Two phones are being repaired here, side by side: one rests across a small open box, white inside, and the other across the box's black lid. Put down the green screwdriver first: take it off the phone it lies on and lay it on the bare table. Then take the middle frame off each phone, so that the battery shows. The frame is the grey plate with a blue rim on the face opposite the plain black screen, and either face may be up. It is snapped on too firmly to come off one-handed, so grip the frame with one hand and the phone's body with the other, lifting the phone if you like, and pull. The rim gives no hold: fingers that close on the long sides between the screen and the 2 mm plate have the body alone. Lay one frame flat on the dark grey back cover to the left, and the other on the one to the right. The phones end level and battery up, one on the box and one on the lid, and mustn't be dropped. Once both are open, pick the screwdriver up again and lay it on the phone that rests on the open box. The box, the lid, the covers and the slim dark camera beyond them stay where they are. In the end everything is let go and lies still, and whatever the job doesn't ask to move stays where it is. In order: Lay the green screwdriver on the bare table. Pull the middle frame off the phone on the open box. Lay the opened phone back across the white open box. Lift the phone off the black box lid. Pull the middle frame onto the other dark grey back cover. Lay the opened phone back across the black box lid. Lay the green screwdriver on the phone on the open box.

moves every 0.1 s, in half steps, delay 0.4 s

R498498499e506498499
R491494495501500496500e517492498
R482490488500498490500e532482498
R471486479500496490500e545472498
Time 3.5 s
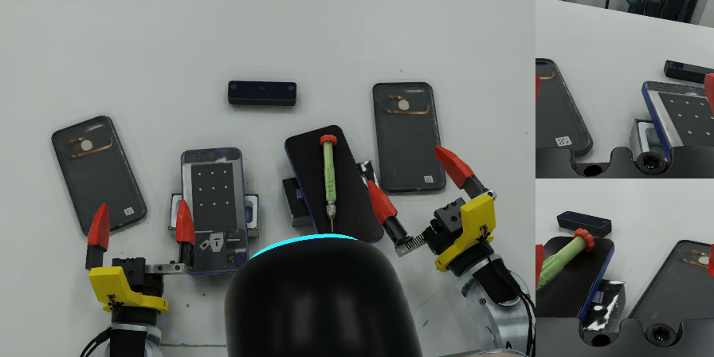C564 R539701349449500586586506550086e567701264 L467704338501490599597477496087e475708248

R465490470498496490500e552464499
R463496460492498494500e552458499
R467502455488498496500e548456500
R474506453485500496500e542458503
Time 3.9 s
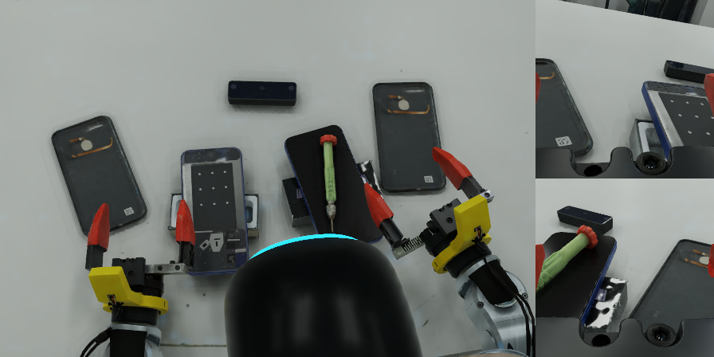C564 R537700348449503586586501551086e571699264 L467704338501490599597477496087e475708248

R481508459485500496500e533464503
R487506472490500500500e520476503
R493502487e509490502
R499500494
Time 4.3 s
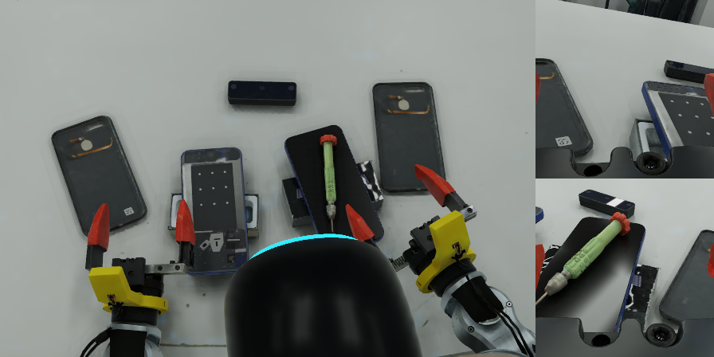C564 R532701341448510585585497552086e580692264 L467704338501490599597477496087e475708248

hold
hold
hold
hold
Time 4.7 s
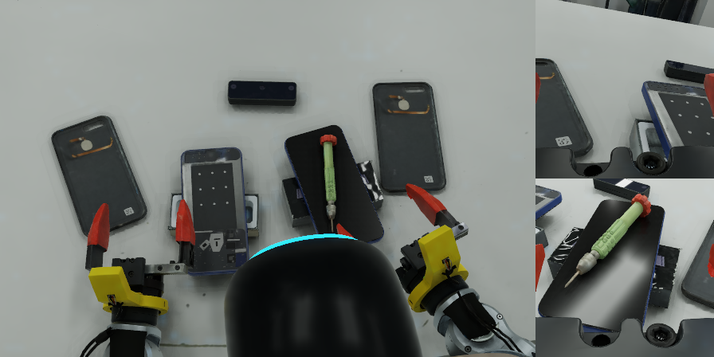C564 R530702337448515584585499552086e584687265 L467704338501490599597477496087e475708248

L500498497499500502500e494498498
L498494493497502507500e478494490
L501486486493506512500e457486481
L511482480487510516500e439476471
L521480473483512517500e430464469
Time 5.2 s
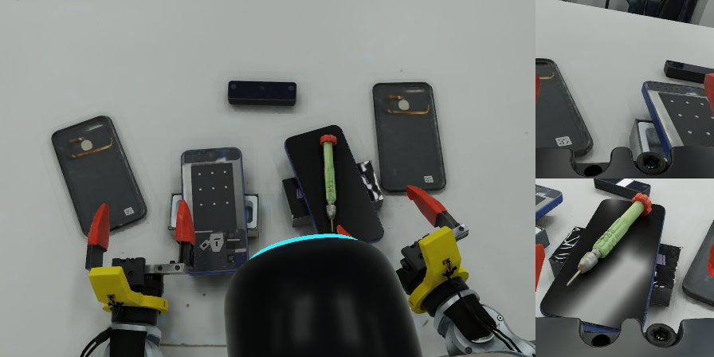C564 R530702336448516584585499552086e584687265 L467704338502490600597477496087e475707248

L533486468481516518500e426456471
L540492463477518515500e429450476
L543498463477516512500e438450484
L538502466480514509500e452458490
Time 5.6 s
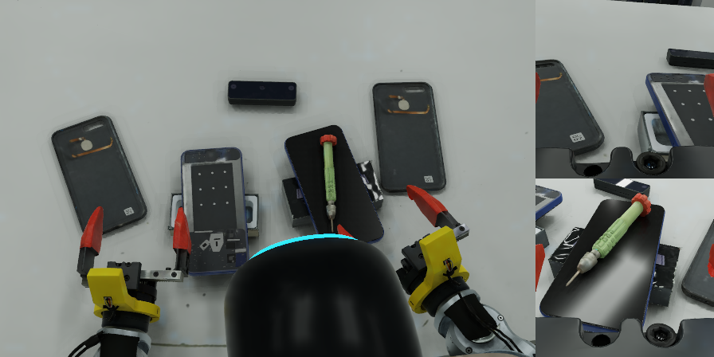C564 R530702336448515584585499552086e584687265 L467702335506497600599488494087e467704245

L526502477485510506500e470472496
L512502489493504502500e487486497
L504500495
hold
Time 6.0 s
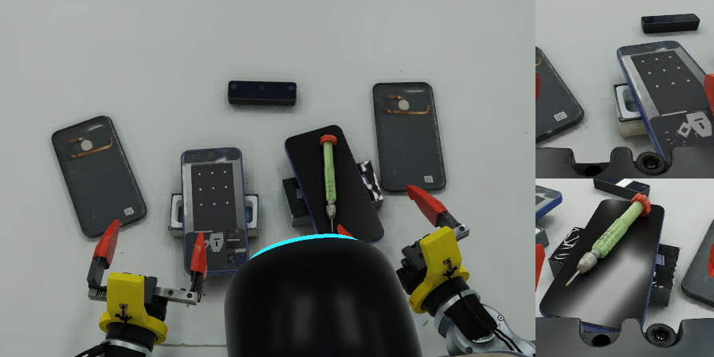C564 R530702336448515584585499552086e584687265 L473701329516511598599499484087e454696241

hold
hold
hold
hold
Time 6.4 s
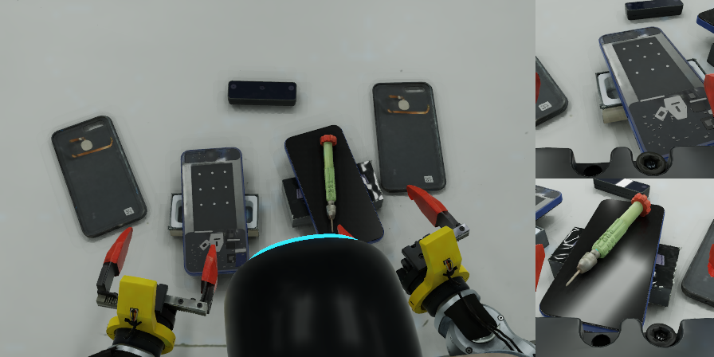C564 R530702336448515584585499552086e584687265 L476701327519516597598500481087e451693240

hold
R488502518494514498460
R475506534488530496460
R456514555477548494470
R447526563468558489489
R450532552467552487500
R465538541468544482500
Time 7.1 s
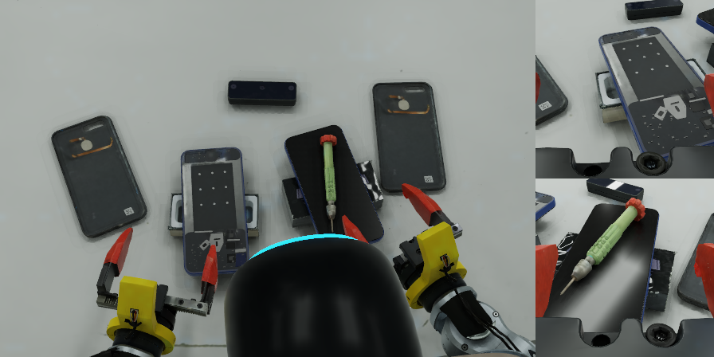C564 R529701339453515587588500547062e581690268 L476701326519516597598500481087e451693240

R487532520480524484500
R492520507490508490500
R501510498498502493500
R494502501
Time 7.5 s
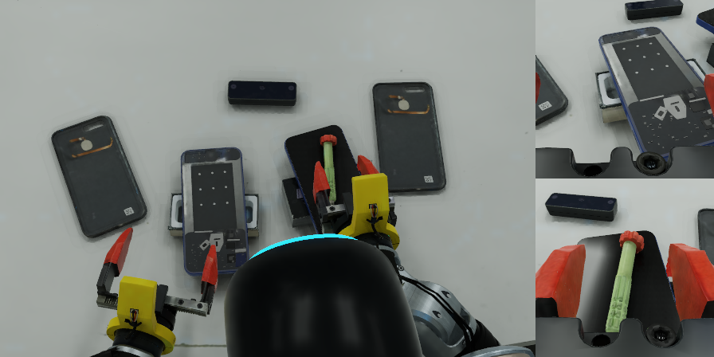C564 R521701351484528595599504516042e563704283 L476701326519516597598500481087e451693240

R493500499
R493500499
R494498501
R496498502
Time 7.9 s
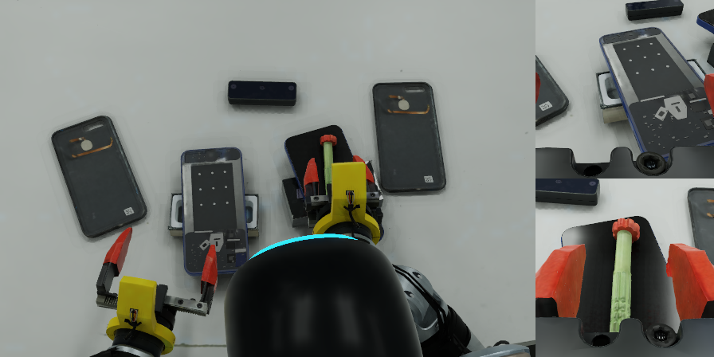C564 R520704352493535594600499508042e556705286 L476701326519516597598500481087e451693240

hold
hold
hold
hold
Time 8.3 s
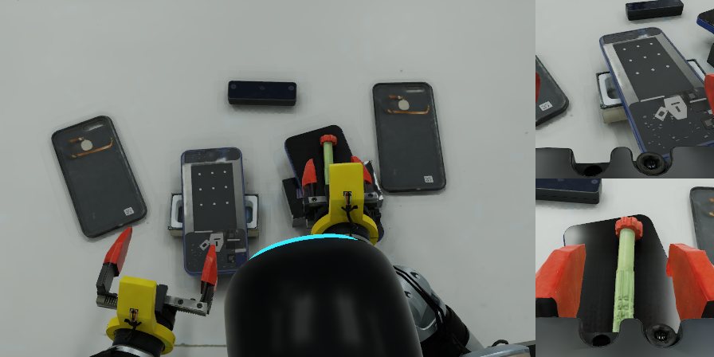C564 R519704352493535593600499508042e556705287 L476701326519516597598500481087e451693240

R500514503494502501500
R500524503489504501500
R502528504487504500500
R502520504490502500500
R500518503490502500500
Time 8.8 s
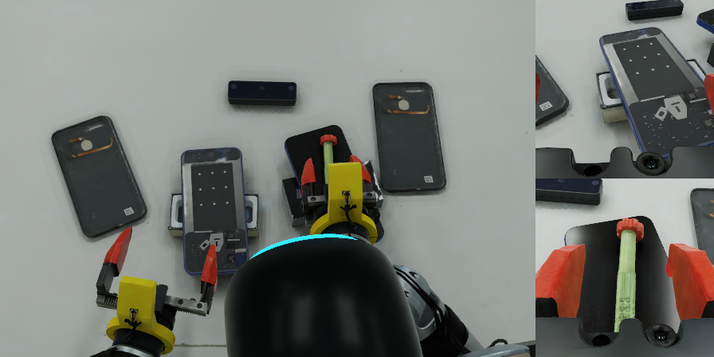C564 R519705353493535593600498508042e555705287 L476701326519516597598500481087e451693240

R500516503492502501500
R500518503492502501500
R500520503492502501500
R499520502492502501500
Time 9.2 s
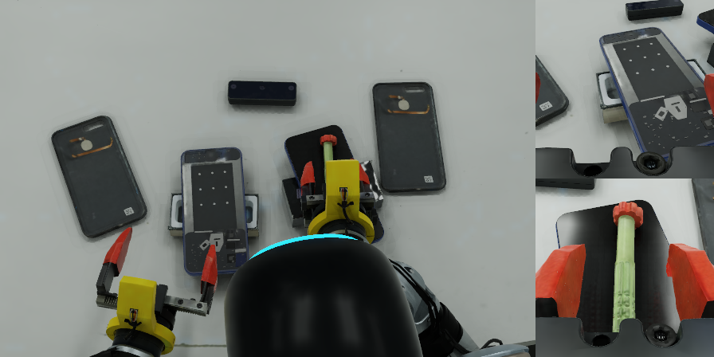C564 R519708353495540591600498506042e554705287 L476701326519516597598500481087e451693240

R499516502492502501500
R499508502
hold
hold
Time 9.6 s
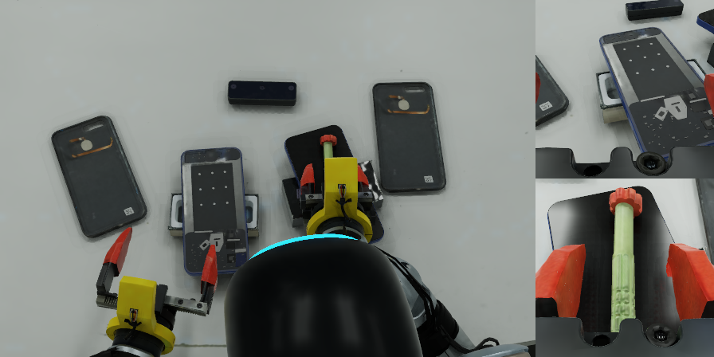C564 R520711354497544590600498504042e553705287 L476701326519516597598500481087e451693240

hold
hold
R500500500500498500460
R500500500500498500460
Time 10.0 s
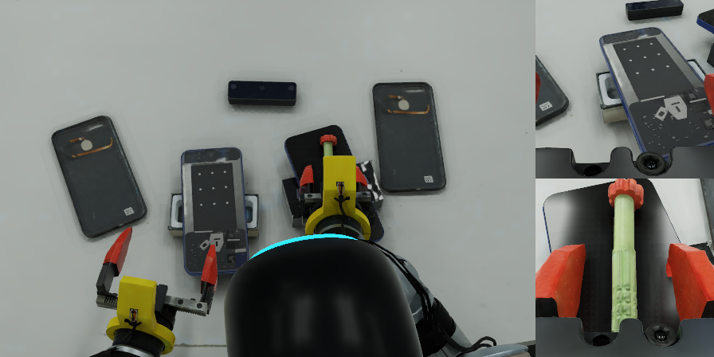C564 R520713354497547588600498504042e552705287 L476701326519516597598500481087e451693240

R500500500500500500473
R500498500500500500489
R500498500500500500489
R500498500502500501489
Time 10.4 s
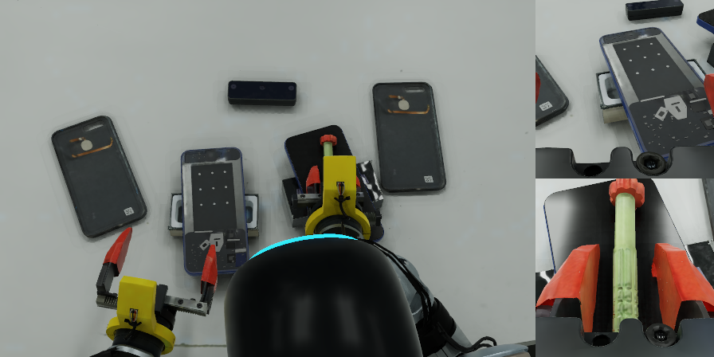C564 R520713354497547588600499504019e552705287 L476701326519516597598500481087e451693240

hold
hold
R501478498510500500490
R501456498520500501490
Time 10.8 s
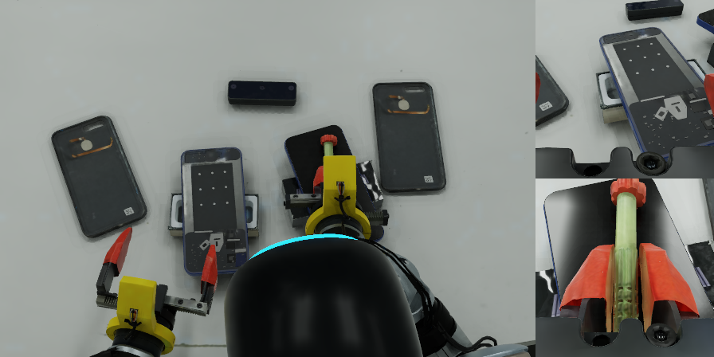C564 R520713354497547588600499504011e553705287 L476701326519516597598500481087e451693240

R536456468526496500490
R570468435526490500490
R591480412523486503490
R588478409521482509490
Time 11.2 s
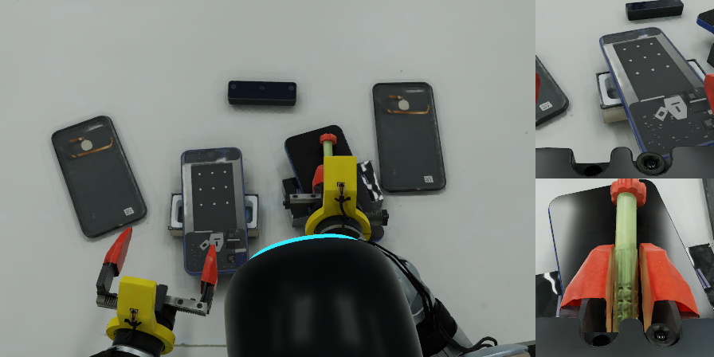C564 R519711354496545589600499505011e555705286 L476701326519516597598500481087e451693240

R581486419517484508490 L510508516493492499500e495514529
R576488430515486507490 L522516530487484500500e503536554
R552512457502490504490 L545532546474474500500
R535540479488494498490 L556548555466466501500
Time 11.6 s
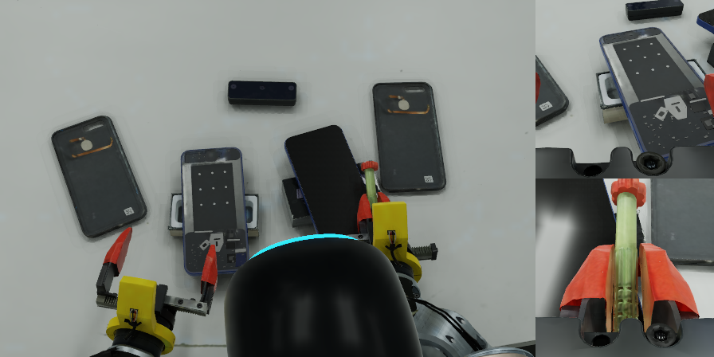C564 R533710341492536593599496510011e570700272 L476701326519516597598500481087e451694241

R515556494478498498490 L555550547465470502500
R511566493471502495490 L545552533467476507500
R508546493479502494490e508502519 L524538514478488508500
R506528492488502496490e508496512 L513522506488498506500
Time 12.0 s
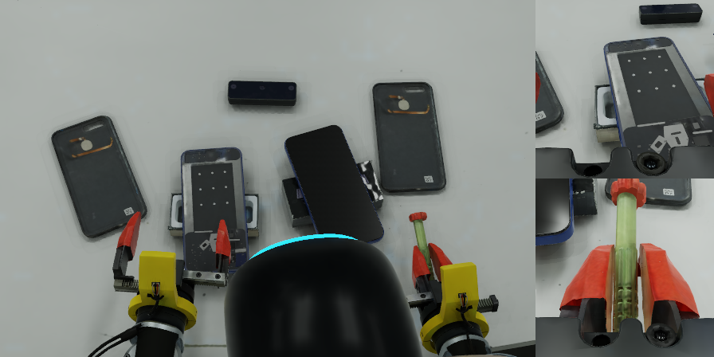C564 R545711329484535593599499517011e582684254 L478701332508519598600498492087e452699249

R508514491494500498490 L506510499495502503500
R507508495 L507502501
R507506495 L506500502
R507506495 L506498502
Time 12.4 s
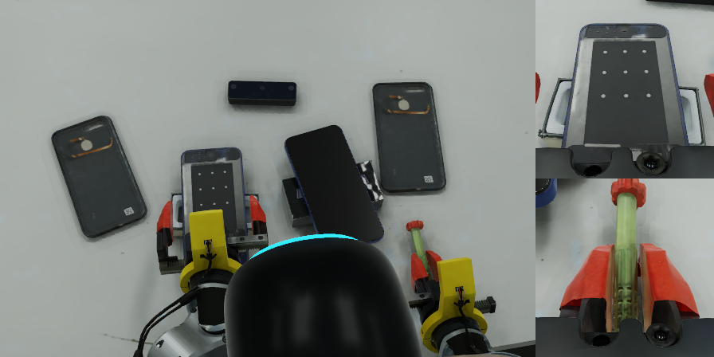C564 R546719329483544588598500519011e583685257 L485707340492534594600498509087e466708266

R505504497 L506500502
L504500501
hold
hold
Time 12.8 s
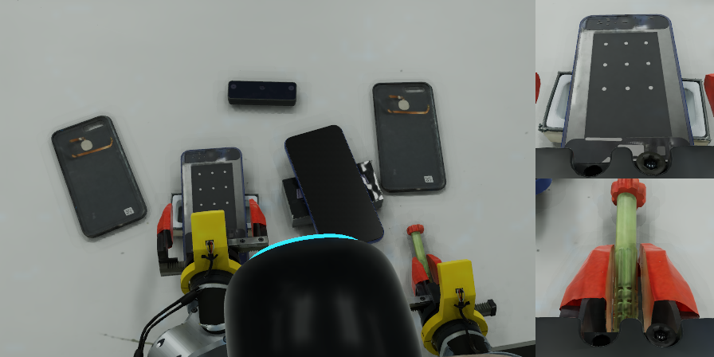C564 R546721328484546587598500519011e584684258 L485708340491536593600500509087e466708266

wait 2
R500500500500500500531
R500500500500500500531
R500500500500500500523
R500500500500500500505
hold
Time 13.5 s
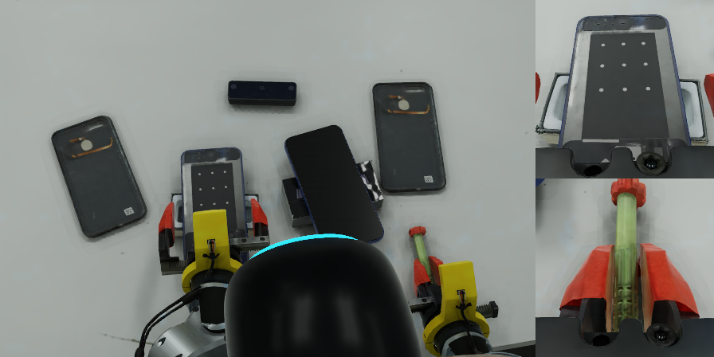C564 R547721328484546587598499518014e584684258 L486708340492536593600500509087e466708266

hold
hold
L500510497496500499500
L501520496490500500500
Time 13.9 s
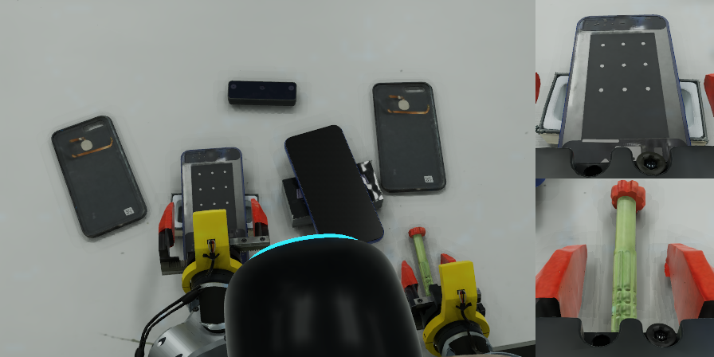C564 R547721328484546587598499518041e584684258 L486708340492536593600500509087e466708266

R500480500509500502500 L501528493487500500500
R500460500517500504500 L498530493486500499500
R496428527532486508500 L496530492486498499500
R491406557542472511500 L496530492486498499500
R491404585543458514500 L495520493490498500500
R495416596537452514500 L495512496494498501500
R499436584528458513500 L496506499
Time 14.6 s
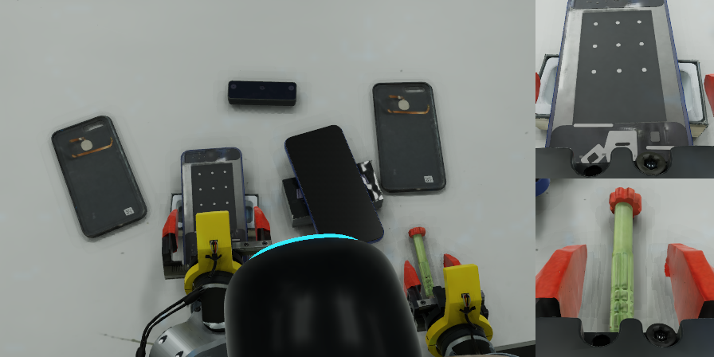C564 R547718328483542589598500519041e584682257 L487712339493542590600500508087e467709266

R504452565520470511500 L496504499
R507474536511486506500 L496502499
R509488518504496501500
R506494505
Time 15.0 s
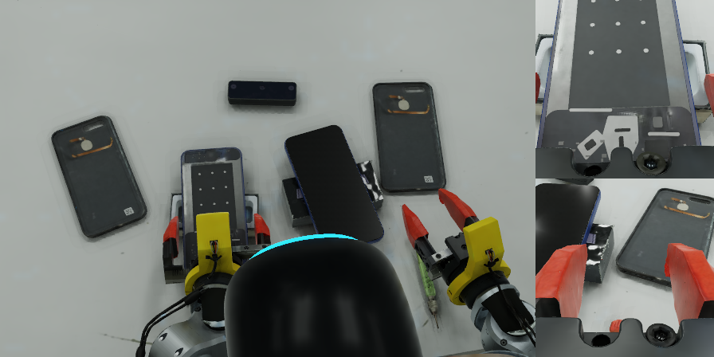C564 R544702342456518588589500545041e589680265 L487715339493547588600500508087e467709266

R503492505
R503492505
R503492505
R502494504
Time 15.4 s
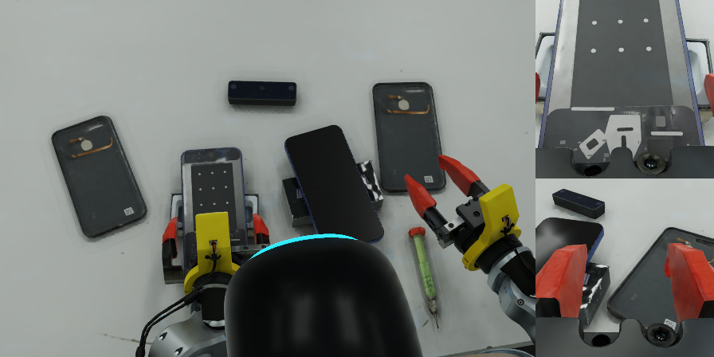C564 R544699347447512584584500554041e589680271 L486715338493547588600500508087e467709266

R502496504
hold
hold
hold
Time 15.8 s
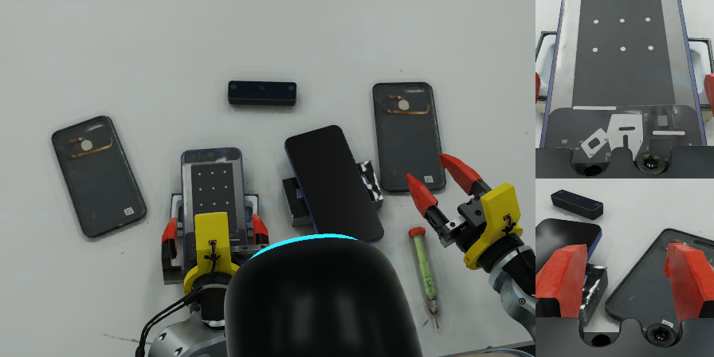C564 R544698348447511584585500553041e589680271 L486716338492547588600500509087e467709266

hold
R500500500500500500540 L500500500500500500463
R500500500500500500540 L500500500500500500463
R500500500500500500530 L501500498500500500477
R500500500500500500511 L501500498500500500477
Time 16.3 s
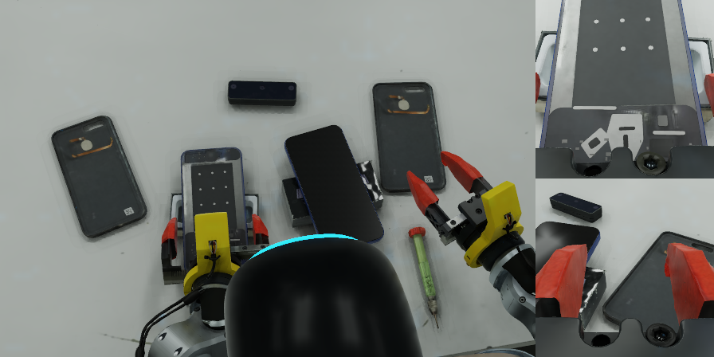C564 R544698348447511584585499553041e589680271 L486716338492547588600500509087e467709266

L500500500500500500477
hold
hold
hold
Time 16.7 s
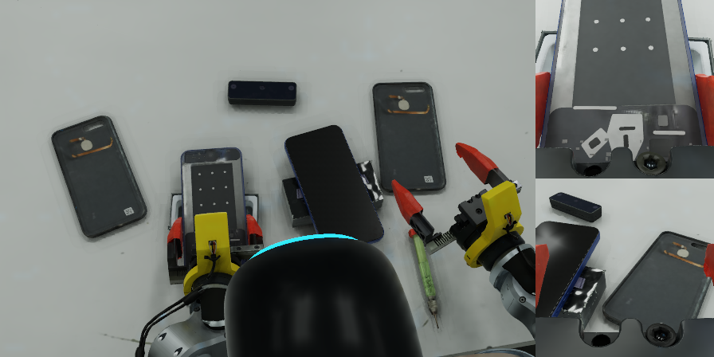C564 R544698348447511584585499553083e589680271 L486715338492547588600500509074e467709265

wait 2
L502480501510500500490
L502460501517500501490
R485488503496492517500 L505428507531508487490
R467474507491484534500 L504406514540514473490
R448460510485472554500 L509404520539526454490
R437456508479466565500 L516410525533534439490
R433452510477464574500 L513418528528538433490
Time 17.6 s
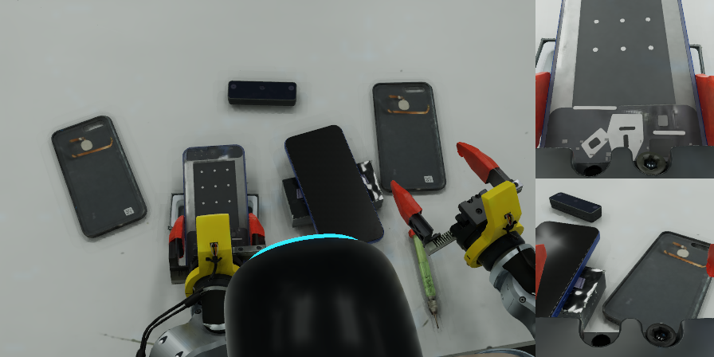C564 R544697348446510584584500554085e589680272 L487712338494543590600499507074e467709265

R430450511476462575500 L512422527525538430490
R430450511476460575500 L509424527524538432490
R430450511474460574500 L507424526524540432490e484492526
R427452511474460574500 L507426526522540431490e490494535
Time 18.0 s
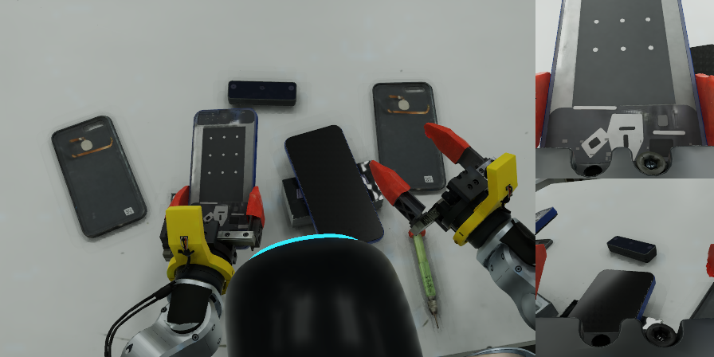C564 R535689350432496573569529566085e587684278 L489698341518523595595472489074e462707264

R427450511475460572500 L506428525522540431490
R431460509480466561500 L506428525521540429490
R438468507484472546500 L504428524522538431490
R443480503490484525500 L501438518519534441490
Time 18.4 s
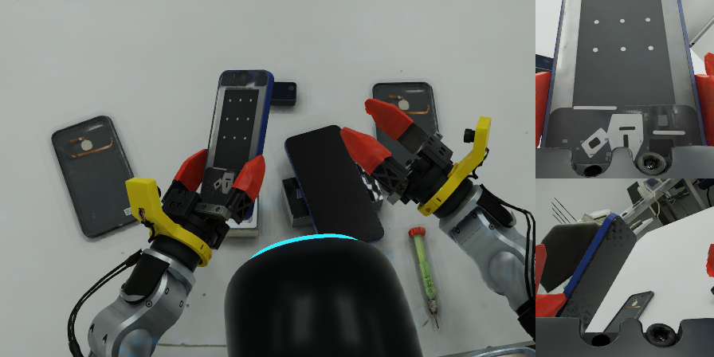C564 R523679353424473559536559572085e582690286 L492688346543502590575444465074e461707267

R444486499496490512500e444524512 L497448516517528450490
R463494498e459518503 L495466509509516469490
R480496497 L495480503505506484490
R491496498 L494486498504502495490
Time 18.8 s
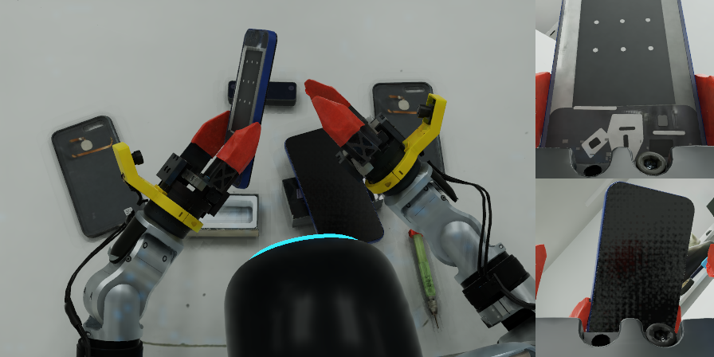C564 R510670355429449548493574567085e570696295 L496676350560467573531425441074e462706276

R491494495 L496486499505500497490
R491494495 L496486499
R491494495 L496486499
R494496495 L496488499
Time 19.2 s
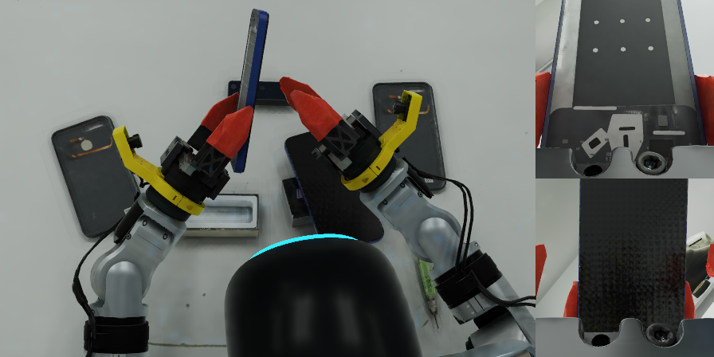C564 R506669355430448548489575565085e564699296 L496672352560455567513424437074e464705280

R495498496 L496490499
R497498497 L498494499
R497498497 L498496499
hold
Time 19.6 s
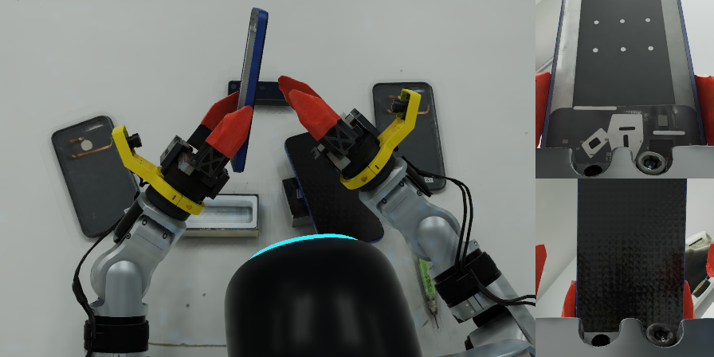C564 R505669355429448547489575566085e564699297 L496671352560454566512424436074e464705280

hold
hold
hold
R489498501
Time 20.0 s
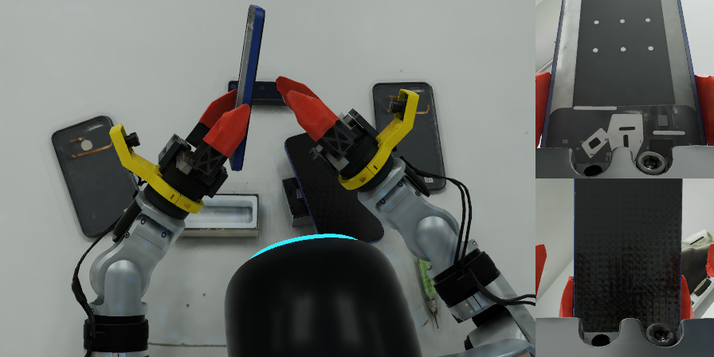C564 R505669355429448547488575566085e563699297 L495670352559453566512425435074e464705280

R480496502
R475498503497502500500
R478502505
R481502505
R486502504
R489504504e480508497
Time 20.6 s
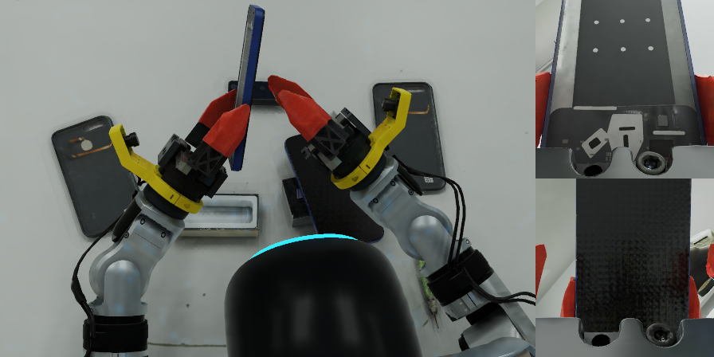C564 R502668355429447546487574566085e562699298 L495670352559453566512425435074e464705280

R488502503e478508495
R486502504
R489504507
R492502504
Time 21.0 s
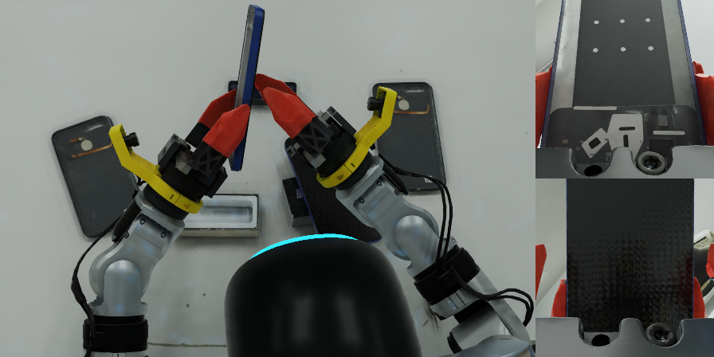C564 R499667355429447547488575565085e560700298 L495670352559453566512425435074e464705280

R497504503
R499504502
hold
hold
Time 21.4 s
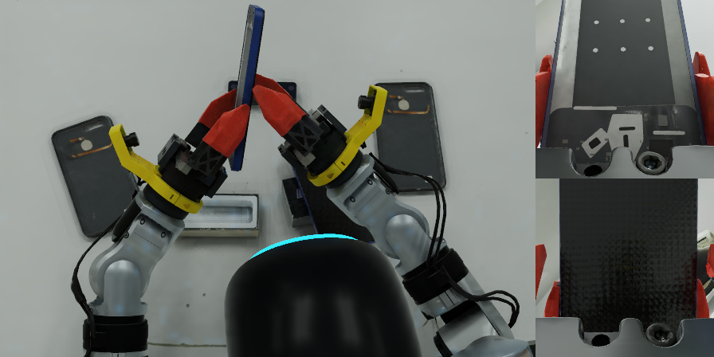C564 R496667355429447547488575565085e556701298 L495670352559453566512425435074e464705280

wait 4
R500500500499500502464
R500500500499500502464
R500500500500500500478
R500502500500500500481
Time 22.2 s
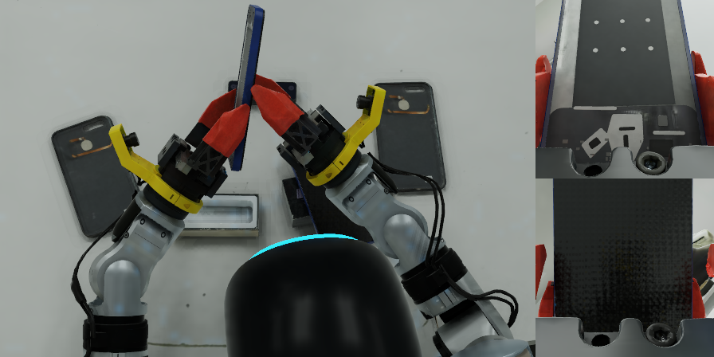C564 R496668356429448548489575565085e556701298 L495670352559453566512425435074e464705280

R500500500500500500481
R500500500500500500481
hold
hold
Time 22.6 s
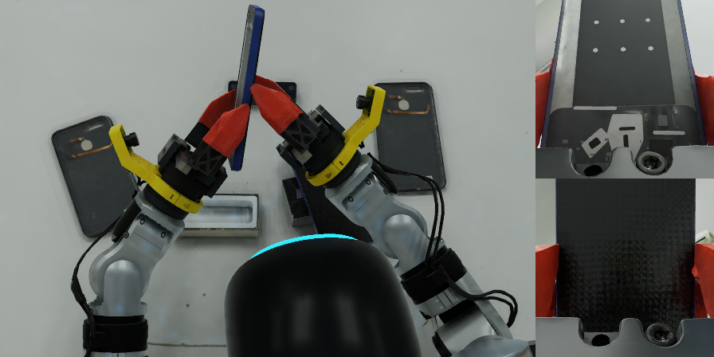C564 R496667355429448548488575565069e556701298 L495670352559453566512425435074e464705280

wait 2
R504502501 L492498501
R508502499 L482496501
R513502500 L470494502
R516504503 L462492503
R520502503 L455490508
R525502507497506503490 L450486508501492496490
R525500510497508503490 L454486512502490494490
R512496502 L486502504
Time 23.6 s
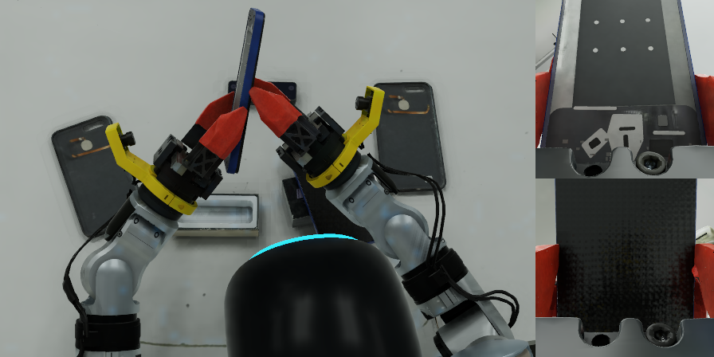C564 R496668355428448546488575565069e556701298 L494671351562455564511424435074e462704280

R504490498 L497510503
R504492498 L497508503
R504492498 L497508503
R504492498 L497510503
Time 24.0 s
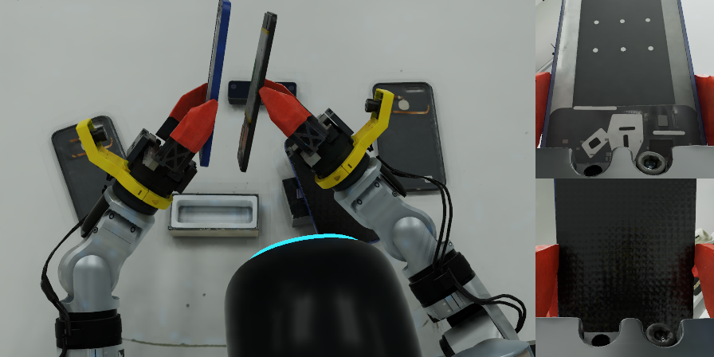C564 R498669356429449549490576564069e558701297 L488668352559451564511426434074e459703281

R504494501 L497508503
R503496500 L497508503
L499504502
hold
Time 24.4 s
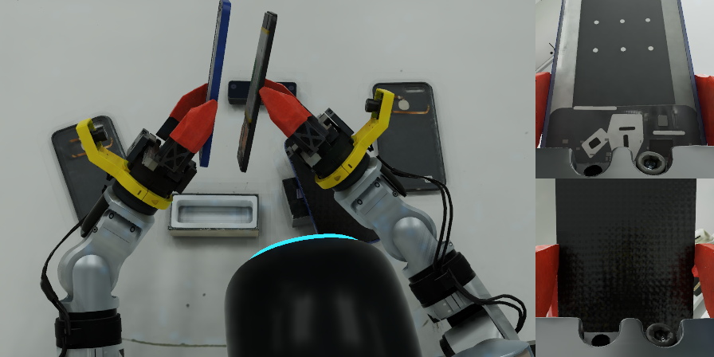C564 R499669355429449549490576564069e558701297 L488668352559451564511426434074e459703281

hold
hold
hold
L482496501
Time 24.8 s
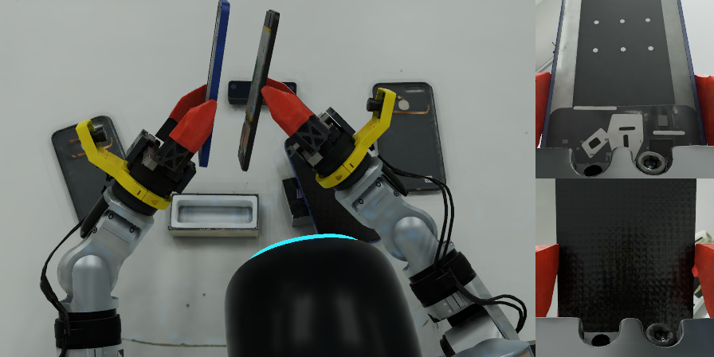C564 R499668355429448548489575565069e558701297 L487669352559452565511425435074e459703280

L463494501
L455504502495492509490
L456514503491482518490
L452536502482468535490
L450548501480458548490
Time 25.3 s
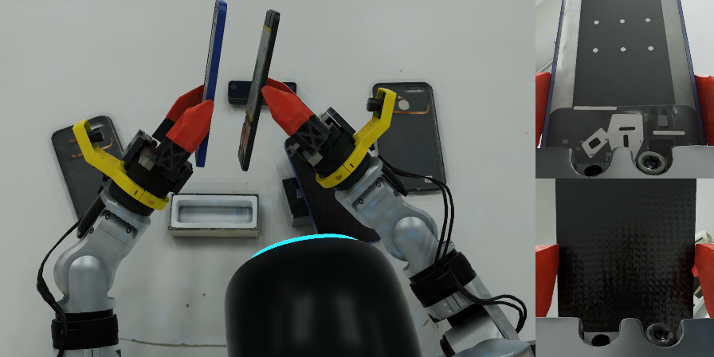C564 R499668355430448548489575565069e558701297 L487669352559453565512425435074e458703280

L446558503478450557490
L446558503476448558490
L443560503476448558490
L443560503475446560490
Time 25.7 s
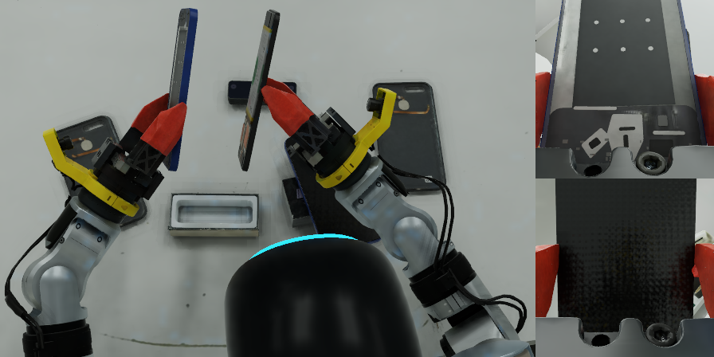C564 R499668355430448548489575565069e558701297 L477674353556468576530422445074e453701276

L443562503475446560490e507506485
L448564501474448561490
L446568500473448563490
L447572499471448561490
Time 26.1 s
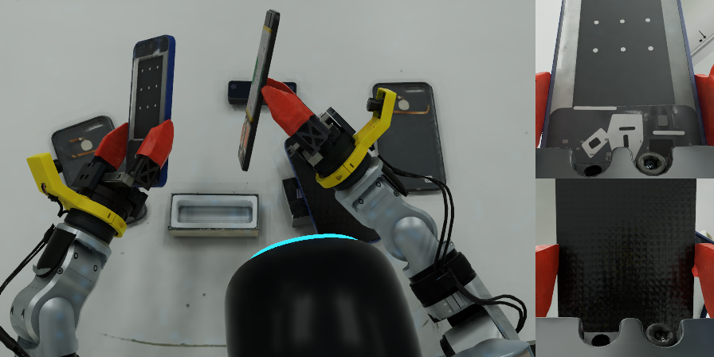C564 R499668355430448548489575565069e558701297 L468686353536499593569433472074e451701269

L447576499468448559490
L448576497467450558490
L458576497468462543490
L470576496469474529490
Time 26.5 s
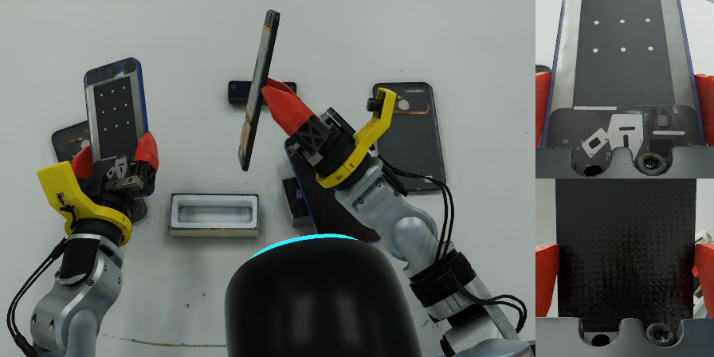C564 R499668355430448548489575565069e558701297 L459697353501522597592461508074e452702268

L484566497473486512490
L493558497475494503490
L497534497484498500490
L500516500493500499490
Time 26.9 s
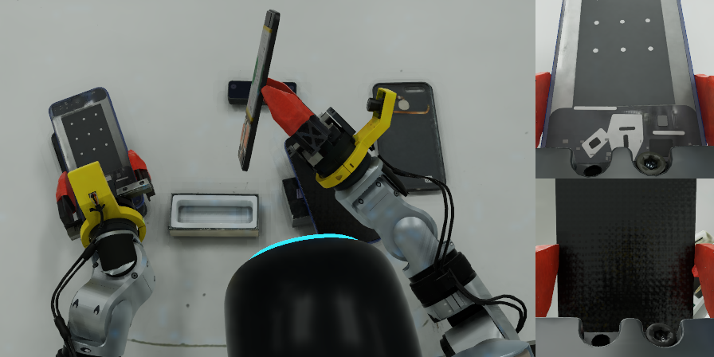C564 R499668355430448548489575565069e558701297 L451710353468536588593492537074e455703271

L502504501
hold
hold
hold
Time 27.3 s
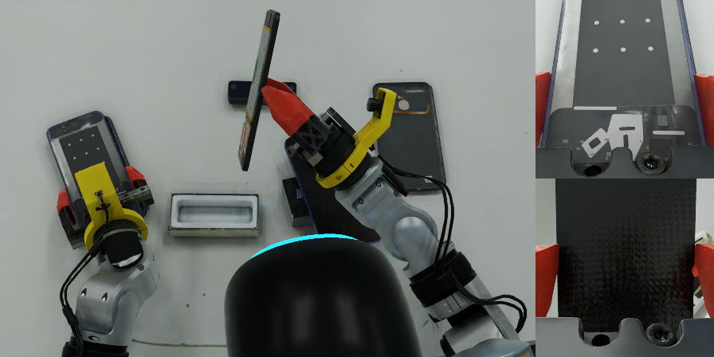C564 R499668355430448548489575565069e558701297 L449718352464546581591500541074e456704273

hold
hold
L502498501500500500514
L502498501500500500508
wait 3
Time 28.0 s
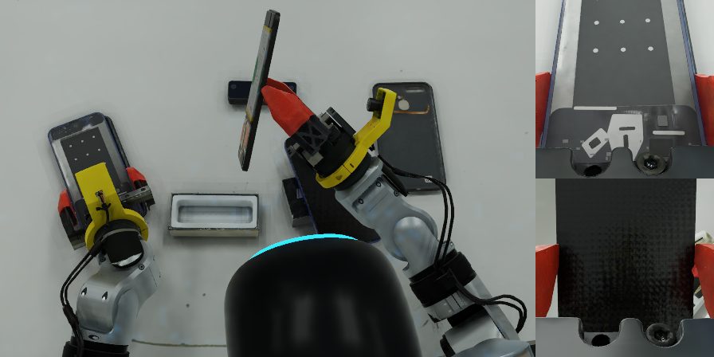C564 R499668355430448548489575565069e558701297 L449719352464547581591500541075e456704273

hold
L500478500509500505500
L500456500519500508500
L516428503532514489500
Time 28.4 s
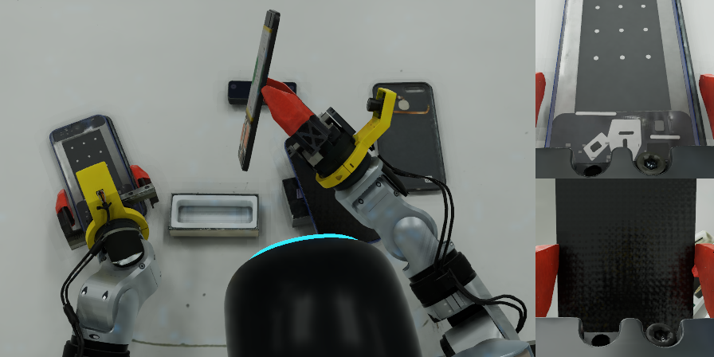C564 R499668355430448548489575565069e558701297 L450719352464547581591499541082e456704273

L532412502539528470500
L547406505543542450500
L553408504542546441500
L556412504539550436500
L554414503537550435500
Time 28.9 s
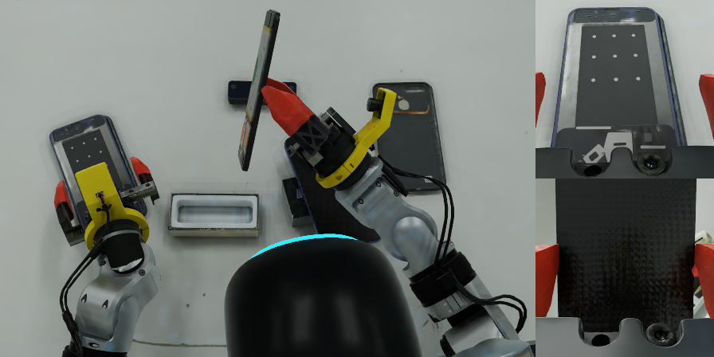C564 R499668355430448548489575565069e558701297 L451711352469538587593494536081e456704271

L553416501534550435500
L550418499534550435500
L552418499534552432500
L550422499534550432500
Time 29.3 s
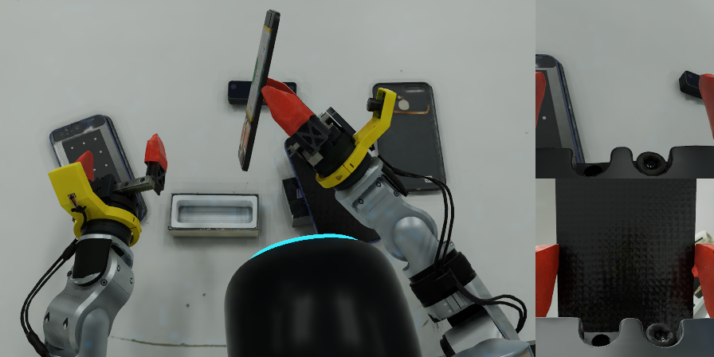C564 R499668355430448548489575565069e558701297 L462696354506519598590456503081e454703268

L552424499533550434500
L554426497531550435500
L554442497525544446500
L549458496519536457500
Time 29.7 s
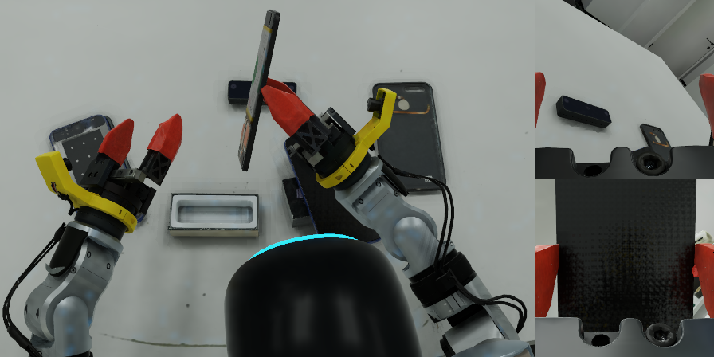C564 R499668355430448548489575565069e558701297 L472682354539490591562429466081e454703271

L549482496510522475500
L552498496504512488500
L534502496
L517500495
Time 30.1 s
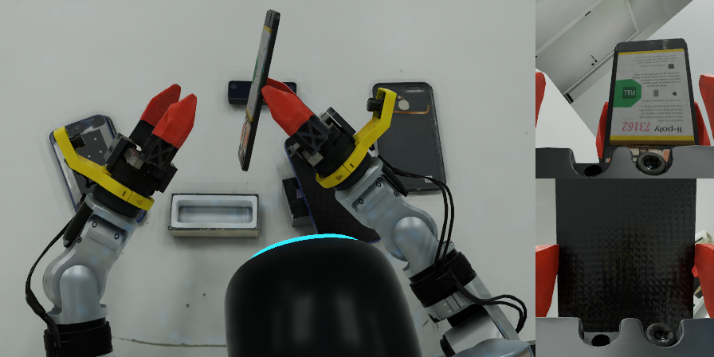C564 R499668355430448548489575565069e558701297 L482670354553458573522423440081e459703279

L504500498
hold
hold
L514504496499504502505
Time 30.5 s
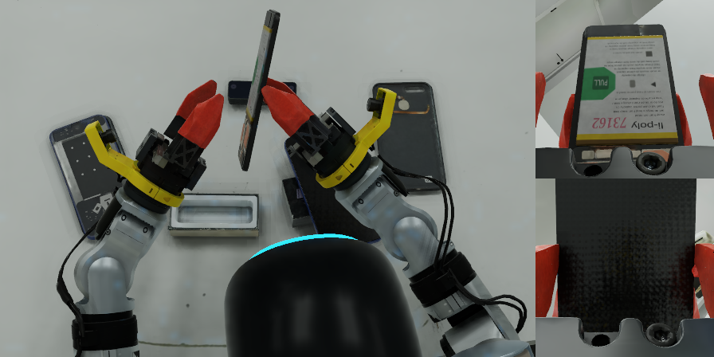C564 R499668355430448548489575565069e558701297 L489669354554451568512424436081e463705281

L523506493499508504505
L530508491499510507500
L529510493499510507500
L526508493499508507500
L518504494501506506500
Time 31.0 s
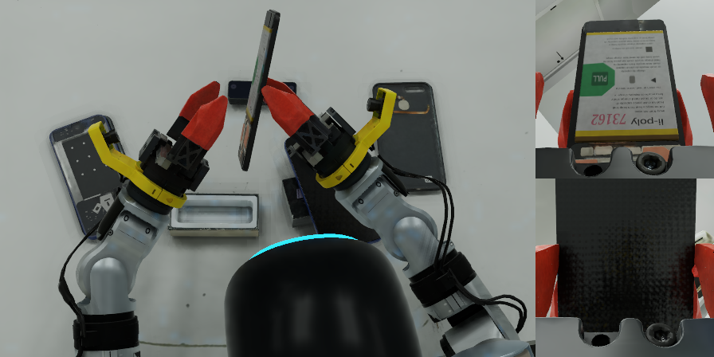C564 R499668355430448548489575565069e558701297 L490669353556452568512424436084e463705281

L517502495502506504500
L517502495500506503500
L518502494500506503500
L519504495499506504500
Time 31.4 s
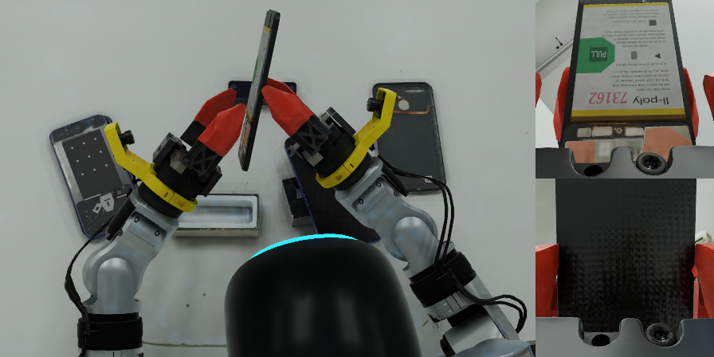C564 R499668355430448548489575565069e558701297 L494671352560455566512424436086e463705281

L514502496500504503500
L507500498
L504498498
L504498498
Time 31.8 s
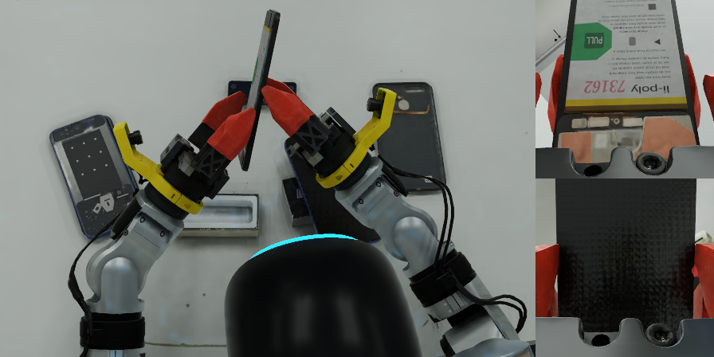C564 R499668355430448548489575565069e558701297 L497671352563456564511424436086e463705281

L504498498
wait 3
L500500500500502500464
L500500500500502500464
L500500500500500500478
L498500499500500500482
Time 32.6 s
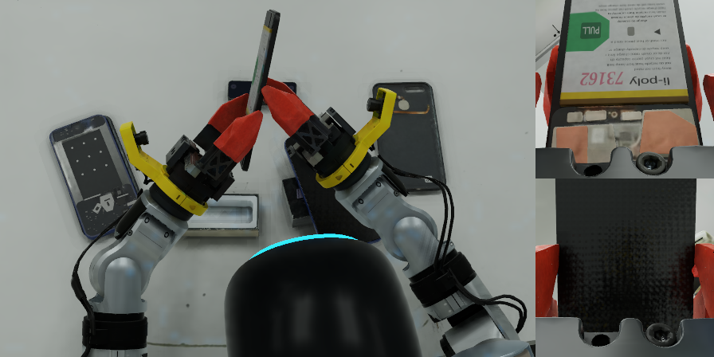C564 R499668355430448548489575565069e558701297 L498672351564456563511424436086e463705281

L498500499500500500482
L500500500500500500482
hold
hold
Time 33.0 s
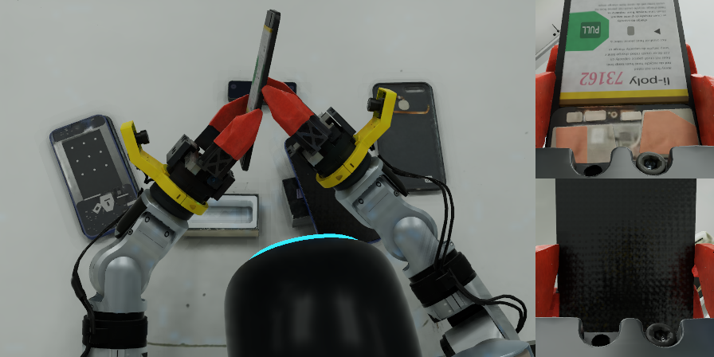C564 R499668355430448548489575565069e558701297 L498672351565456563511424436069e463705281

hold
hold
R500500500500500500518
R500500500500500500518
R500502500500500500513
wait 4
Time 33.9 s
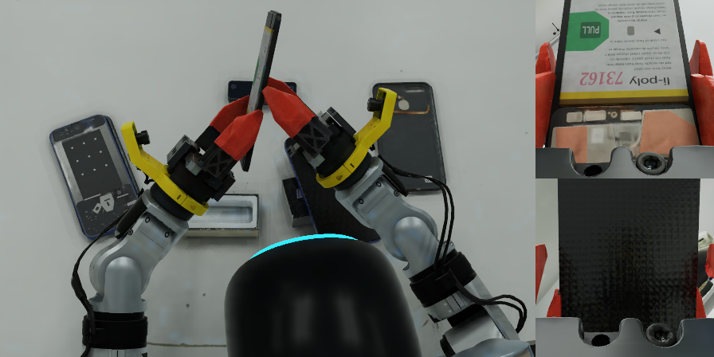C564 R499668355430448548489575565084e558701297 L498672351565457563511424436069e463705281

R518506499
R537510499
R555516493502502494500 L484496500
R561516488503504490500 L470496502500498503490
R559528478507512472500 L468510495496488517490
R552536470511520458500 L475522490492478532490
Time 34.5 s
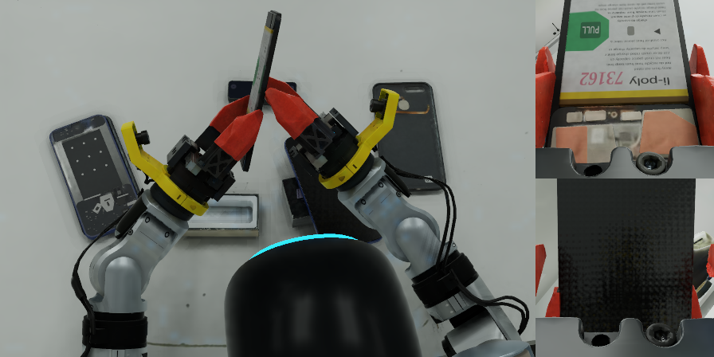C564 R501669355430448549489575565085e559701296 L498672351565457563511424436069e463705281

R543544465518526440500 L482540481488466550490
R540546466520530434500 L482552478487458564490
R539548464522532431500e537482435 L482558475488452570490
R536548465524534429500e530482434 L482556475489450571490
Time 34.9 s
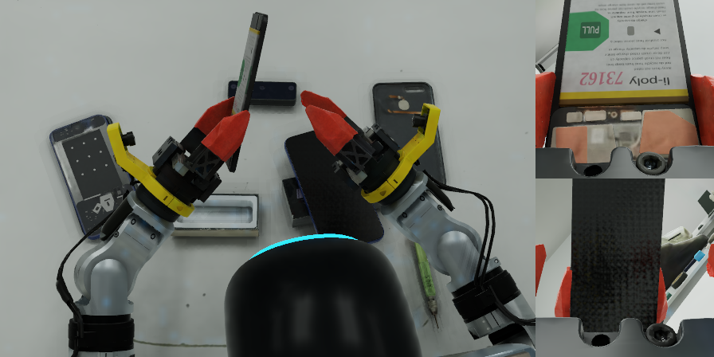C564 R511675353426457552502576566085e568699290 L494674351565462566519424438069e460704279

R538548466525534428500 L484558475486450571490
R539548467523534426500 L483558473485450573490
R538548466522532428500 L484564472484452574490
R535548466521532429500 L483568471482452573490
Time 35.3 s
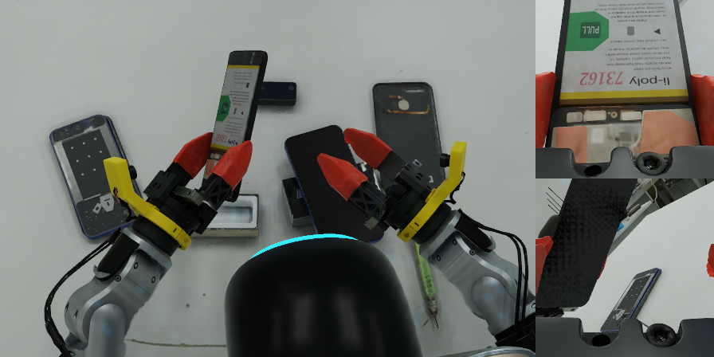C564 R519686346424482563542561568085e577696279 L491684347554493584560433455069e458705270

R531540471518526440500 L481574472479454571490
R526534474516522448500 L481578472477458566490
R515520484509512469500 L486576479475472547490
R505510491504506485500 L492568488475484528490
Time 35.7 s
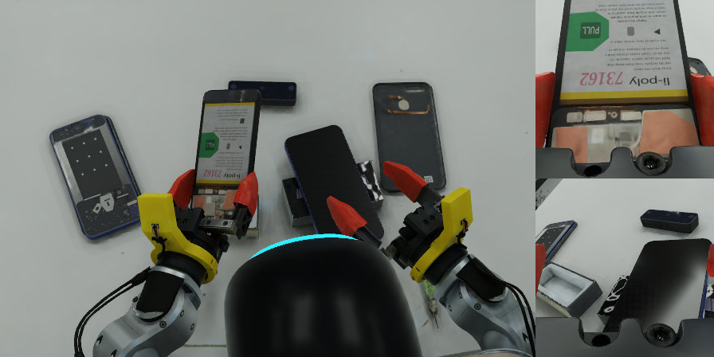C564 R526696340436506577575527560085e581692268 L489695342525520595592464483069e459706265

R501504496 L492560494474492513490
R501504496 L495556496475496506490
R501502496 L497536497484496500490e498500506
R501502496 L496518499492496501490e495498503
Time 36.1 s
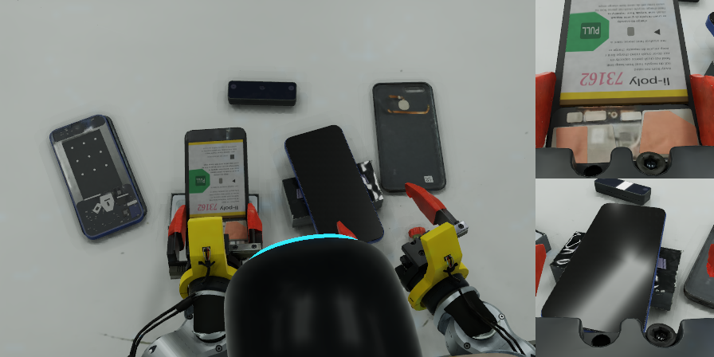C564 R530701337448515584585502552085e581690263 L487706338498534594600494504069e463708265

R503504497 L496504499
R501504498 L498504499
L497502497
L496502499
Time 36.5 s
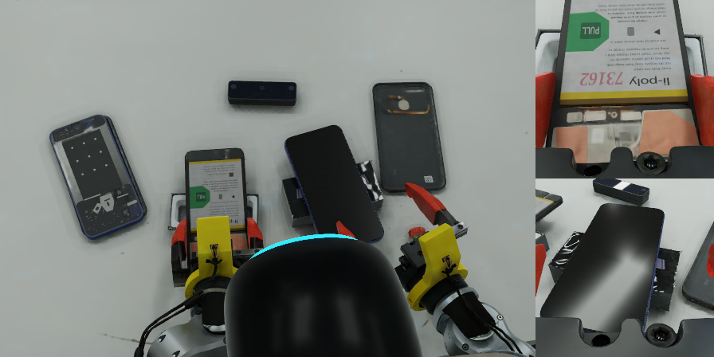C564 R530701337449515585586500552085e581690262 L487715337493547588600500508069e465708266

hold
hold
hold
hold
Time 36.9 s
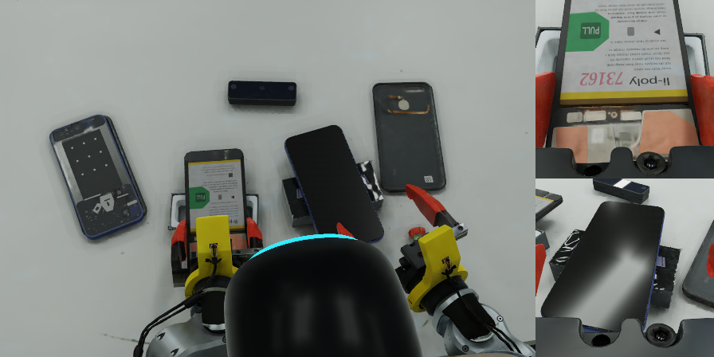C564 R530701337449516585586500552085e581690262 L487715337493548588600500508069e464708266

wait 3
L500500500500500500518
L500500500500500500518
L500500500500500500513
hold
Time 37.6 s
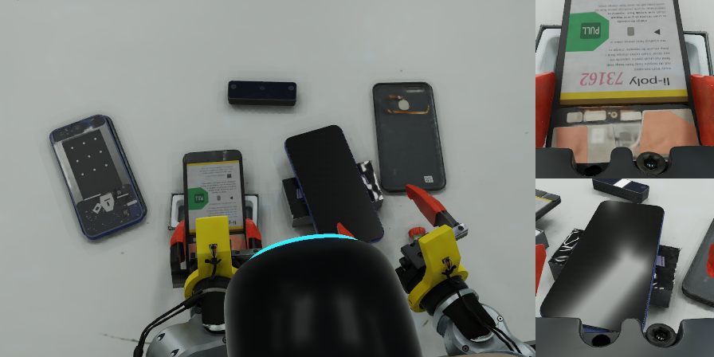C564 R530701337449516585586500552085e581690262 L486716337493548588600500508069e464708266

hold
hold
hold
L500480500510500500500
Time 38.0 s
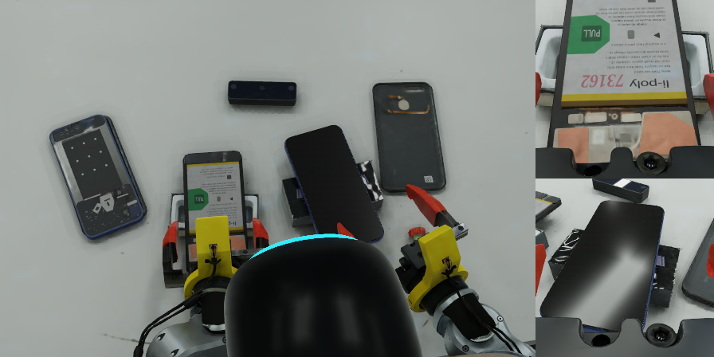C564 R530701337449516585586500552085e581690262 L486716337493548588600500508086e464708266

L500462500517500501500
R491506511495506496500 L476440498533508501500
R480510522489512494500 L447430496543514501500
R464520535479522491500 L416430496547518499500
R455530543472528490500 L403430499548522495500
R457536535470526489500 L413442502539520496500
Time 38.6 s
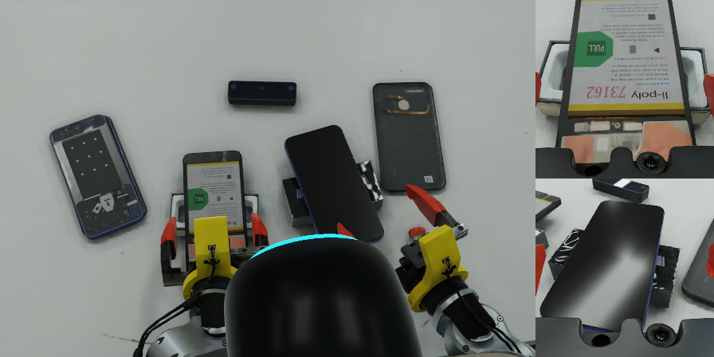C564 R530702337450516585586500551085e580691263 L485712337493542591600500508086e462707264

R466538524472520487500 L429450505534514499500
R484530510480512489500 L459464506521508499500
R493518502489504494500 L478482502510502500500
R497508497e505498507 L492492501
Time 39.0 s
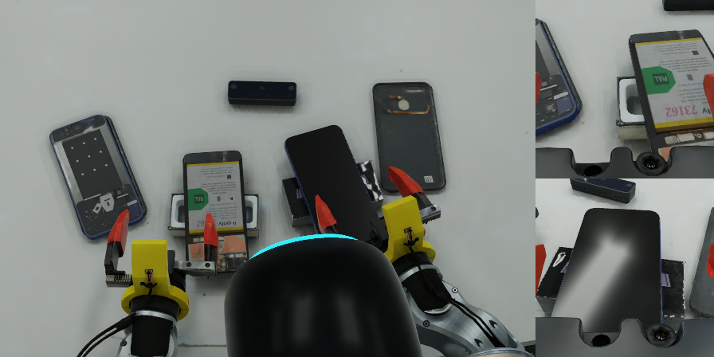C564 R524703345463525589592500538085e574698273 L472704335504521598600500496086e449698252

R494502498 L494498501
R493498499 L494498501
R493496499 L494500501
R496498499
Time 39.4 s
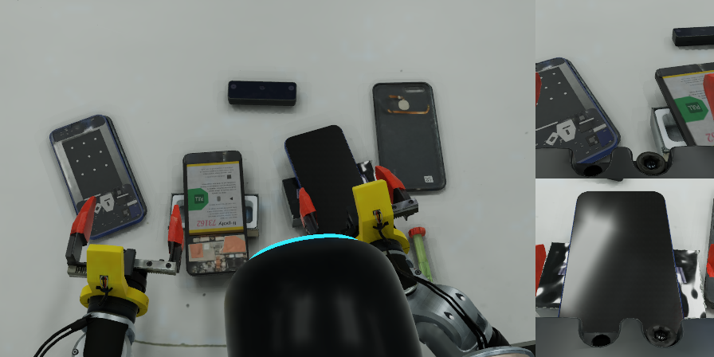C564 R522707347472536589595499531085e567702280 L465699336509510599600500491086e447694248

hold
hold
hold
hold
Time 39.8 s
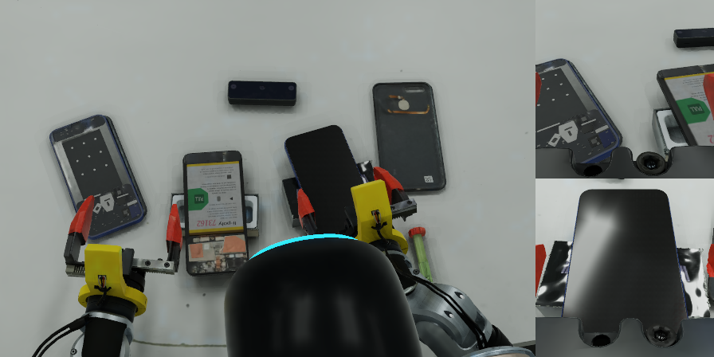C564 R521707347471536589595499531085e567702280 L465699336508509599600500492086e447694248

hold
R501508496497500497500
R503518490493500497500
R504526485490500497500
R504526485488500496500
R504522488491500495500
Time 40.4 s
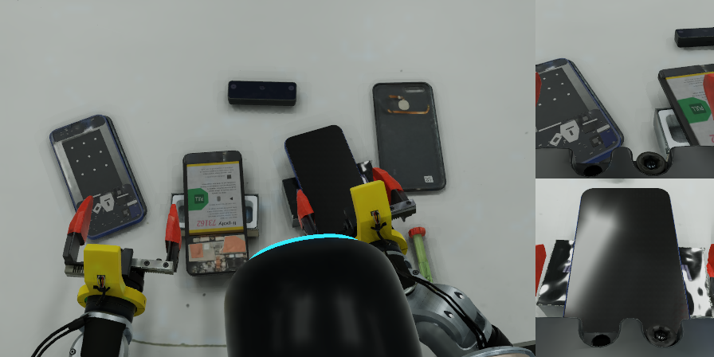C564 R521707347471536589595499532085e567702280 L465699336508510599600500492086e447693248

R503516493493500497500
R503516493494500498500
R503518493493500497500
R505520491491500498500
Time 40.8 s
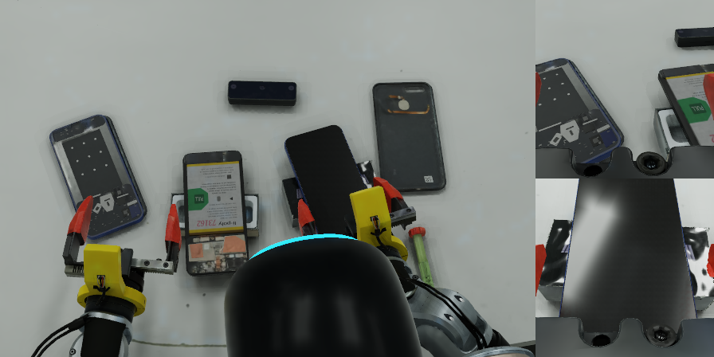C564 R521710345471541587595499532085e568702279 L465699336508510599600500492086e447693248

R503518490491500498500
R503512493
R503506497e507496503
R503504500e506496505
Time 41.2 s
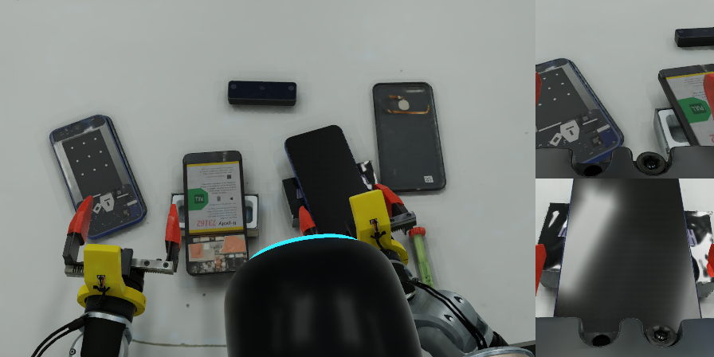C564 R522713344472544585595499532085e568702278 L465699336508510599600500492086e447693248

hold
hold
hold
hold
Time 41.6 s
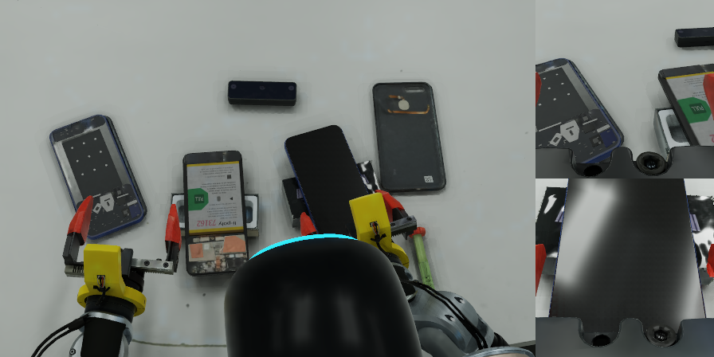C564 R522714343472547584595499532085e568702278 L465699336508510599600500492086e447693248

R500502500500500500464
R500502500500500500464
R500500500500500500478
R500500497500500500481
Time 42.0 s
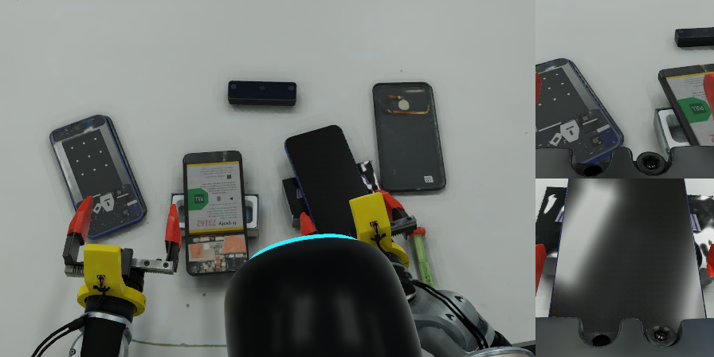C564 R522714343472547584595499532085e569702278 L465699336508510599600500492086e447693248

R498500499500500500481
R500500500501500498481
hold
hold
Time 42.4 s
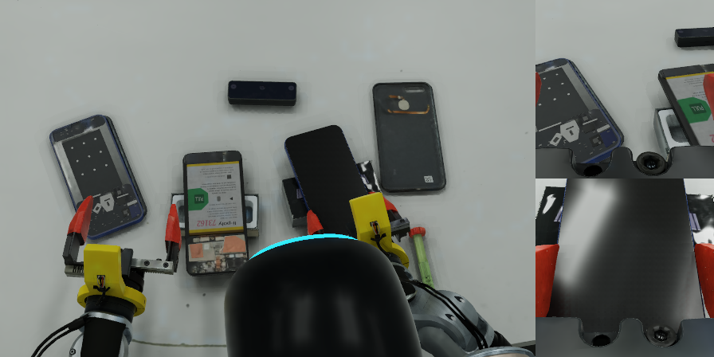C564 R522715343472547584595500531069e569702278 L465699336508510599600500492086e447693248

R500480500509500502490
R500460500516500505490
R493432505534486499490 L520488501503512515500
R487410513548474495490 L539478503507522533500
R479418517552458480490 L566466504510536554500
R473428517550450473490 L580462503511544566500
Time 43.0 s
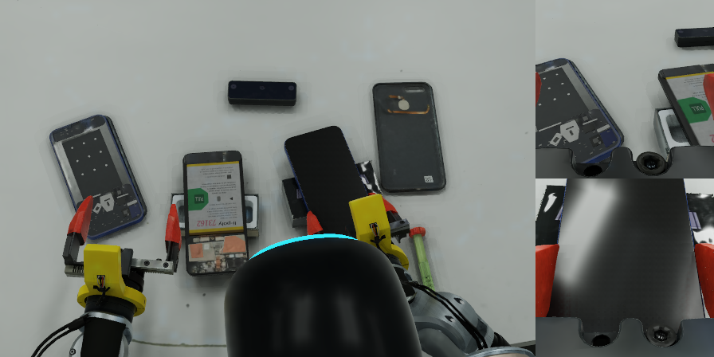C564 R522714342472546584595499532069e569701278 L465699336508510599600500492086e446693248

R472440519548444466490 L586460502512548571500
R472446519544444464490 L586462502512548571500
R472450519544446461490 L584466501511546573500
R473452517546446462490 L581470501510546574500
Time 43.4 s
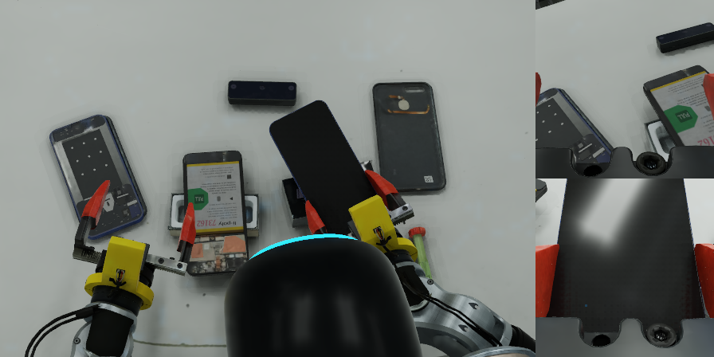C564 R520703344458529586586481548069e576696282 L472694337521508597595522477086e443690253

R475454518544444461490 L578476501510544574500
R477454520545444459490e511438547 L573482505507542575500
R477452520545444459490 L558494511504534562500
R478454518544444461490 L546502516501528552500
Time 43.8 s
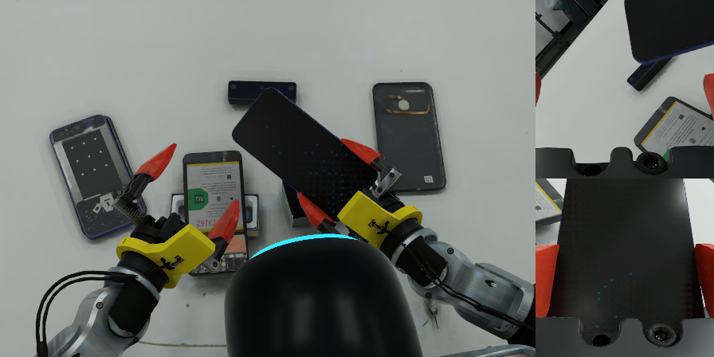C564 R515696346438523575561453564069e583687290 L486685338544512589570558458086e437684264

R482460516539452467490 L522520533499512530500
R486466517534460471490 L506526546500502516500
R496476515522478482490 L497522536
R502480514515492494490 L497504520
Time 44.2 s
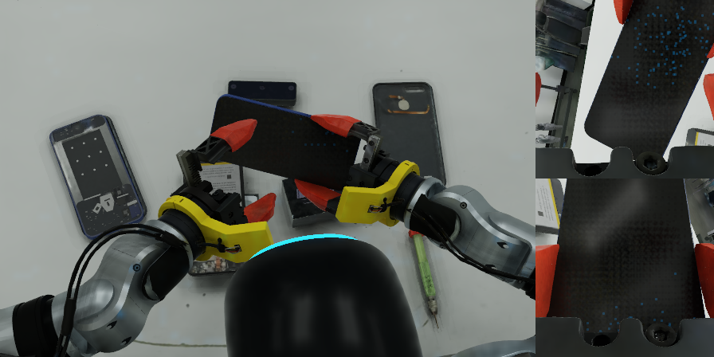C564 R510690348418526551516424563069e585675299 L502677338561529574520585451086e437674283

R502482510509500502490 L498492509
R501478511507502503490 L498490509
R501476511507502503490 L498490509
R501476511506502505490 L498490509
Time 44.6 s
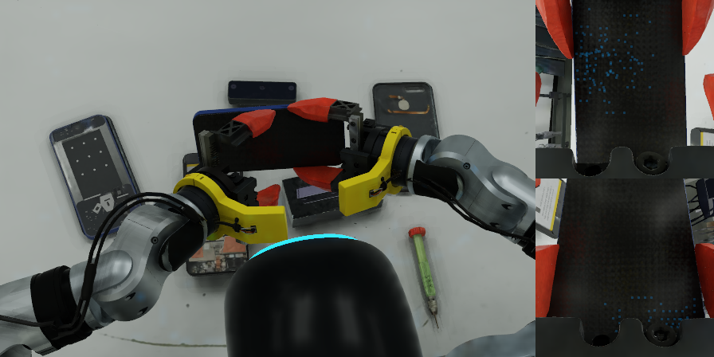C564 R507687349413534536489415552069e583672304 L504682343560537571509585448086e440673289

R501478511506502505490 L499492507
R501484508505502504490 L499494504
R502490504
R502496501
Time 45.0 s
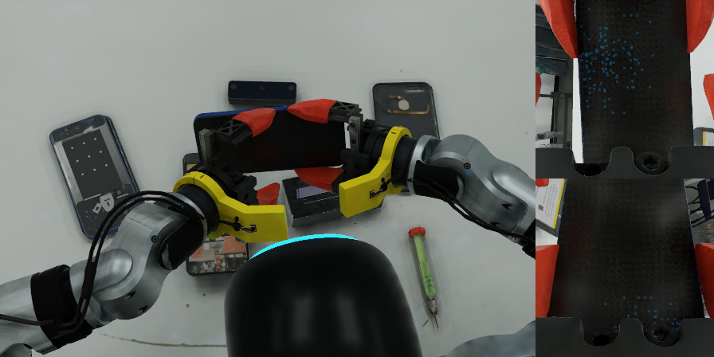C564 R507687349413534536489415551069e583671304 L504682344560536571509585449086e440673289

hold
hold
hold
L500504510
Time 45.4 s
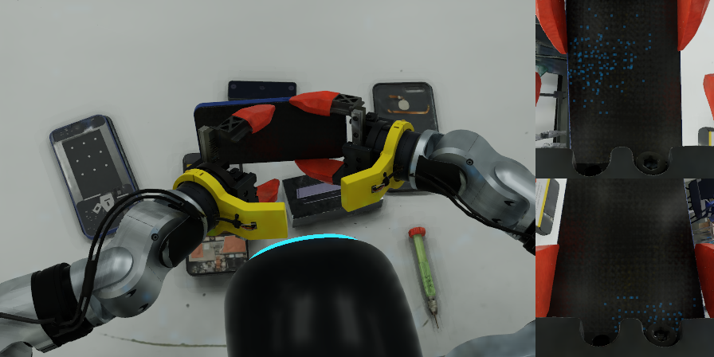C564 R508685350413531538490414549069e583671304 L504681344560536572509586450086e440673289

L501510518
L501514521
L503512512498500499500
L502508510
L501508511
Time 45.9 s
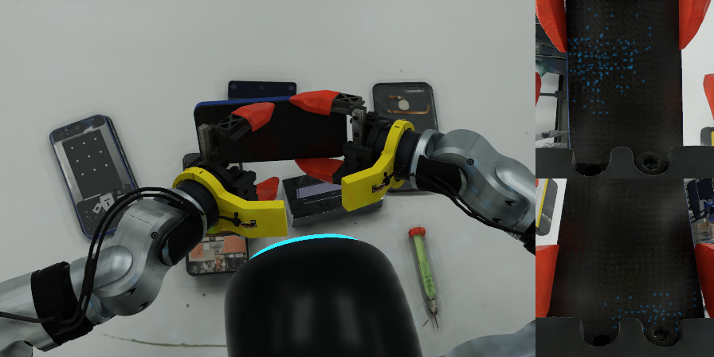C564 R507684350413531538491413549069e583671304 L504681345559535572510586450086e440673289

L502510514500498500500
L502508514
L503508512
L501506508
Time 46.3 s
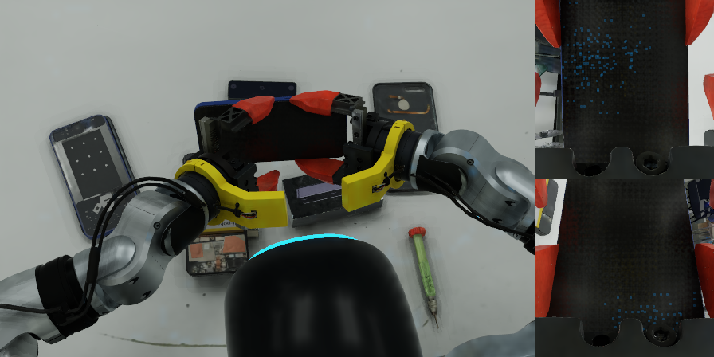C564 R508685350413531538491414549069e583671304 L504683348559536572510586450086e441674290

L503502503
hold
hold
hold
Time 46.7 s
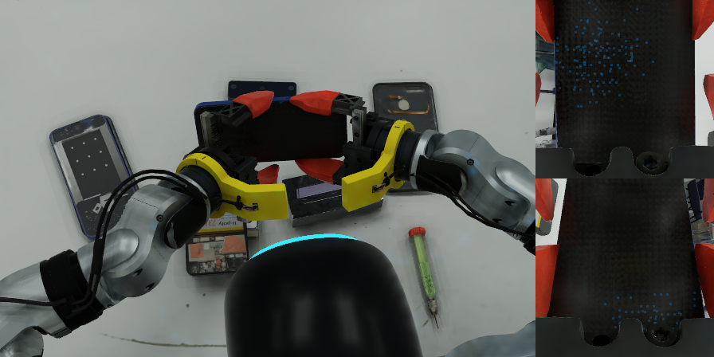C564 R508685350413531538491414549069e583671304 L504684350559536573510586450086e442675291

L501500498501500498464
L501500498501500498464
L501500498498500499478
L500500500500500500482
L500500500500500500482
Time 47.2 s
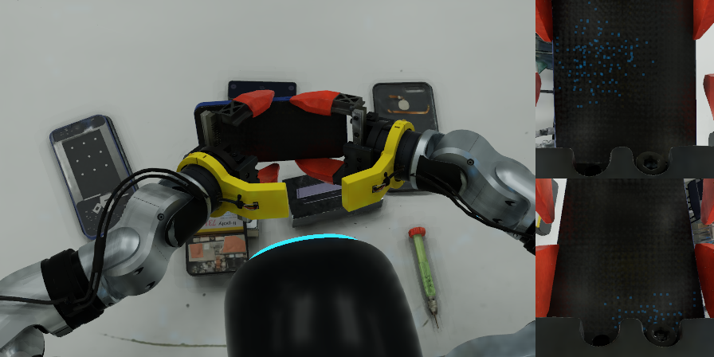C564 R508685350413531538491414549069e583671304 L504685351559536573510586450079e442675292

L500500500500500500482
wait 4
R498500499500500500518
R500500500500500500518
R500500500500500500513
hold
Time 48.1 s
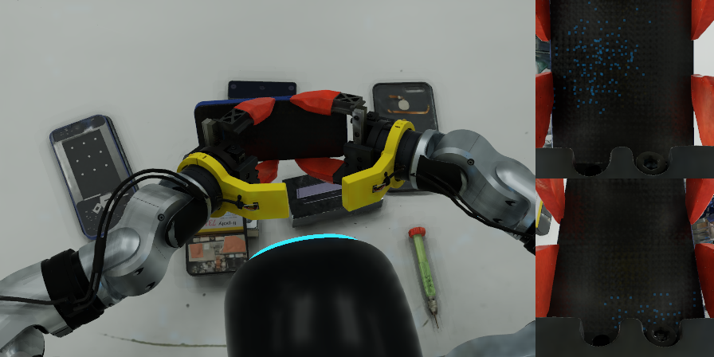C564 R508684350413531538491413549069e583671304 L504685351559535573510586450069e442675292

hold
hold
hold
R518494491
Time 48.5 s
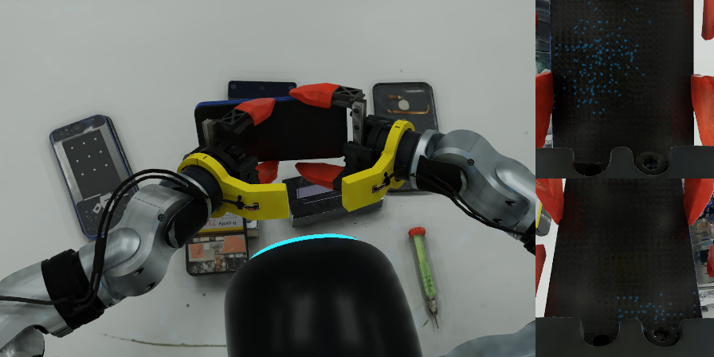C564 R508684350413531538491413549085e583671304 L504685351559536573510586450069e442675292

R535488482
R551476474495498503500
R557466471491496511500
R551464482474494526500 L499492502489502476490
R542464498459494539500 L499486502478504451490
R536468513446494549500 L496476505470506432490
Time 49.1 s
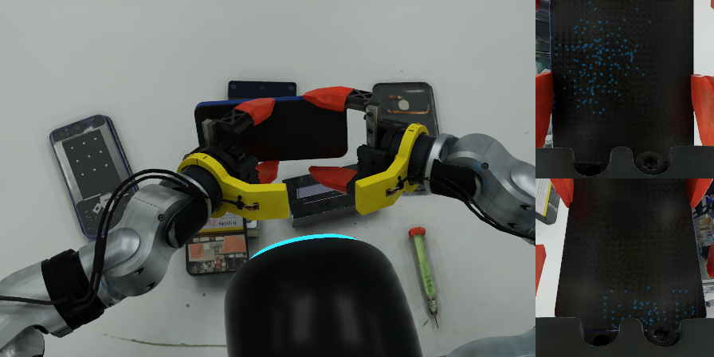C564 R512684349414532539490414550085e586669301 L504685351559536573510586450069e442675291

R535474520437496552500 L497466507470508425490
R532480523433496554500 L498462506469508421490
R531482525432496553500 L498462506467508420490
R521482525432494553500 L496462505465510418490
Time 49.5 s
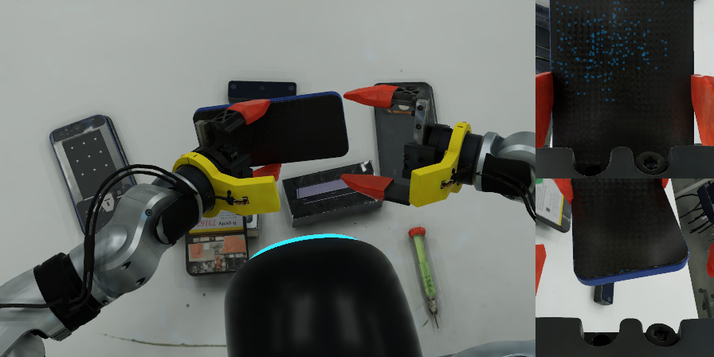C564 R521679346408525530500424565085e589665296 L504685351565532569524577441069e442678290

R514484524432494553500 L493464505465510418490
R501486521432494553500 L492464504465508418490
R491488518432494553500 L492466504465508418490
R476488514432494553500 L490466502465510418490
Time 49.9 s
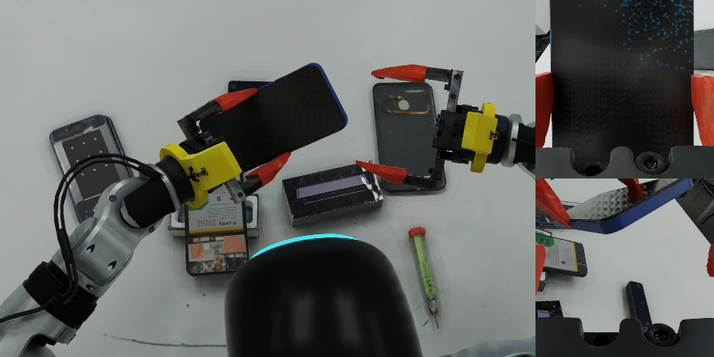C564 R525675350402504521517458589085e587671299 L503681352578513562551545427069e443684287

R467486512432494553500 L490466502465510418490
R454486509433494554500 L490466502465510418490
R448486507433494554500 L490466502465510418490
R447488506435494553500 L490470502464510420490
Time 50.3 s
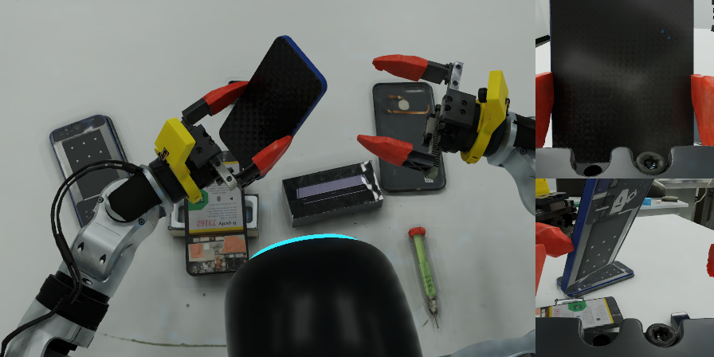C564 R525672353404480521520504598085e583676301 L502677353580488559560500420069e448692286

R448490507435492553500 L492472501466510421490
R455492505445492546500e452560490 L493474499468510425490
R462494503454494538500e451556484 L496474499469510429490
R480492499477498520500 L500480497482510455490
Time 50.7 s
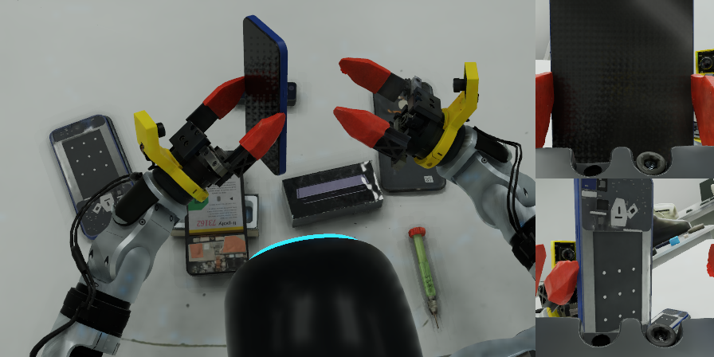C564 R517669356415459532509548588085e579683302 L500672355569464562546455423069e454698284

R493492497493498505500 L503486493495508478490
R495498493 L508492491501506493490
R493500492 L510494490503504497490
R495500493 L510494490503506497490
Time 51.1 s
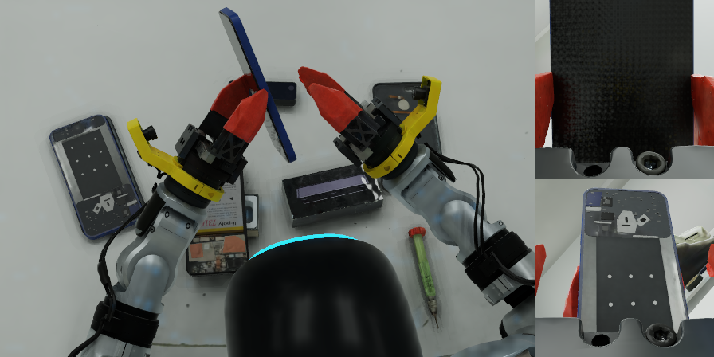C564 R510668357427449545490573567085e571692300 L498669356552451570518427435069e461703283

R495500493 L510494490503506497490
R494500495 L509496492
R495502496 L508498493
L505500497
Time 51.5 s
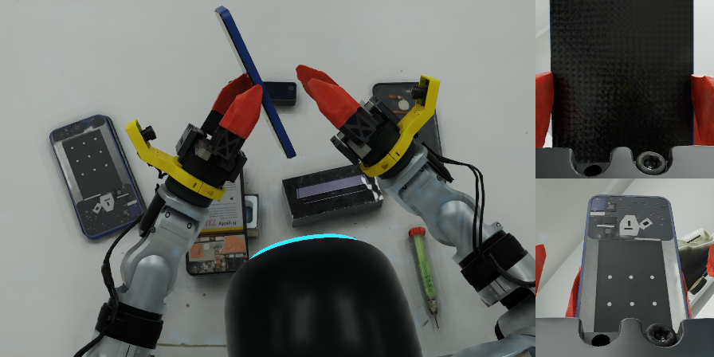C564 R510667358427449546490574566085e570693300 L498669356550449570514424436069e462703283

hold
hold
hold
hold
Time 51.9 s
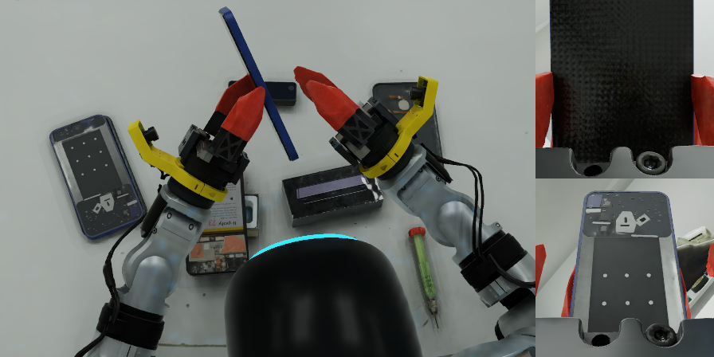C564 R509667357427449545489574566085e570693300 L499668355551448569512425435069e462703282

R489502494500498497500
R478506490501494496500
R473508486501494496500
R472508487502494494500e475518496
R478508490502496494500e475520493
R487504494502496494500
R491506498
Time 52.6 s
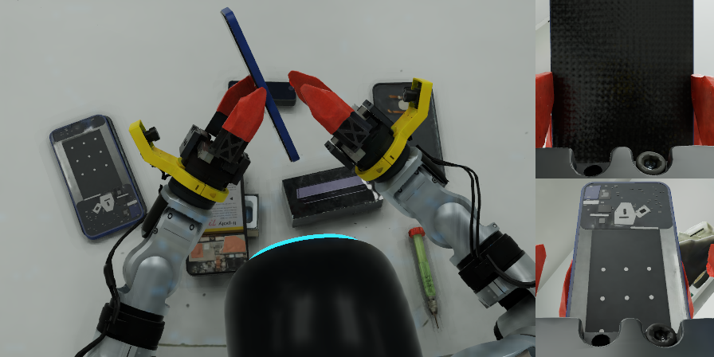C564 R507668356425450544488574566085e570694300 L499668355551448569511425435069e462703282

R488506496501498496500
R485506496
R482506493501496496500e480512497
R488504496e479514494
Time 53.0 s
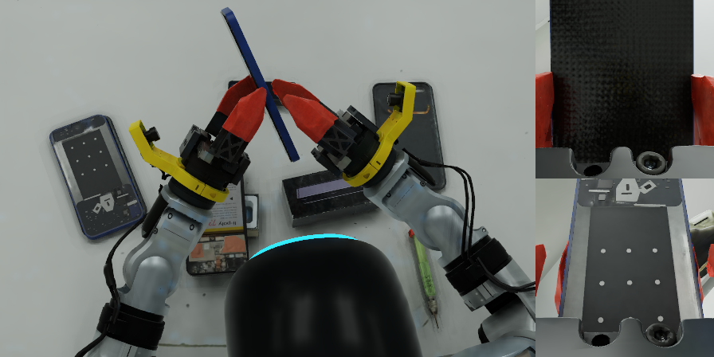C564 R503669354423451540488574566085e567696300 L499668355551448569511425435069e462703282

R496504499
R500504503
R500504503
R499504502
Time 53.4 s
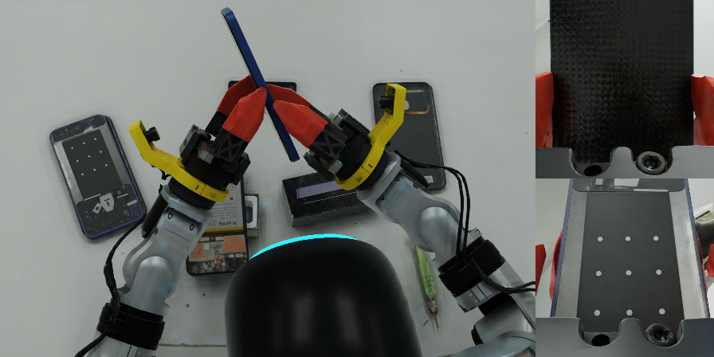C564 R501670352421452538487574566085e565697299 L499668355551448569511425435069e462703282

hold
hold
hold
hold
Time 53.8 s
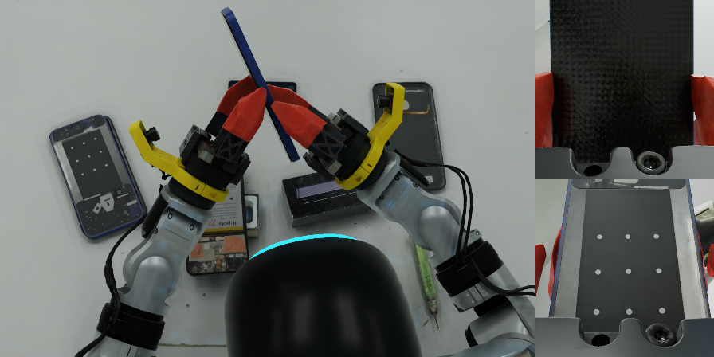C564 R501670352421453538488574566085e564698299 L499668355551448569511425435069e462703282

R502500501500500500464
R500500500500500500464
R500500500502500501477
R500498500502500501477
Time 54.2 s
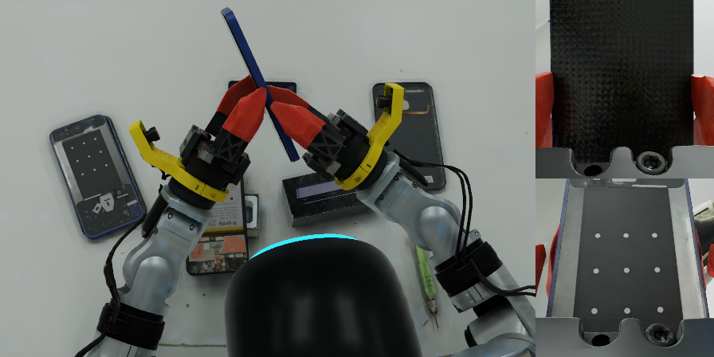C564 R501670353421453538488574566085e564698299 L499668355551448569511425435069e462703282

R500498500500500500477
hold
hold
R510496503 L497500497
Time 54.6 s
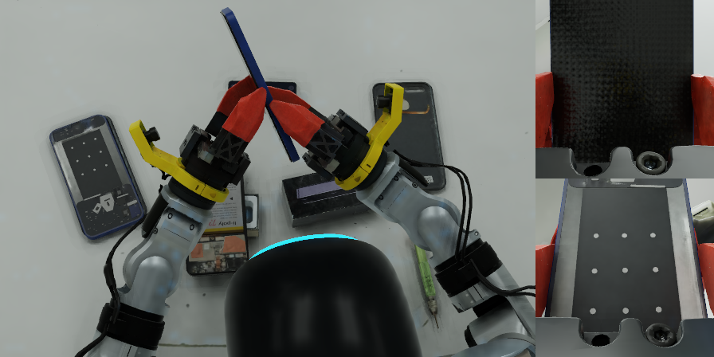C564 R501670353421453539488574566073e564698299 L499668355551448569511425435069e462703282

R519496508 L493500497
R527492511 L488500496
R535490518 L484500497
R541488523501506506490e504498498 L478500498
R546484526501508506490e501500498 L473498499501494498490
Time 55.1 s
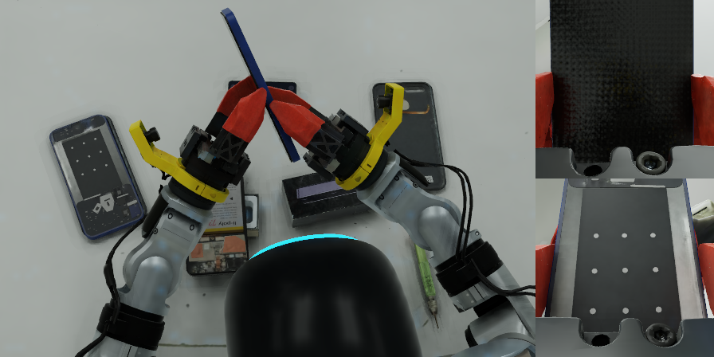C564 R501670353420454538488574566073e564698299 L499668355551448569511425435069e462703282

R540484527502512507490 L473496502503492497490
R511500506 L490498500
L494498501
L494498501
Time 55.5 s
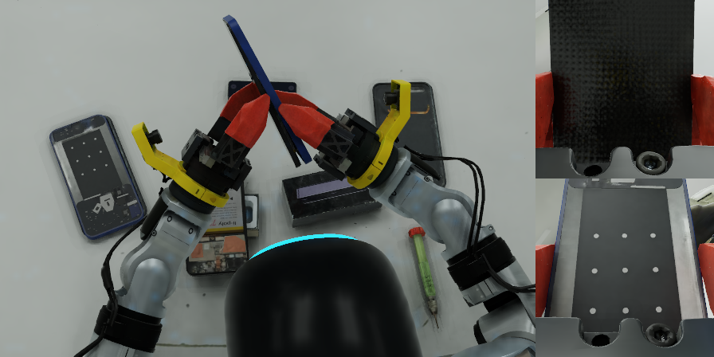C564 R505670353419454536487574566073e566697299 L499669354553449568510425435069e461703282

L494500501
L494500501
L494498501
L497500500
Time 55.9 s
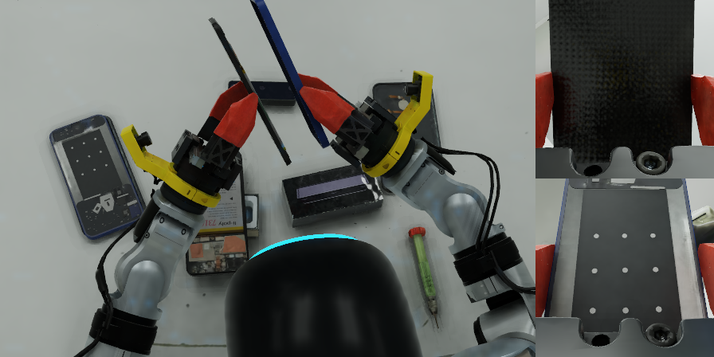C564 R508669356421452538488573567073e566697299 L497669354551448568511425435069e460703281

hold
hold
hold
hold
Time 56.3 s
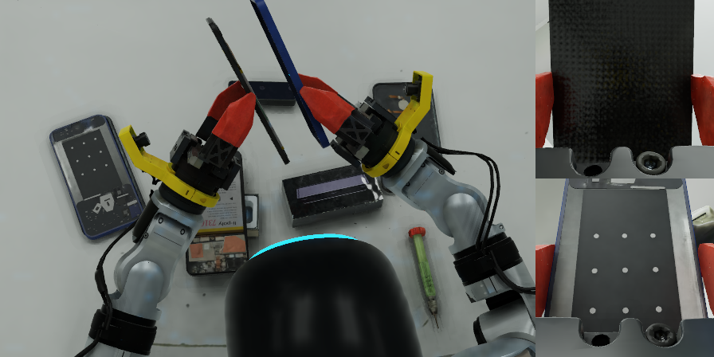C564 R508669356421452539488574567073e566697299 L496668354551448569511425435069e460703281

R518496507
R536494513
R547508518498510486490
R550522517498522473490
R553544517498536452490e534498464
R557556518500546439490e532500457
R560564518501552429490
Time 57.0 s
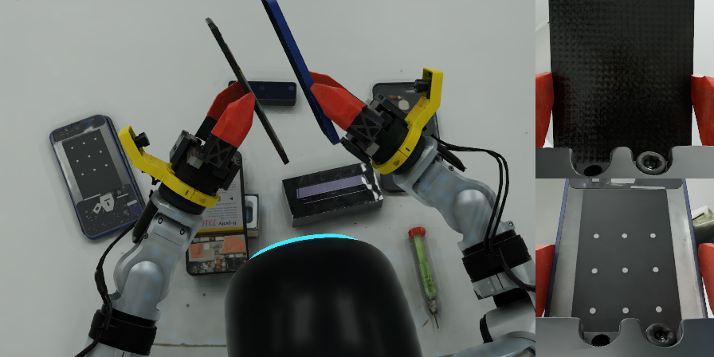C564 R512669357421454539490574567073e568696299 L496669354550448569511425435069e460703281

R560566518502554427490
R560564518502554427490
R560566518503554426490
R560568518503554426490
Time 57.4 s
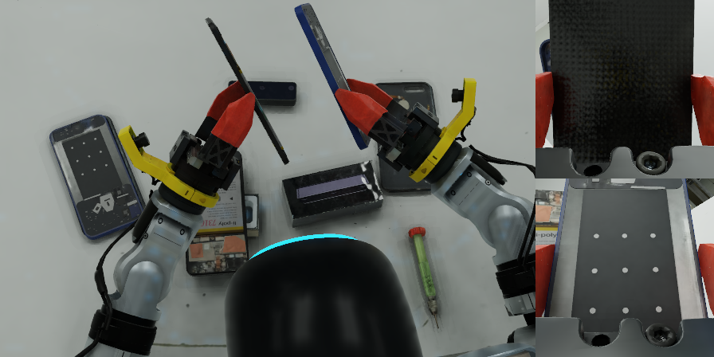C564 R521679360421479558526574562073e574695293 L496669354550448569511425435069e460703281

R562572516500554426490
R563574514498554426490
R563580514496552425490
R549580509490540438490
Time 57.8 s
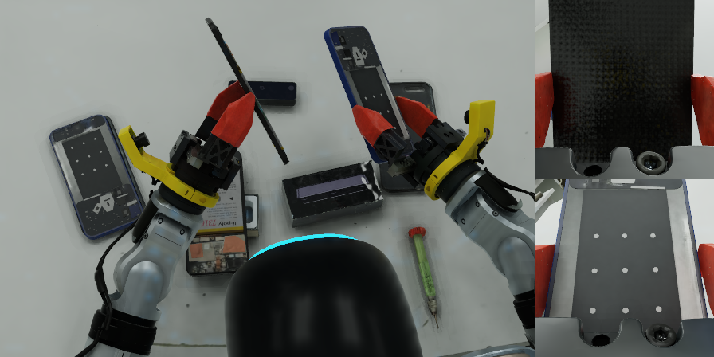C564 R531691363439508578568556548073e578694287 L496669354550448569511425435069e460703281

R541580507483530451490
R524574502477516471490
R514566498475508483490
R508540496483502492490
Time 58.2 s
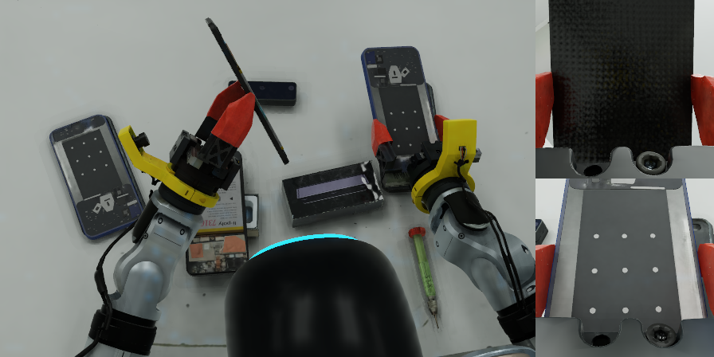C564 R542706366479531593597515517073e576695286 L496669354550448569511425435069e460703281

R504520498493502497490
R503504500
hold
hold
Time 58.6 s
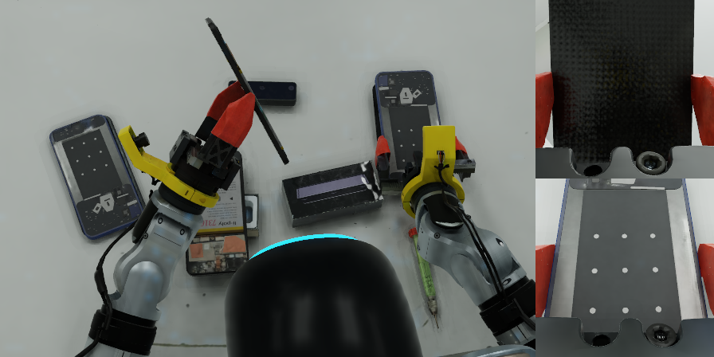C564 R546718367494544589600500507073e574697289 L496669354550448569511425435069e460703281

hold
R503500500501500498514
R502500501501500498507
hold
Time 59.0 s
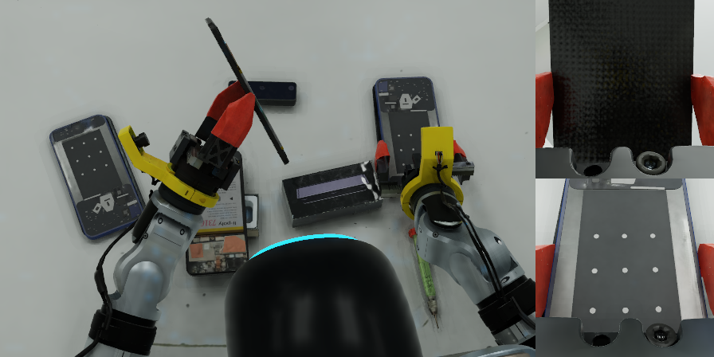C564 R546719367495546588600500506073e573697289 L496669354550448569511425435069e460703281

hold
hold
hold
hold
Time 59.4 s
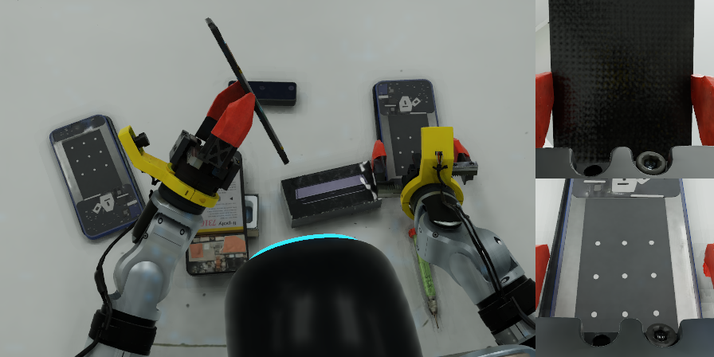C564 R546719367495546588600500506081e573697289 L496669354550448569511425435069e460703281

R500478500510500500500
R500458500519500502500
R481428495525486523500
R464410494525474543500
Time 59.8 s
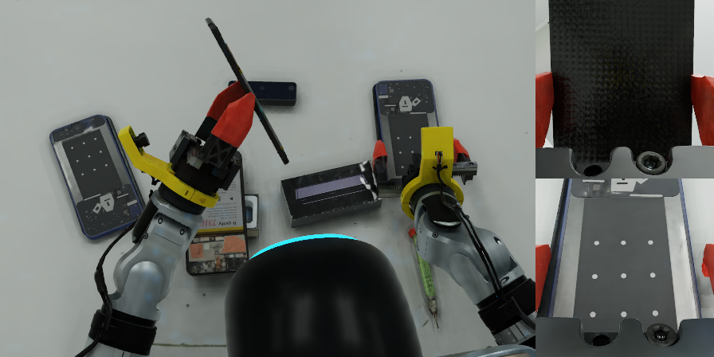C564 R546719367495546589600499506080e574697289 L496669354550448569511425435069e460703281

R446404490518462563500
R439406487514458572500
R440412485510456574500
R440414485508454573500
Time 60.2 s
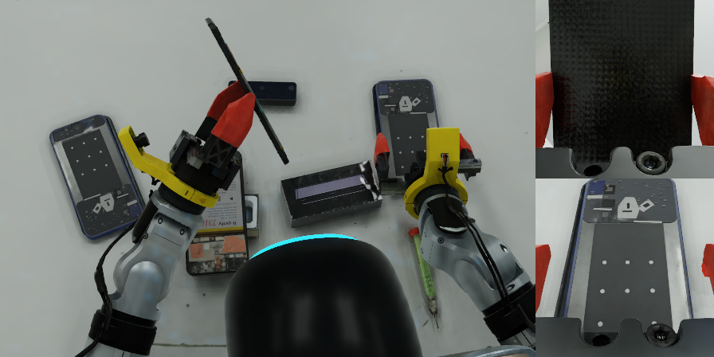C564 R545712366489537592599505511080e575696287 L496669354550448569511425435069e460703281

R443416485507452575500
R443418485506452576500
R444420483504454575500
R444422483504452575500
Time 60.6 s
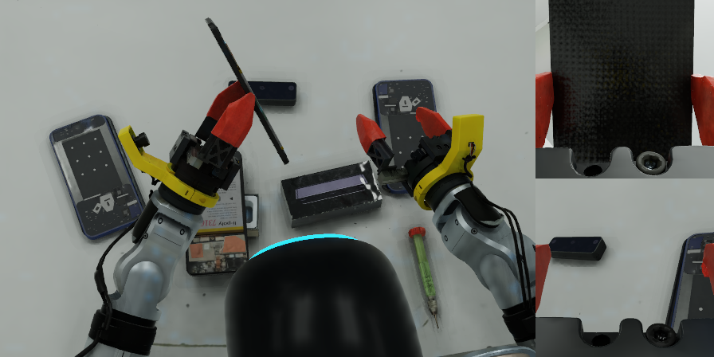C564 R534696364454517587584541537080e577695286 L496669354550448569511425435069e460703281

R444424481504452572500
R442428479502452571500
R445446479502460558500
R449460480501468547500
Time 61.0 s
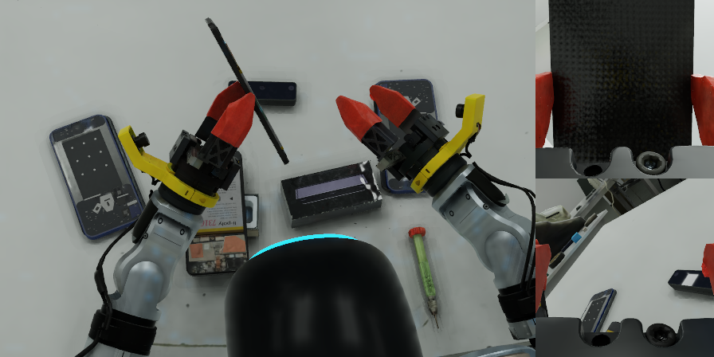C564 R523681362429487569545568559080e573696290 L496669354550448569511425435069e460703281

R452482480499482527500
R452496477499490514500
R467500484499496504500
R483500489
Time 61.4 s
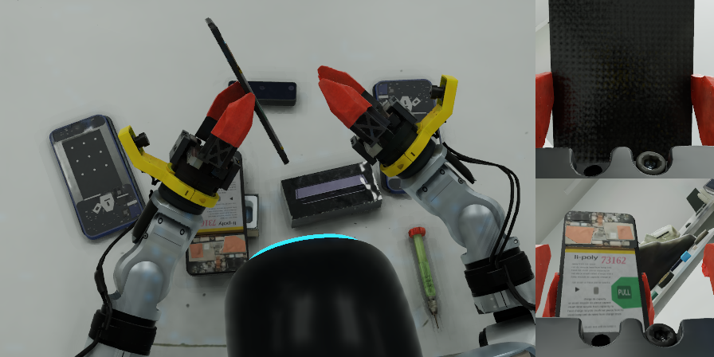C564 R513669359425456549500574567080e566698296 L496669354550448569511425435069e460703281

R494498495
R497496495
R495496496
R495496496
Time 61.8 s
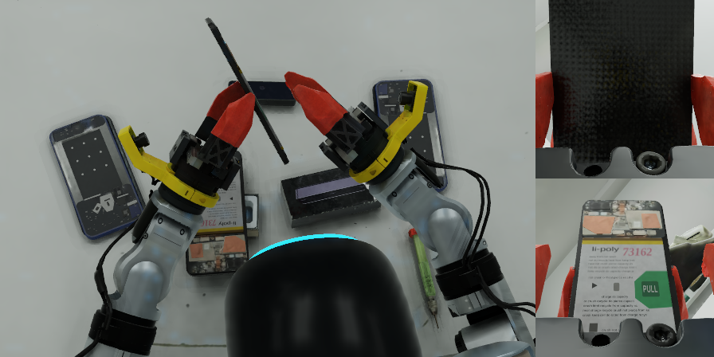C564 R507668356427450546490574566080e561700296 L496669354550448569511425435069e460703281

R495498496
R497498497
hold
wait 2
R491502492501494498506
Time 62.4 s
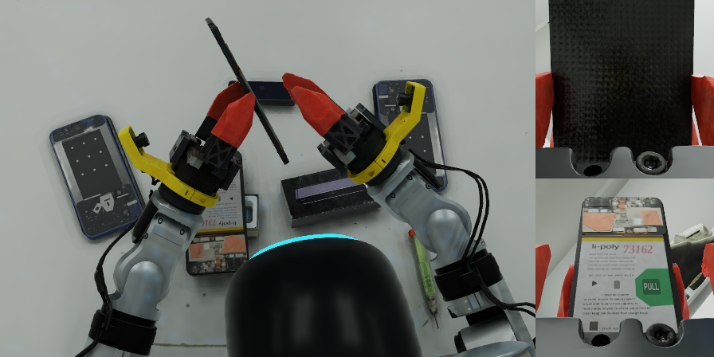C564 R506668356426450546490575566080e561700296 L496669354550448569511425435069e460703281

R480508487502490494506
R474512484503490493500
R477516487503492490500
R480514489502494491500
R485510493501494493500
R488508493502496494500
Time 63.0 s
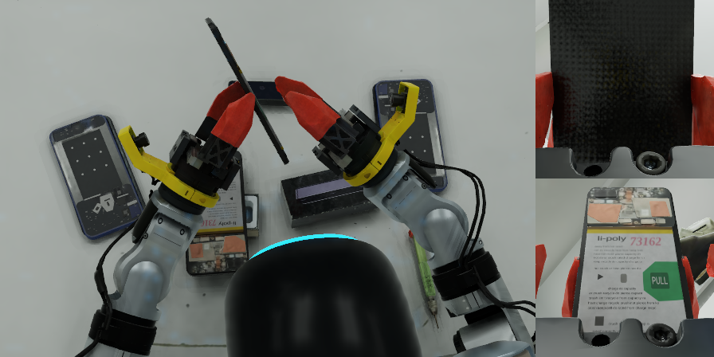C564 R504668354424450542488574566085e561700296 L496669354550448569511425435069e460703281

R488510493502496494500
R487510494502496494500
R487510494502494494500
R491510495501496496500
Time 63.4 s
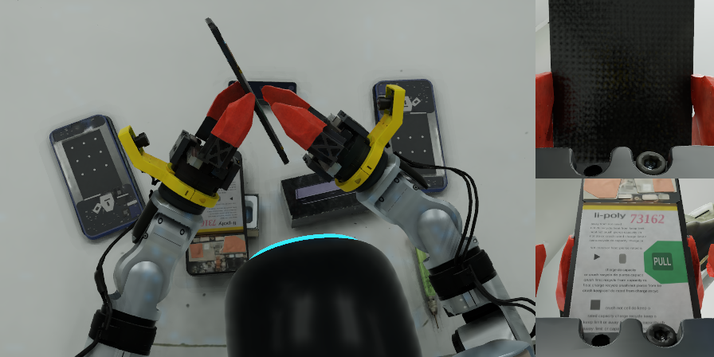C564 R501670352421452538488573567085e560700297 L496669354550448569511425435069e460703281

R496508499
R499506502
R500506503
R502504501
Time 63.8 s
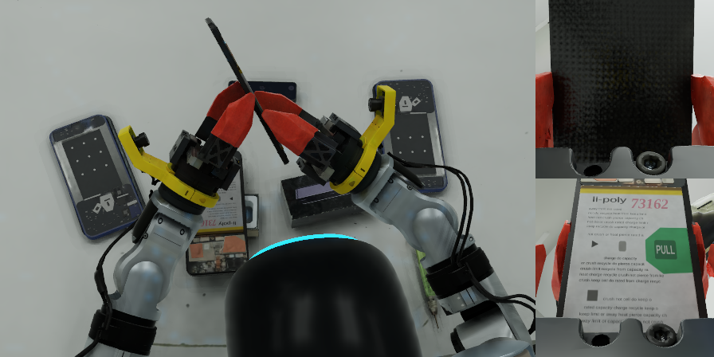C564 R498671350419454535487573567085e560700298 L496669354550448569511425435069e460703281

hold
hold
hold
R502502501498500499464
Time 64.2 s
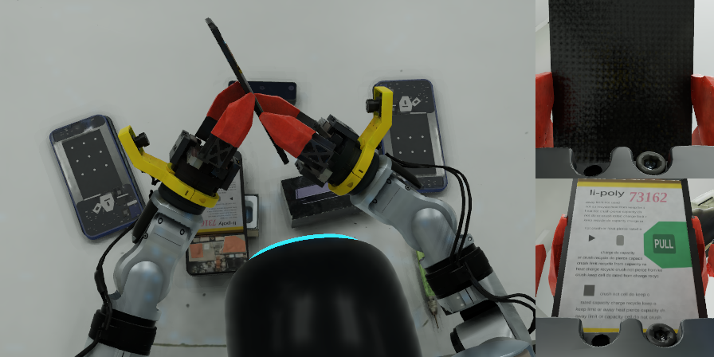C564 R498671350418454534487573567085e560700298 L496669354550448569511425435069e460703281

R500500500498500499464
R502500501498500499478
R500500500500500500481
R500500500500500500481
R500500500500500500481
hold
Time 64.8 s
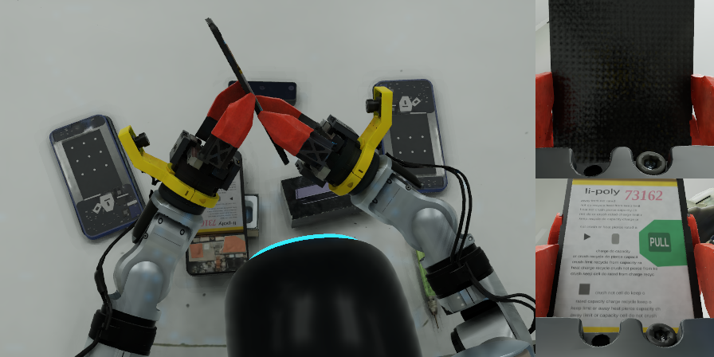C564 R498671350418455535488573567069e560700298 L496668354551448568511425435069e460703281

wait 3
L499500502499500502518
L499500502499500502518
L500500500500500500513
R500496500
R500496500
hold
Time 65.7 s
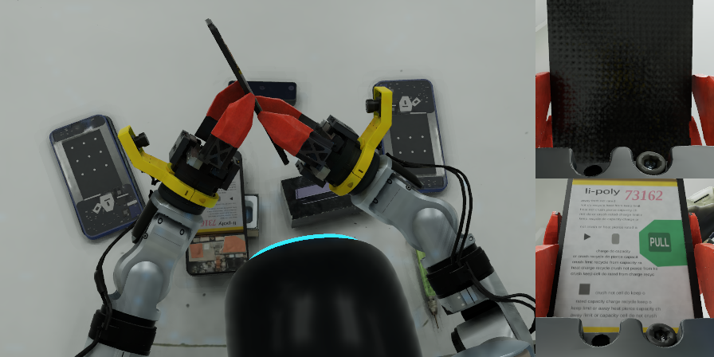C564 R498672350417456535489573567069e560700298 L496669354550448569512425435079e460703281

hold
L486504492
L470508483
R513496506 L450516476498498506500
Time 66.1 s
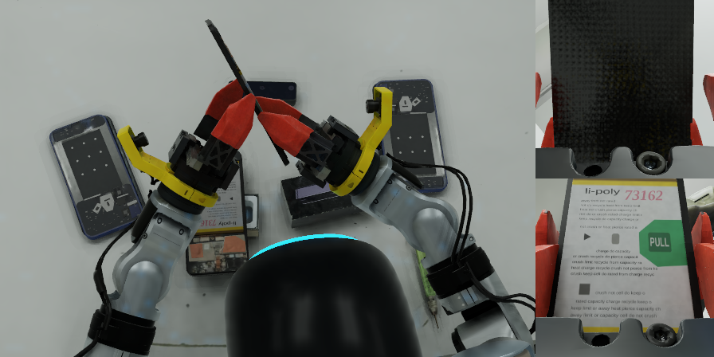C564 R498672350417456535489573567069e560700298 L496669354550448569512425435086e460703281

R527496511500502497490 L440518470500496510500
R534510509501512483490 L436528464499488527500
R533524503502522468490 L438536463496482543500
R533542493507534449490 L439542461496474559500
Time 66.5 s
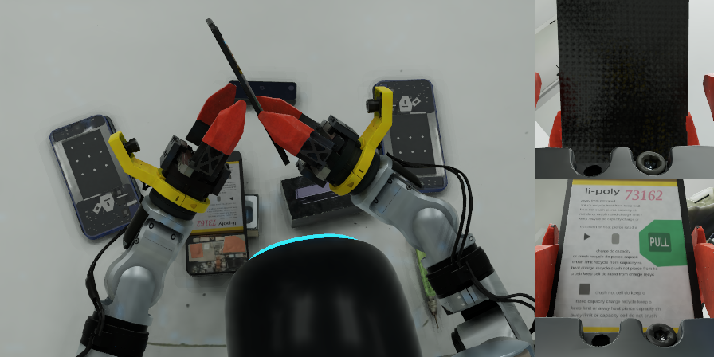C564 R498672350417455535489573567069e561700298 L493670352550449569513425435086e458703278

R536550490512542438490 L439544461497470567500e467472430
R536552488512546430490 L436546464498466570500e474470430
R536552488514548429490 L435544466498466573500
R537554489514548429490 L437544467497466574500
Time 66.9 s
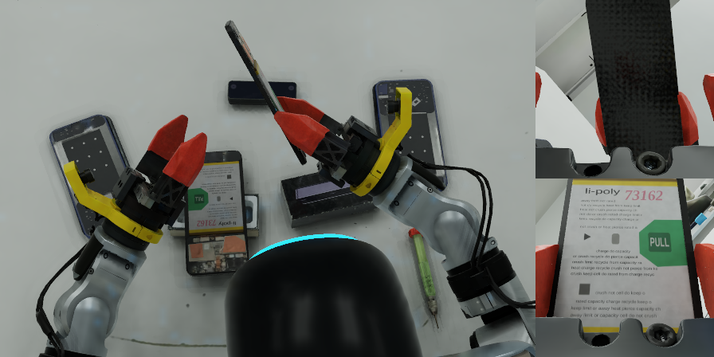C564 R503675352415467542504574567069e566699295 L481676346553461575532427439086e450700268

R537558489514548429490 L434542467498466576500
R538562487512548428490 L434542467500466574500
R540566486510548426490 L434540467500466574500
R541570487505544427490 L443534472500470564500
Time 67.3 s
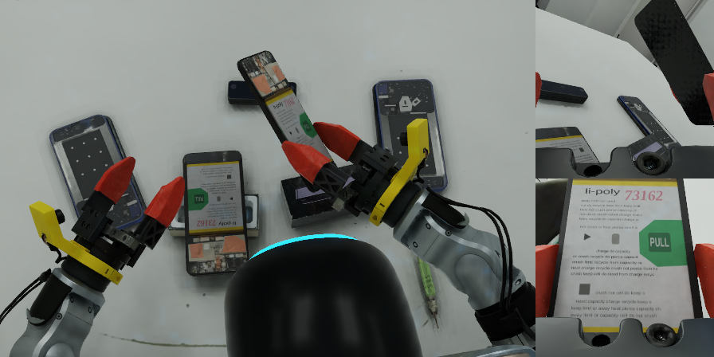C564 R510686350423499563551559563069e572698287 L471686339550486585569447451086e445694255

R540574486501542429490 L452526477499476556500
R529572490491528447490 L469514488501486534500
R519566492486514466490 L484504495500492516500
R512560497481506479490 L491500498501496506500
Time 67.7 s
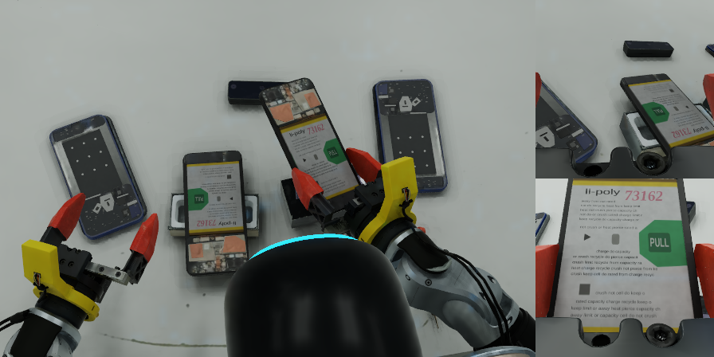C564 R516698348448523582585525546069e573698283 L461695333534507594593481468086e444689245

R510558498480504484490 L493502499
R505538497486502492490 L491504498
R507522498492502494490 L493504497
R507508498 L494504498
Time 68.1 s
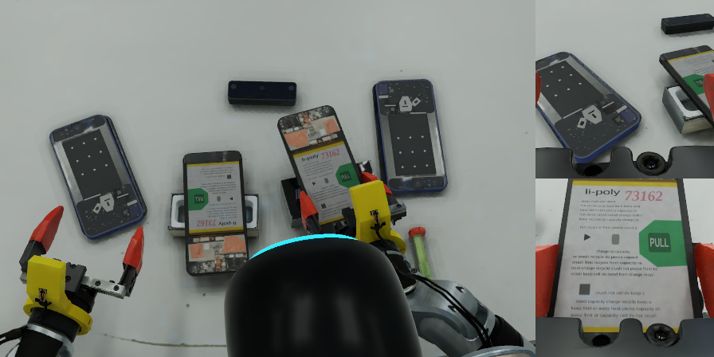C564 R520709346469539587594502533069e571700283 L457697331525512596597498475086e445687242

R507506498 L496502499
R506504499
R506504499
R506504499
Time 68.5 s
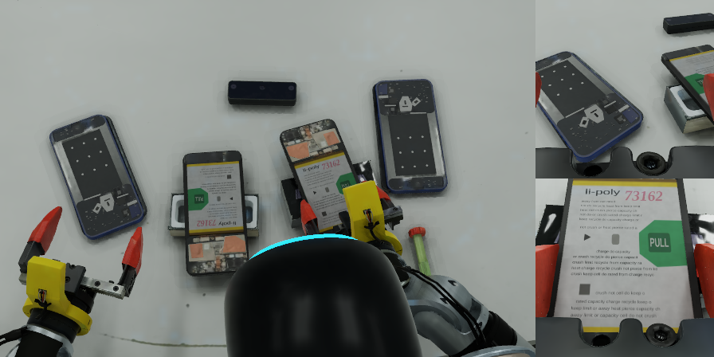C564 R520715346471546584594500533069e570700284 L456697330524512596597498476086e445687242

R504502498
hold
hold
hold
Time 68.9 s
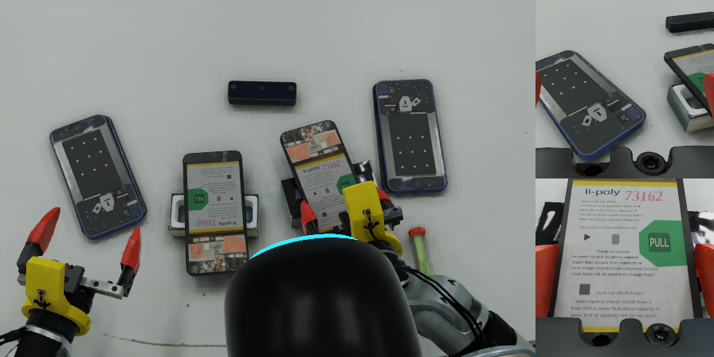C564 R520715346471547583594499533069e570700284 L456697330524512596597499476086e445686242

hold
R500498500502500501518
R500500500502500501518
R500500500500500500513
hold
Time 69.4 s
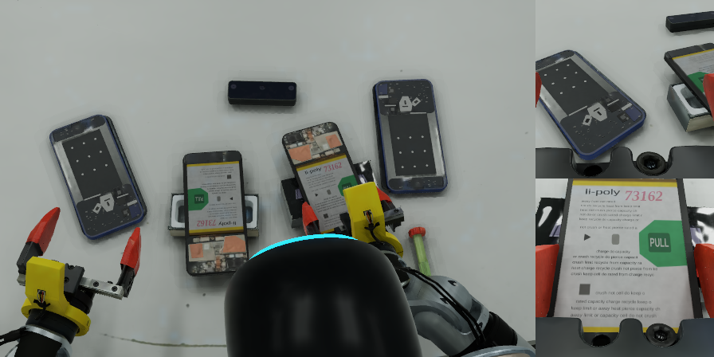C564 R521715346472548583595499532069e570700284 L456697330524513596597499476086e445686242

R500504497
hold
hold
R499482502507500503500
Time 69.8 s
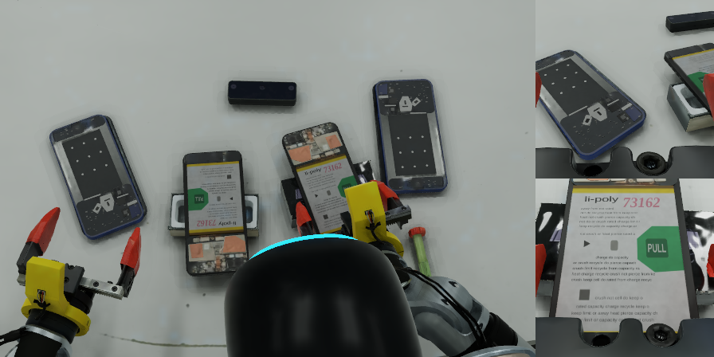C564 R521715346472547584595499532085e570700284 L456697330524513596597499476086e445686242

R499462502516500505500
R529454480524506509500
R559456458528510507500
R584464440527514508500
R590462436527514508500
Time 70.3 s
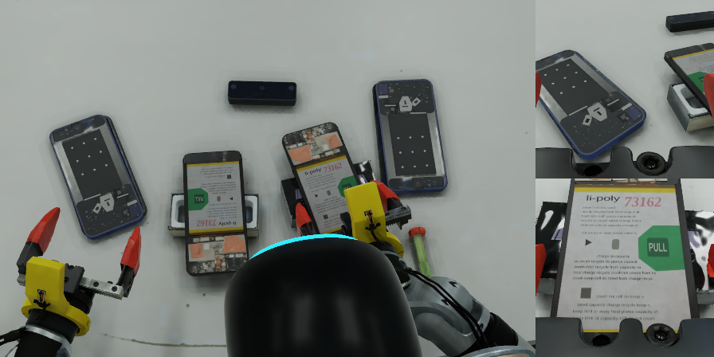C564 R521713346472545585595499532085e571700282 L456697330524513596597499476086e445686242

R590474439522514508500
R584480447519512505500
R552504470506508502500e516450464
R524526489494502498500e512482502
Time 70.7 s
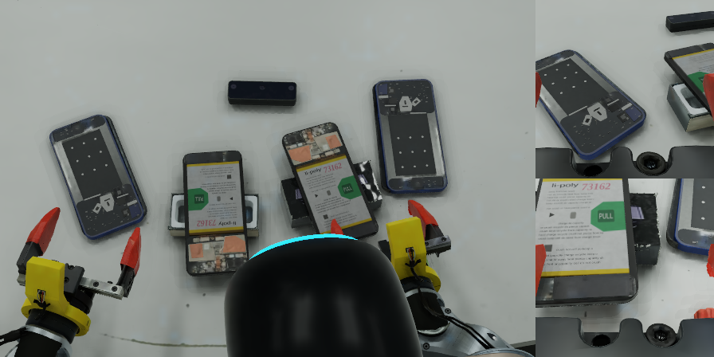C564 R533710337477536591597499525085e579693269 L456697330524513596597499476086e445686242

R504524498491500498500
R503522493490502500500
R502512494493500499500
R502508494
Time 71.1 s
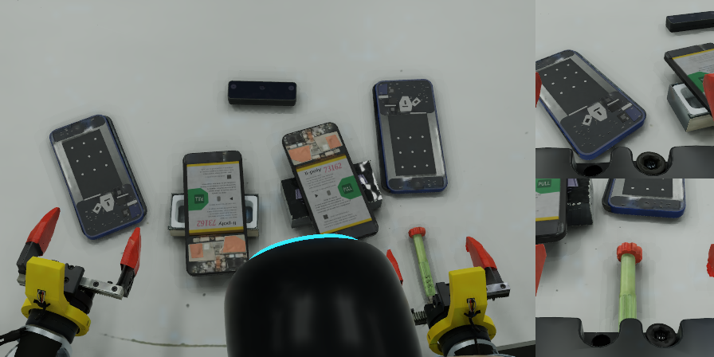C564 R546709328483530594598499518085e584681254 L456697330524513596597499476086e445686242

R502506494
R501504496
R500504497
hold
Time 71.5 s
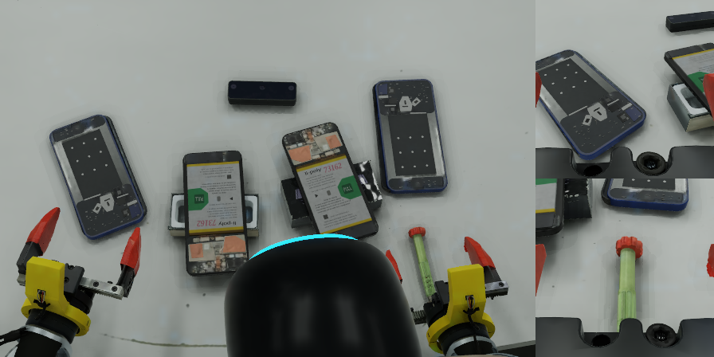C564 R546711329483532593598499518085e585681256 L456697330524513596597499476086e445686242

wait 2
R501516498493502499460
R501526498488504498460
R501532498487504497470
R501524496491502498489
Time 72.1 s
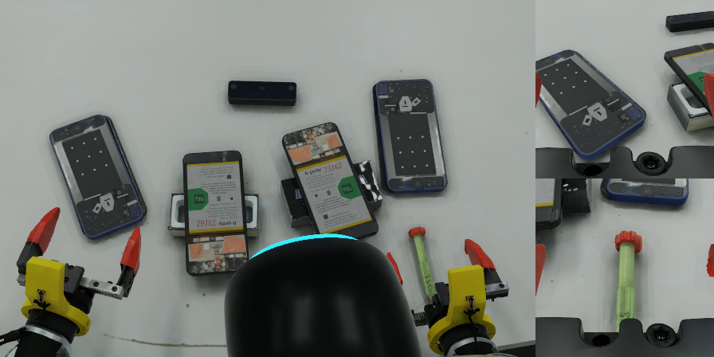C564 R546712329483533593598499518085e585681256 L456697330524513596597499476086e445686242

R503520497491502498500
R501518498491502498500
R500520500491502498500
R501520498491502498500
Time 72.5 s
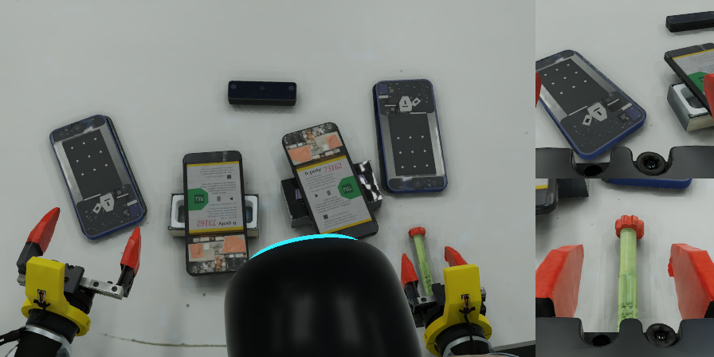C564 R546715328484538591598499517043e584682257 L456697330524513596597499476086e445686242

R501520498491502498500
R501518498493502499500
R500512500
R500506500
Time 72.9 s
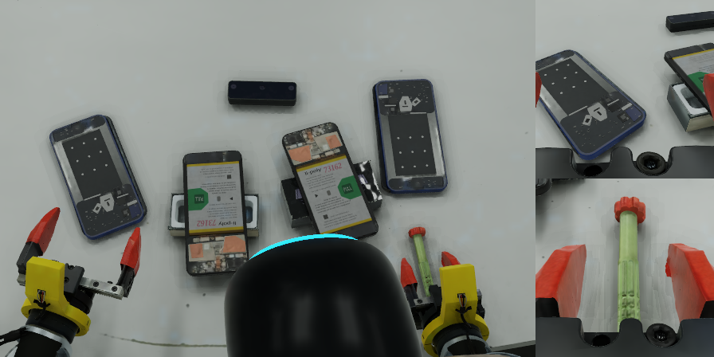C564 R546718328485543589599499517042e584683257 L456697330524513596597499476086e445686242

hold
hold
hold
R502502501500500500460
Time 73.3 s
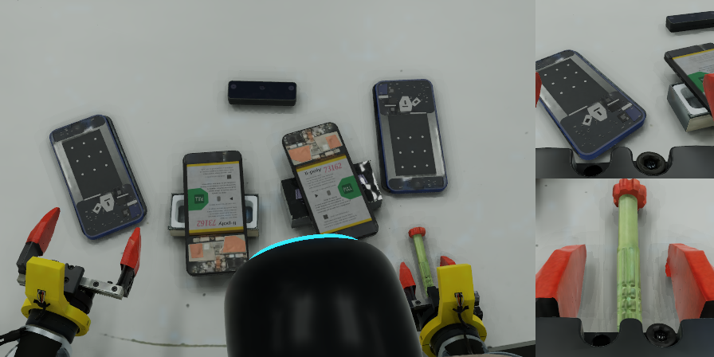C564 R546721328486546588599499516042e584684258 L456697330524513596597499476086e445686242

R502502501500500500460
R502500501500500500474
R500498500500500500489
R500498500500500500489
R500498500500500500489
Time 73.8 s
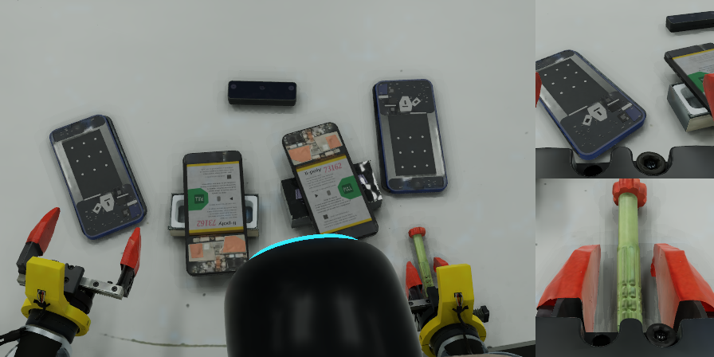C564 R546721328486546588599499516019e584684258 L456697330524513596597499476086e445686242

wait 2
R500480500509500502490
R500460500519500502490
R480432509530496504490
R458416517537492504490
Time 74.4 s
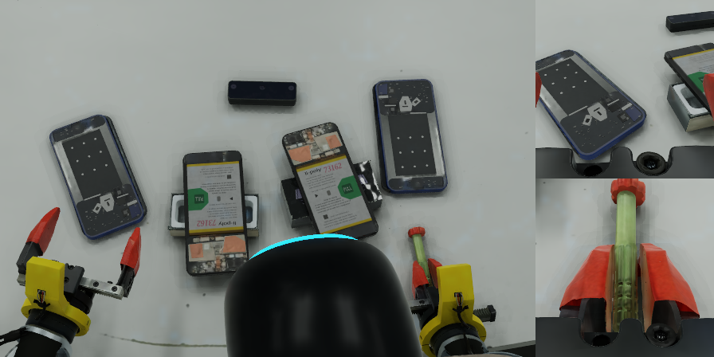C564 R546721328486547587599499516011e584684258 L456697330524513596597499476086e445686242

R417434523526486506490
R389458526513480503490
R372484528500476497490
R372500523492476494490
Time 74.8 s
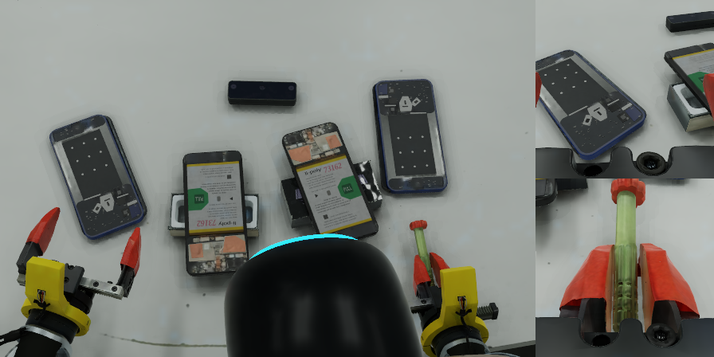C564 R545714328485537592599499517011e583684258 L456697330524513596597499476086e445686242

R371510520488474493490
R371518520486474492490
R378520520488476490490
R386518521489478491490
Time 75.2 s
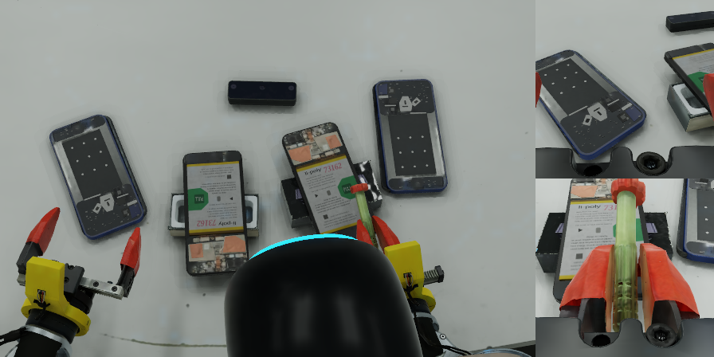C564 R525705335474526593596500527011e575696268 L456697330524513596597499476086e445686242

R398520518489480491490
R405520519489482491490
R423526516486484492490
R440532511485488490490
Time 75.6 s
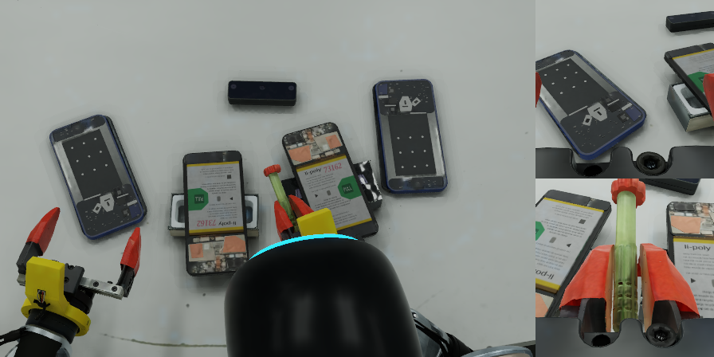C564 R503704340461530587591500541011e559705283 L456697330524513596597499476086e445686242

R467538507483494489490
R482540501485496490490
R491524498489498494490
R490506500
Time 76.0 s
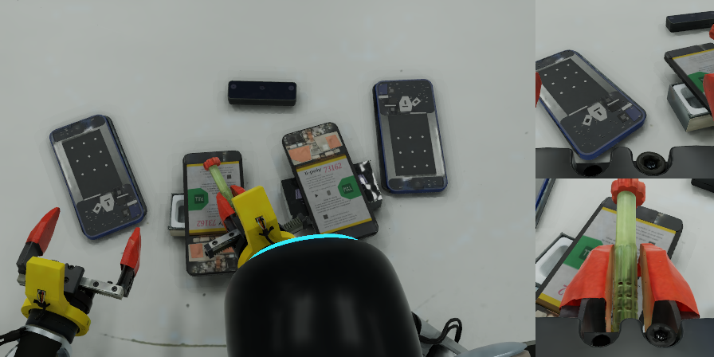C564 R488708343455538581587499549011e547704291 L456697330524513596597499476086e445686242

R491498498
R491498498
R490498497
R490498497
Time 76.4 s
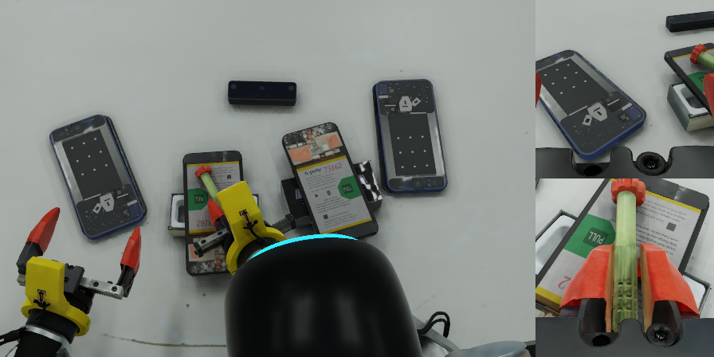C564 R486714344456547577587498550011e544704292 L456697330524513596597499476086e445686242

R493498497
R495498496
R497498497
R496498499
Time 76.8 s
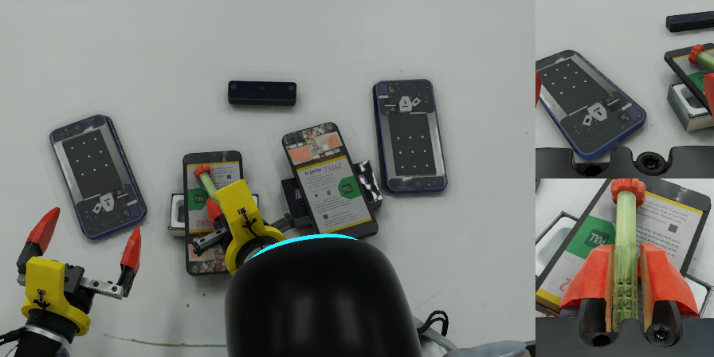C564 R485714344456547577587498550011e544704293 L456697330524513596597499476086e445686242

hold
hold
hold
hold
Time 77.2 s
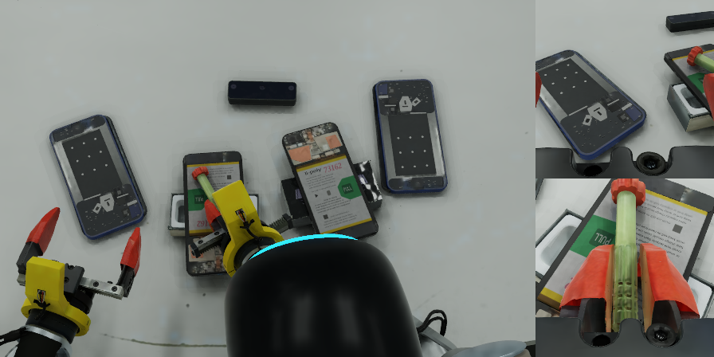C564 R485714344456548576586498551011e543704293 L456697330524513596597499476086e445686242

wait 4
R502500501500500500540
R502500501500500500540
R502498501500500500531
R502498501502500501511
hold
hold
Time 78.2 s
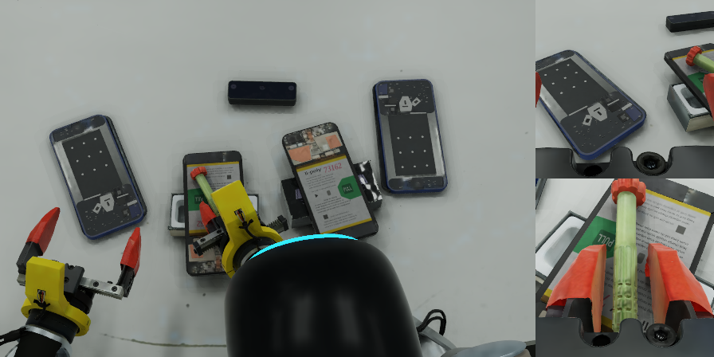C564 R485714344456547576586498551020e543704293 L456697330524513596597499476086e445686242

hold
hold
hold
hold
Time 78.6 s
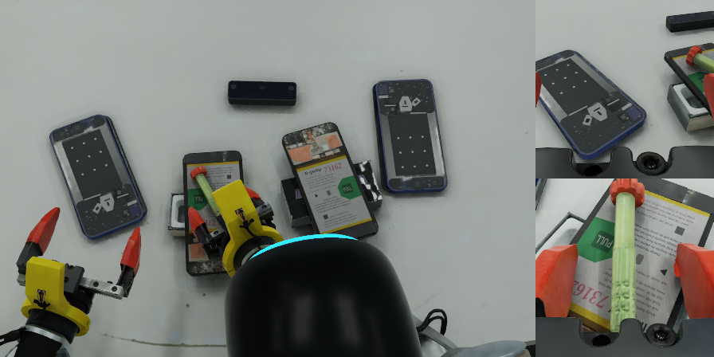C564 R485714344455547576586499551051e543704293 L456697330524513596597499476086e445686242

R500484500506500502500
R500468500512500507500
R523450493523498513500
R548440488527496517500
R576444476527492517500
R590450467523488519500
R599458466522488518500
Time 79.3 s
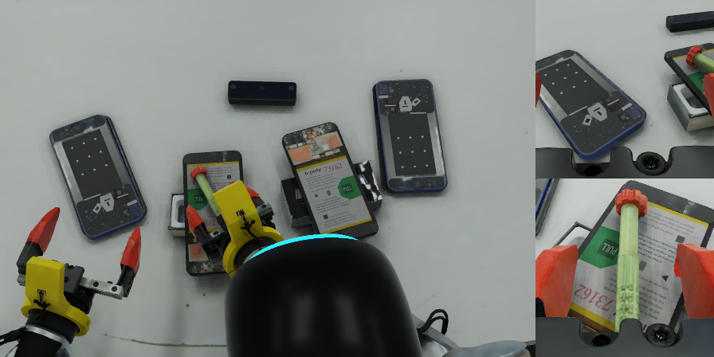C564 R485711343453542578585499552051e546704292 L456697330524513596597499476086e445686242

R592454471521488519500
R572458481517490517500
R556464488516492513500
R530472498512496510500
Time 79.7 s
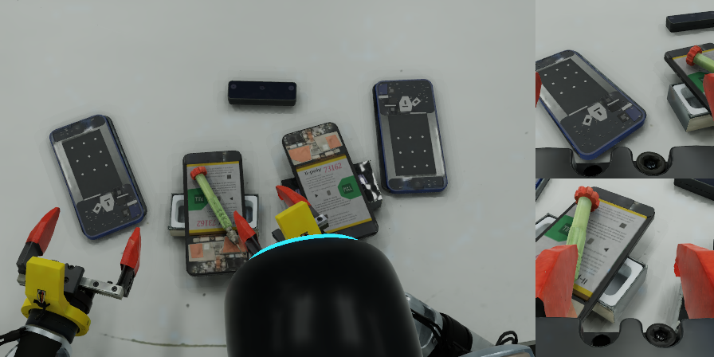C564 R500705339447529580583498556051e563702286 L456697330524513596597499476086e445686242

R513482503509500505500
R505490504
R505500504
R505500504
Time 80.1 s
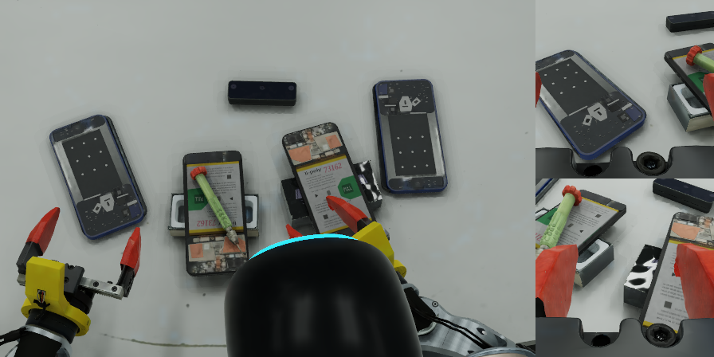C564 R512701334440519578579500561051e579695277 L456697330524513596597499476086e445686242

R506502502
R506502502
R503502503
hold
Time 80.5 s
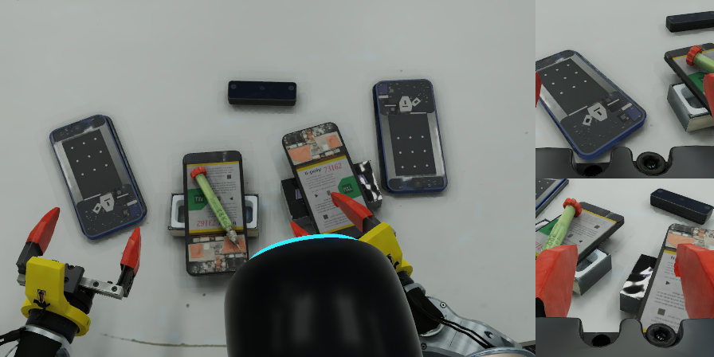C564 R513699334439515578579500561051e580694276 L456697330524513596597499476086e445686242

hold
hold
hold
hold
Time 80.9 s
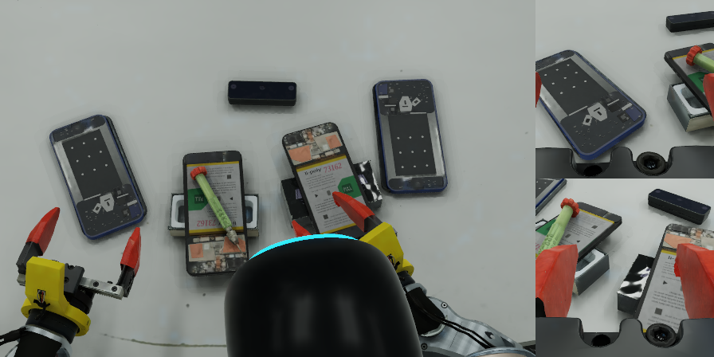C564 R513699335440515578579500561051e580694275 L456697330524513596597499476086e445686242

hold
hold
hold
hold
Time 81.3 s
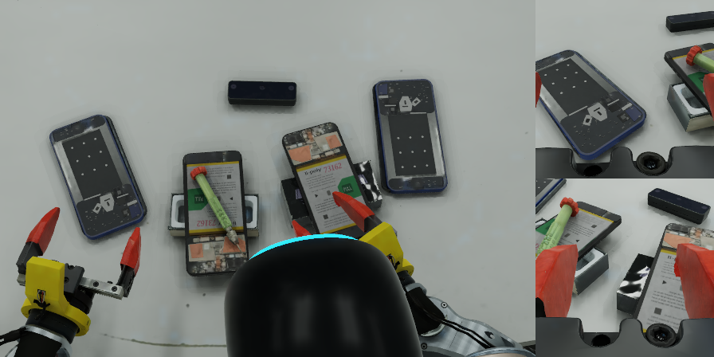C564 R513699335440516578579500561051e580694275 L456697330524513596597499476086e445686242

hold
hold
hold
hold
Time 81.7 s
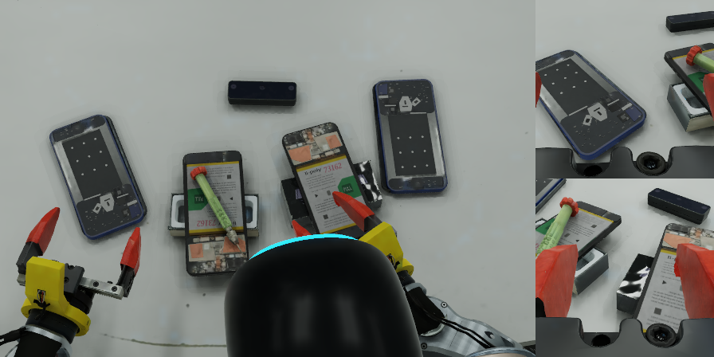C564 R513699335440516578579499561051e580694276 L456697330524513596597499476086e445686242

done
